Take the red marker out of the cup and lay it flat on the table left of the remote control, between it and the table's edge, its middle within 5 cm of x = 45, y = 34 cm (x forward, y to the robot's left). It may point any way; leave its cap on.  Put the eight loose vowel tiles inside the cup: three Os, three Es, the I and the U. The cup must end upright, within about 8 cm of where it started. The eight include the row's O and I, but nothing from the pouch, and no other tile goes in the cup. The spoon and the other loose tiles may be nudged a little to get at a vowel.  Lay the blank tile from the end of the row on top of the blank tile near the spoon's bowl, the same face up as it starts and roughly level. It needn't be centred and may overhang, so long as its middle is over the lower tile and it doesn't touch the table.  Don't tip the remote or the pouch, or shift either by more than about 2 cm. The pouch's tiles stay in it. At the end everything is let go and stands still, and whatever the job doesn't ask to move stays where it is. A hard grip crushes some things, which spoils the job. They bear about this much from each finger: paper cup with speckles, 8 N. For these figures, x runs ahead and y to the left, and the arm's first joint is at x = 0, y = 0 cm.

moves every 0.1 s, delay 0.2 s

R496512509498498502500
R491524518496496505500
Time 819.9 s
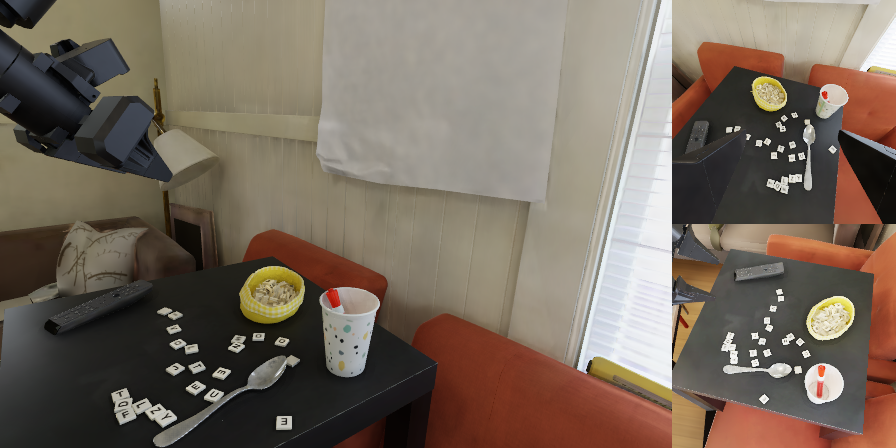C516 R444520361546563562582496443085

R486542532492494508500
R482552540490493509500
R480559544490493508460
R480559544491494507460
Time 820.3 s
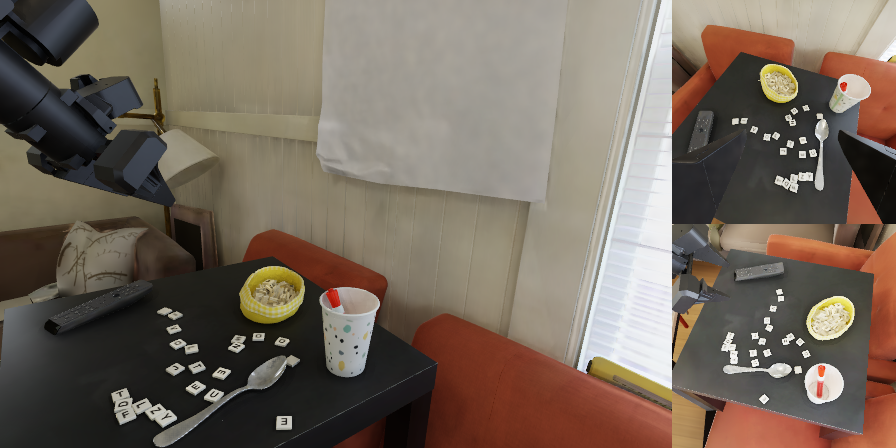C516 R440531369538571560585498448085

R479560545491495505460
R479559545492496504473
R479558545495496503494
R480558545496497502500
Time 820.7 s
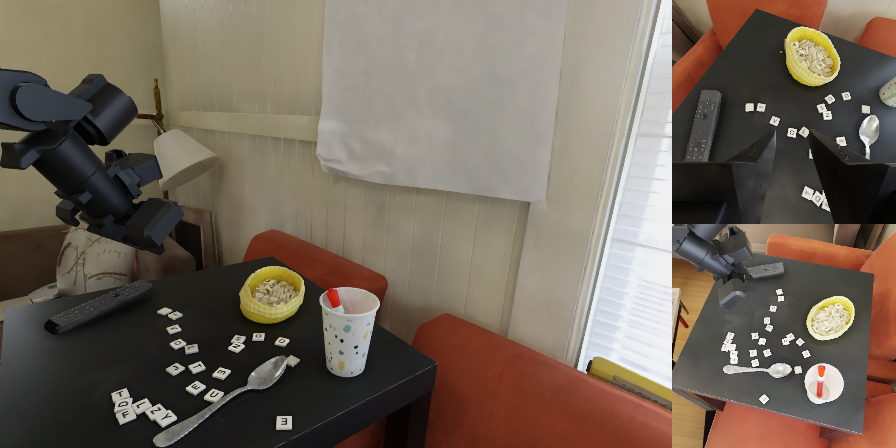C516 R431555387527581552590499456027

R481555541497498501500
R482550538
R488536528500499500500
R491525520
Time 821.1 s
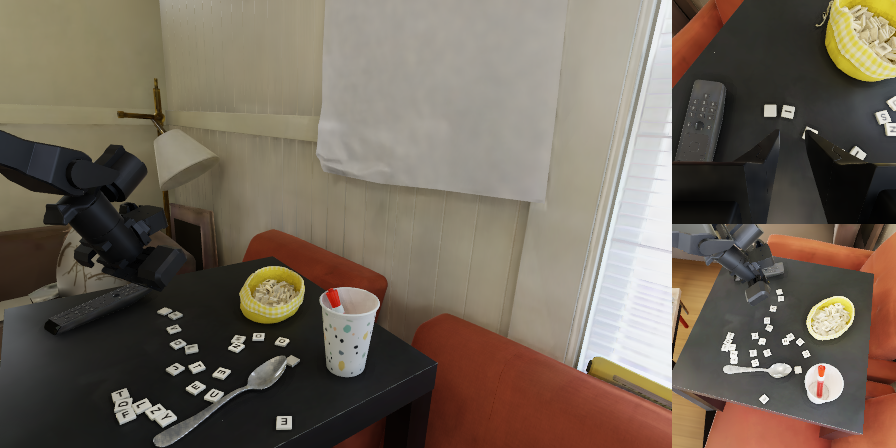C516 R423578404523584549591498459023

R496511510
R499503504
hold
hold
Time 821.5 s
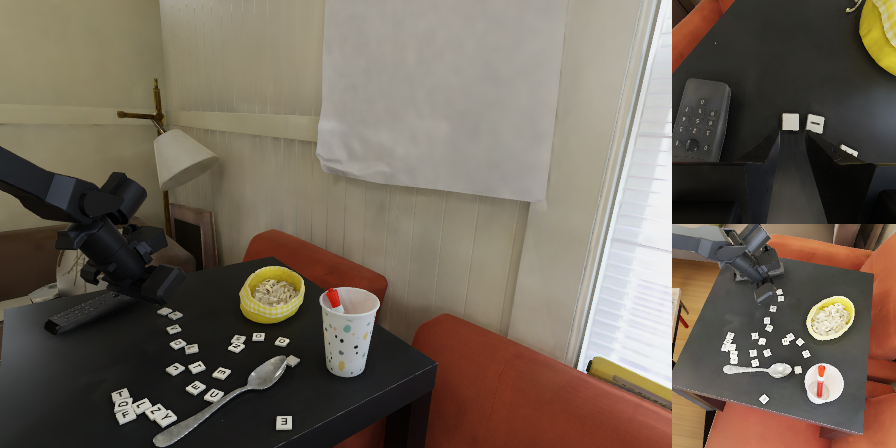C516 R420587410523584549592498460023

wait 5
R499506499
R497512499
R498514499
R500512500
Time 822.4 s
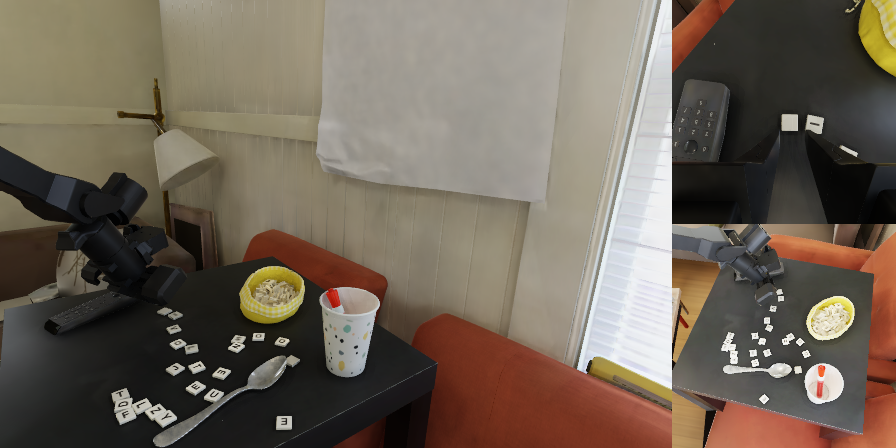C516 R420588410523584549592498460023

R500508500
R500506499
R500503500
hold
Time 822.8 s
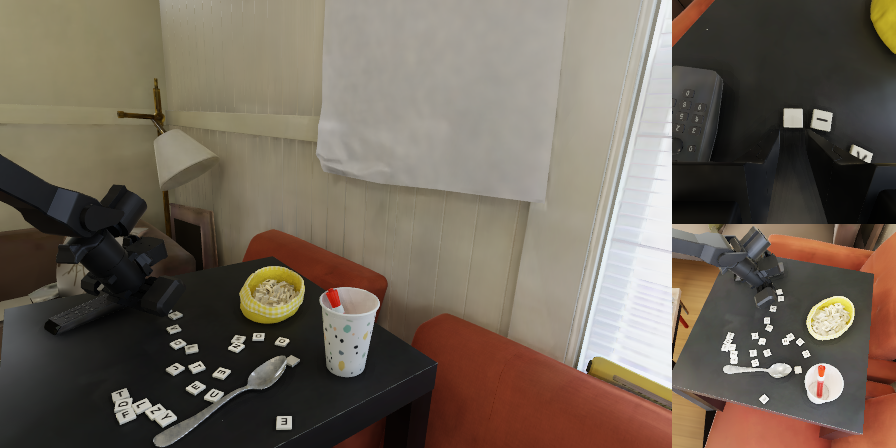C516 R420593410523584549592498460023

R503499504
R505498508
R505499510
R505499510
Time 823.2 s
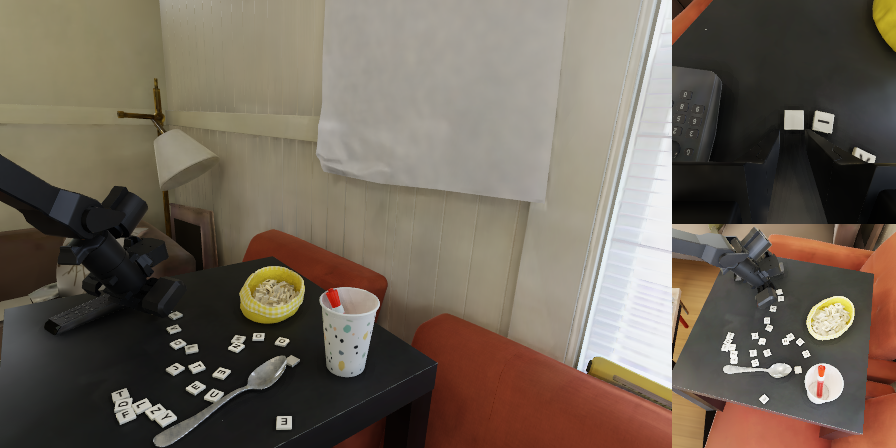C516 R420593411523584549592498460023

R503500506
R502501501
R500501500501500500487
R501501500501501500487
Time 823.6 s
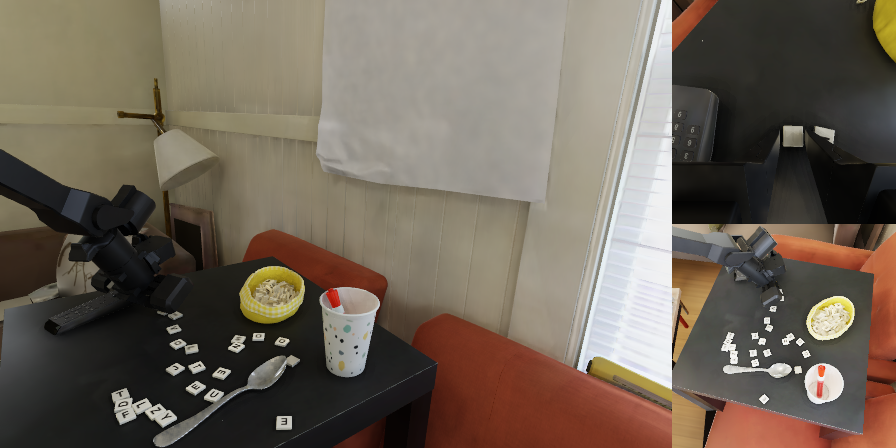C516 R422593414523584549591498459023

R500501500500500500492
R500501499499500500495
R501501499500500500495
R500501499500500500495
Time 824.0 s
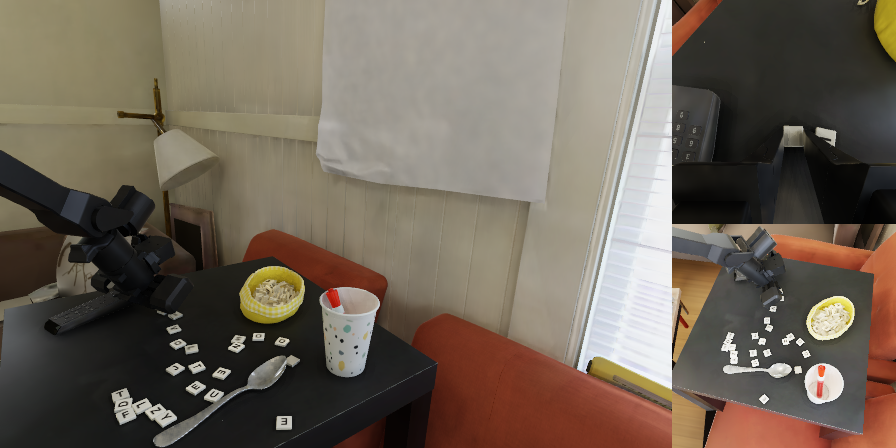C516 R421593414523584550591499460016

R500501499500500500505
hold
hold
R502491498
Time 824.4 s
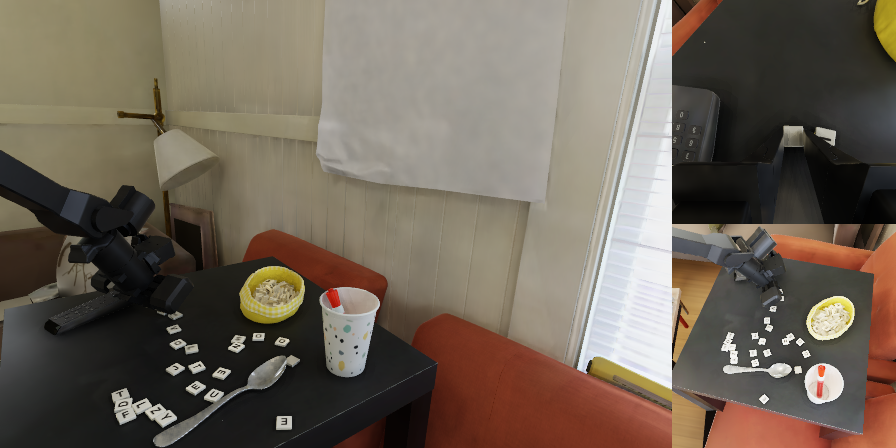C516 R421593414523583550591499460016

R504481497
R518481492499501500500
R530485486498502501500
R544493477497503501500
R551495473497503502500
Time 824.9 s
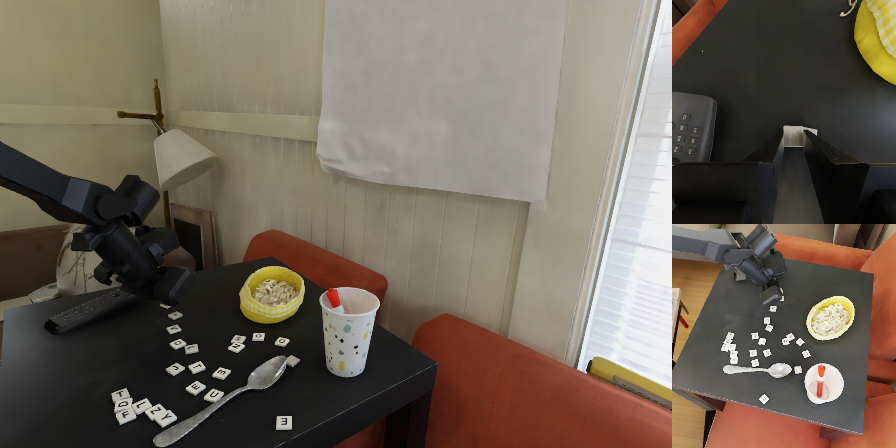C516 R426588412523585548591498458016

R554497470498504501500
R554496470499504500500
R554497471500504499500
R555496472500504498500
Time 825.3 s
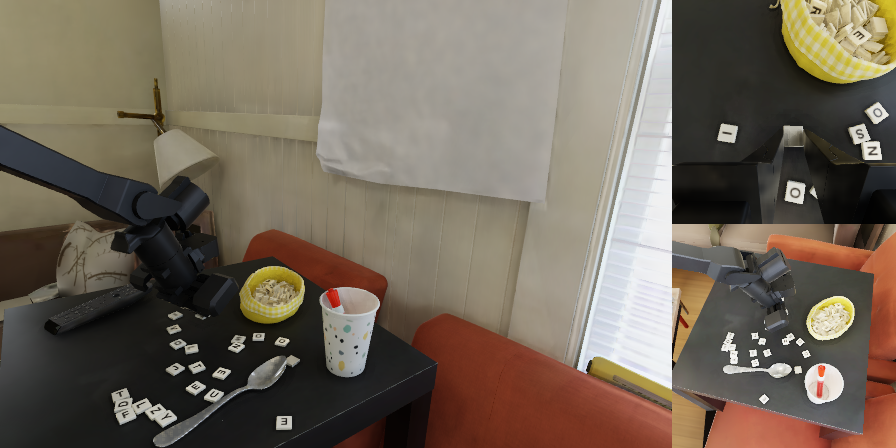C516 R446587400524587543589499454016

R556496472502504498500
R556496472503504498500
R550497475504503498500
R546499476504503498500
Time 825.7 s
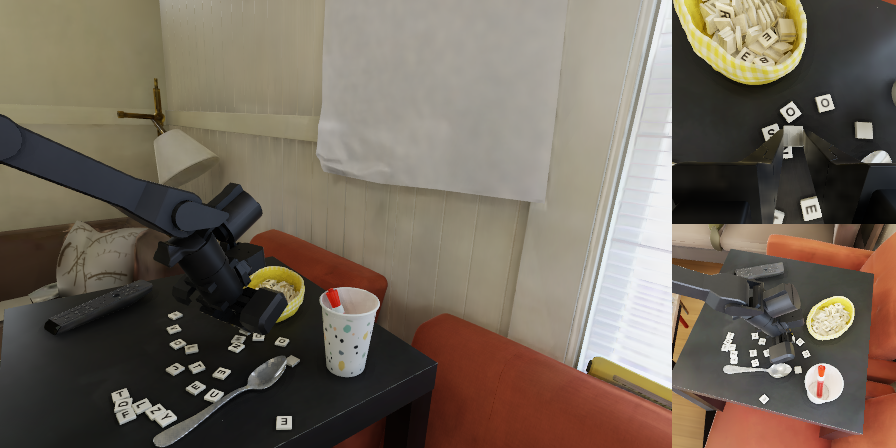C516 R468587389527587542586498448016

R530506485503501498500
R518510491
R507510497
R503506499
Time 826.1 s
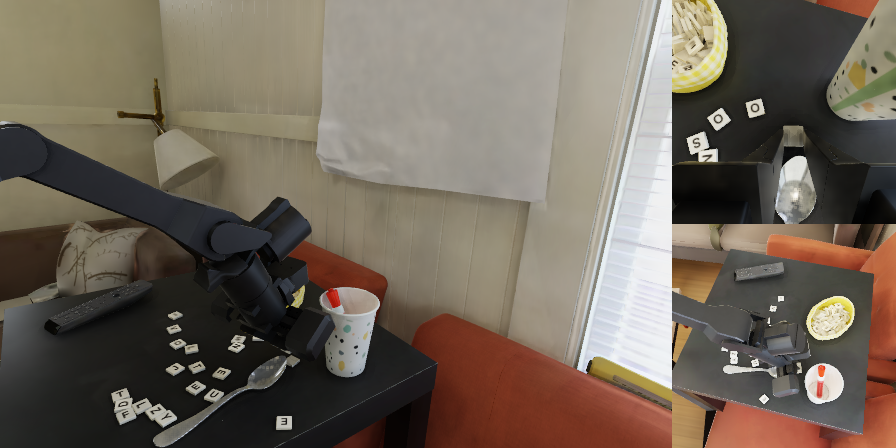C516 R484588380530585544584498445016

R501502501501500499514
R500500502501500499513
R500500501500500500510
R501498501
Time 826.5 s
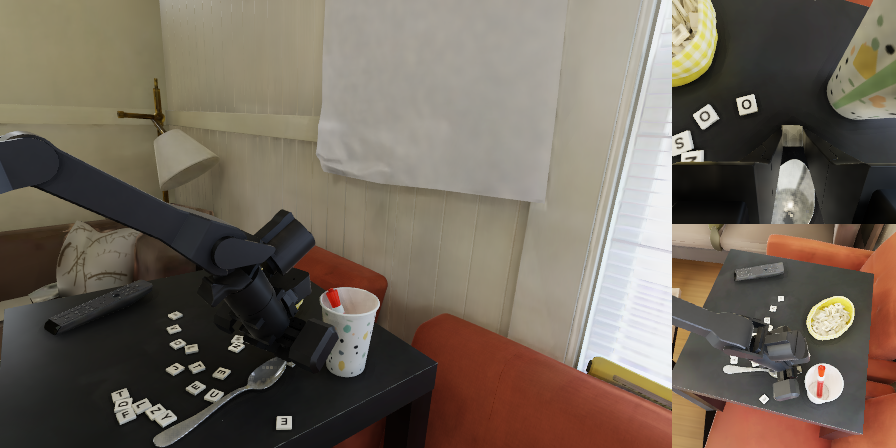C516 R485591380530584544584498446023

R502497501
R501498501
hold
hold
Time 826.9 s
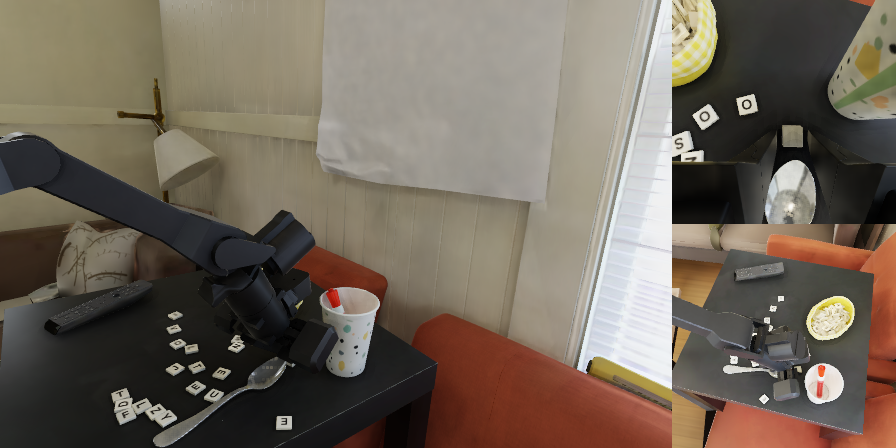C516 R485591380530584544584498446028

hold
R504489494499504498500
R507478488497507496500
R517467481505504493540
R525462476514500492540
R530466482517494493540
R532471490515490494525
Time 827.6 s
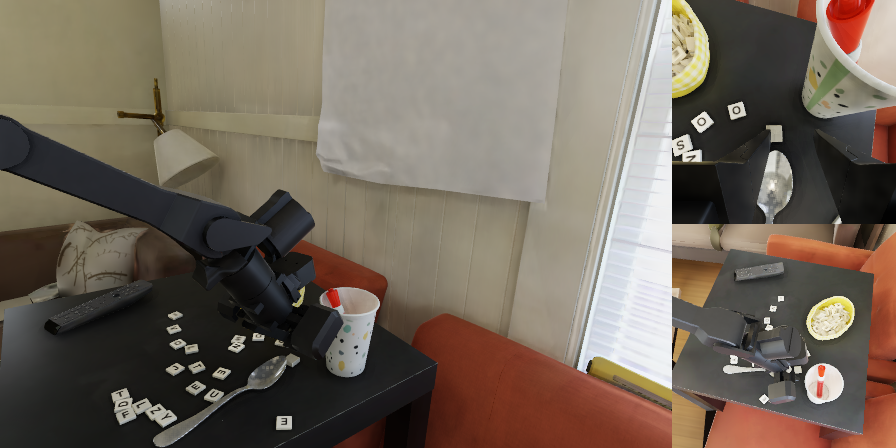C516 R489582375538580546581495441050

R524480499510489494513
R515487503507490494505
R505495504503494496500
R501499502
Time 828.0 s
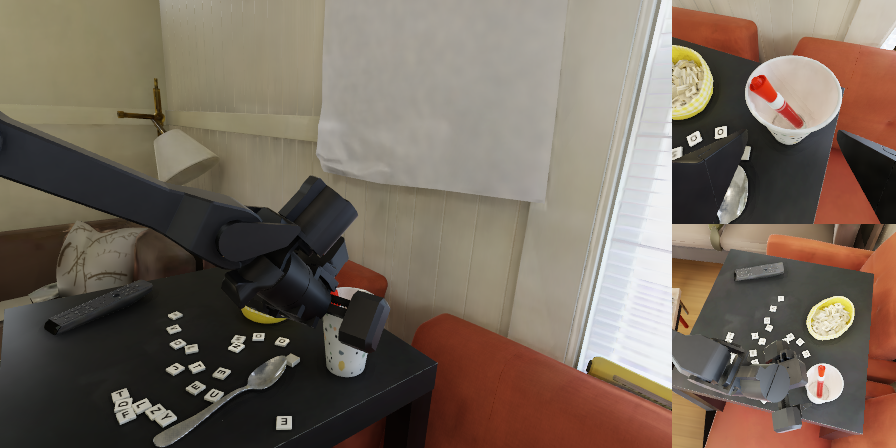C516 R501571372538567564587499451082

hold
hold
hold
hold
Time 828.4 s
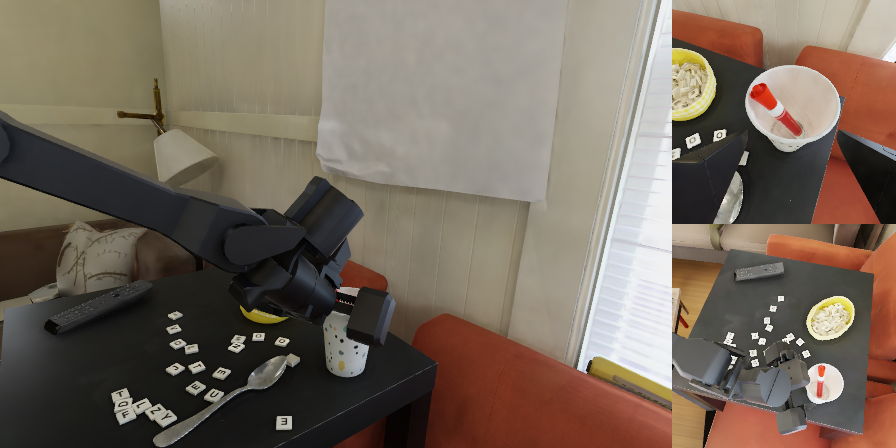C516 R501570373537564567589498454082

R504506506
R507512512
R509514515
R509514515
R508511511
R505508509
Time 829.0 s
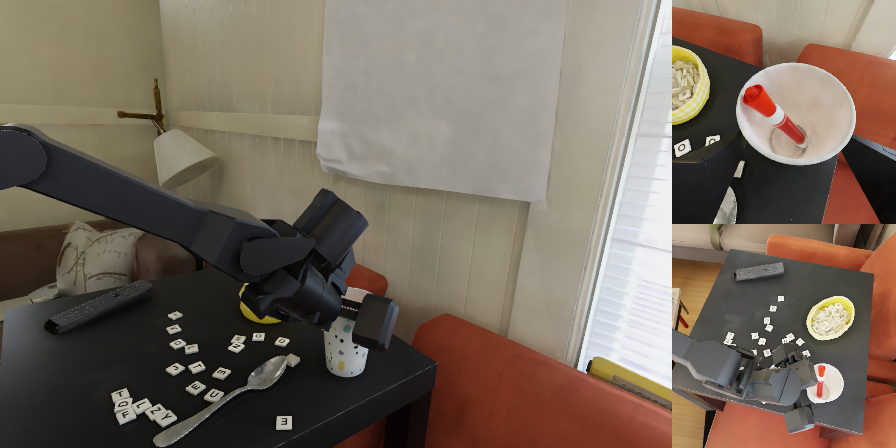C516 R504575377537565567589498454082

R503504505500500500492
R502501502500501500492
R501501501500501500493
hold
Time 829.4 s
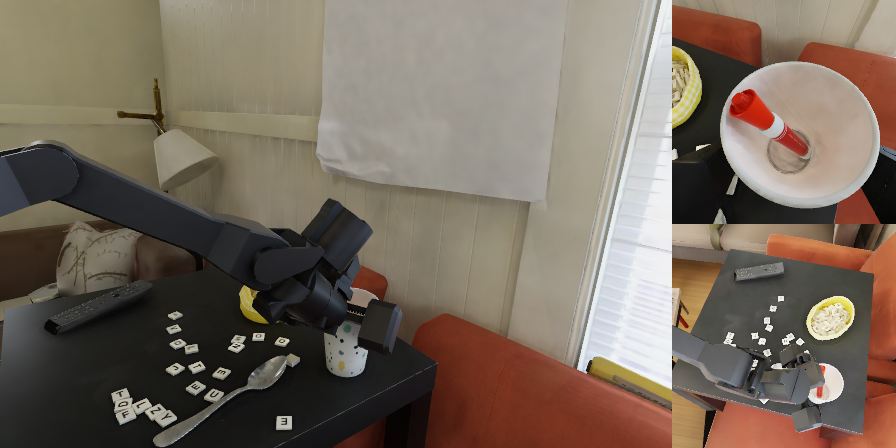C516 R505578380537565567589498454078

hold
hold
R500497498500507501500
R499493496500514501500
R499494493500521501500
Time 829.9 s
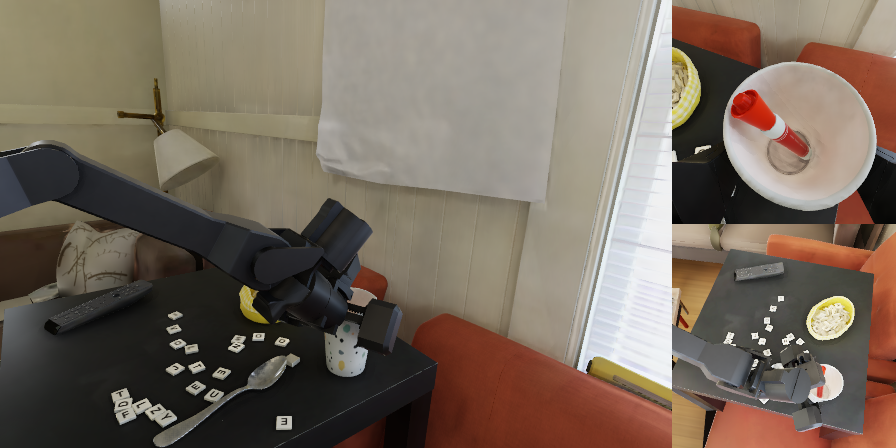C516 R505578380537565566588498453074

R499496492501524500500
R499500491501526501500
R498500491501527501500
R498499491500526500500
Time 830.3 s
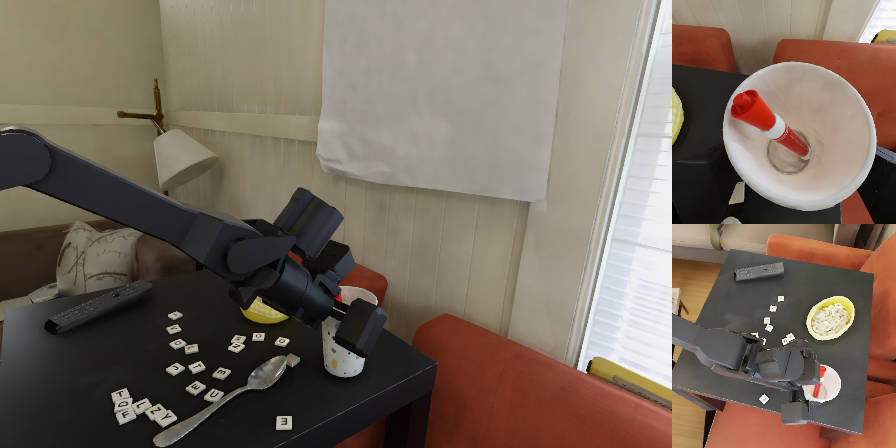C516 R505577378554565553571498430074

R497501491500526500500
R497500492501523500500
R498501493501520500500
R499503495501513500500
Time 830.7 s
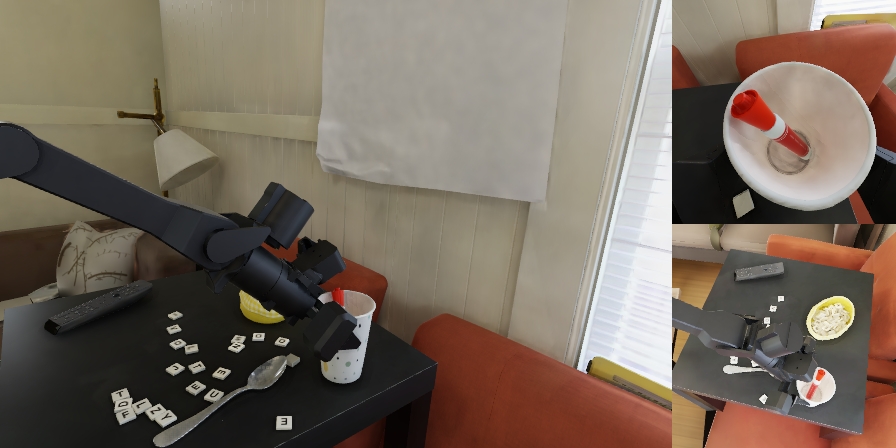C516 R504576374570565531542497409074

R500504497500508499500
R500504499500504500512
R500502499500502500512
R500500499501501500508
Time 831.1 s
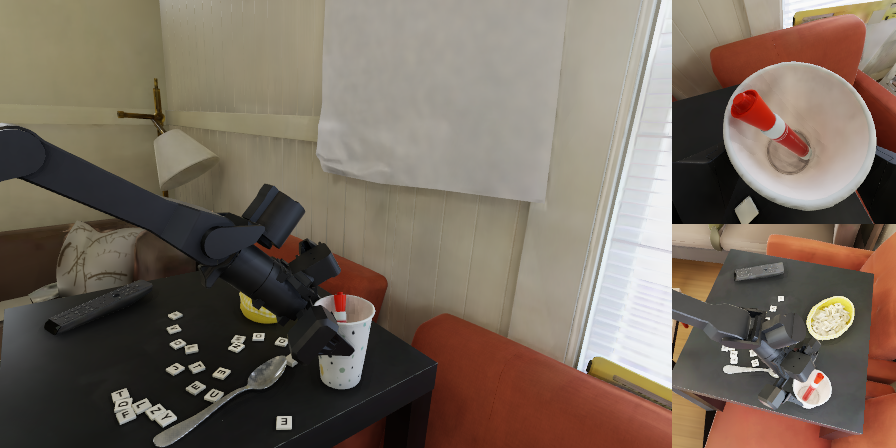C516 R504578373574564519526498404076

hold
hold
hold
hold
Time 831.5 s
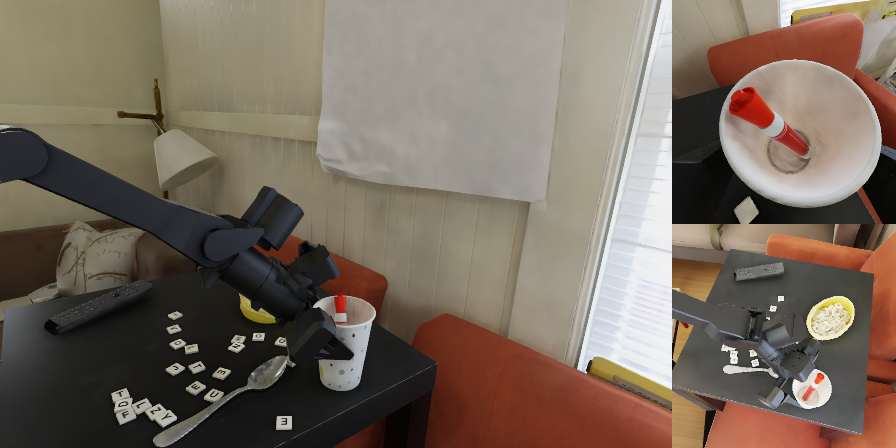C516 R504578372574564518525498403084

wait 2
R488493497501500499500
R475486493503500499500
R469479490500496501500
R470476488497493503500
R479479490490484506500
R487484494486478508500
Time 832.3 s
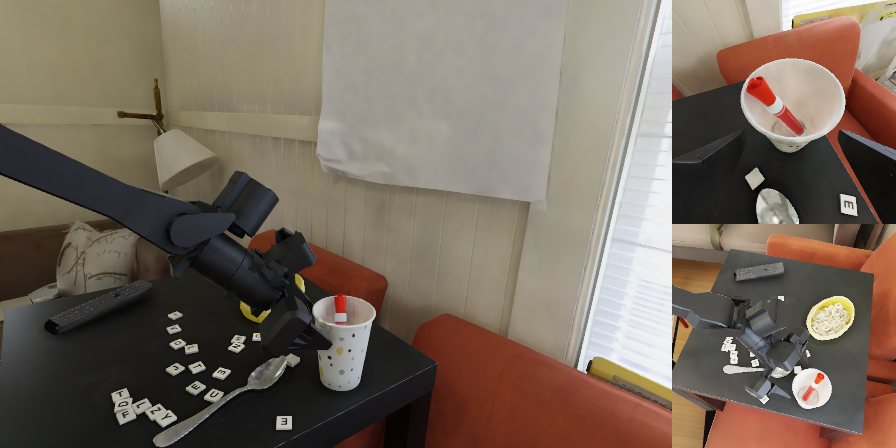C516 R495571369574564521528499404084

R495489496484469509460
R498490498484464509460
R501491501487460508460
R504490501490458506474
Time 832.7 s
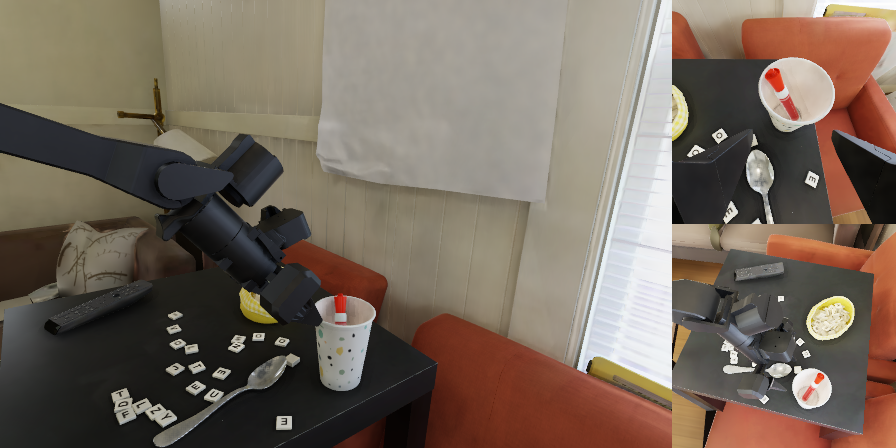C516 R490565367557576530559488420062

R508490504496459503495
R512490507501462501500
R518498512504472499500
R523505516505480496500
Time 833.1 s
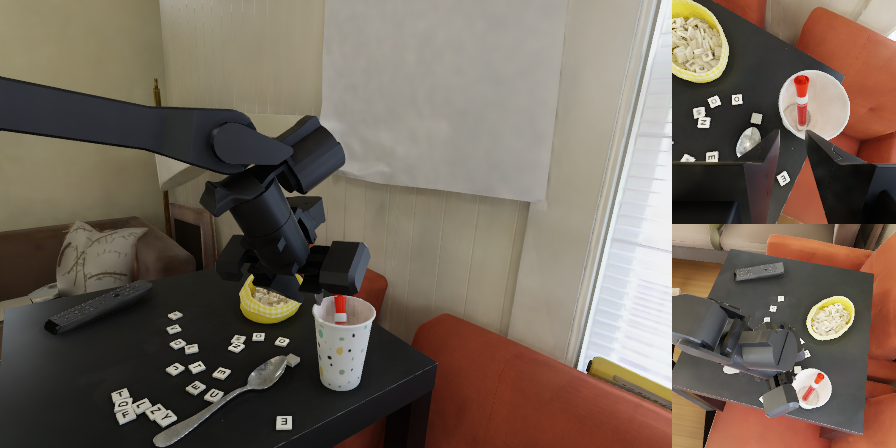C516 R492561367529584546593488465023

R518509516505491497500
R513510511503497497500
R506506506
R502503502
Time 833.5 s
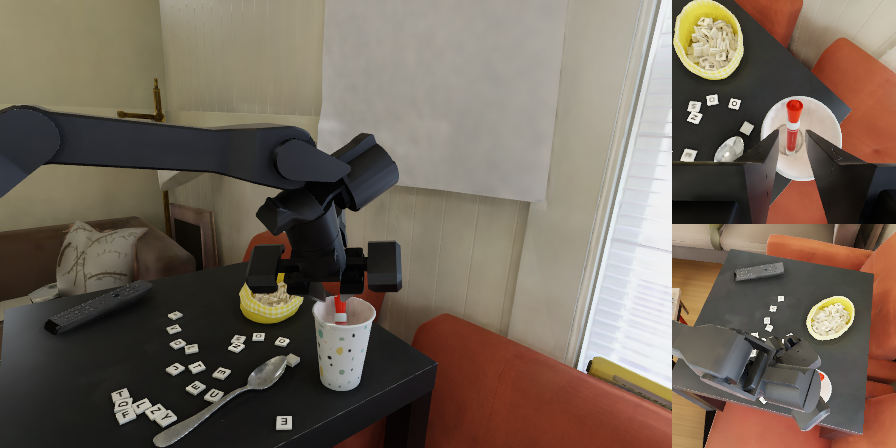C516 R500563373519580557598486487023

hold
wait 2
R502508504
R505517508
R505518510
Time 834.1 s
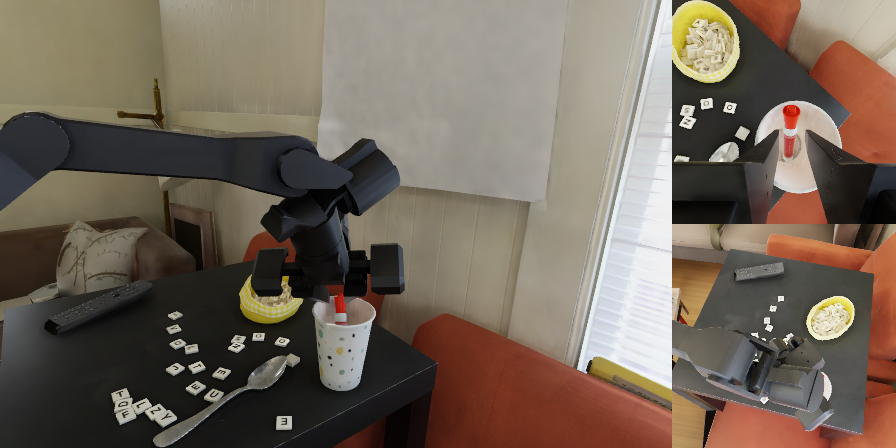C516 R501564374520579558598485487023

R503513509500499500500
R501507505500499500486
R501503502500499500486
R500501501500500500491
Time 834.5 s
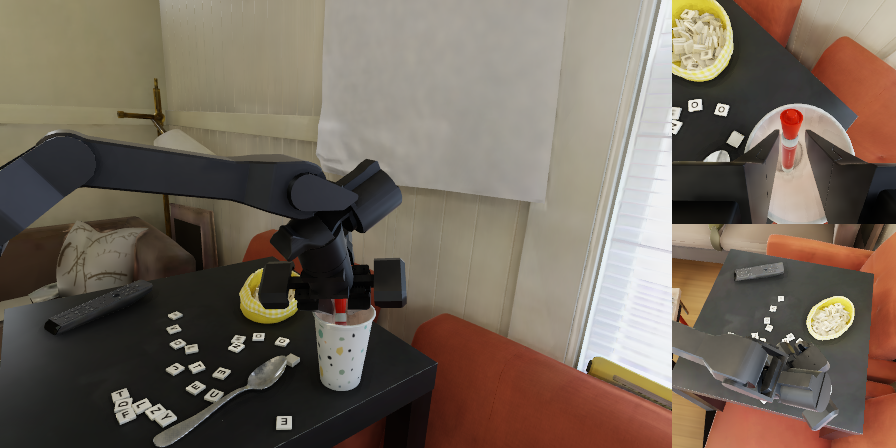C516 R502570377519579558598486487021

hold
hold
hold
R500486499500500499505
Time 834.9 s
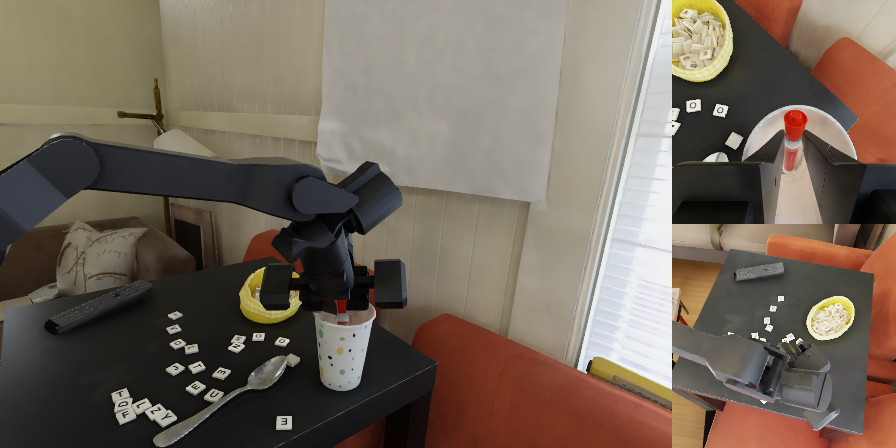C516 R503571377519579558598485488014

R501473498501500499500
R501462498503500496500
R501459498505500494500
R499458499506499492500
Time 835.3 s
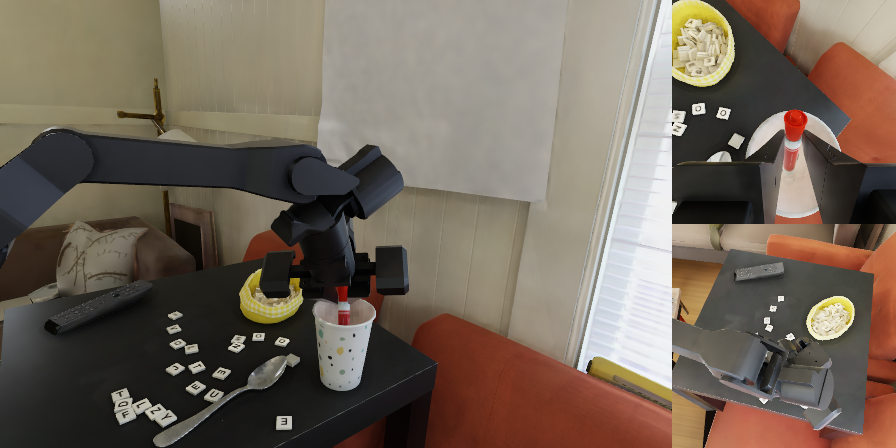C516 R503564377520579558598484487014

R498458499506499491500
R490465504503497491500
R482473509500494492500
R463484517494488492500
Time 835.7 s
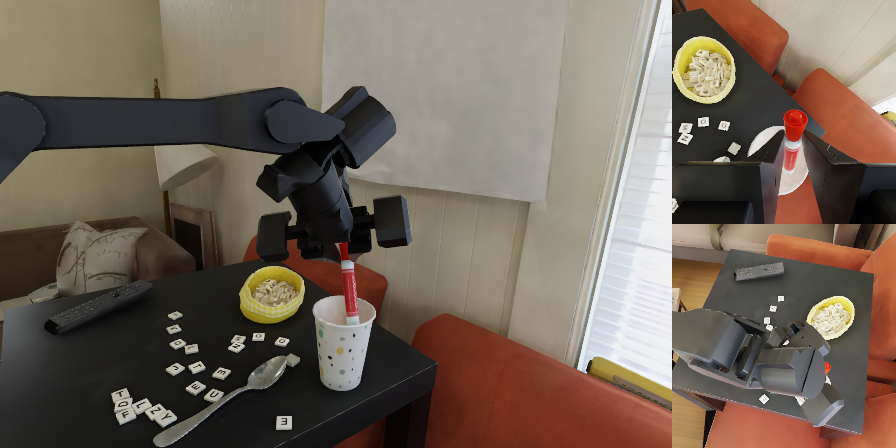C516 R503548377528571564596475486014

R449491522489484491500
R437500524484479490500
R432504523483477489500
R431510522482473488500
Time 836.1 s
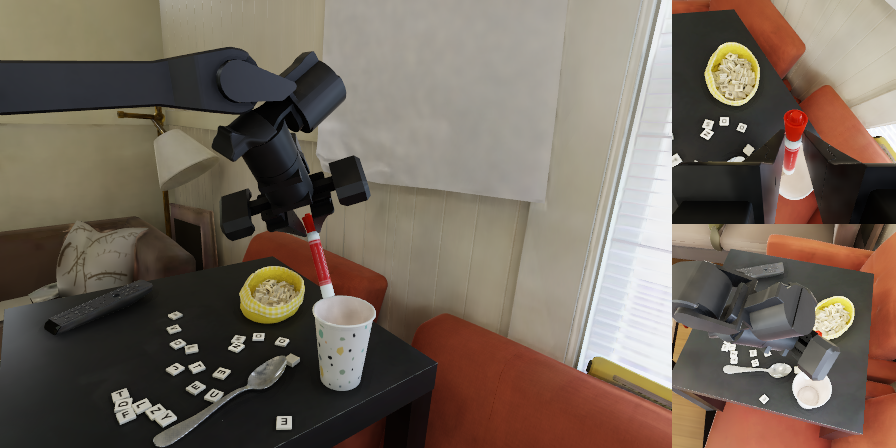C516 R487542383525574562593463507014

R431514521482471488500
R432518520482469488500
R433520520483467487500
R436522520484464486500
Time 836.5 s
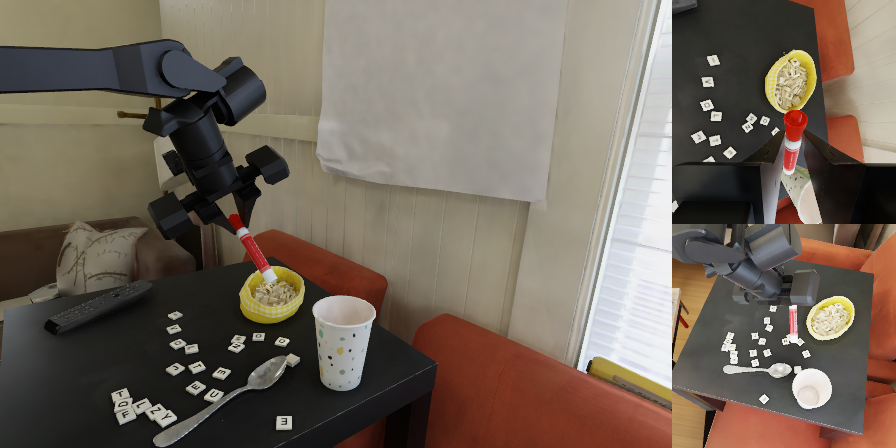C516 R460546392516585550575457550014

R439524520485464486500
R444523520487464485500
R447523518488463484500
R451521517489463483500
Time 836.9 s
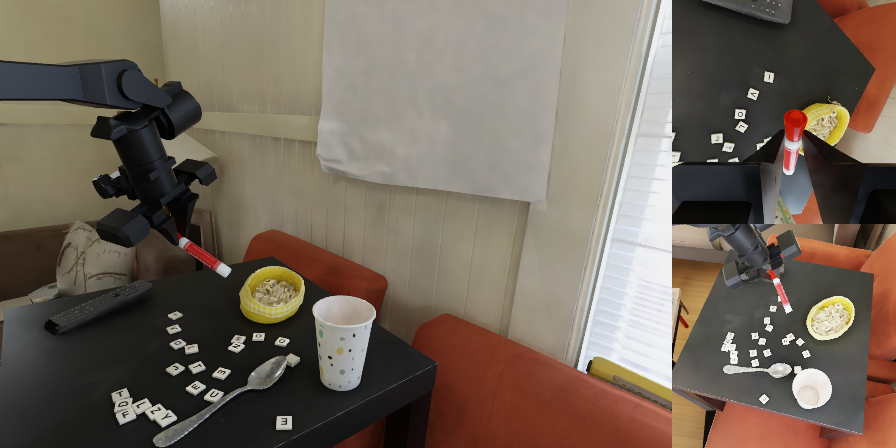C516 R434555399511592538532461586014

R452520517490462483500
R454519516491463483500
R455519516492463483500
R454519516492463482500
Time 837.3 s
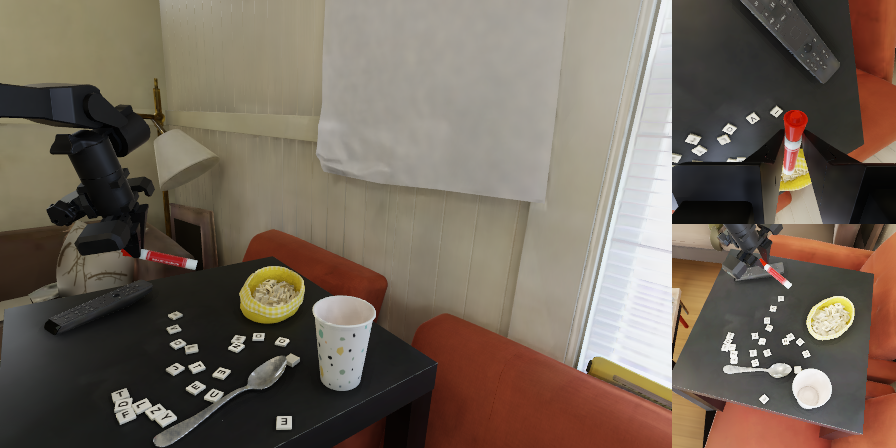C516 R415563406514594530476474594014

R452521516492464481500
R447527515494468481500
R443532515495471482500
R452538512499488490500
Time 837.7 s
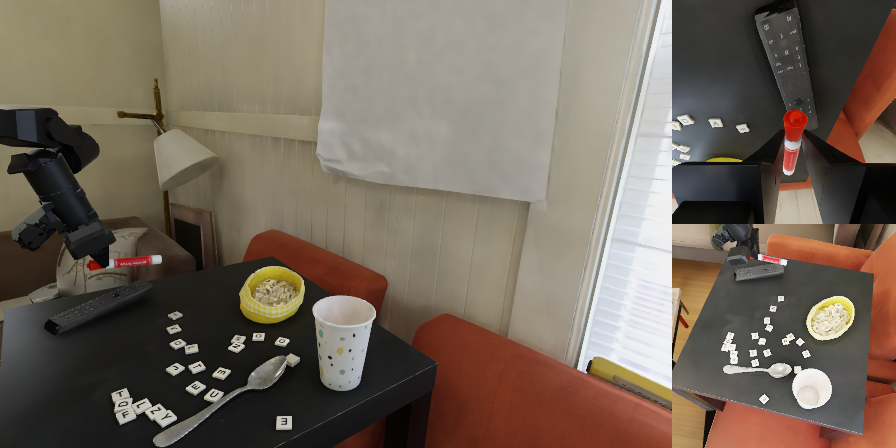C516 R396571412522593528429495570014

R464540509503504497500
R482534505504511502500
R490526502504509502500
R497515501502505502500
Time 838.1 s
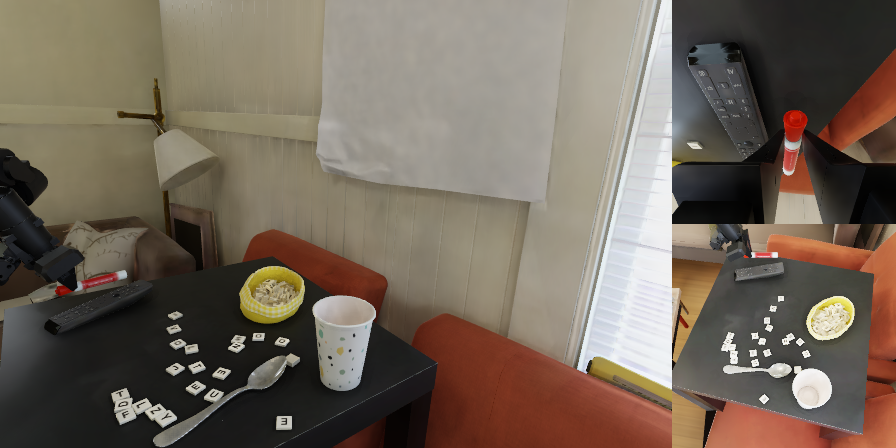C516 R379586416529590531421505561014

R498509500
R500504501500501500516
R500504500500500500516
R500502500500500500513
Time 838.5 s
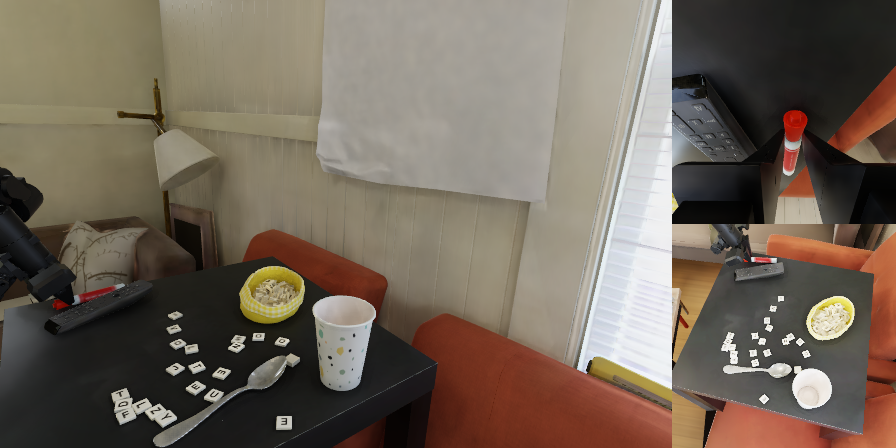C516 R378592416530590532425501566015

hold
hold
hold
hold
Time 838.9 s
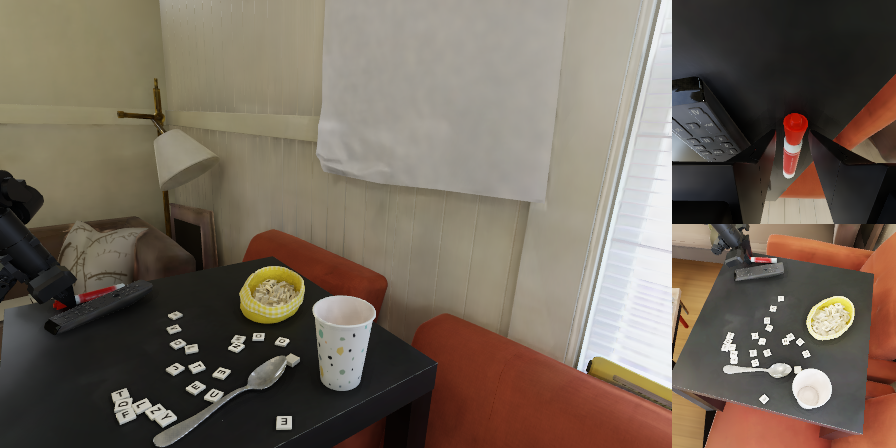C516 R378593416530590532425502566030

R504485502502501498500
R507470505505501496500
R519463501505506497500
R529464495503511499500
R544479483499520507500
R552492474497527513500
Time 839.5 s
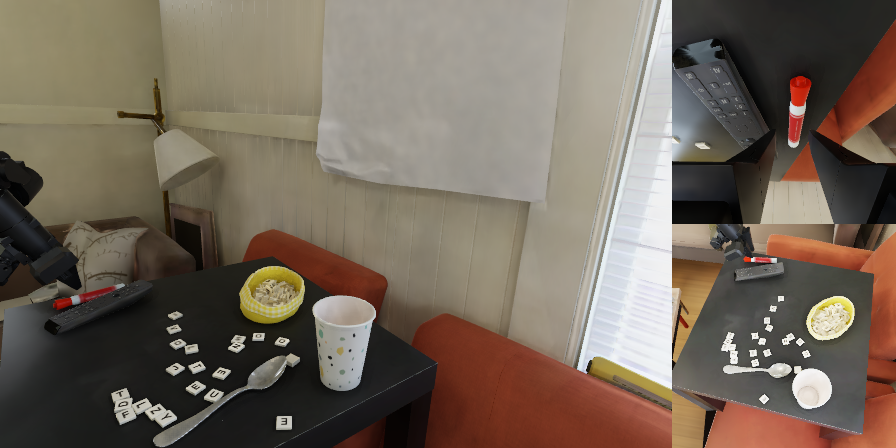C516 R383582417535587534429501570030

R556507468496534518500
R554512466496536520500
R550512469498538521500
R548511472499539521500
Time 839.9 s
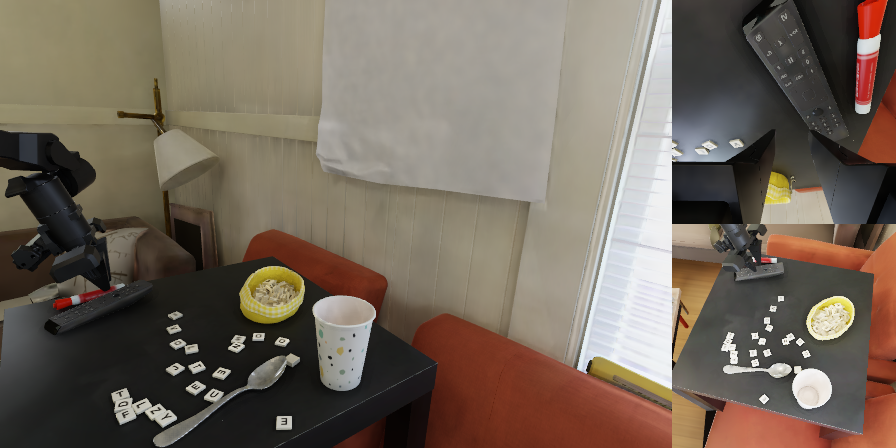C516 R403580407530594517462495592030

R546509475500539519500
R545509477501540518500
R543510478501537516500
R539511479500534515500
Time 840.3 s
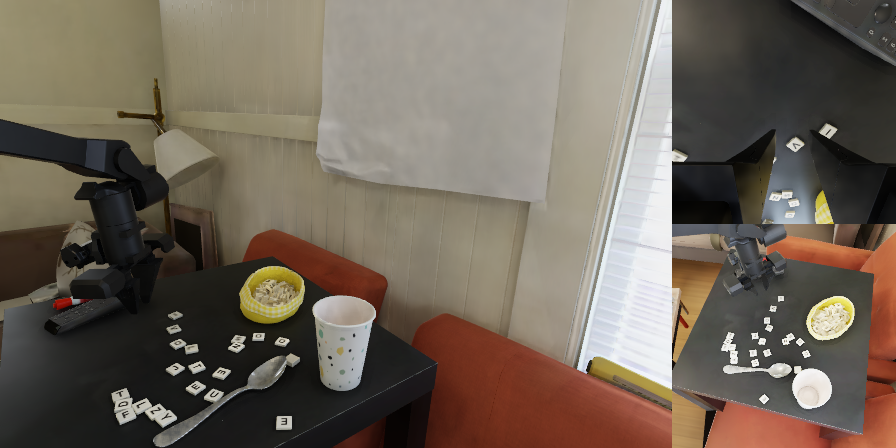C516 R422584396509599506517493598030

R529509483500525511500
R520507488500518507500
R509504495500509503500
R504501498500503501500
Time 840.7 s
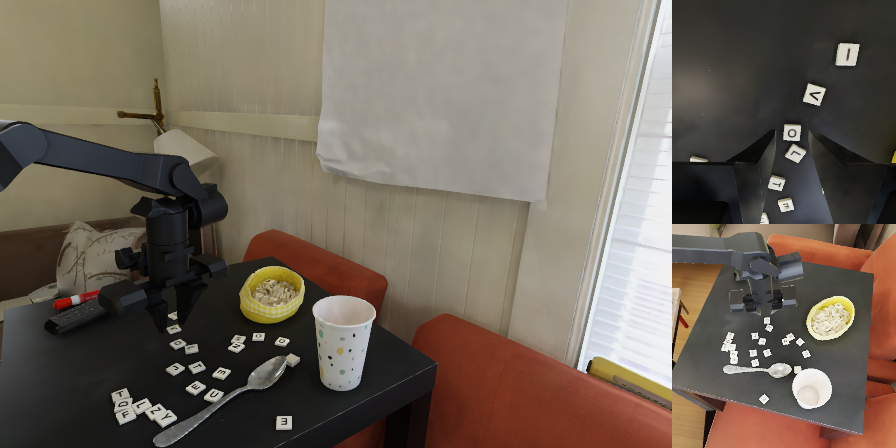C516 R436587388494600505557499582030

hold
hold
hold
hold
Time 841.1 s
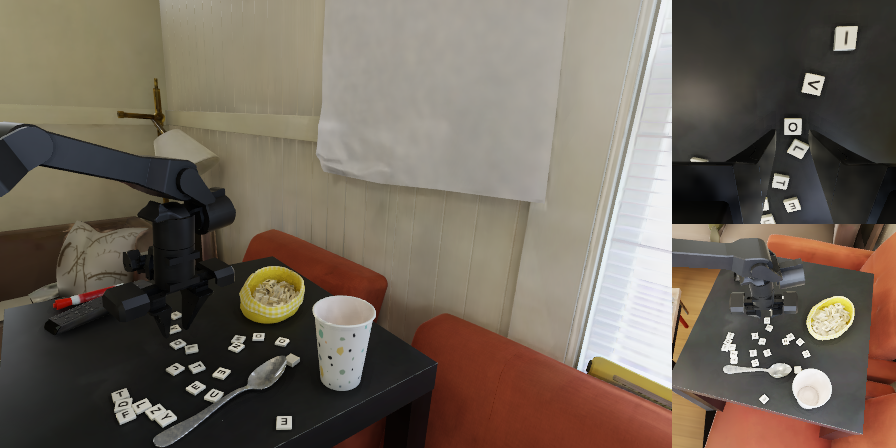C516 R437588387493600505561500579030

R500505500500499501500
R501511501501498501500
R501513501
R500513500
R500509500
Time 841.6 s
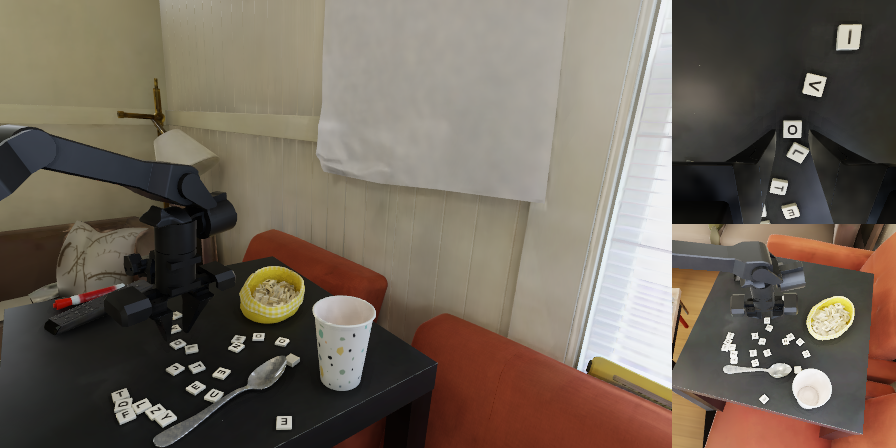C516 R437591387492599506560500580030

R500507499
R500504500500500500480
R500502500500500499480
R499501500500500500489
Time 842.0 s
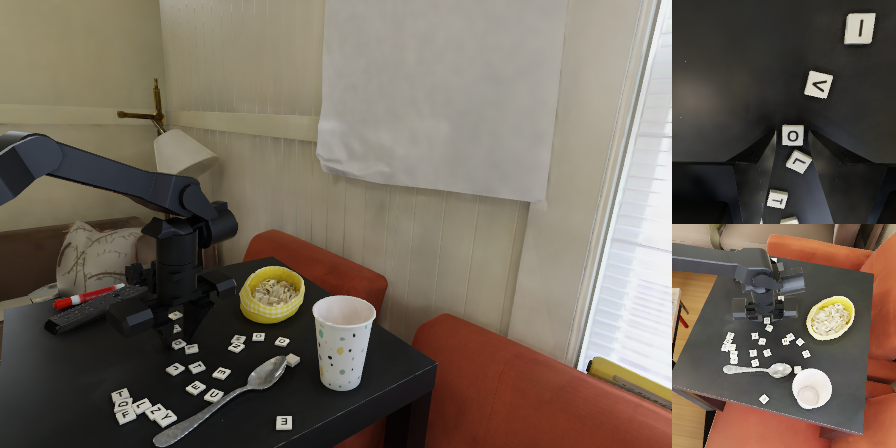C516 R438594387492599506560500580025

R499502499499500500495
R500501500499500500495
R500501500500500500495
R500501500500500500505
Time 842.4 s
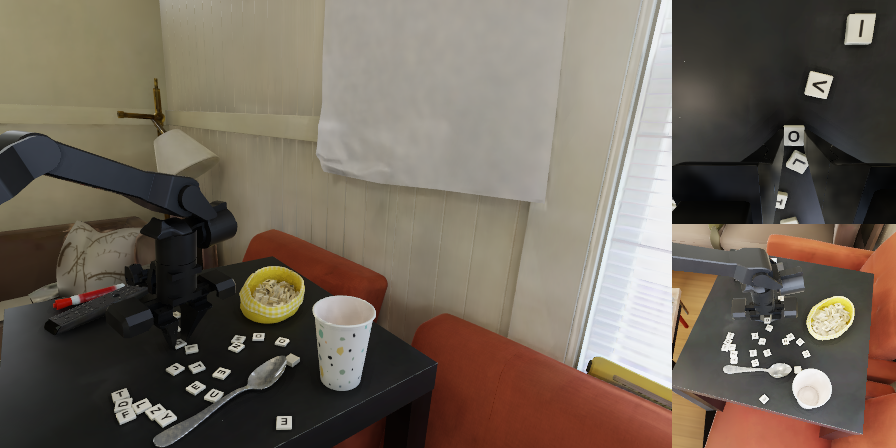C516 R438594387492600506560500580015

hold
hold
hold
R506487498500505500500
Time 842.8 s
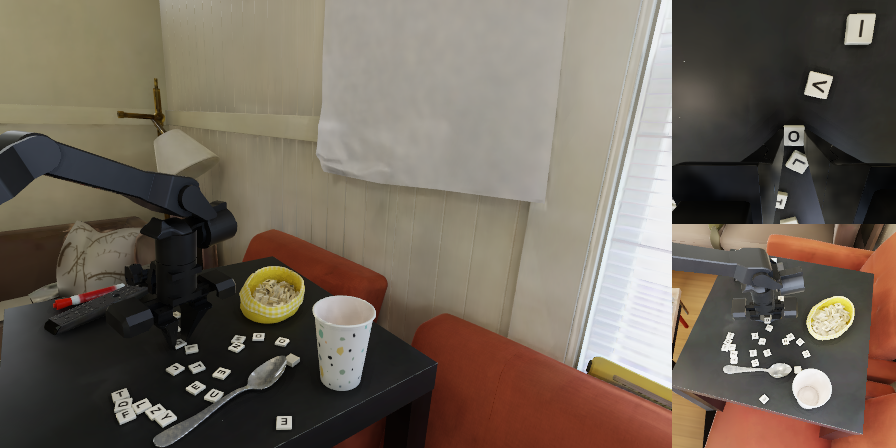C516 R438594387492600506560500580015

R512474497501510499500
R529465493504523498500
R542463490505533498500
R552464488508540499500
R552466488511541499500
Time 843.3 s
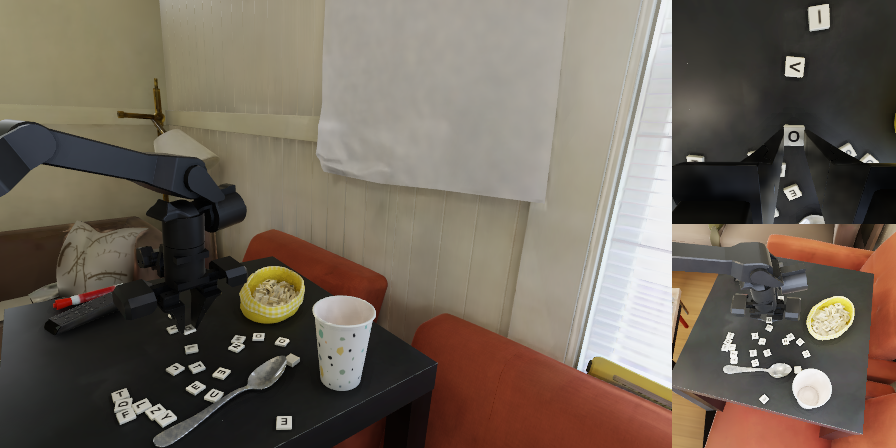C516 R445585386495599510575497566015

R552467489514540500500
R552465489516539500500
R553465490518539501500
R554465489519538501500
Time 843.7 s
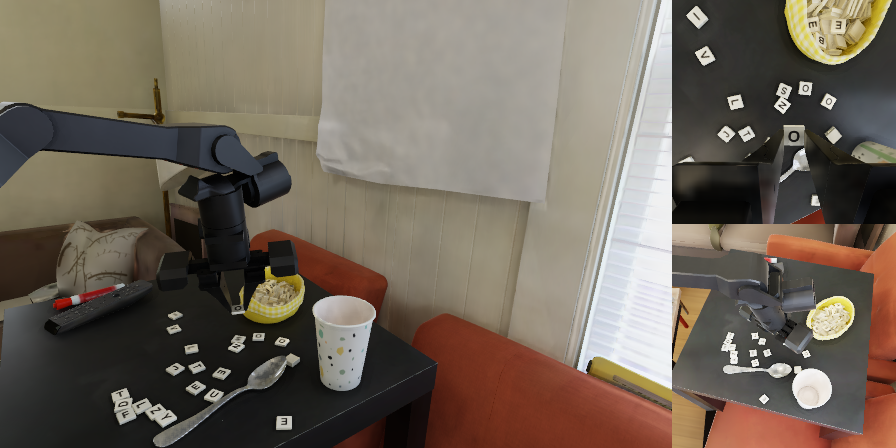C516 R466573382506597524598490515015

R554471489520537502500
R553477489519537504500
R548495490513533504500
R543511492508530504500
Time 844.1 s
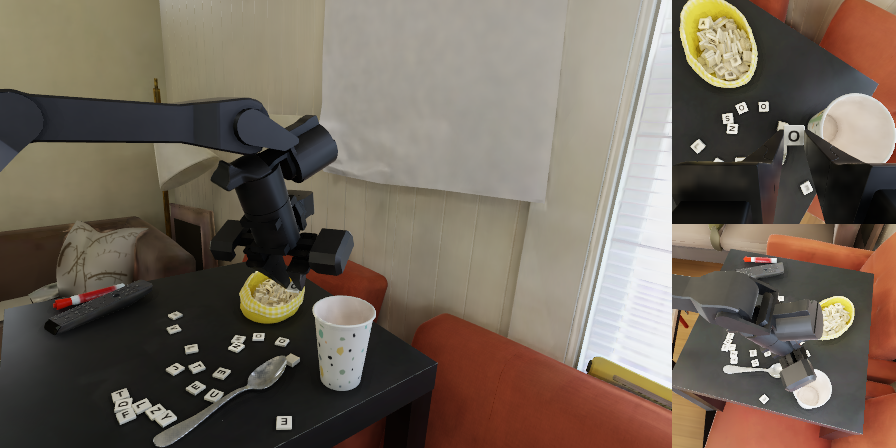C516 R488561378522589541591495460015

R533526495502524503500
R526533496497520501500
R515525498495513499500
R509517498496508499500
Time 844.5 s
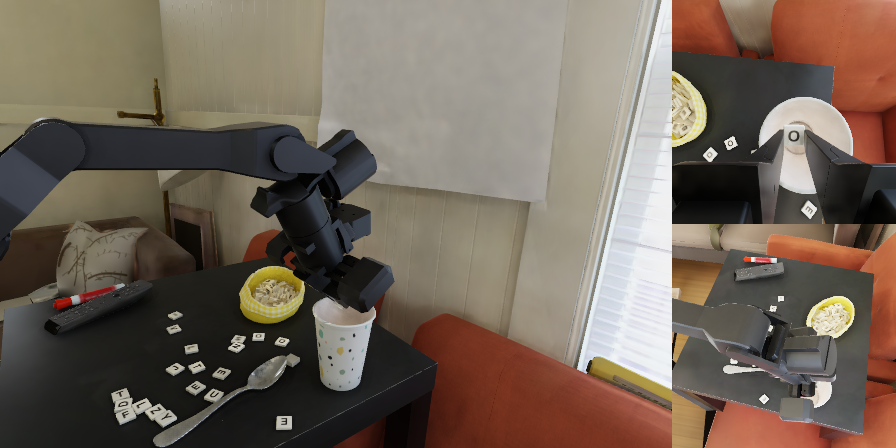C516 R503567375534587537569503428015

R504507500498503499514
R501502500500501500510
R500498500500500500506
R500497500
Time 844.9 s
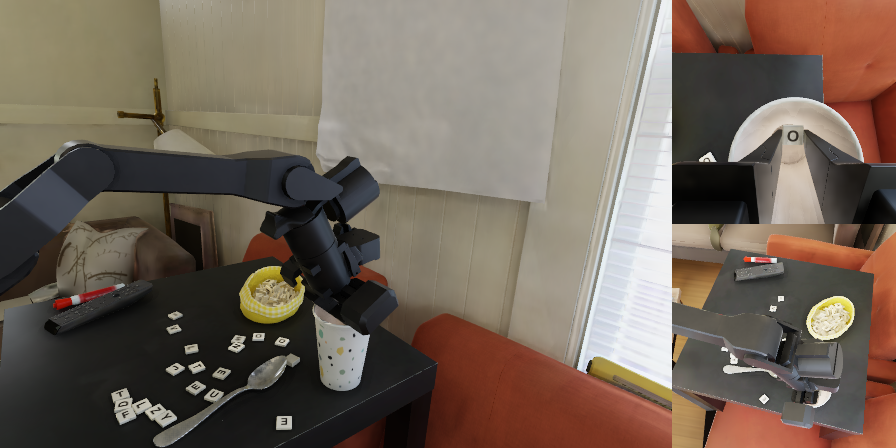C516 R507574375538588529562499421022

R500497501
hold
hold
hold
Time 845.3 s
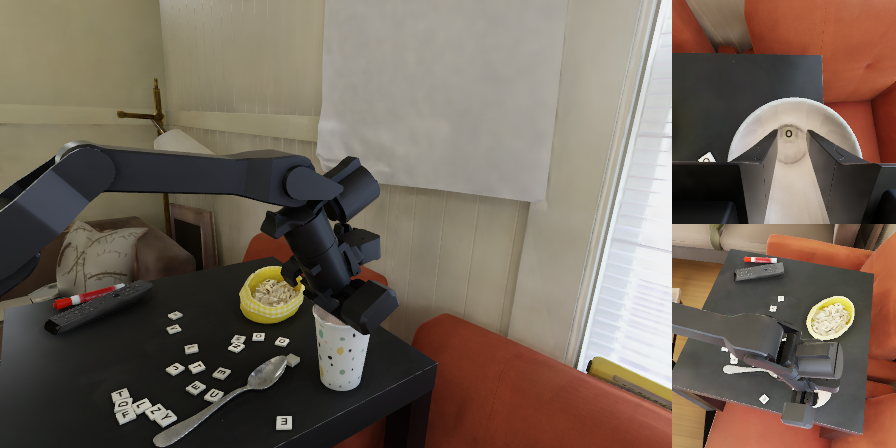C516 R507574375538588528562499421026

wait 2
R495487494500495499500
R490474489499490498500
R482466477496483497500
R476466470493480497500
R476487467489478500505
R478505469487478502505
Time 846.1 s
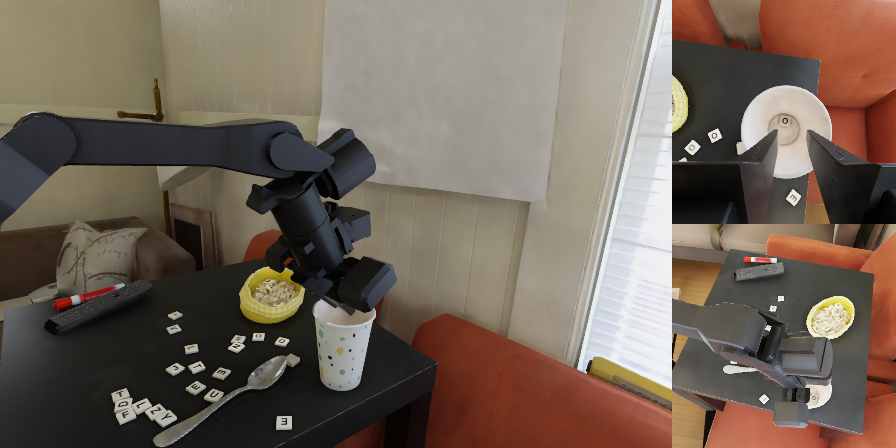C516 R502564369535588532573495432026

R477533470485472507500
R476550471484466511500
R478556476486464511500
R481554481489465509500
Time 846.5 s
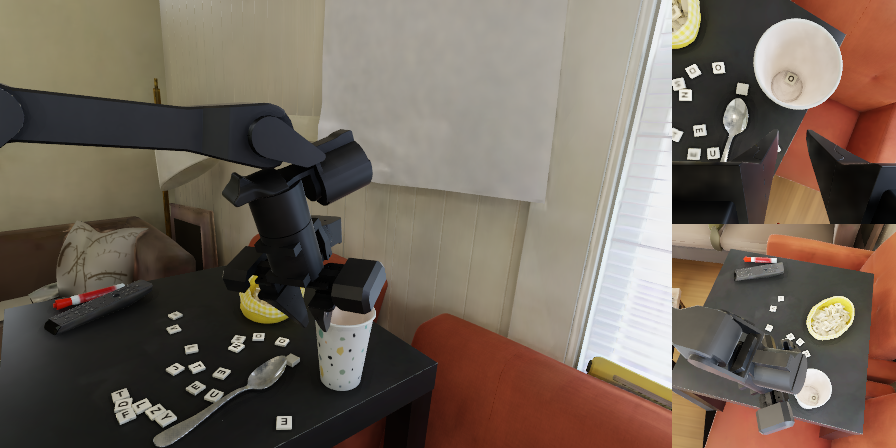C516 R492568356520595526593491464026

R487539489494474505500
R492526493496482502500
R497511497499491500500
R499503499
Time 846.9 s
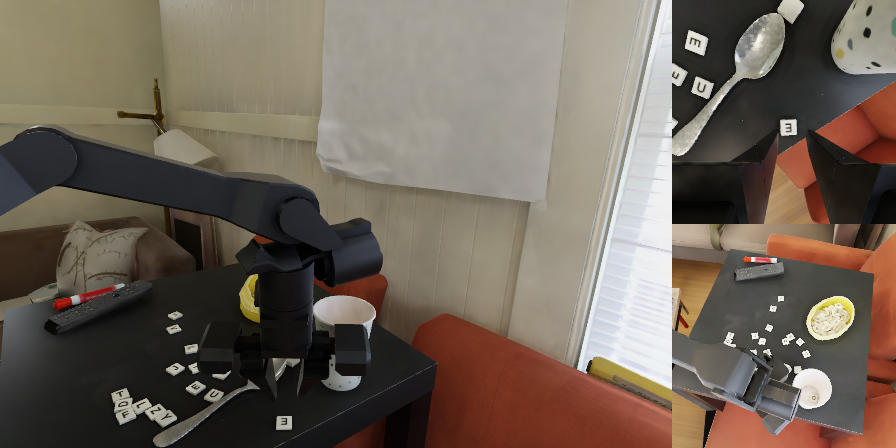C516 R486586349499599517600500506026

hold
hold
hold
hold
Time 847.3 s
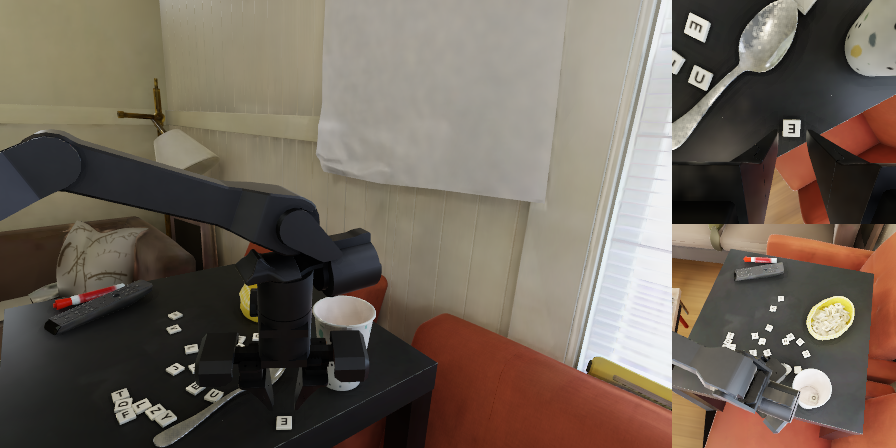C516 R485588348498599517599500512026

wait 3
R501506500
R500512500500501500500
R500514499
R500513500
R500509501
R500506500
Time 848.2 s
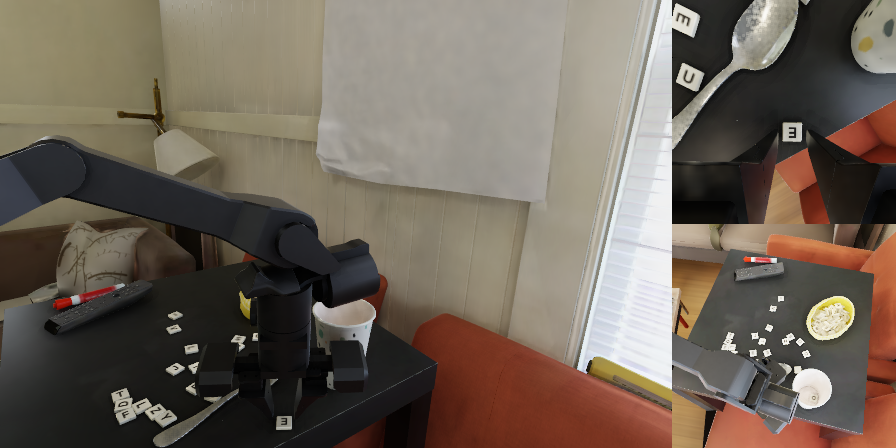C516 R485592348499599517599499511026

R500504500500500500484
R500502500500500500484
R500502499500500501488
R500502499499500501495
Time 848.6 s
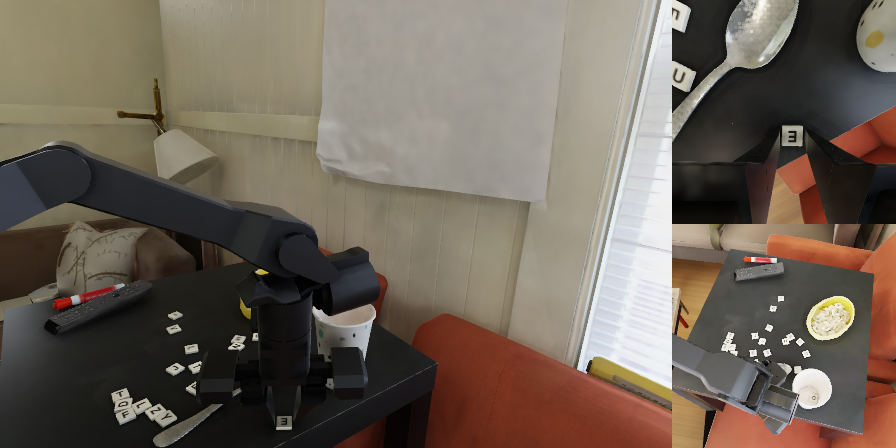C516 R485594349499599517599499511019

R500502500499500500495
R500502500499500500495
R499502499500500500505
hold
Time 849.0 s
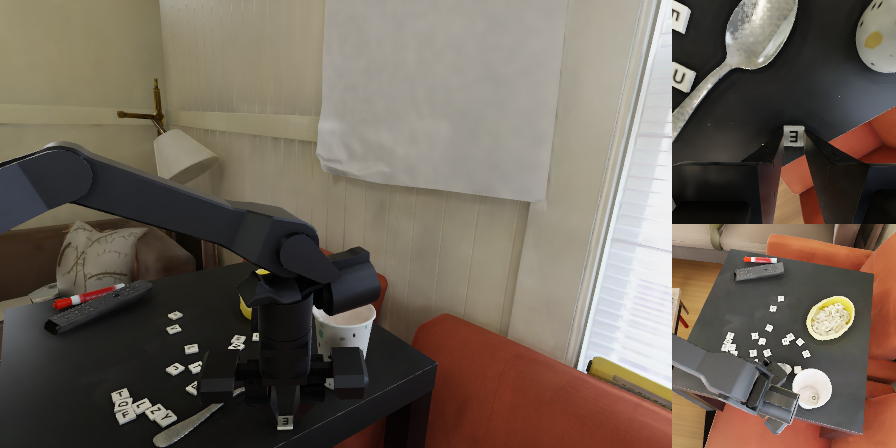C516 R485594349499599517599499511015

hold
hold
hold
R499487500498498498500
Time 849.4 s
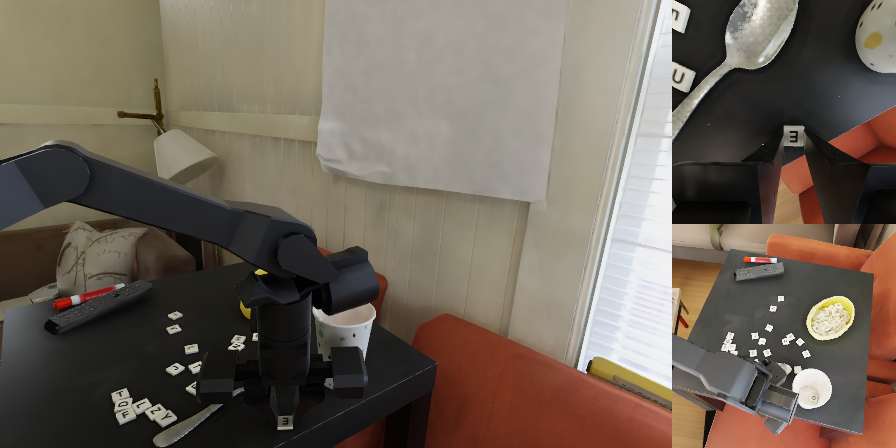C516 R485594349499598517599499511015

R499473499498496495500
R501456502498495485500
R503446505498495477500
R510447514505508480500
R517452519513522487500
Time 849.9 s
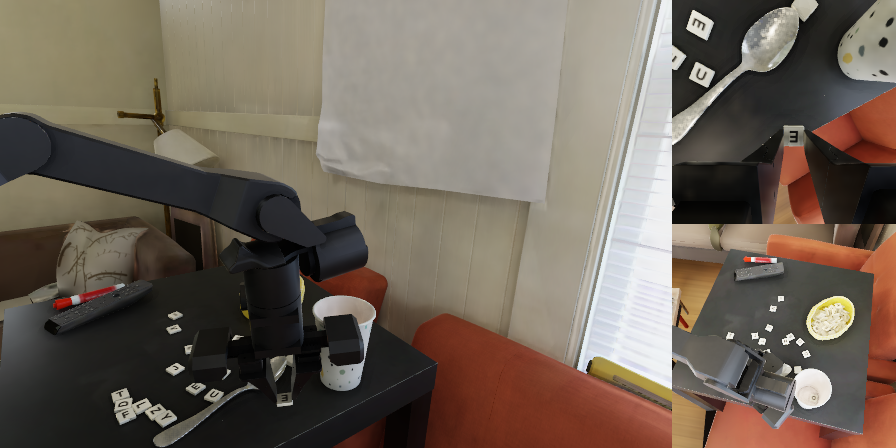C516 R485582349511598515598487516015

R522461523520531496500
R523466525523533501500
R523477526523532505500
R523485526522531507500
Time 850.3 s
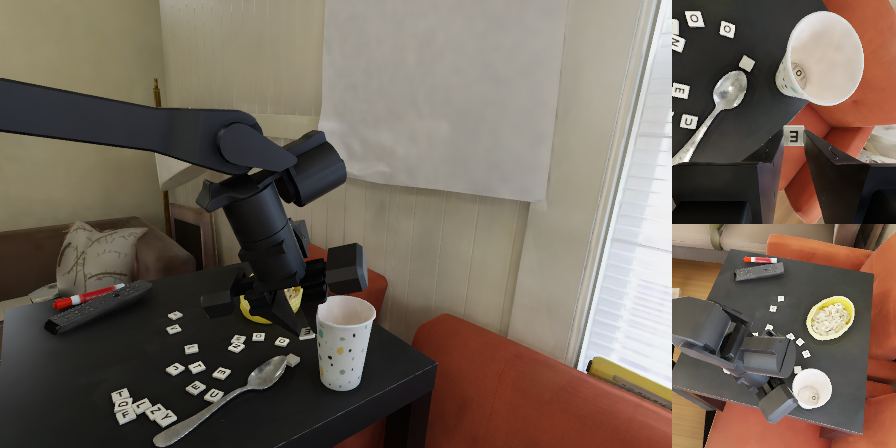C516 R492565357532591524594471483015

R521502526517528507500
R520515526513525507500
R517527523508521507500
R515530520505518506500
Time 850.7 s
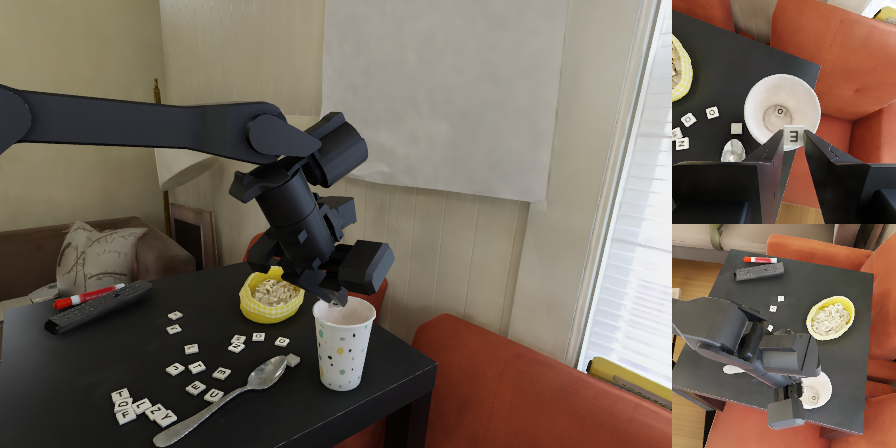C516 R501562367537587533579489440015

R510524513503513505500
R506515508502510503500
R503505504501505501514
R502501502500501500511
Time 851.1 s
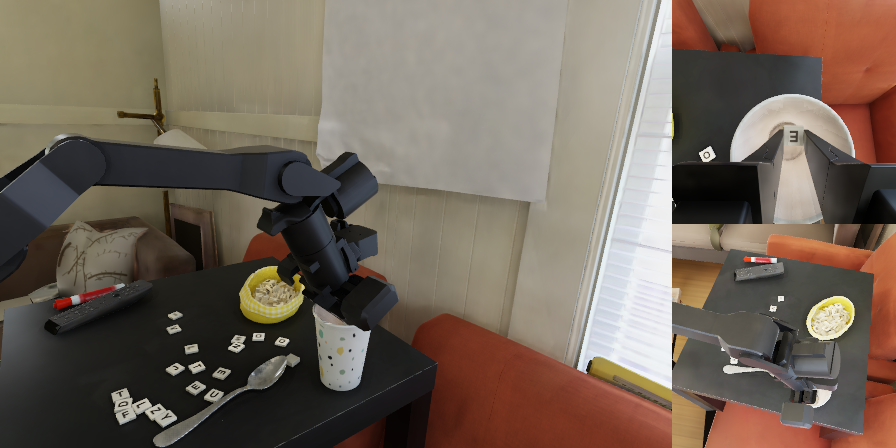C516 R506573374538588529564498423015

R501499502501500500508
hold
hold
hold
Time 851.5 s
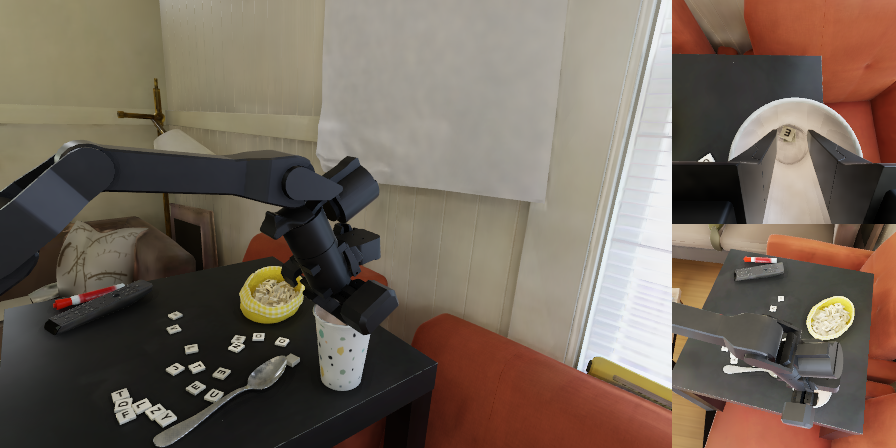C516 R507574375539588528561499421027

hold
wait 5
R497487501501497497500
R493473503503493495500
R486465506501486493500
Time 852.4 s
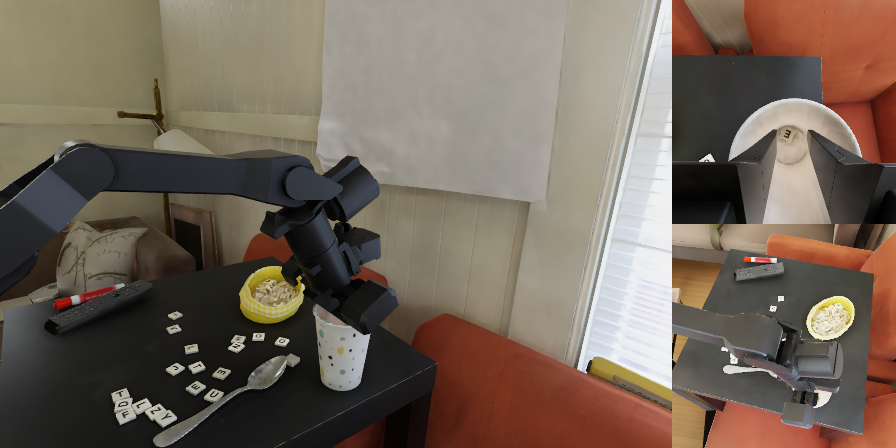C516 R507573375539587529562499421027

R480467510497481491500
R471482516490475490500
R465495521484470490500
R462512524480466493500
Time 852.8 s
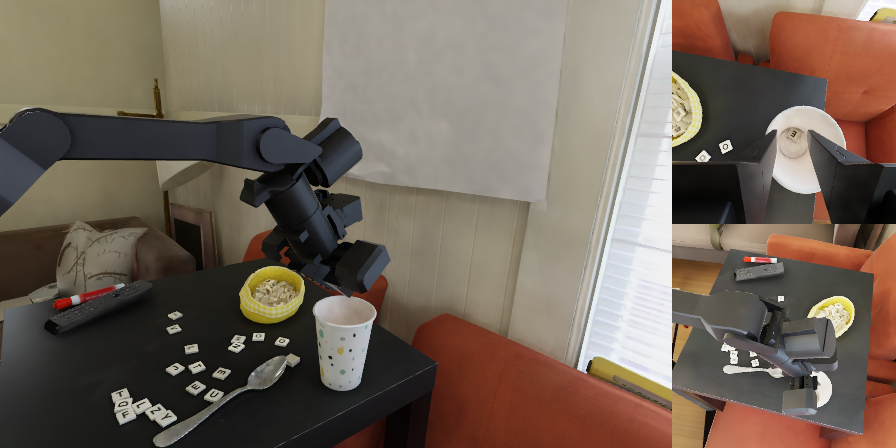C516 R501561378541584537576492436027

R461524524479465495500
R459538525482465500500
R457548525484465505500
R462550521491475512500
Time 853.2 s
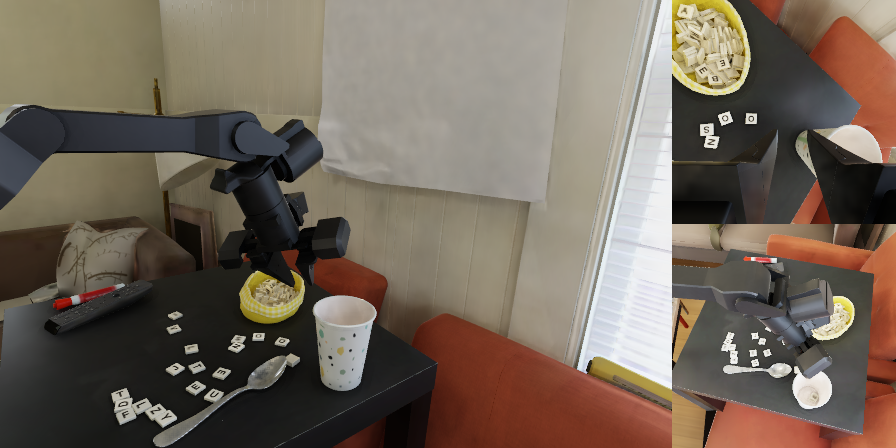C516 R486566387531589533595474481027

R467548518497484517500
R479533512502496517500
R486522507503501514500
R494509503502502507500
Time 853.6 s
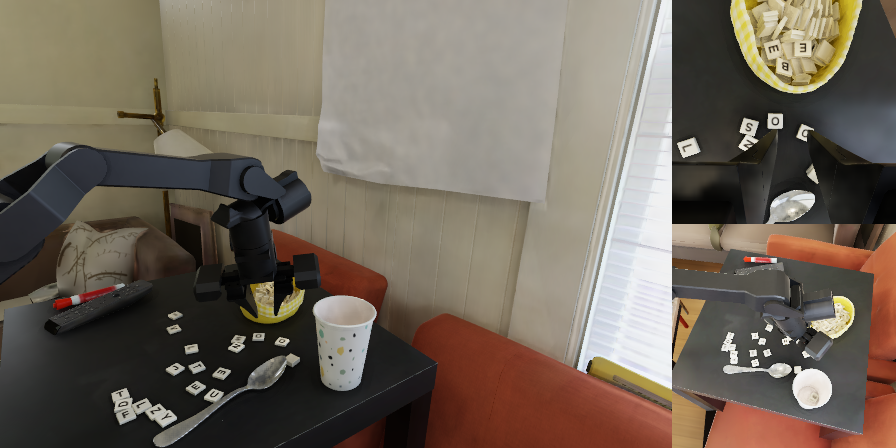C516 R471584394506595530599490513027

R499503501
hold
hold
hold
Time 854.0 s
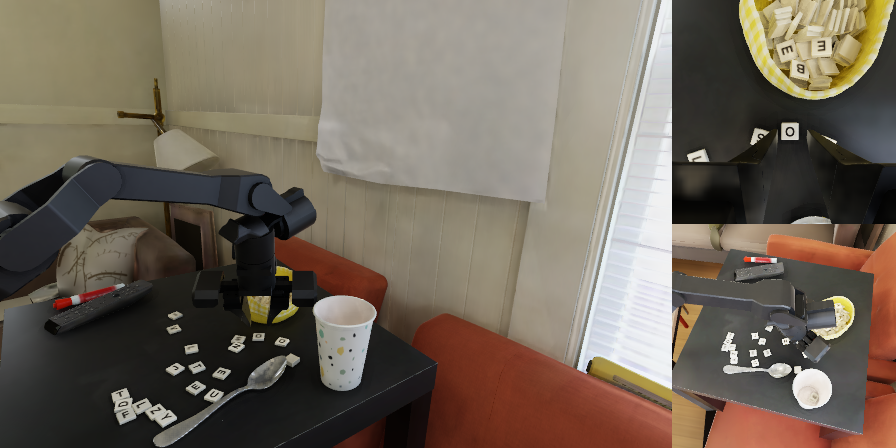C516 R469588396498595532599499511027

hold
R500507500
R500511500
R499514500
R500511500
R500508500
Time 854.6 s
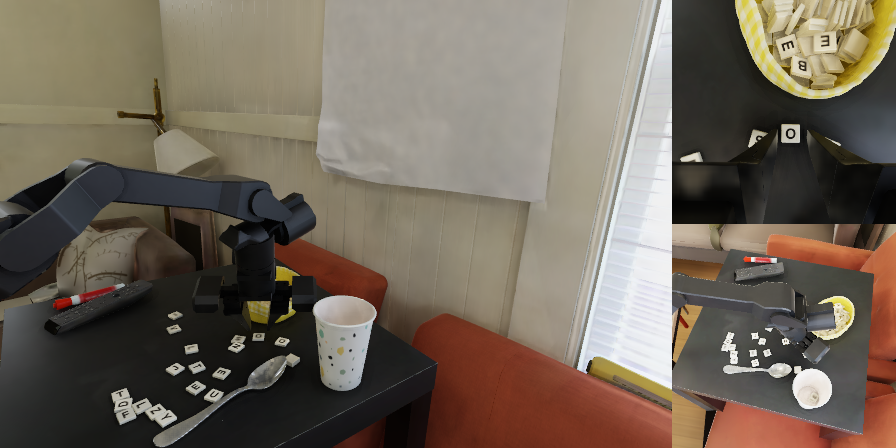C516 R469591396497595532599499511027

R500506500
R500504500500500500483
R500502500500500501483
R500502500500500501493
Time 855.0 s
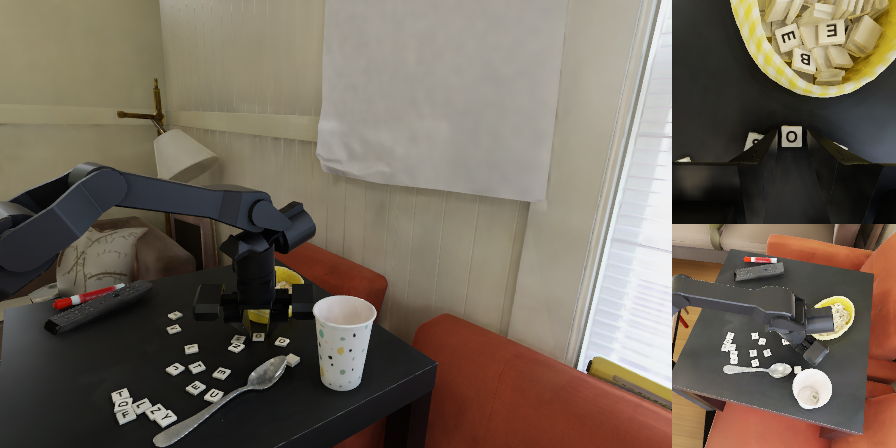C516 R469593396497595532599499511022

R500502500500500500495
R499502500500500500495
R499502499499500500495
R500501500500500500505
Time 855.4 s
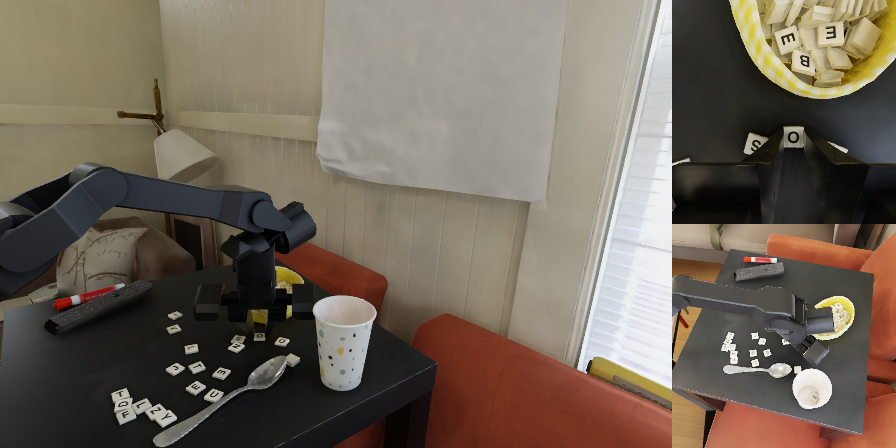C516 R469593396497594533599499511015

hold
hold
hold
hold
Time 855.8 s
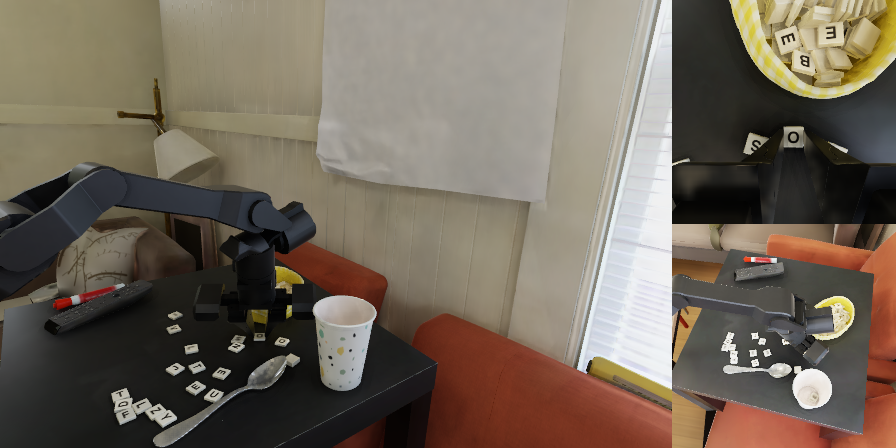C516 R469593396497594533599499511015

R500492499498498496500
R501484498496497492500
R504479495490494483500
R507475494486492475500
R511472492484493472500
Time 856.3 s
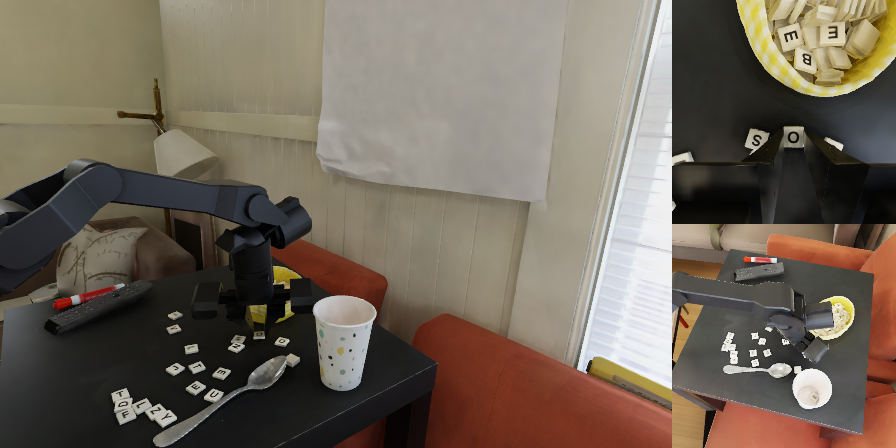C516 R469591395503596528599493515015

R515468489484497472500
R521464486494507480500
R524461486505514487500
R527463487518521498500
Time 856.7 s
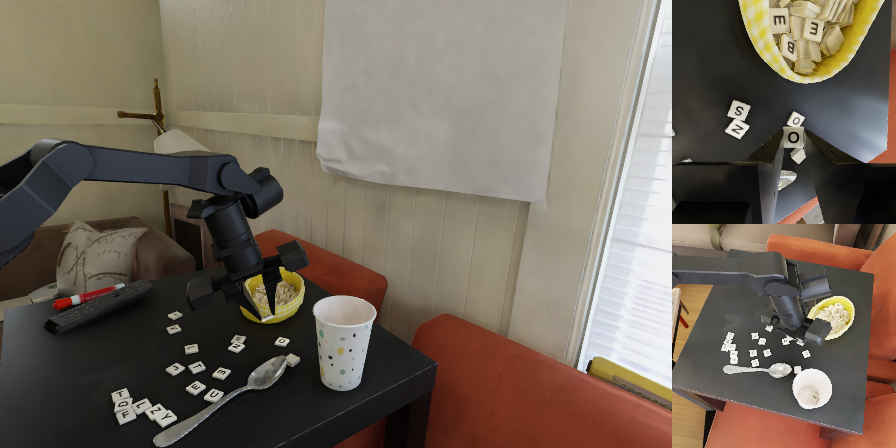C516 R474581391535593510589463527015

R529466486525525505500
R529470485529526511500
R528473485530526512500
R529478483528527513500
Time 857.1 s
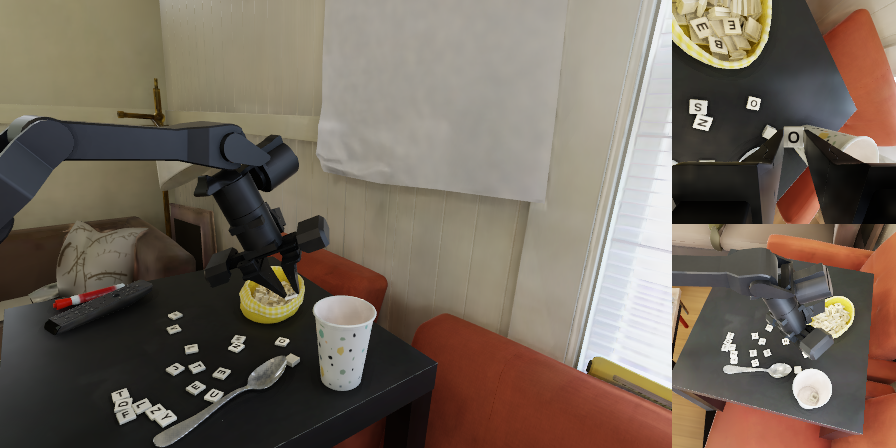C516 R485568386541589519591461490015

R530482482527528514500
R529496483519527512500
R527509485512524509500
R523523490505520506500
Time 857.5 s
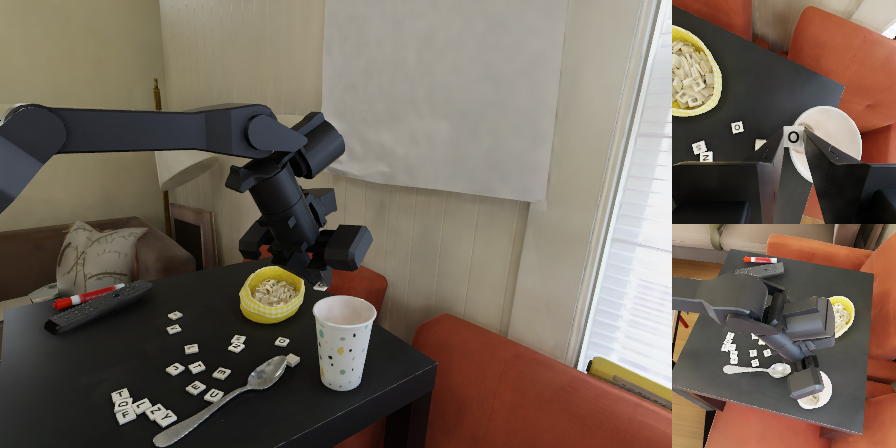C516 R497561379536586536583489445015

R521531491501518505500
R514526495499513503500
R508516497499508501500
R503505500500503500514
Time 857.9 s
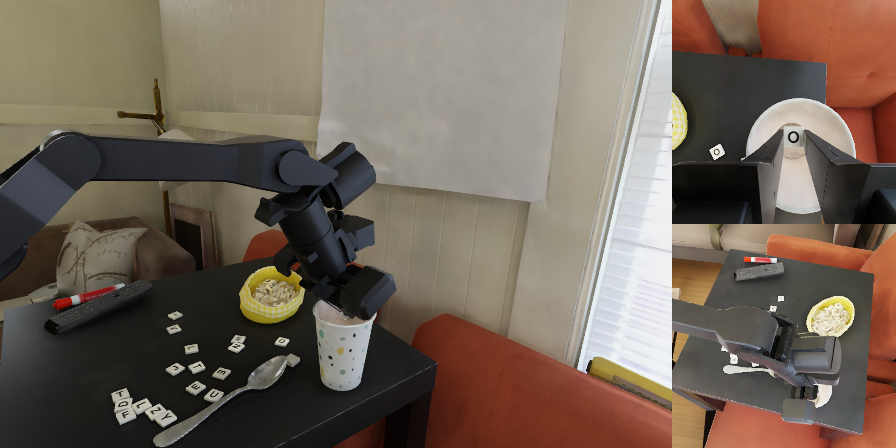C516 R505571375537588531565499424015

R501501500501501500509
R501498500501500500506
R501497500
R500496501
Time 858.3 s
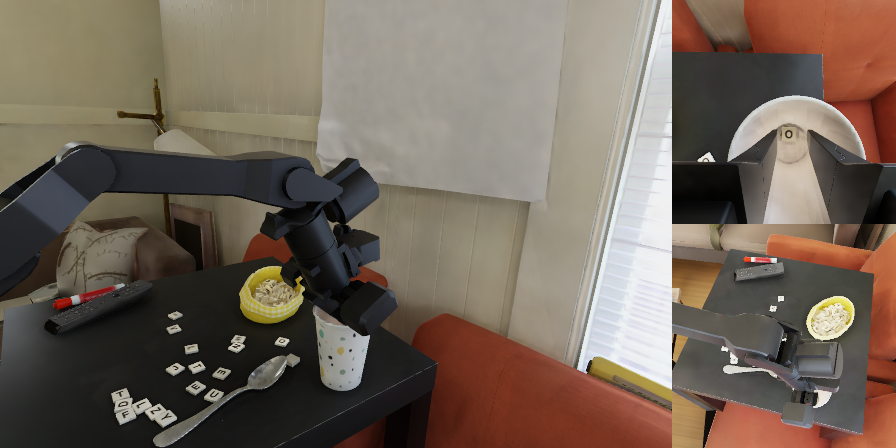C516 R507575375538588528562499421026

R500498500
R500497500
R500498501
hold
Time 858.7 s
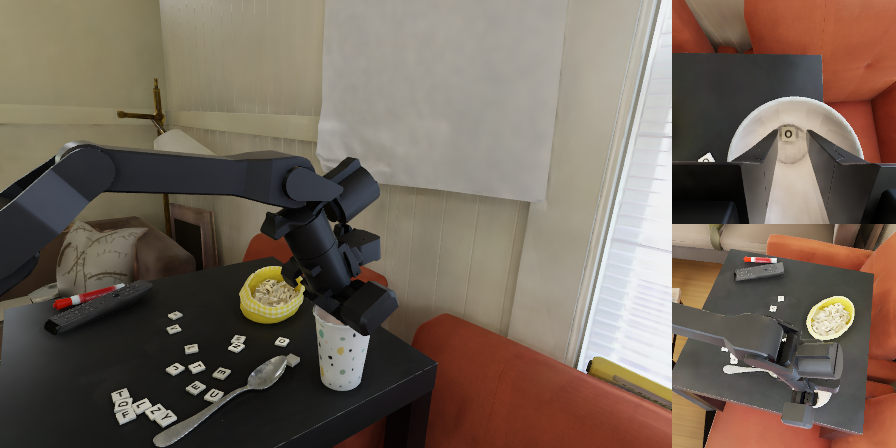C516 R507574375538588529562499421025

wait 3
R494489499502501501500
R490476497505503501500
R479468494505501502500
R469466493504499503500
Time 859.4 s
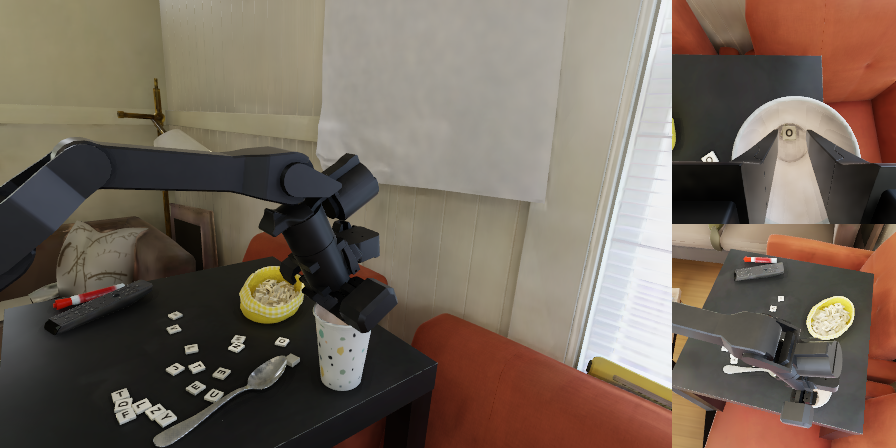C516 R506571375538588530561500421025

R462481493499494504505
R459493495495491503505
R455515497489485504505
R452530497484480506505
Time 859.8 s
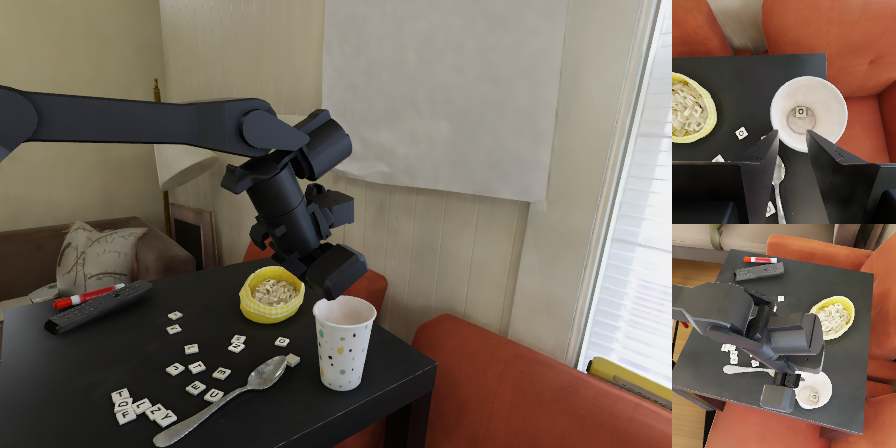C516 R493560372534588533563505423025

R451543499482477508500
R453549500482475509500
R459546501486477508500
R464541501488479507500
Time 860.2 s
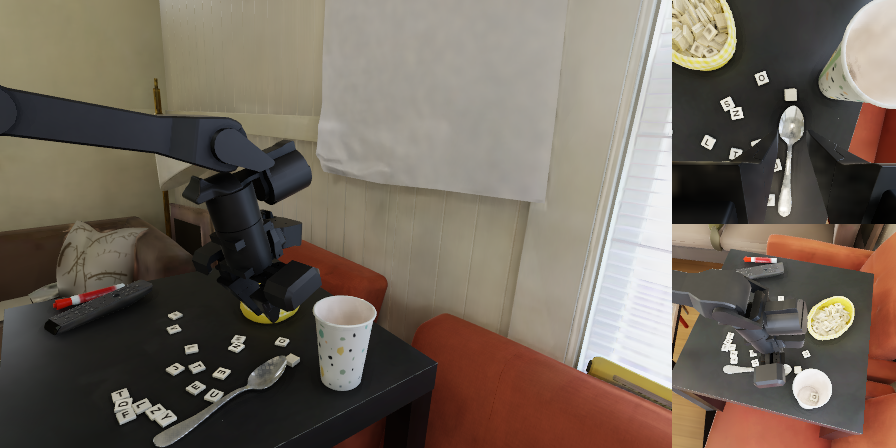C516 R474572371517596522582498443026

R475530500492485505500
R482520501495489503500
R491510501498495501500
R497504500
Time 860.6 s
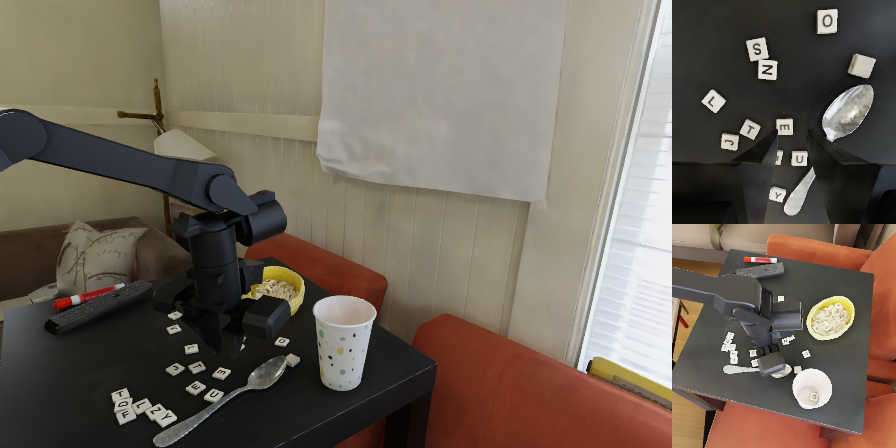C516 R461587371504599510594499467026

hold
hold
hold
hold
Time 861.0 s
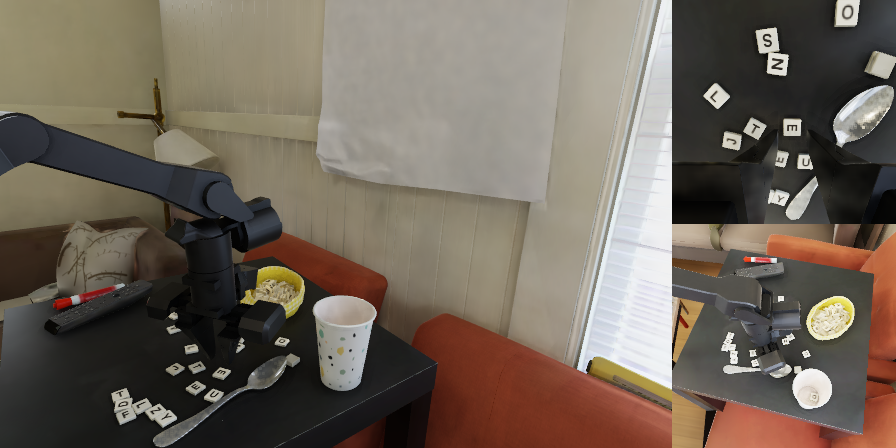C516 R460588371503600509595500470026

R500505500
R500511500
R500513500
R500512500
R500508500
R501506500
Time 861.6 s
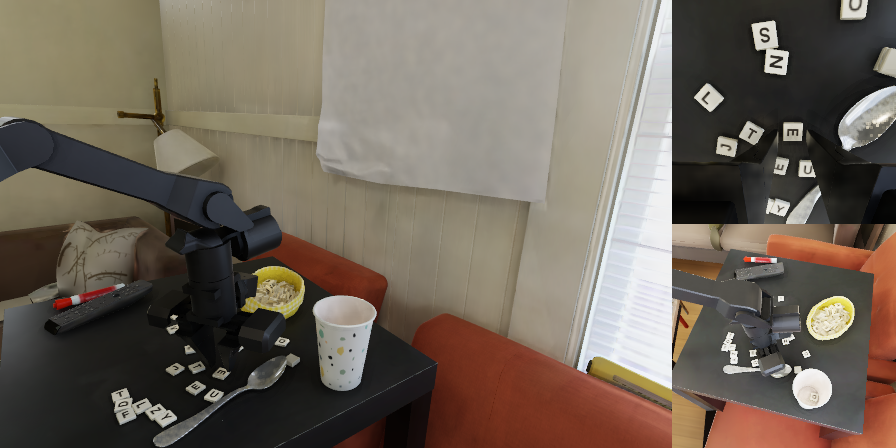C516 R460592371504599509595499469026

R500504500500500500484
R500503500500500500484
R499501500500500501488
R500501499500500500495
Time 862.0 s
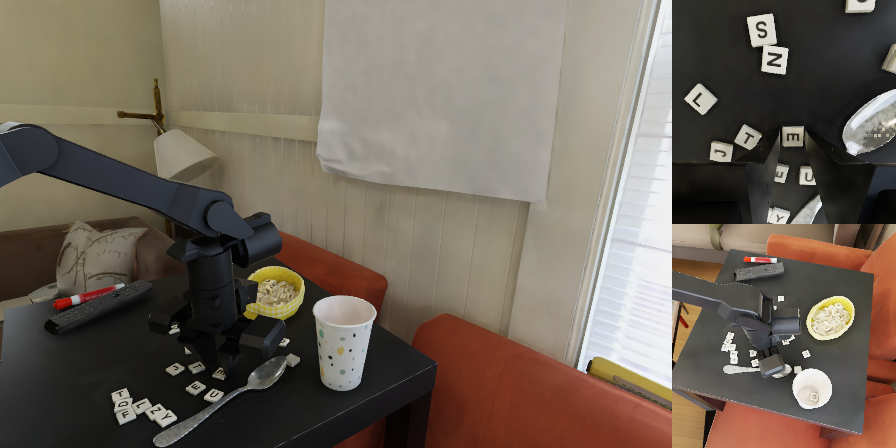C516 R460594371504599510595499469019

R500501500500500500495
R500501500500500500495
R499501500500500500505
hold
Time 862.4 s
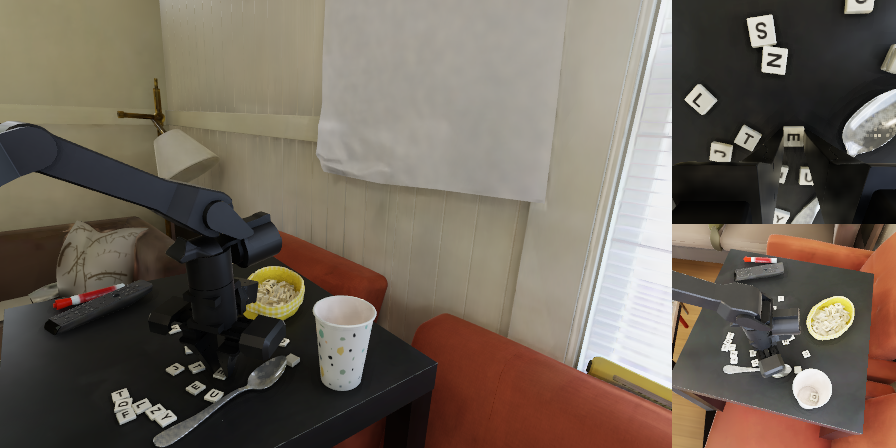C516 R460594371504599510595499469016

R503486501501502500500
R508471500502504499500
R525454501508513495500
R538444502513521492500
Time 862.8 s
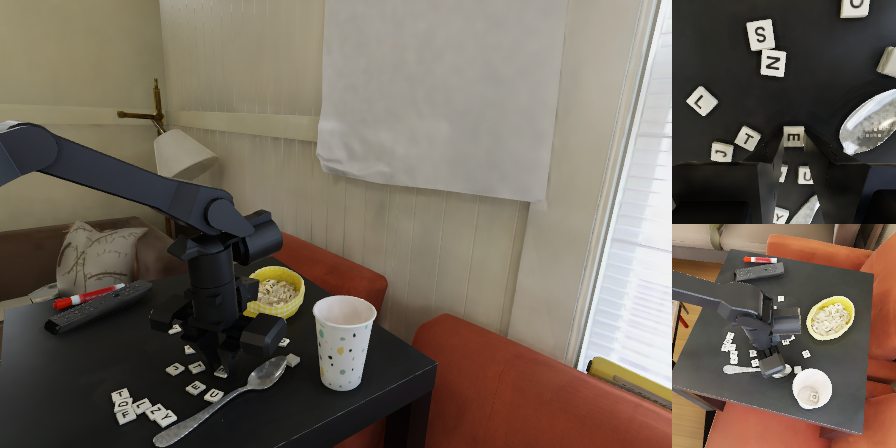C516 R461591371504599510595499468016

R548441503520528492500
R553443503523530493500
R553454503523527496500
R552462503522523497500
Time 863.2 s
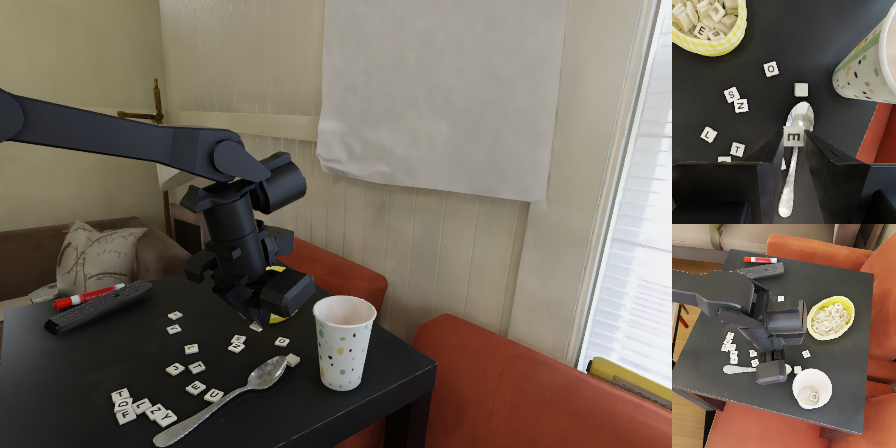C516 R476571372519595525581500441016

R546487504514515498500
R542505504506509497500
R533524504496503496500
R528532502491501494500
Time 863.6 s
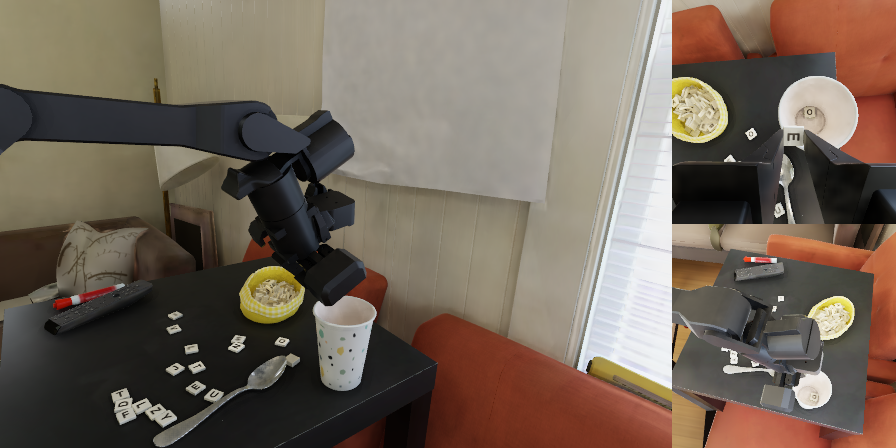C516 R496561374532586540561514422016

R518526502490499495500
R511517501492499496500
R505505500496499497514
R503501500499500499509
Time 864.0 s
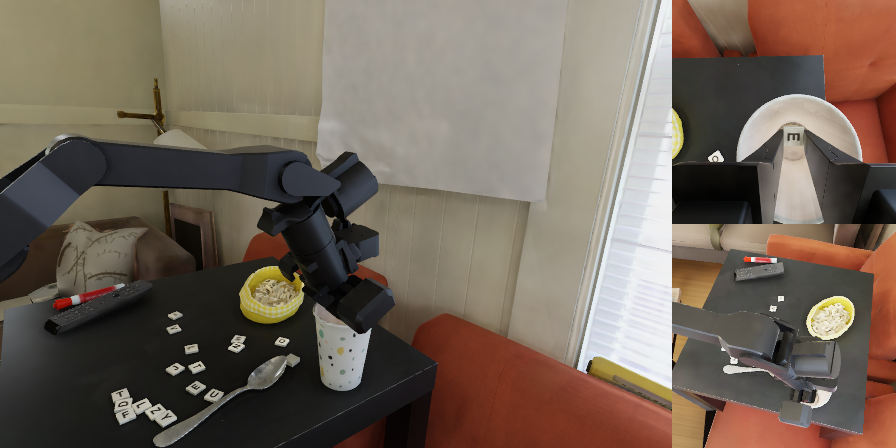C516 R506573375537588530561502421016

R500499501500500500506
hold
hold
hold
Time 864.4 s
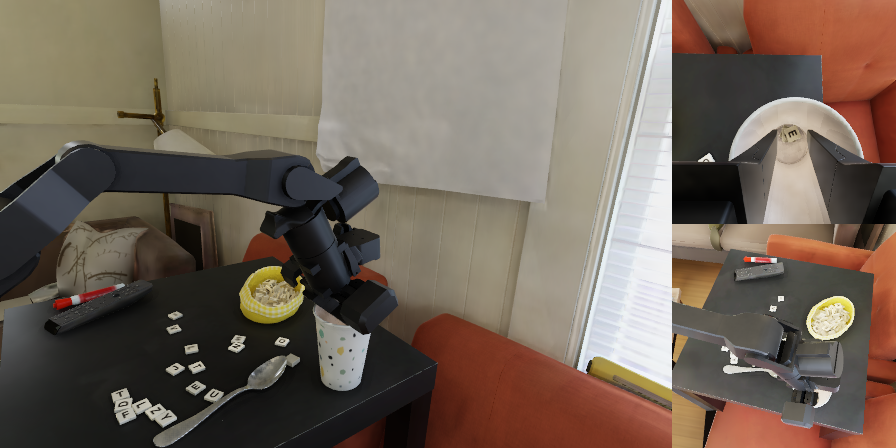C516 R507574375539588528561498421026

hold
R495487498501505499500
R489476495501510499500
R478469492502517501500
R469467490504521503500
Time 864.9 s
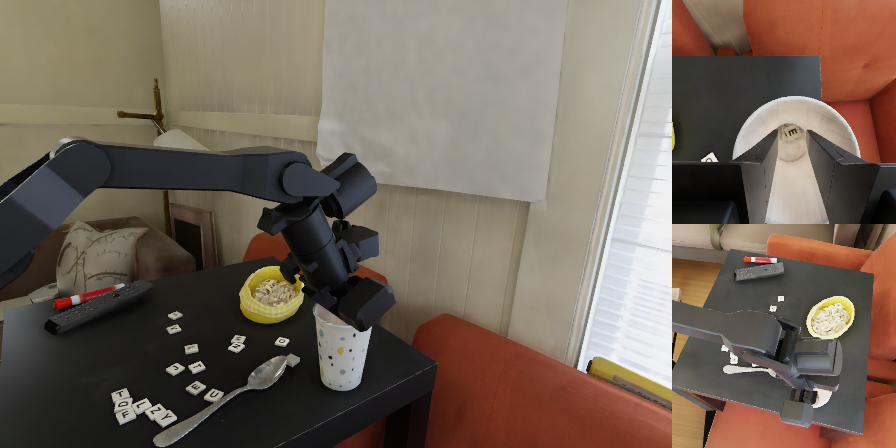C516 R506571374540587527558498419025

R464480488504524507505
R462495488504524509505
R457518488502525513505
R454534486500527516505
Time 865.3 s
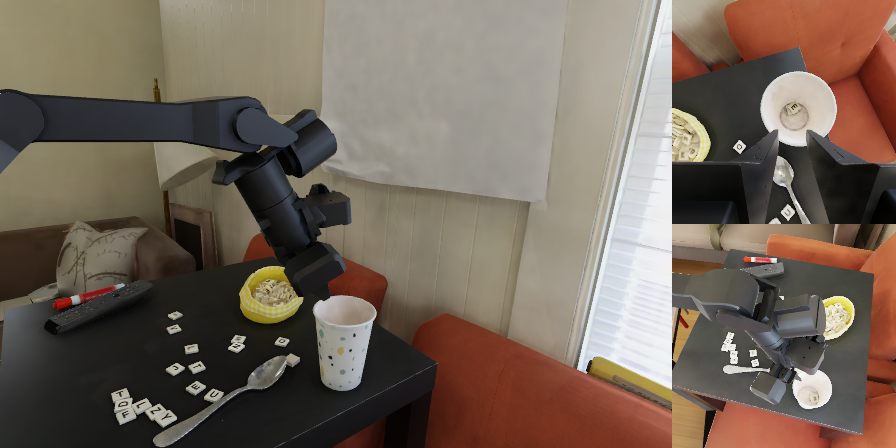C516 R494561371543589519533504406025

R452545486498526516500
R452548486496526515500
R457544487497524512500
R462538487497522510500
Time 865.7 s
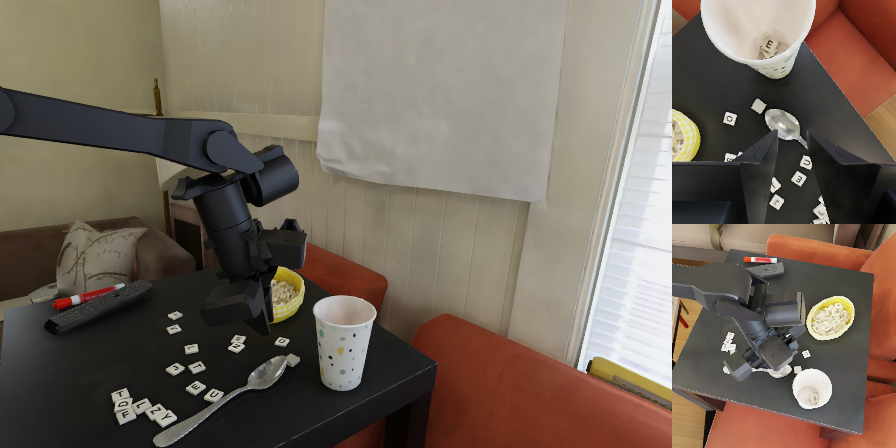C516 R475573365529596504496505400026

R473528490499516506500
R481520494500512504500
R490509498500506502500
R496502500
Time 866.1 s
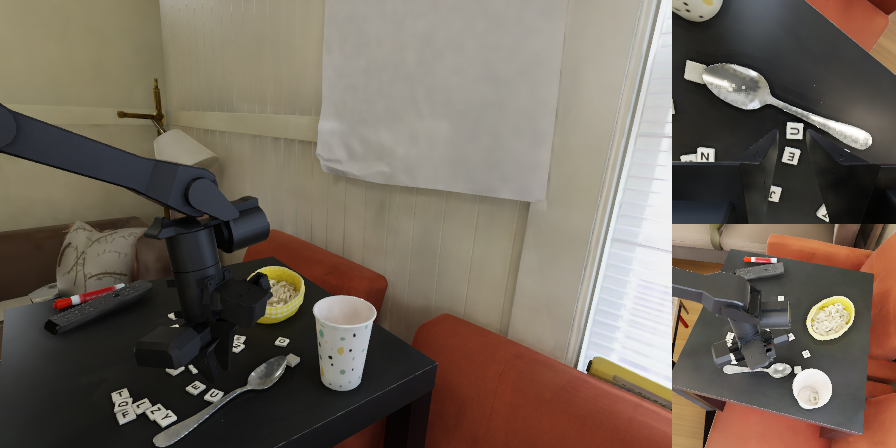C516 R462587360518598494469500405026

hold
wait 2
R500507499
R502511499
R501513499
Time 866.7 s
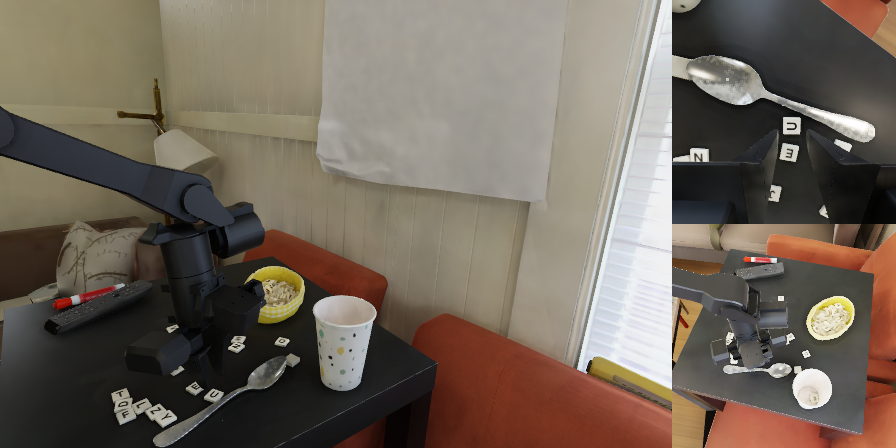C516 R460588360516598494465500406026

R500512500
R500508500
R500506500
R500504500500499500484
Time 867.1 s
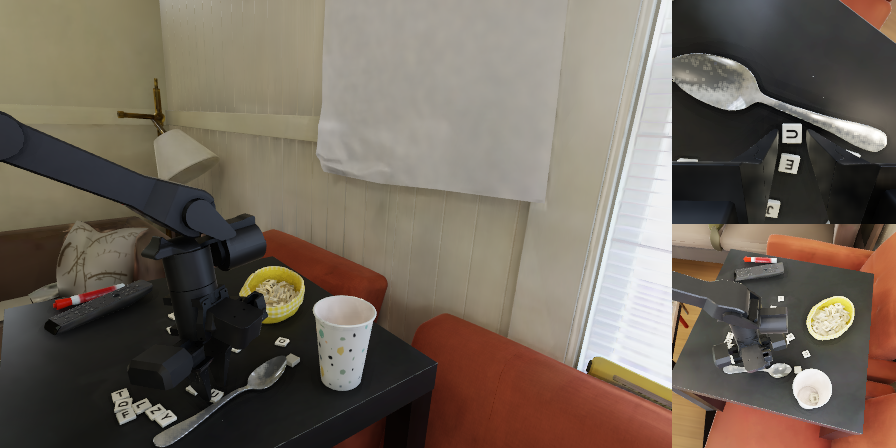C516 R461593359516598493465500406026

R500503500500499500484
R500501500500500500488
R499501499499500501495
R499501499499500500495
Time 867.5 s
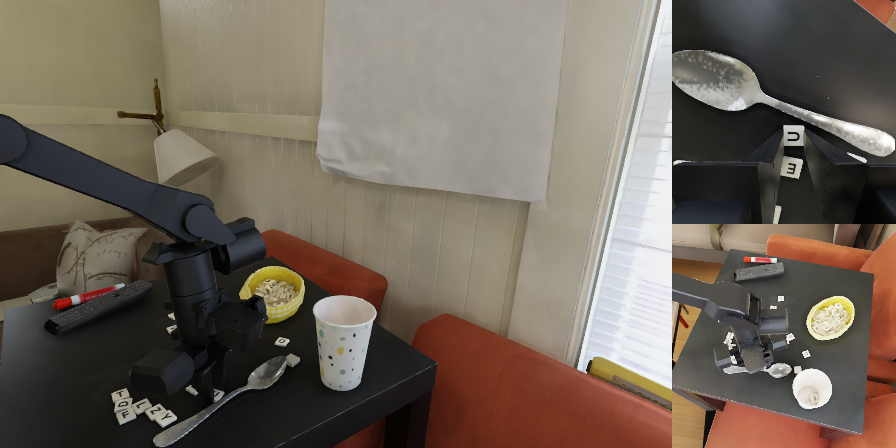C516 R461594360517598494466500406016

R499501500500500500495
R499501500500500500505
hold
hold
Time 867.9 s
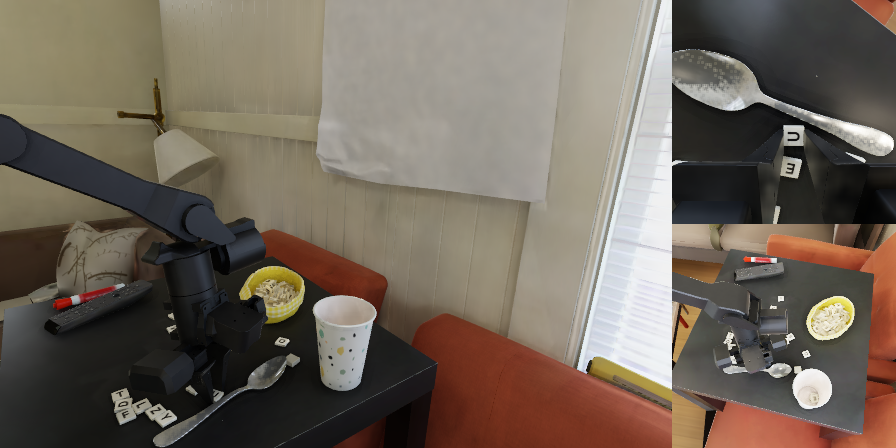C516 R461594360517598494466500406016

R503486503502498501500
R505472506503495502500
R522454518509484498500
R535445526513475494500
R548443523510471485500
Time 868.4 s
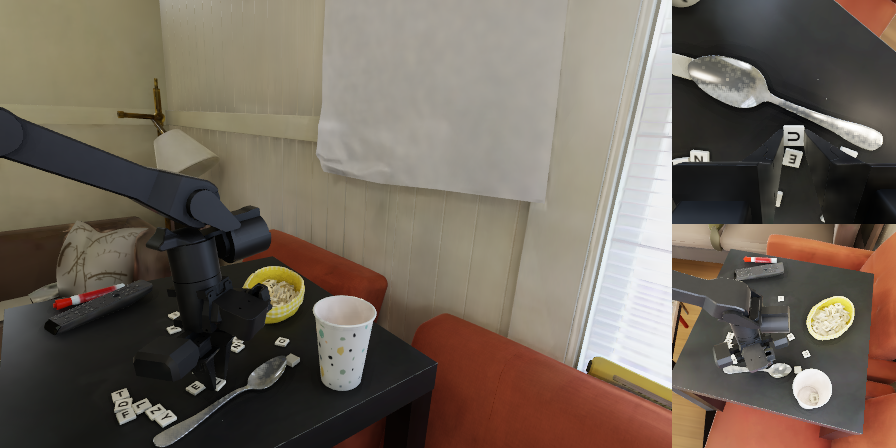C516 R463587361515599497471502404016

R554445516505471478500
R555454509498473475500
R555460506494475475500
R548485506493476482500
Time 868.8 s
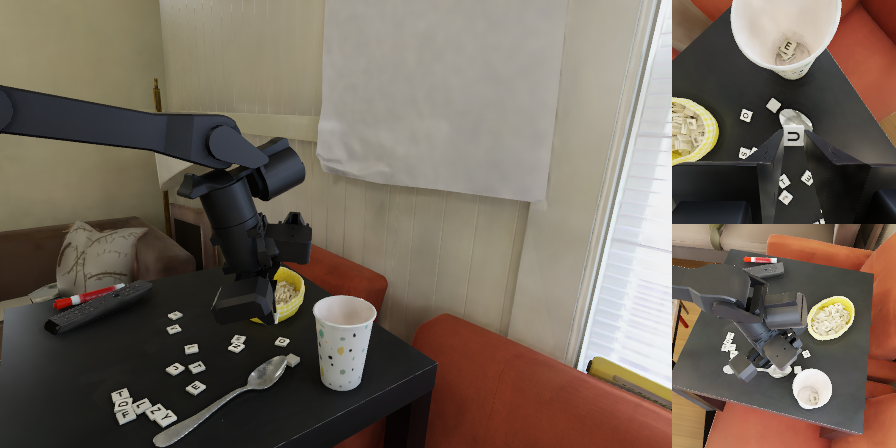C516 R481567370531593517511514402016

R543503508494477489500
R534523509495478496500
R530531509496479499500
R519526507497485500500
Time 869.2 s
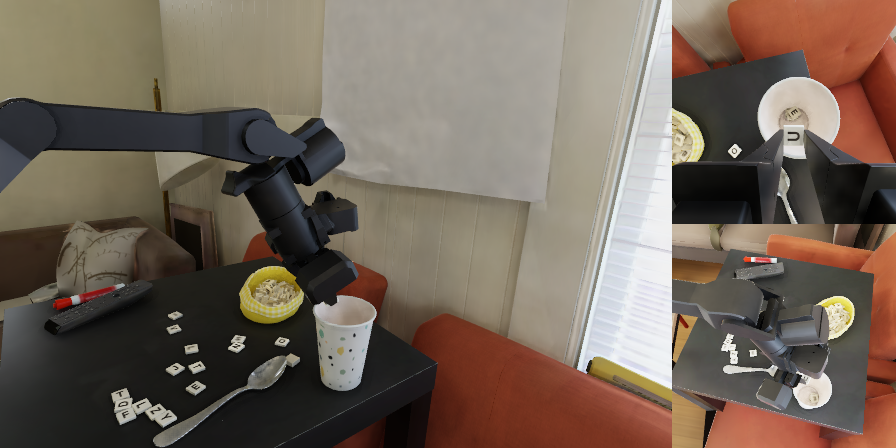C516 R500564372543587523545501411016

R511516505498490500500
R504505503500496499514
R503501501500498499509
R501500500500499499506
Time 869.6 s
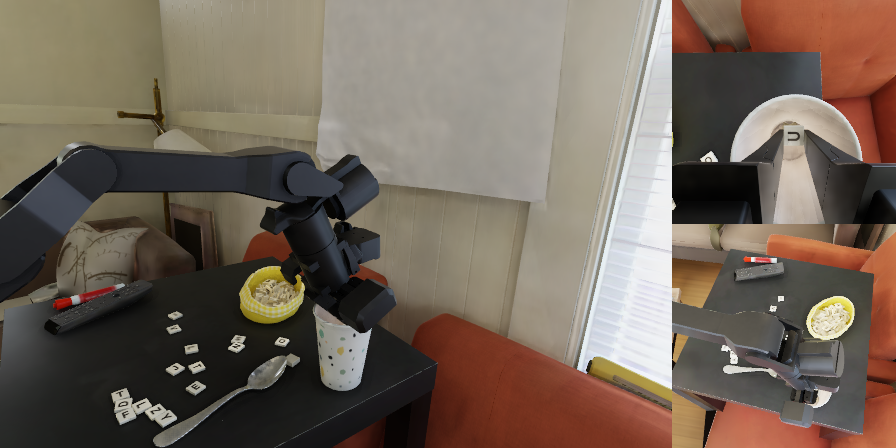C516 R506574375537589527561499421017

R501497501
hold
R500497501
R501496500
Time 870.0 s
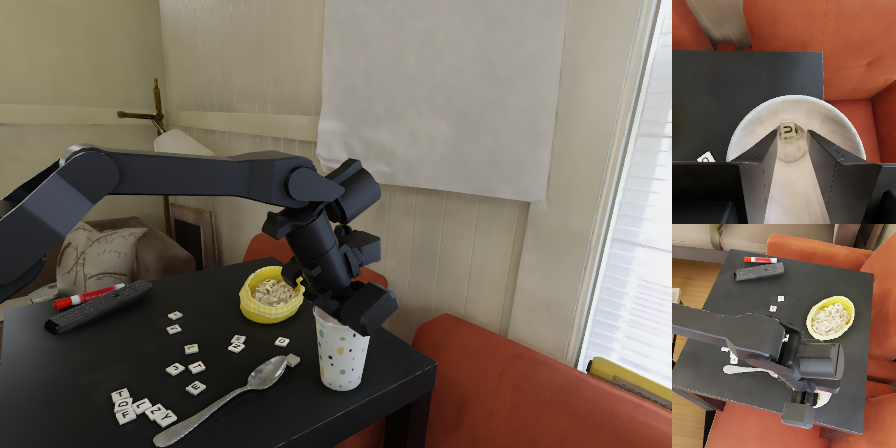C516 R507575375537589527562499421026

R501498500
hold
hold
hold
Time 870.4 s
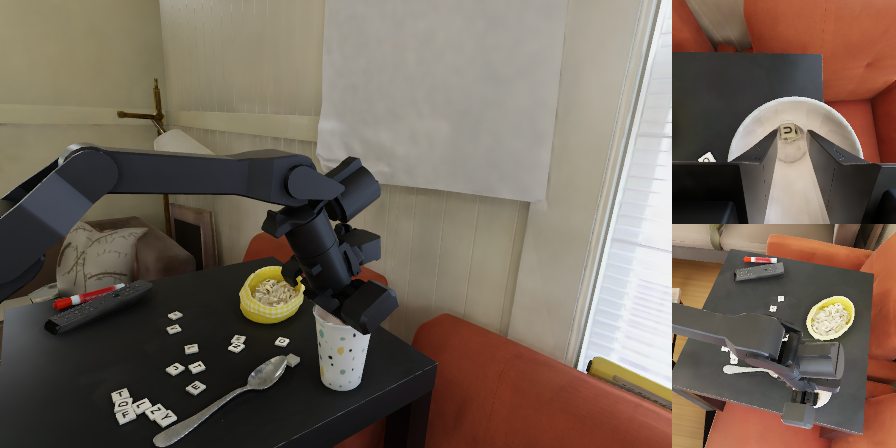C516 R507574375538588528562499421026

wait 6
R495488498503501501500
R488475497506502502500
R476467494507501502500
R468466491506499502500
R459484489500495502505
R455496490496493502505
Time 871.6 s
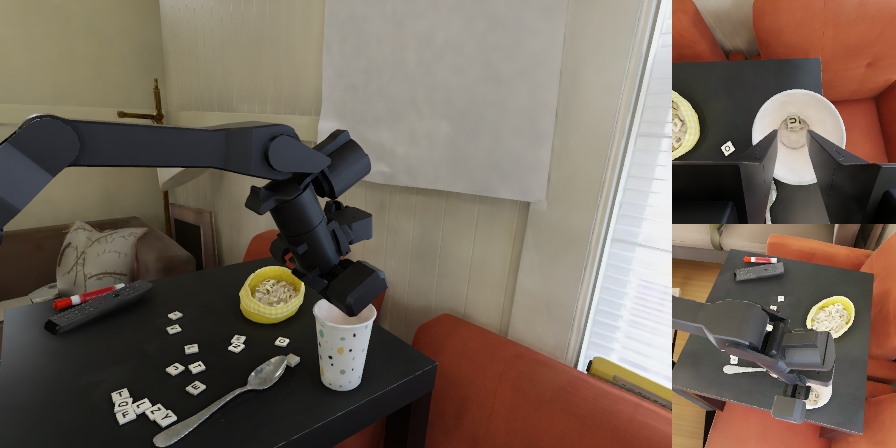C516 R501564373536587533560505420026

R448521490489490505500
R446534490486488508500
R445545489483486510500
R445548490483485511500
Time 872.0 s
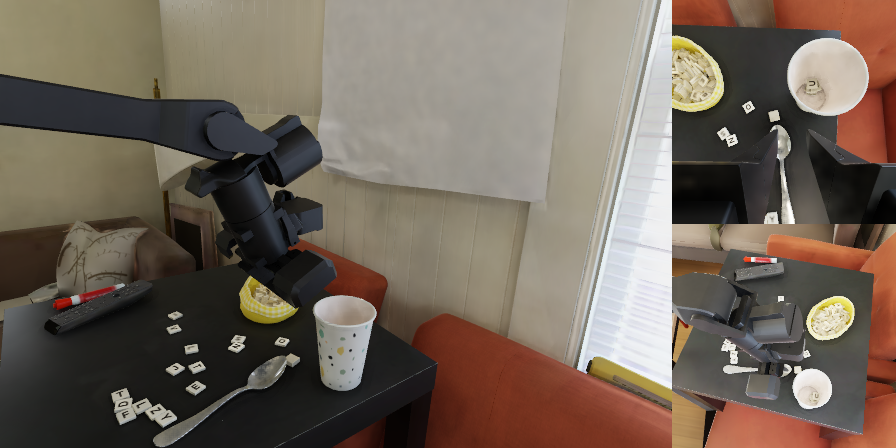C516 R482565368529591530569503427026

R450544492485486510500
R457539492488488508500
R468528495492490506500
R477520495495493504500
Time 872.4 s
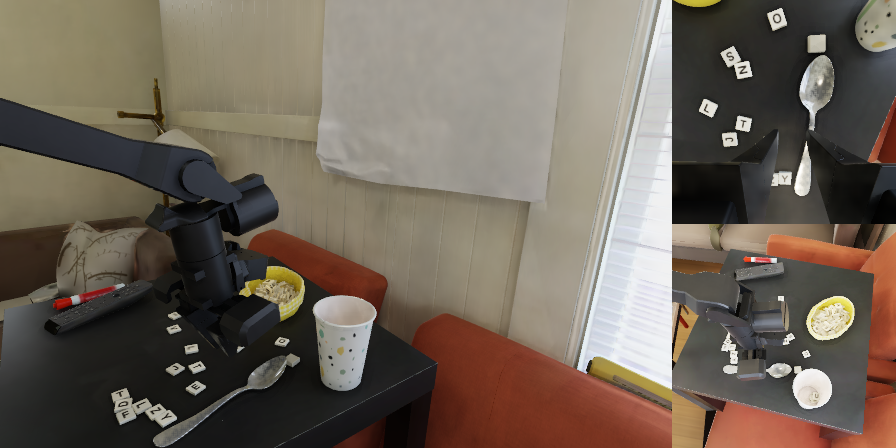C516 R461582364511598514582499442026

R489508499499497502500
R496504499
hold
hold
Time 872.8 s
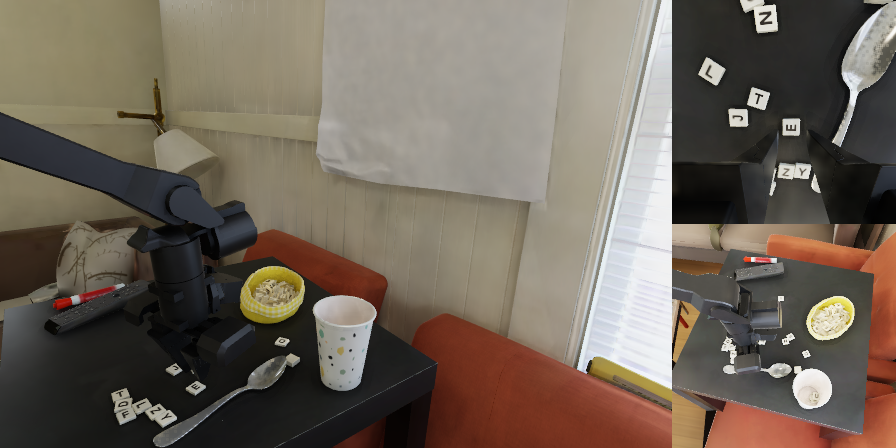C516 R453588363506600508586499449026

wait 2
R499505500
R500511500
R499513500
R500511500
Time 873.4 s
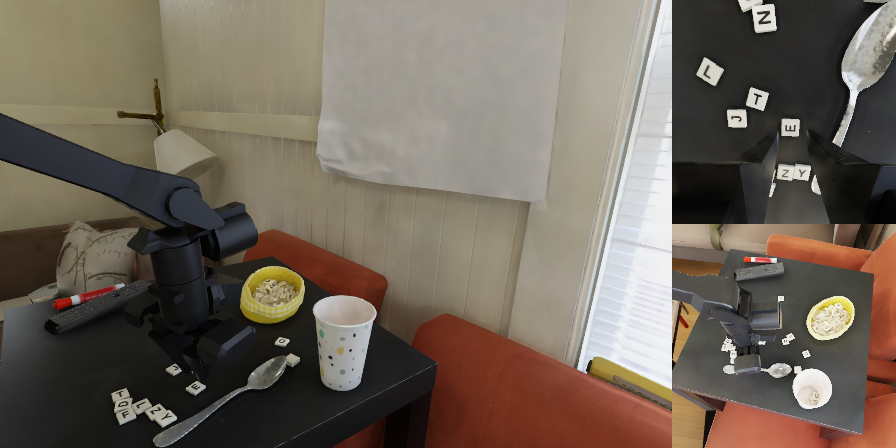C516 R453589363506599508586500449026

R500509500
R500506500
R500504500500500500484
R500503500500500500484
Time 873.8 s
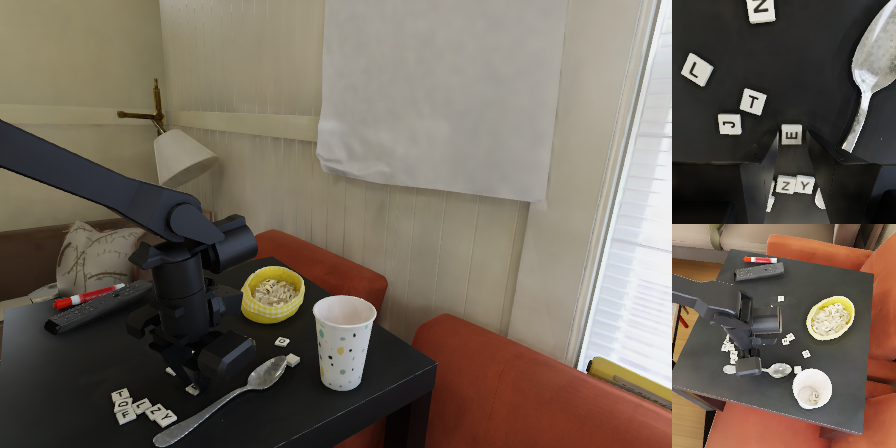C516 R453593363506599509586500449026

R500502500500500500488
R500501500500500500495
R500501499499500500495
R500501500499500500495
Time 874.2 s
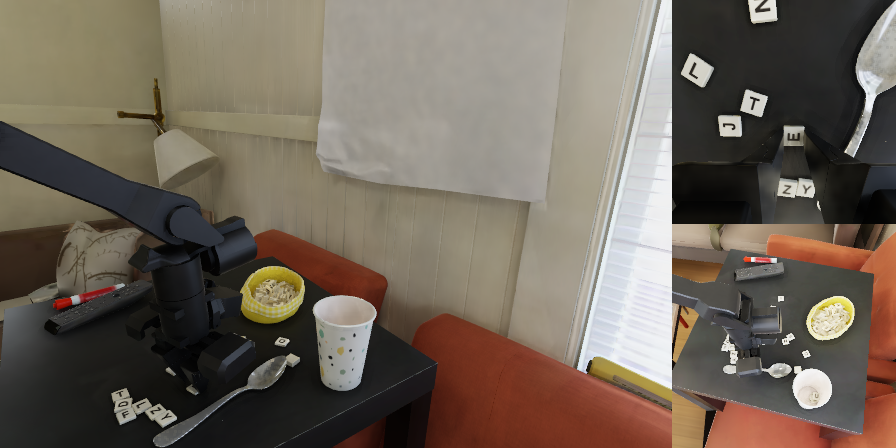C516 R453594363506599509586500449015

R504489501500501499505
R508476502501502499500
R525462505504508497500
R540457508507512496500
R550454511512515494500
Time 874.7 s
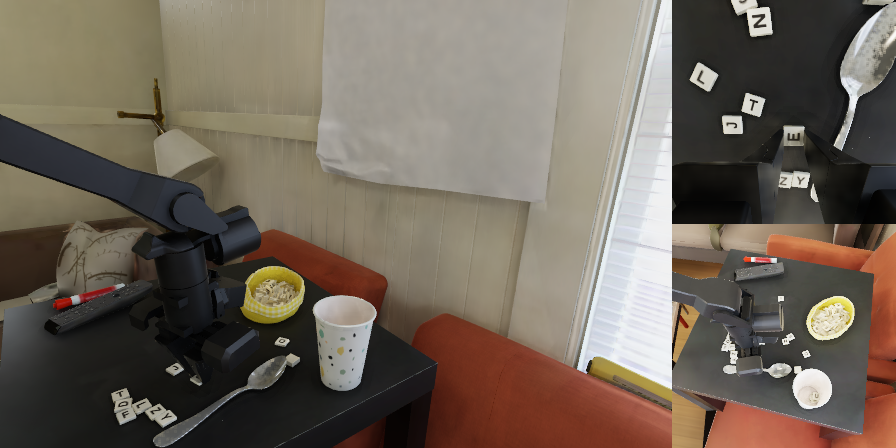C516 R456588364507599510585499447015

R552456511516515494500
R552455512519514493500
R552454511520513492500
R547466510516509492500
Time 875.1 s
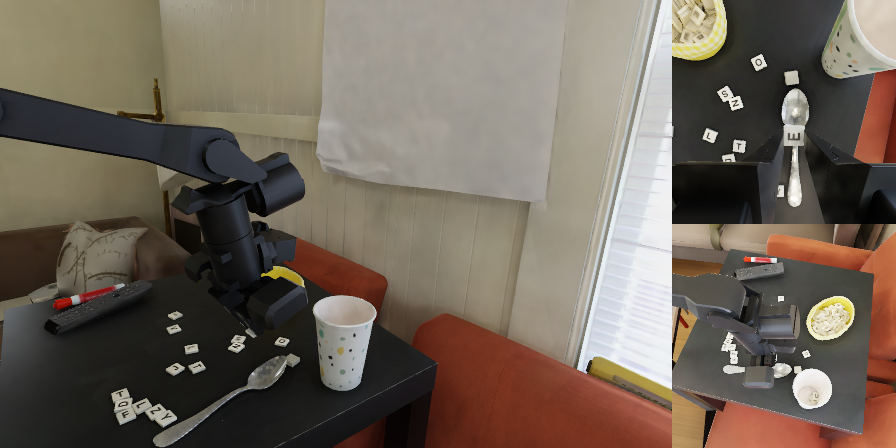C516 R475571368518595524573504432015

R543478508512507493500
R539501507504506495500
R537515507498505495500
R530526507494503496500
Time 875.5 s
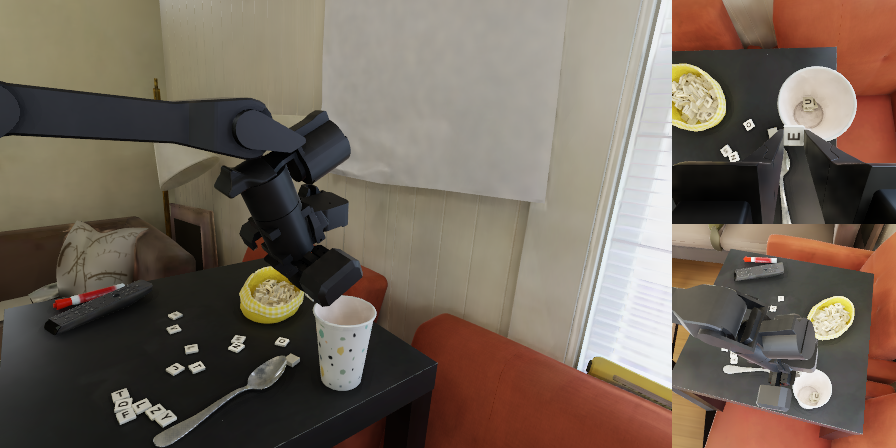C516 R494560372531587539564511424015

R523530505492502496500
R514523504494501497500
R508515503496500497500
R504506502498500498514
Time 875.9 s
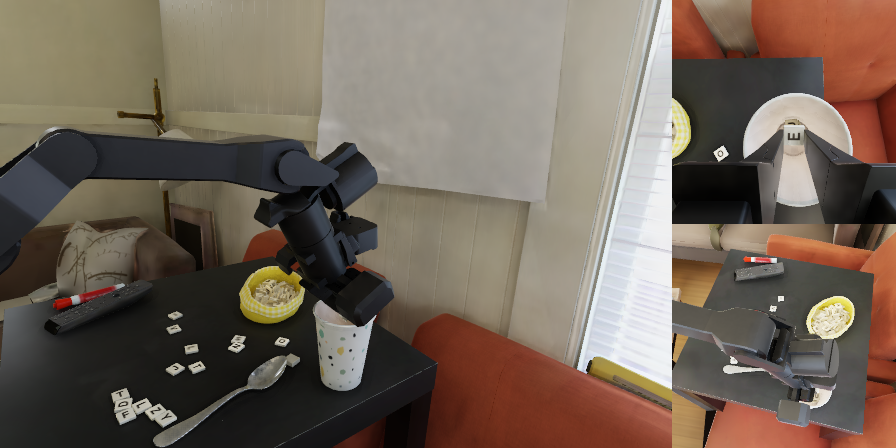C516 R505571374537588531561502421015

R503502500499500499509
R500501500500500500506
hold
hold
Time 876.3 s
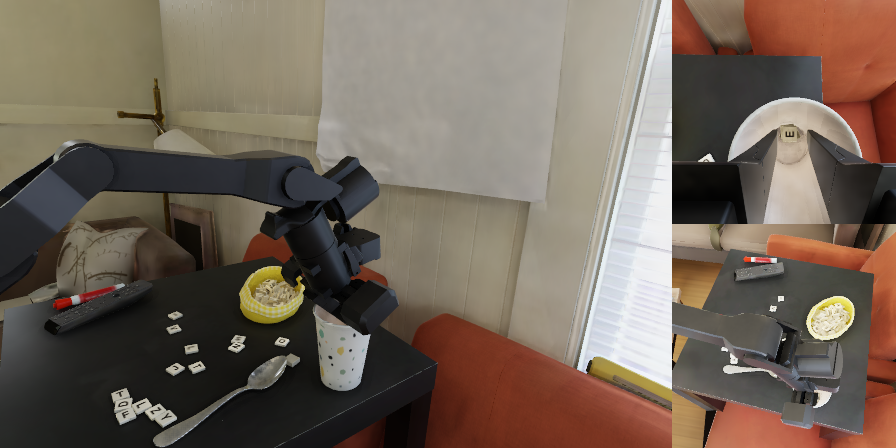C516 R507574375539588529561499421026

hold
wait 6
R497486500502503500500
R493472500505507500500
R483466504506507501500
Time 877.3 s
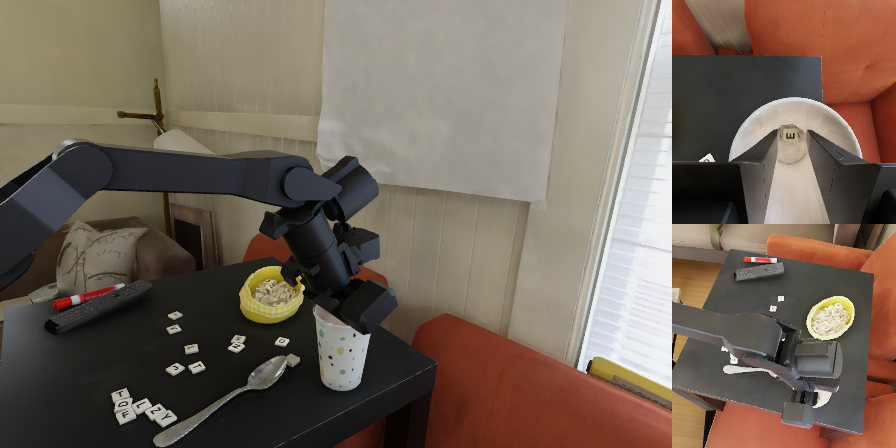C516 R507573375539587529561499421026

R475468507506506503500
R461483515501501505500
R452495520497498507500
R443512527493493508505
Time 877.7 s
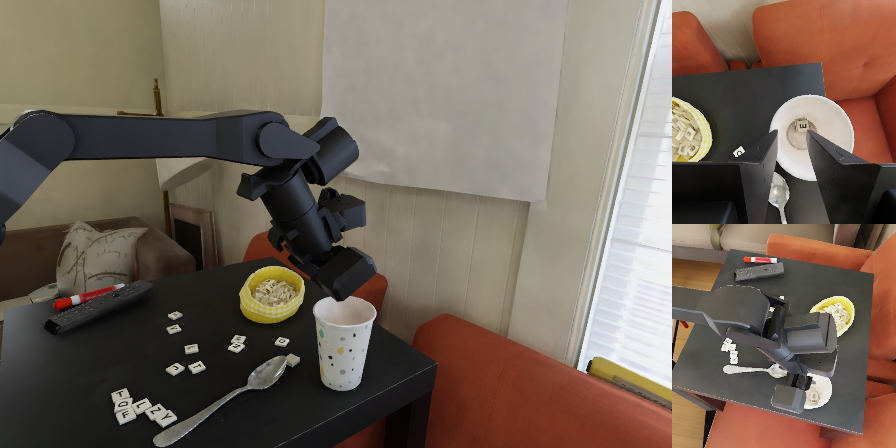C516 R499561377539586532555506416026

R441520529492490508505
R440526529491490508500
R440529529490490508500
R442530528490490506500
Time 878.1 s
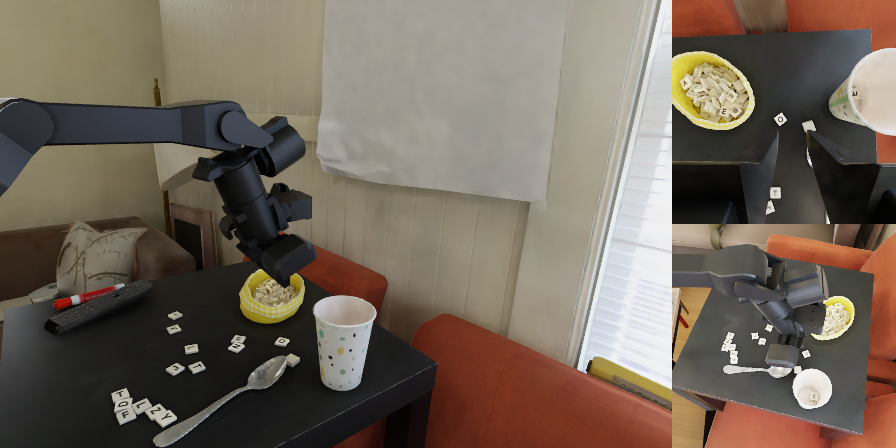C516 R476565388528592528562505422026

R442530529491490505500
R442530529493491504500
R442530528493491504500
R447527525495491503500
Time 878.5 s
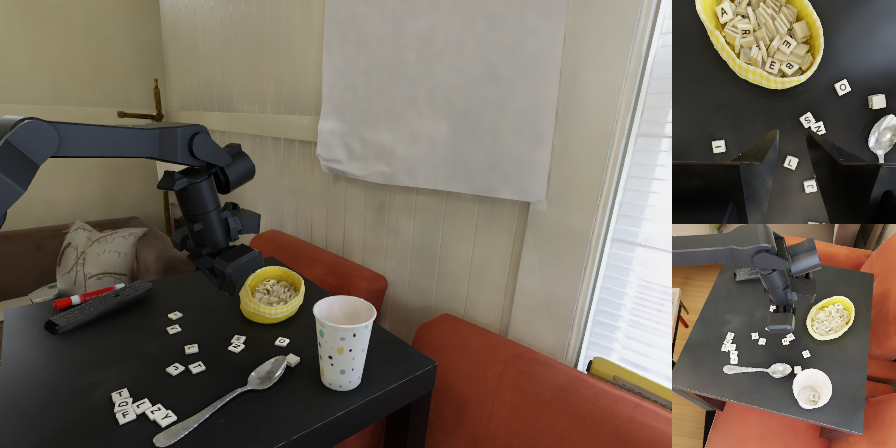C516 R453576399517597519572501431026

R453524523497492502500
R467517517498495501500
R476513512498496501500
R489505505
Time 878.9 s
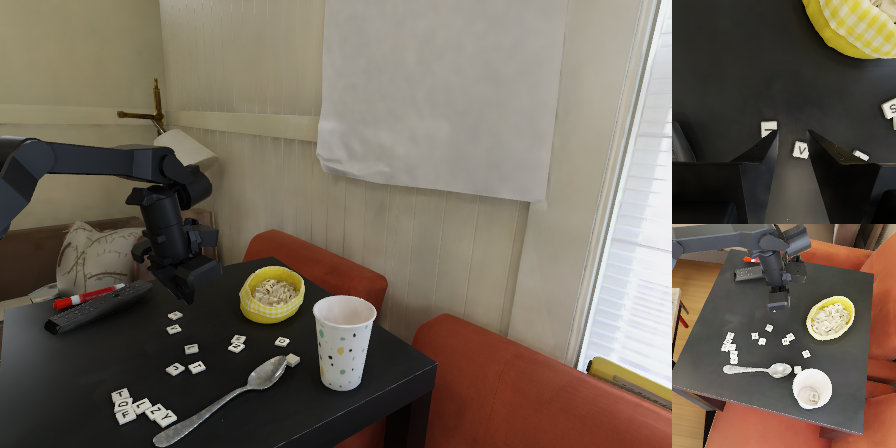C516 R432586408511598514580500440026

R497503501
hold
hold
hold
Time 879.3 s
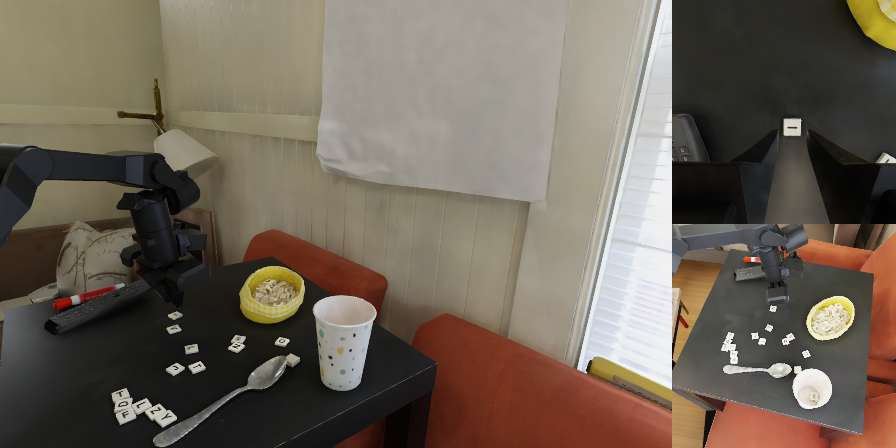C516 R428588410510599514582499442026

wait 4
R500505501
R501511500
R500513500
R501512500
R500508501
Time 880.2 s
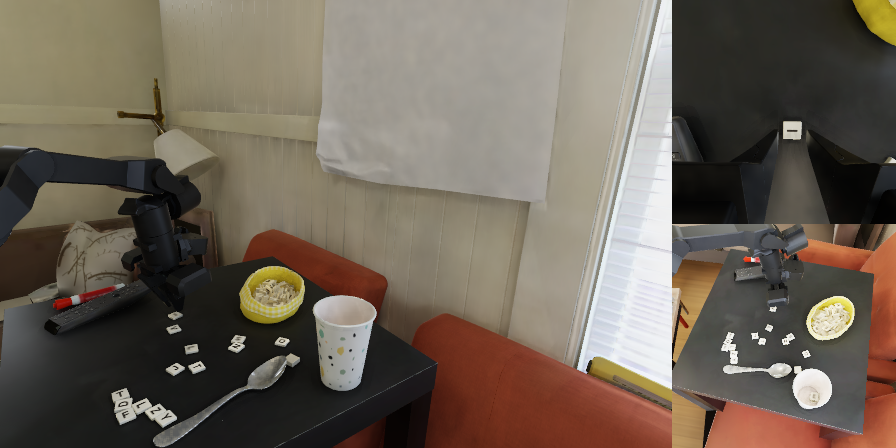C516 R428591410510599513582499442026

R500505500
R500504500500500500484
R500502500500500500484
R500501500500500500488
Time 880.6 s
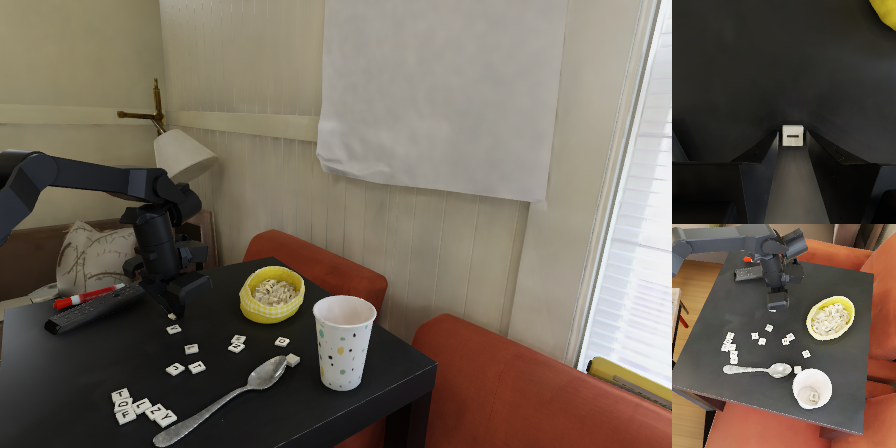C516 R428594410510599514581499442024

R500501499500500500495
R500501500500500500495
R500500500500500500495
R500501500500500500505
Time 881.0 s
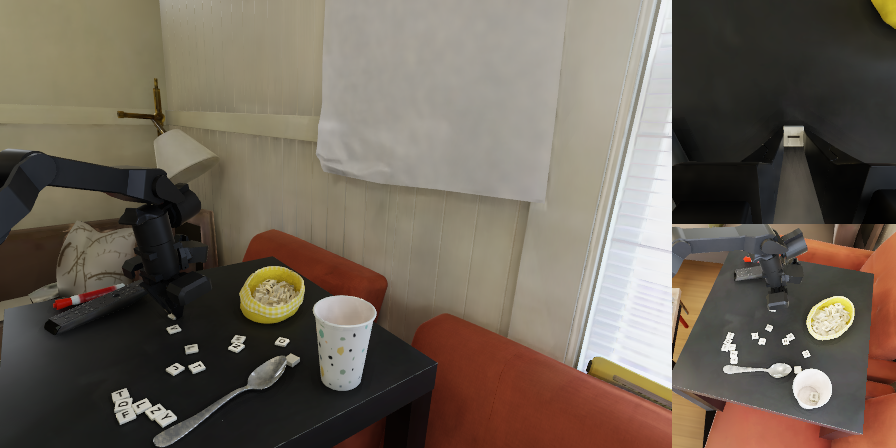C516 R428594411511598514582500442015

hold
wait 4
R506487496501501500500
R513475493502502500500
R532464485505506500500
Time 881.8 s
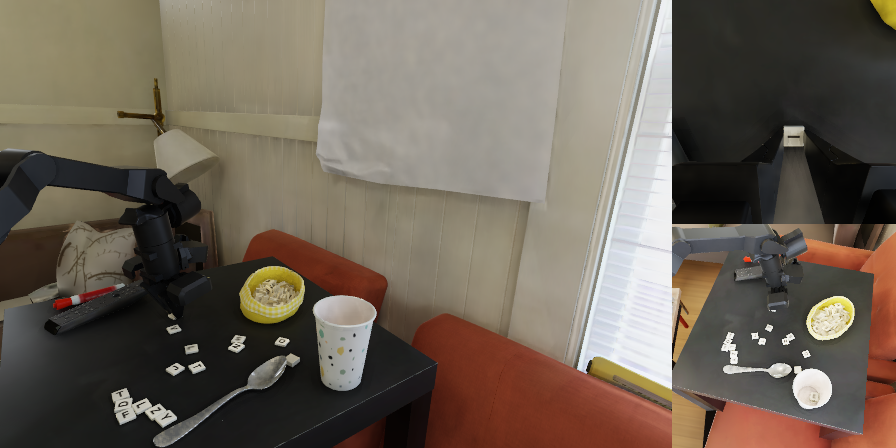C516 R428594410511598514581500442015

R546460478506509500500
R556462471508512500500
R559465469509512500500
R560467470511512501500
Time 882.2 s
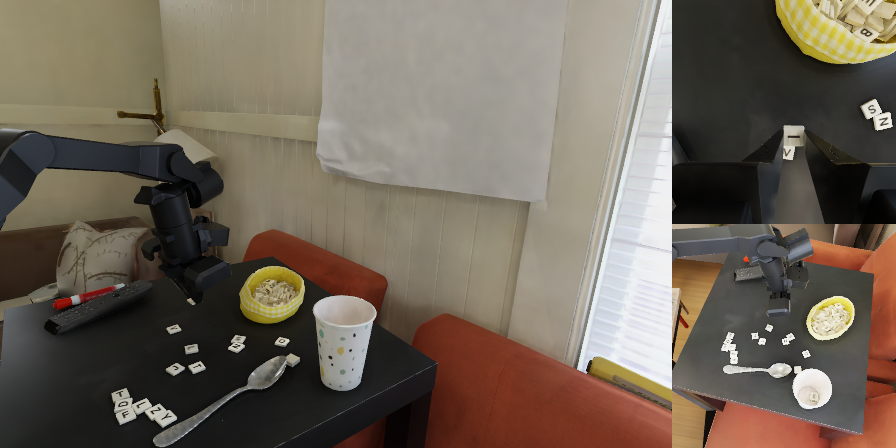C516 R442581404512598519575503434015

R561467471512512500500
R562467472514512498500
R562468472514511497500
R563474471513509495500
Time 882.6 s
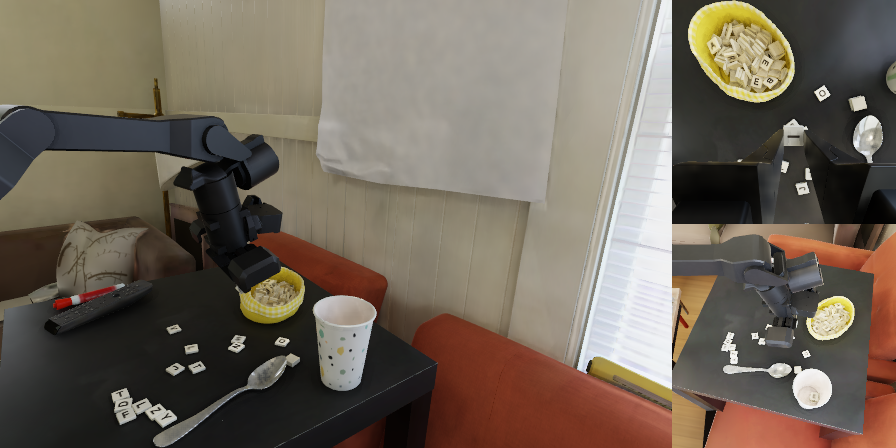C516 R466569392516594530562514423015

R565479469511508492500
R558497473504504490500
R550509478497500489500
R536524486491497490500
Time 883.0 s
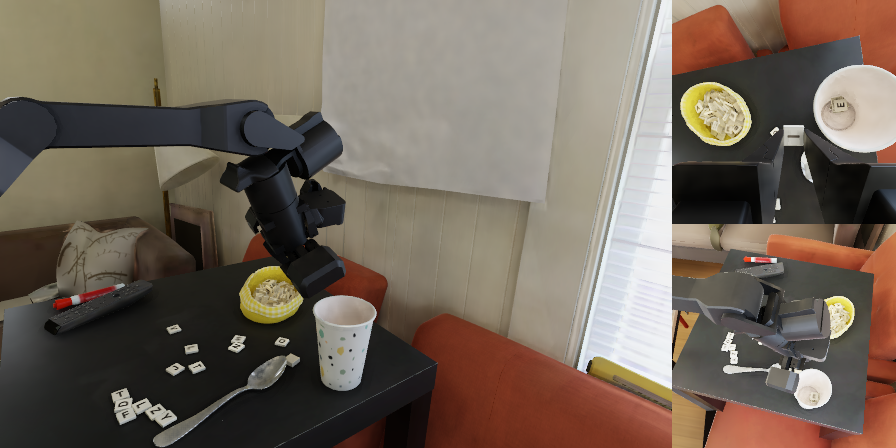C516 R492560381527587542554523419015

R528531489487496490500
R516526495488496492500
R508518498491496495500
R503507500496498497514
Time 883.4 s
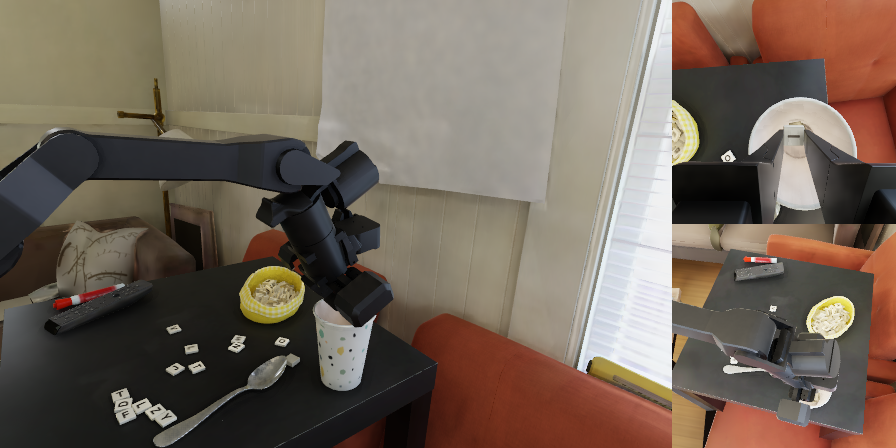C516 R505571375537587533559505420015

R501502500499500499511
R500499501500500500508
R501497500
R500498501
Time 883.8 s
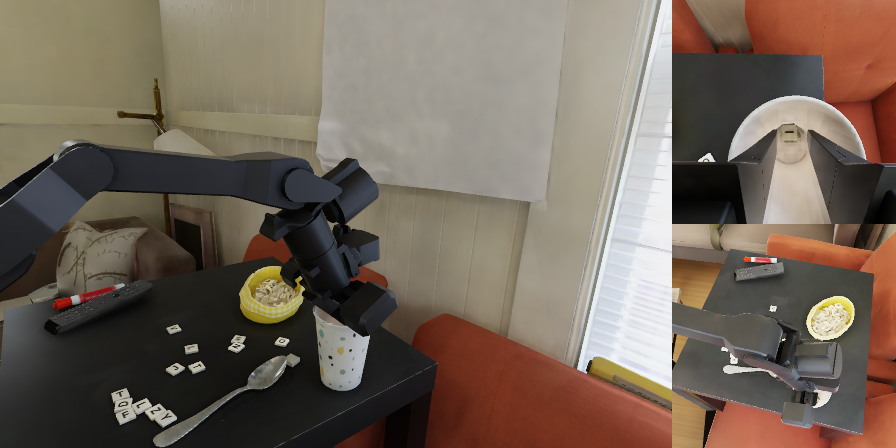C516 R507574375538588529562499421027

hold
hold
R501498500
hold
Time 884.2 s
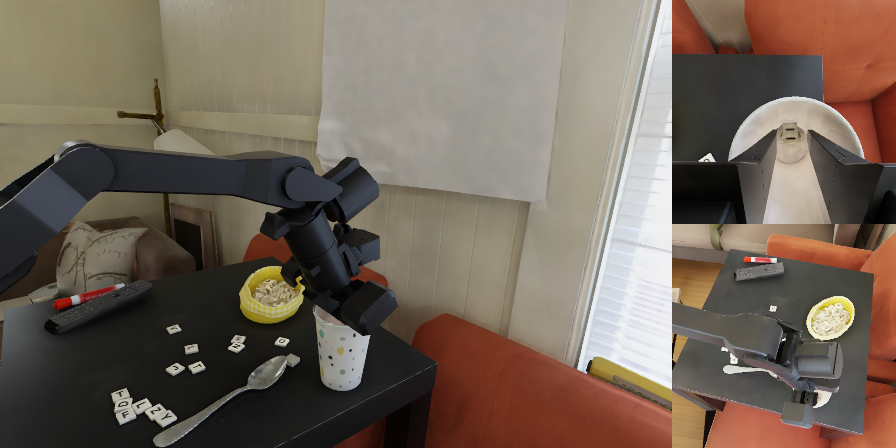C516 R507574375538588529562499421027

hold
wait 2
R496486499502505499500
R491470499506510499500
R480463506506512498500
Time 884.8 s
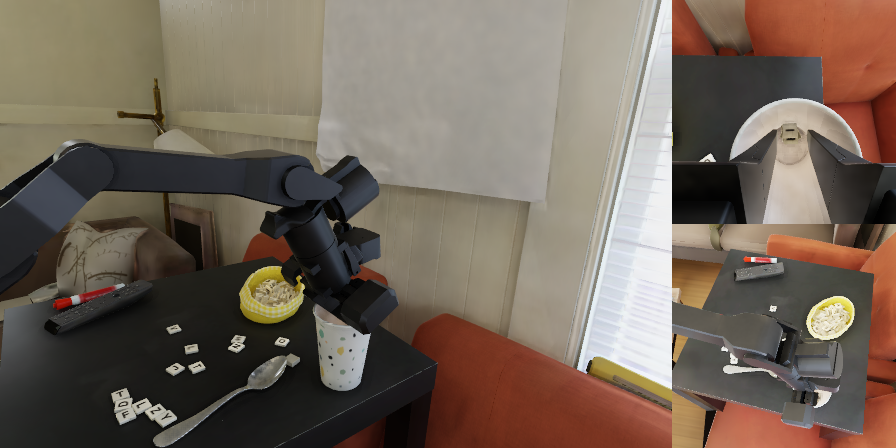C516 R507573375539587529561499421027

R472464513505511498500
R466482521501508498500
R465497524498506499500
R466526525495506501500
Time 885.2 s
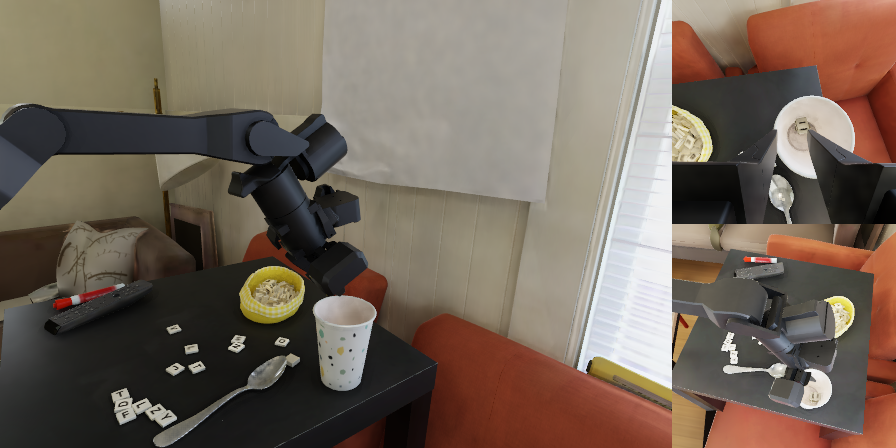C516 R498560379546584529549503413027

R468544525494507502500
R473556522494504505500
R479557519496502506500
R488543513499499506500
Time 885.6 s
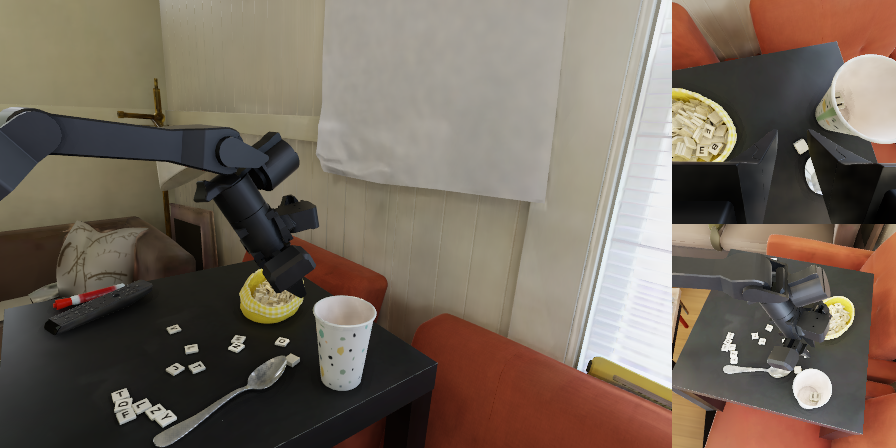C516 R485570388547586519542497409027

R492532509500498506500
R497514505501499503500
R499504502
hold
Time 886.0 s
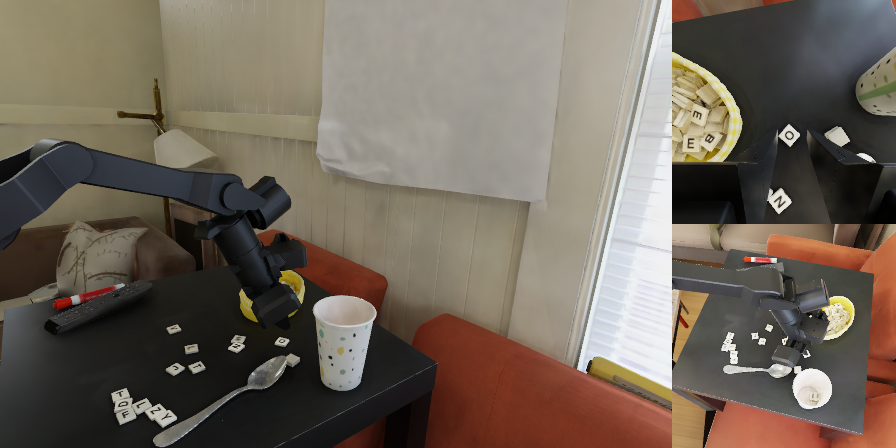C516 R480586393540590518543499410027

hold
hold
R500506500500500500479
R499511500500500500479
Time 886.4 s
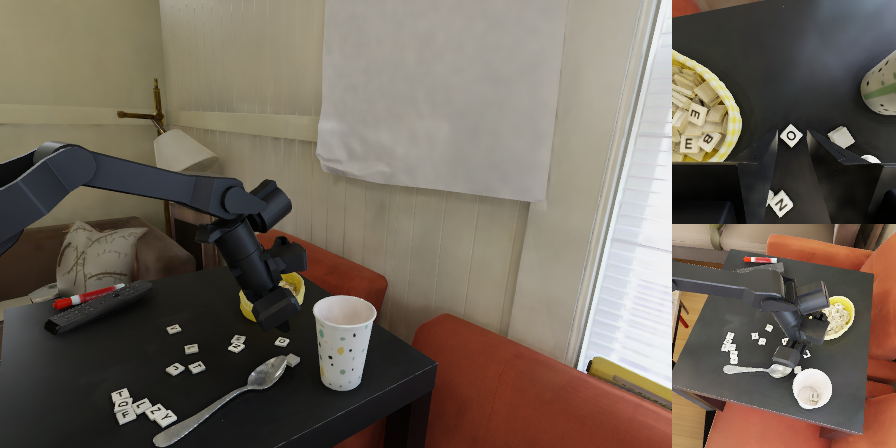C516 R480587393540590518543499410027

R500513500500500500491
R500512500500500500506
R500509500499500500506
R500506500499500500506
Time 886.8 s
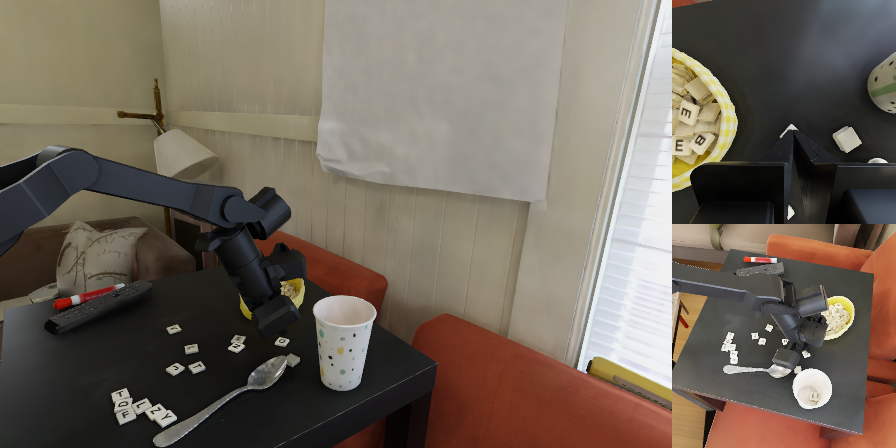C516 R480590393540590518543499410000

R499504501500500500506
R500502500500500500506
R501502496500500500506
R501502492500500500506
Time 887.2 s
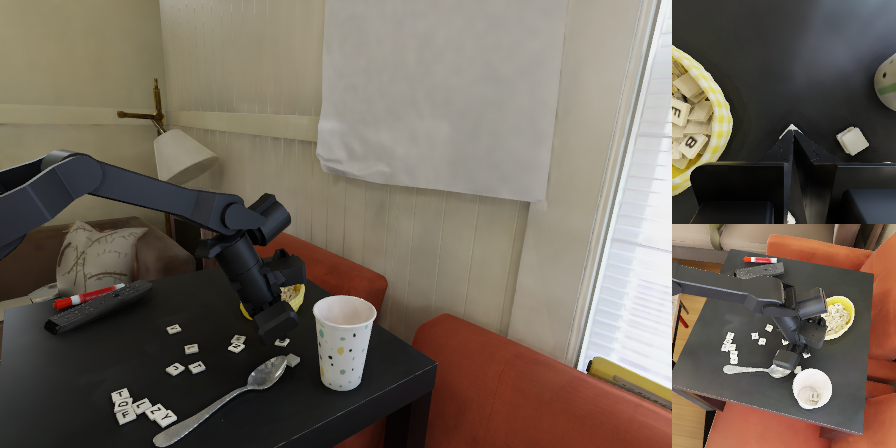C516 R480592393540590518543499410000

R501501490500500500506
R501502491499499500506
R501502494499499501506
R500502498500500501506
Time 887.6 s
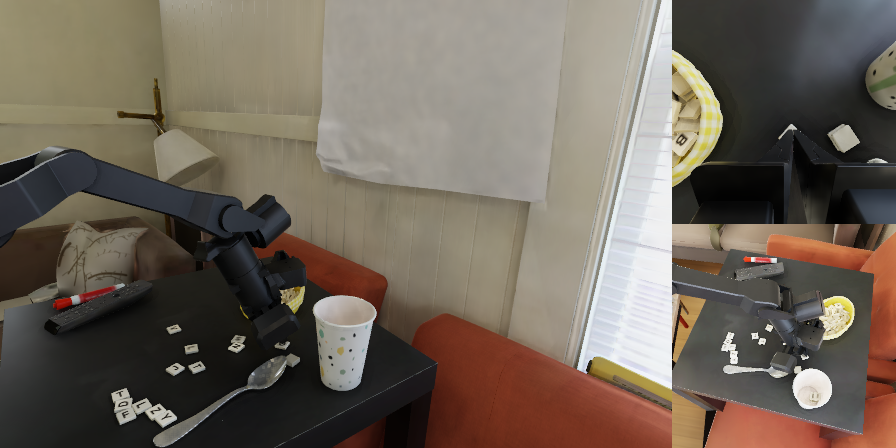C516 R480592391541590518542499409000

R500501499500500500506
R499502499500500500506
R499501500500500500506
R500502499499500501506
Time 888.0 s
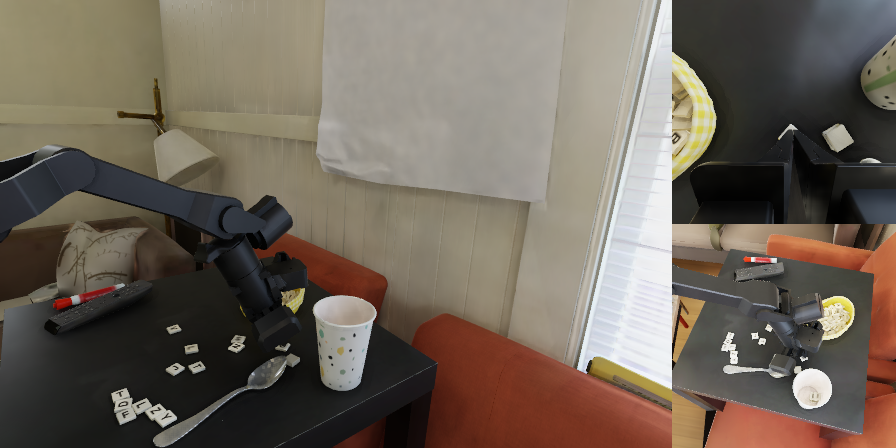C516 R481592390540590518543499410000

R499502500499500501506
R500500500500500500506
R500501500500500500506
R500500500500500500506
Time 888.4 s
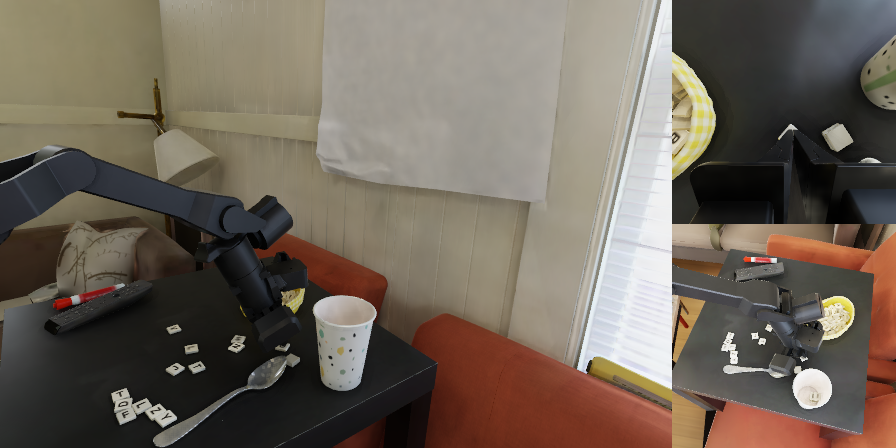C516 R481592390540590518543499410000

R499497499500508502506
R499494499501517504506
R499491499500526504530
R501488500499530502530
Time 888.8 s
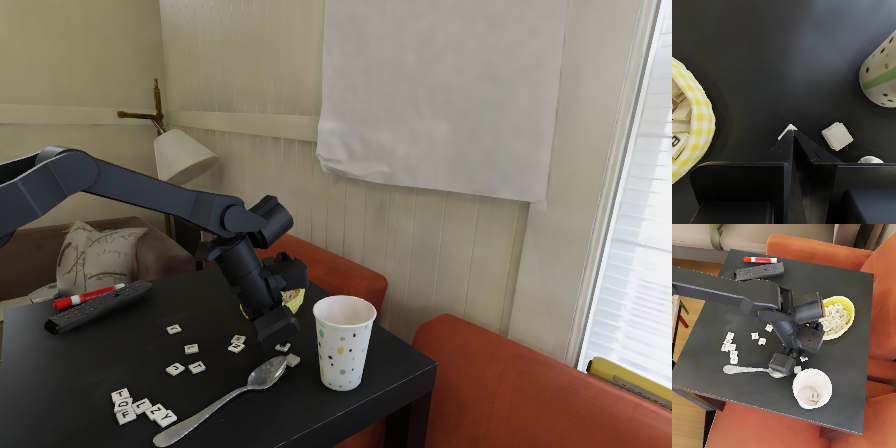C516 R480592389540591515537499407000

R500488500499525501519
R500491500501518500500
R501495500501508500500
R501498500501503500500
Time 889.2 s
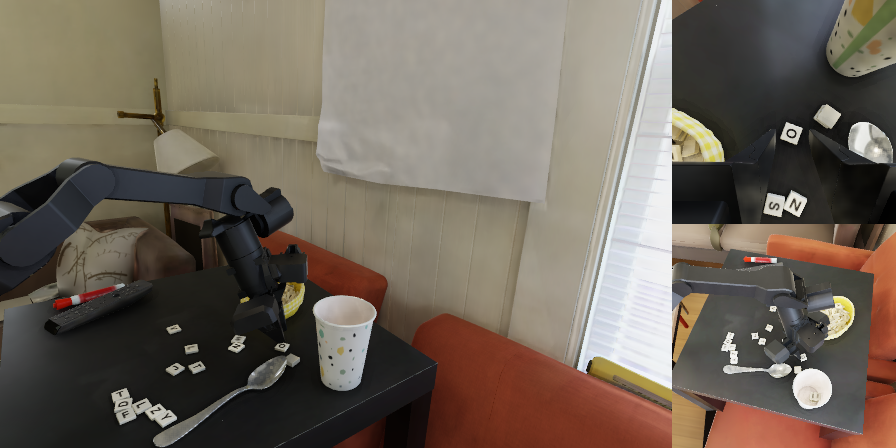C516 R480589389540592500502499400030

R500499501
hold
hold
R500498501
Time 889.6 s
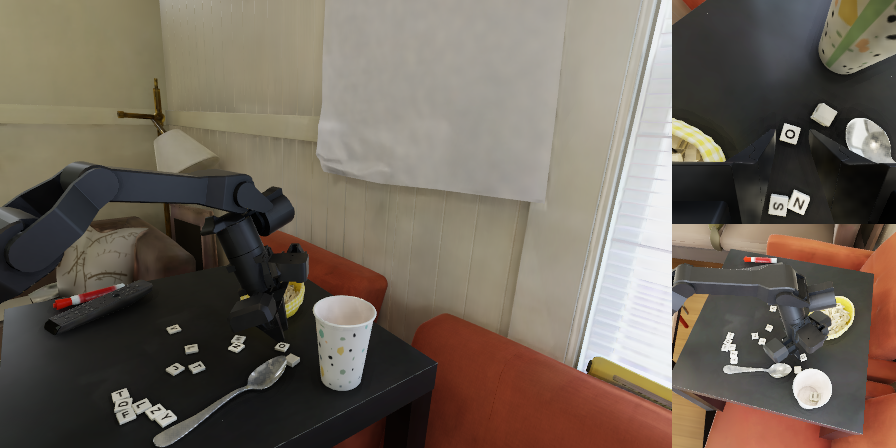C516 R480588389540592498497499400030

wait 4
R500505501500501500500
R501511500500503500500
R500514500
R499513500
R499509501
R500506500
R501504500500500500480
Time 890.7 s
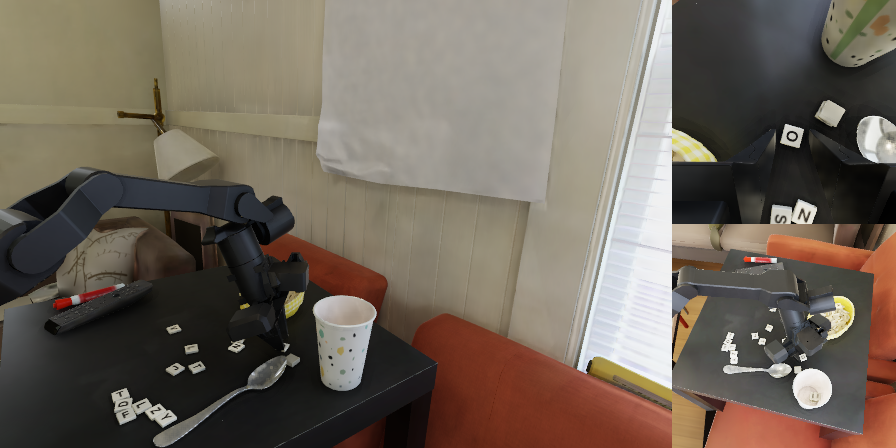C516 R480592389540592497495499400030

R500503499500500500480
R500501500500500500490
R500502499499500500495
R500501499499500500495
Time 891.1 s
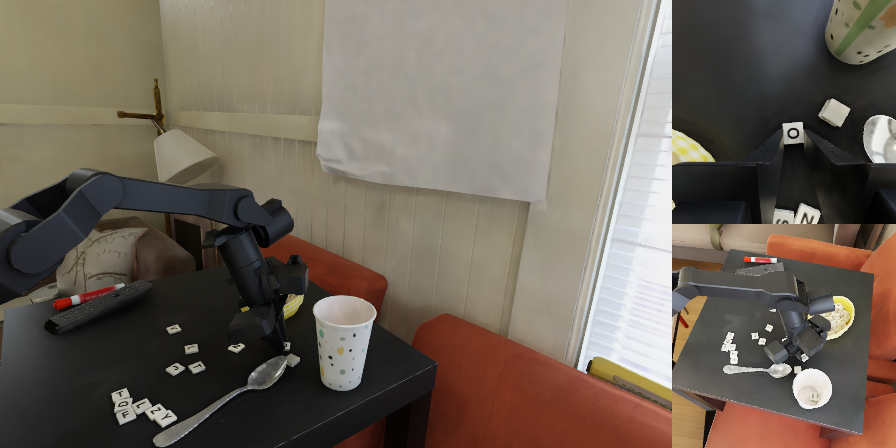C516 R480593390540592498495500400016

R500502499500500500495
R500501499500500500504
hold
hold
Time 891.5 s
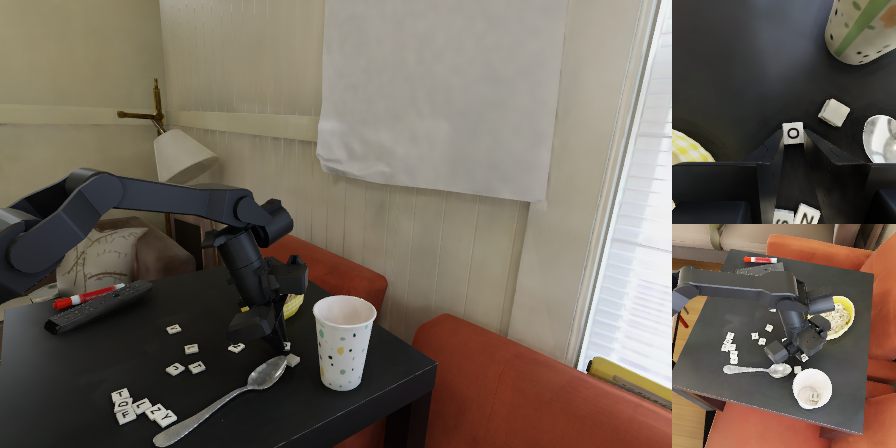C516 R480593390541591498495500400016

hold
hold
R500487500502499499500
R501473498503498497500
R504452495504491496500
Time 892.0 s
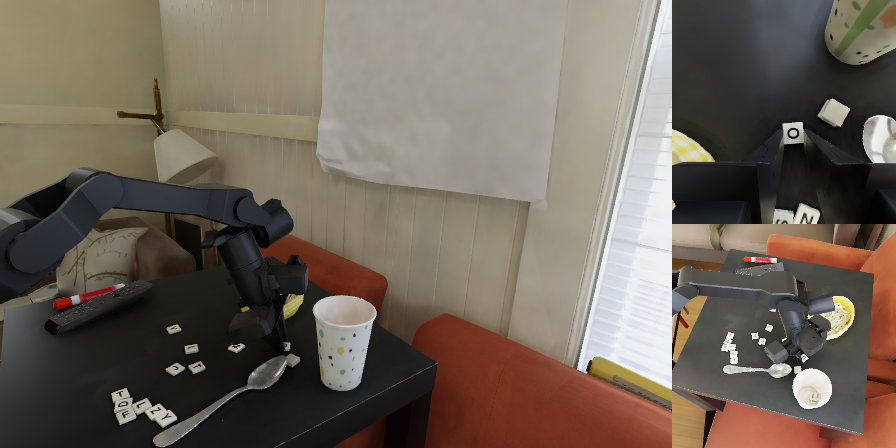C516 R480593389540591498495500400016

R508438491505484496500
R518436485505478495500
R527439482505476493500
R532457482503477492500
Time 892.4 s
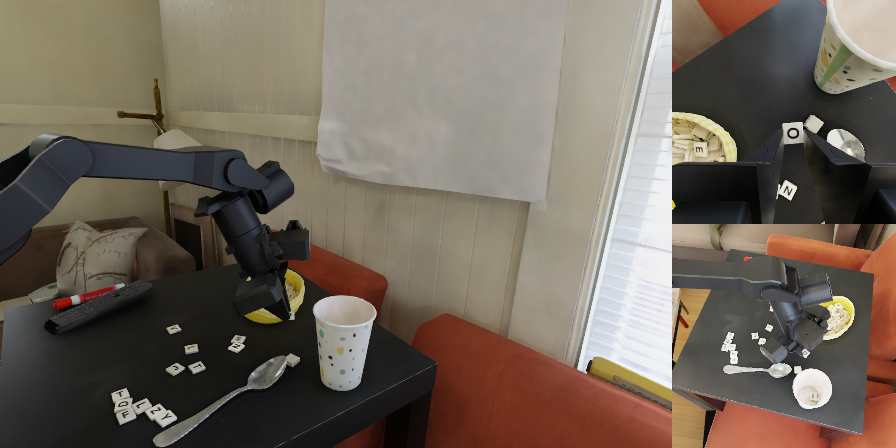C516 R483575387543590509510505401016

R534472482500479492500
R534496483496480495500
R534512483494480497500
R527527488494483499500
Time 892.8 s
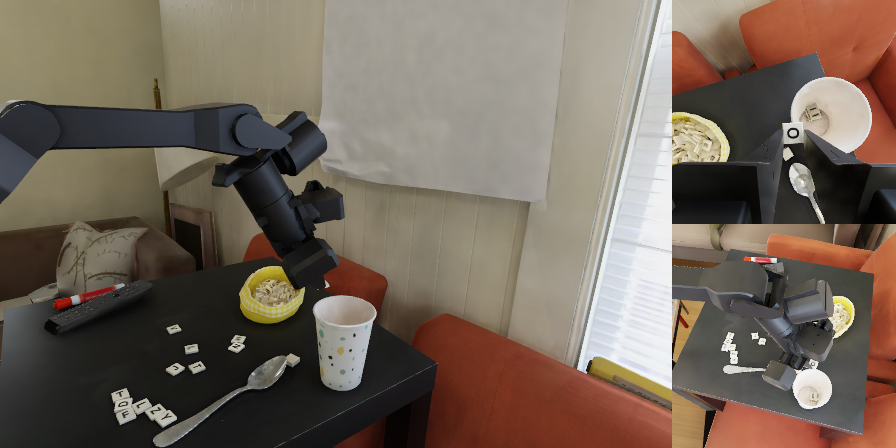C516 R496560379545586525540506408016

R520532493495486501500
R511524498496491501500
R506515500498495501500
R502505502499498500514
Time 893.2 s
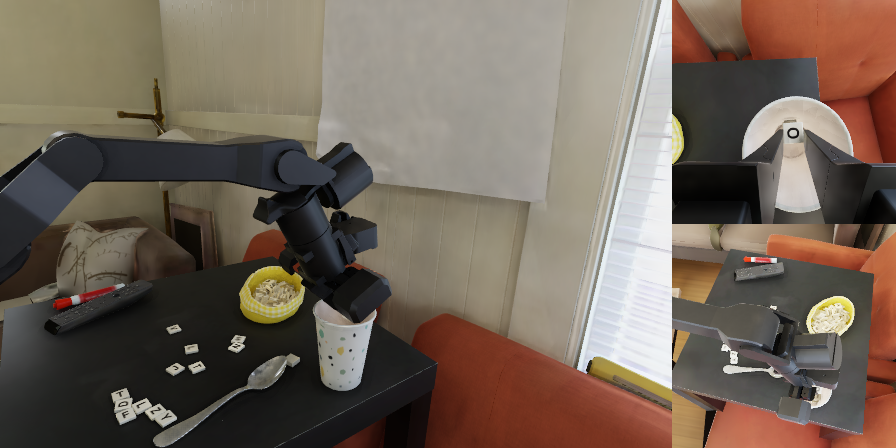C516 R506571375539588527559499419016

R502501501500499500511
R501498502500499499508
R500497500
R500498501
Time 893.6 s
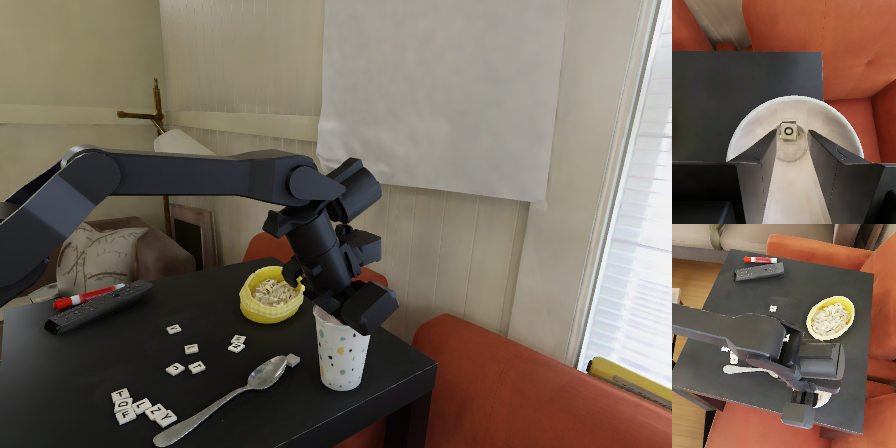C516 R507575375537589527561499421027

R500498501
R501497500
hold
hold
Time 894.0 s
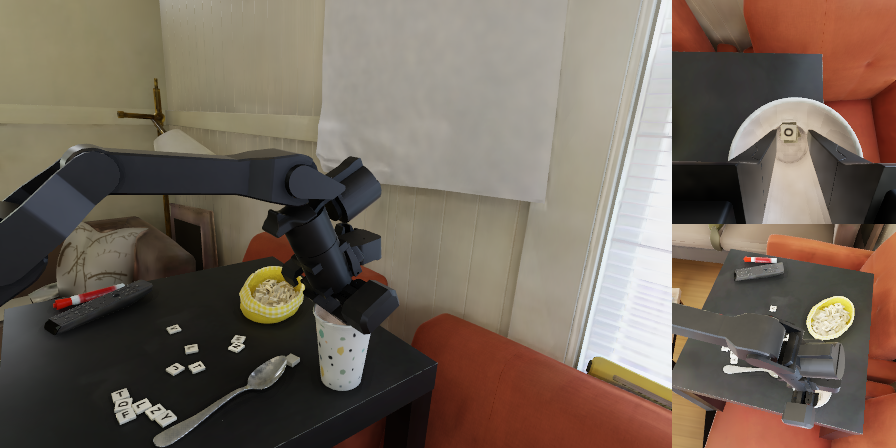C516 R507574375537589528562499421027

R491486494500500501500
R483473487
R471455480500500501540
R465446474499500501540
R469452477500500500540
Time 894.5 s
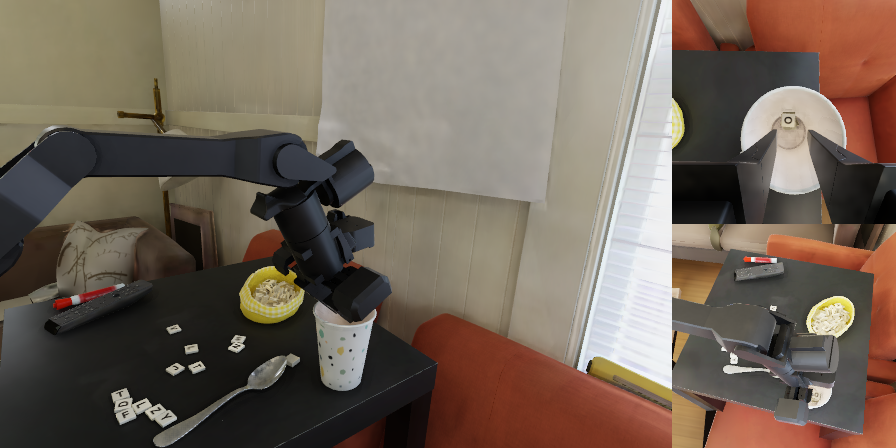C516 R502567371537589527562499421033

R476464482501500499527
R488483491501500499514
R496495497500500500506
hold
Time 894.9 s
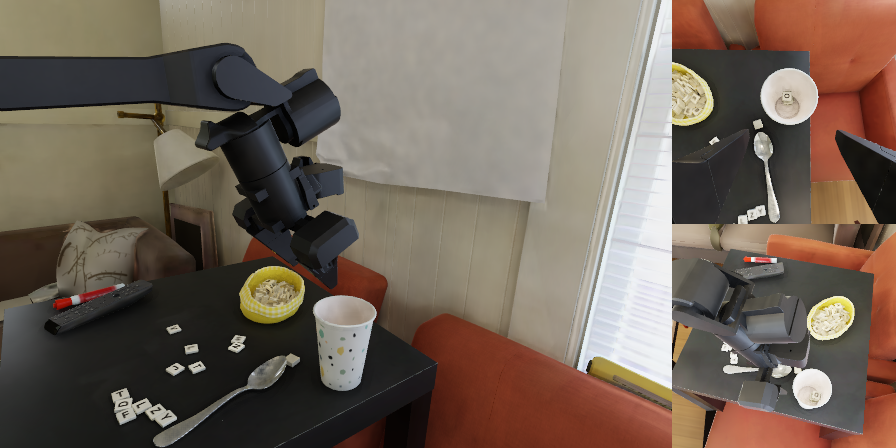C516 R492549364537588528562499421081

hold
hold
hold
hold
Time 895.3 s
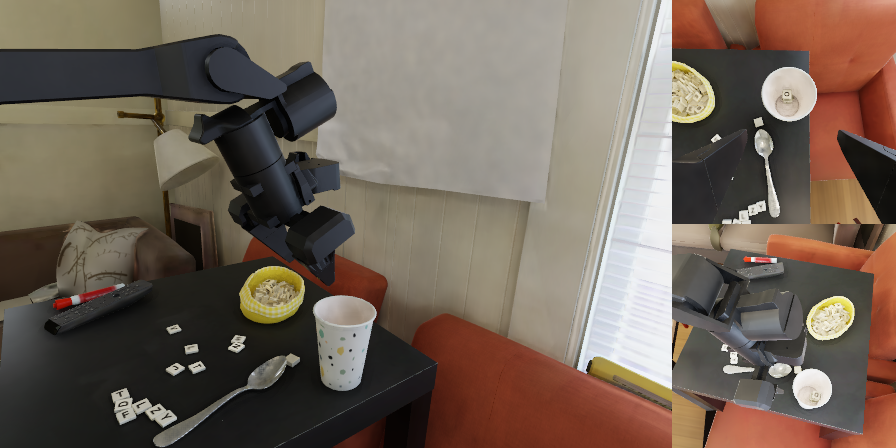C516 R491549363537589528562499421083

hold
hold
hold
hold
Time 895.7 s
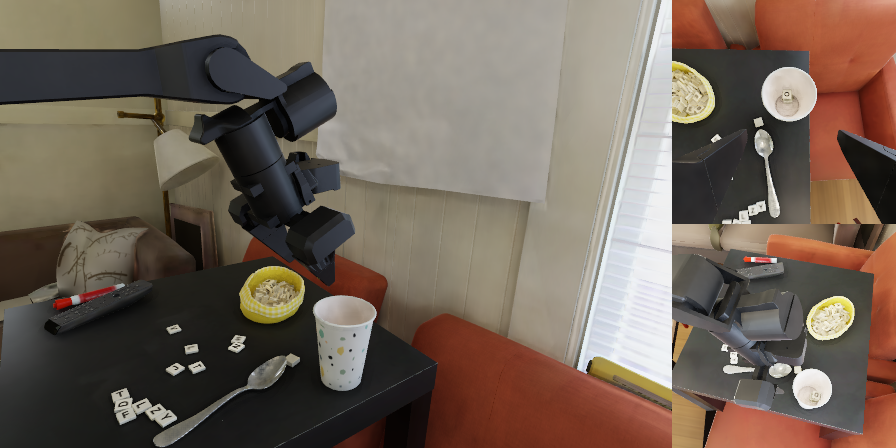C516 R491549363537589528562499421083

hold
hold
hold
hold
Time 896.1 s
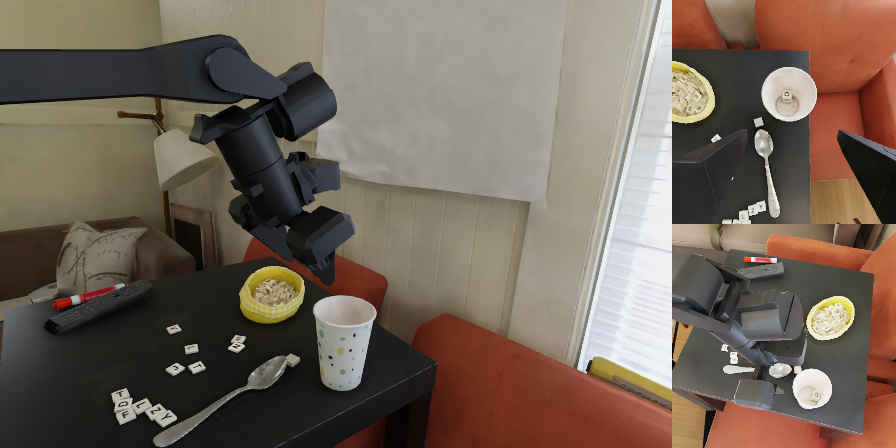C516 R491549363537589528562499421083

hold
hold
hold
hold
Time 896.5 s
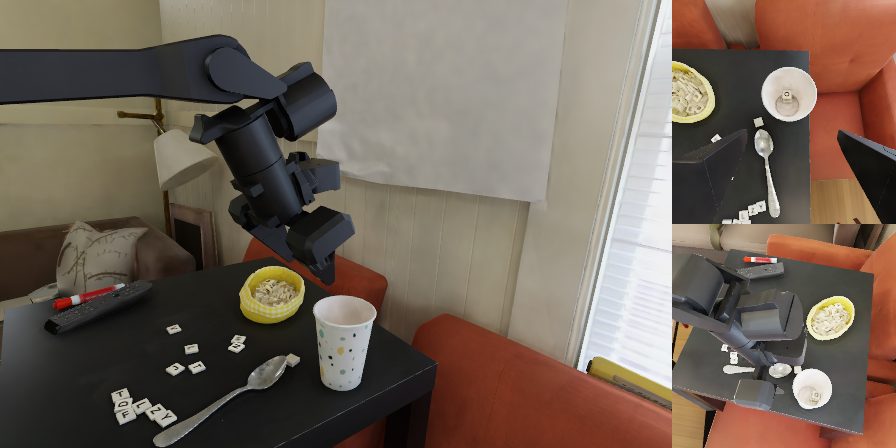C516 R491549363537589528562499421083

done
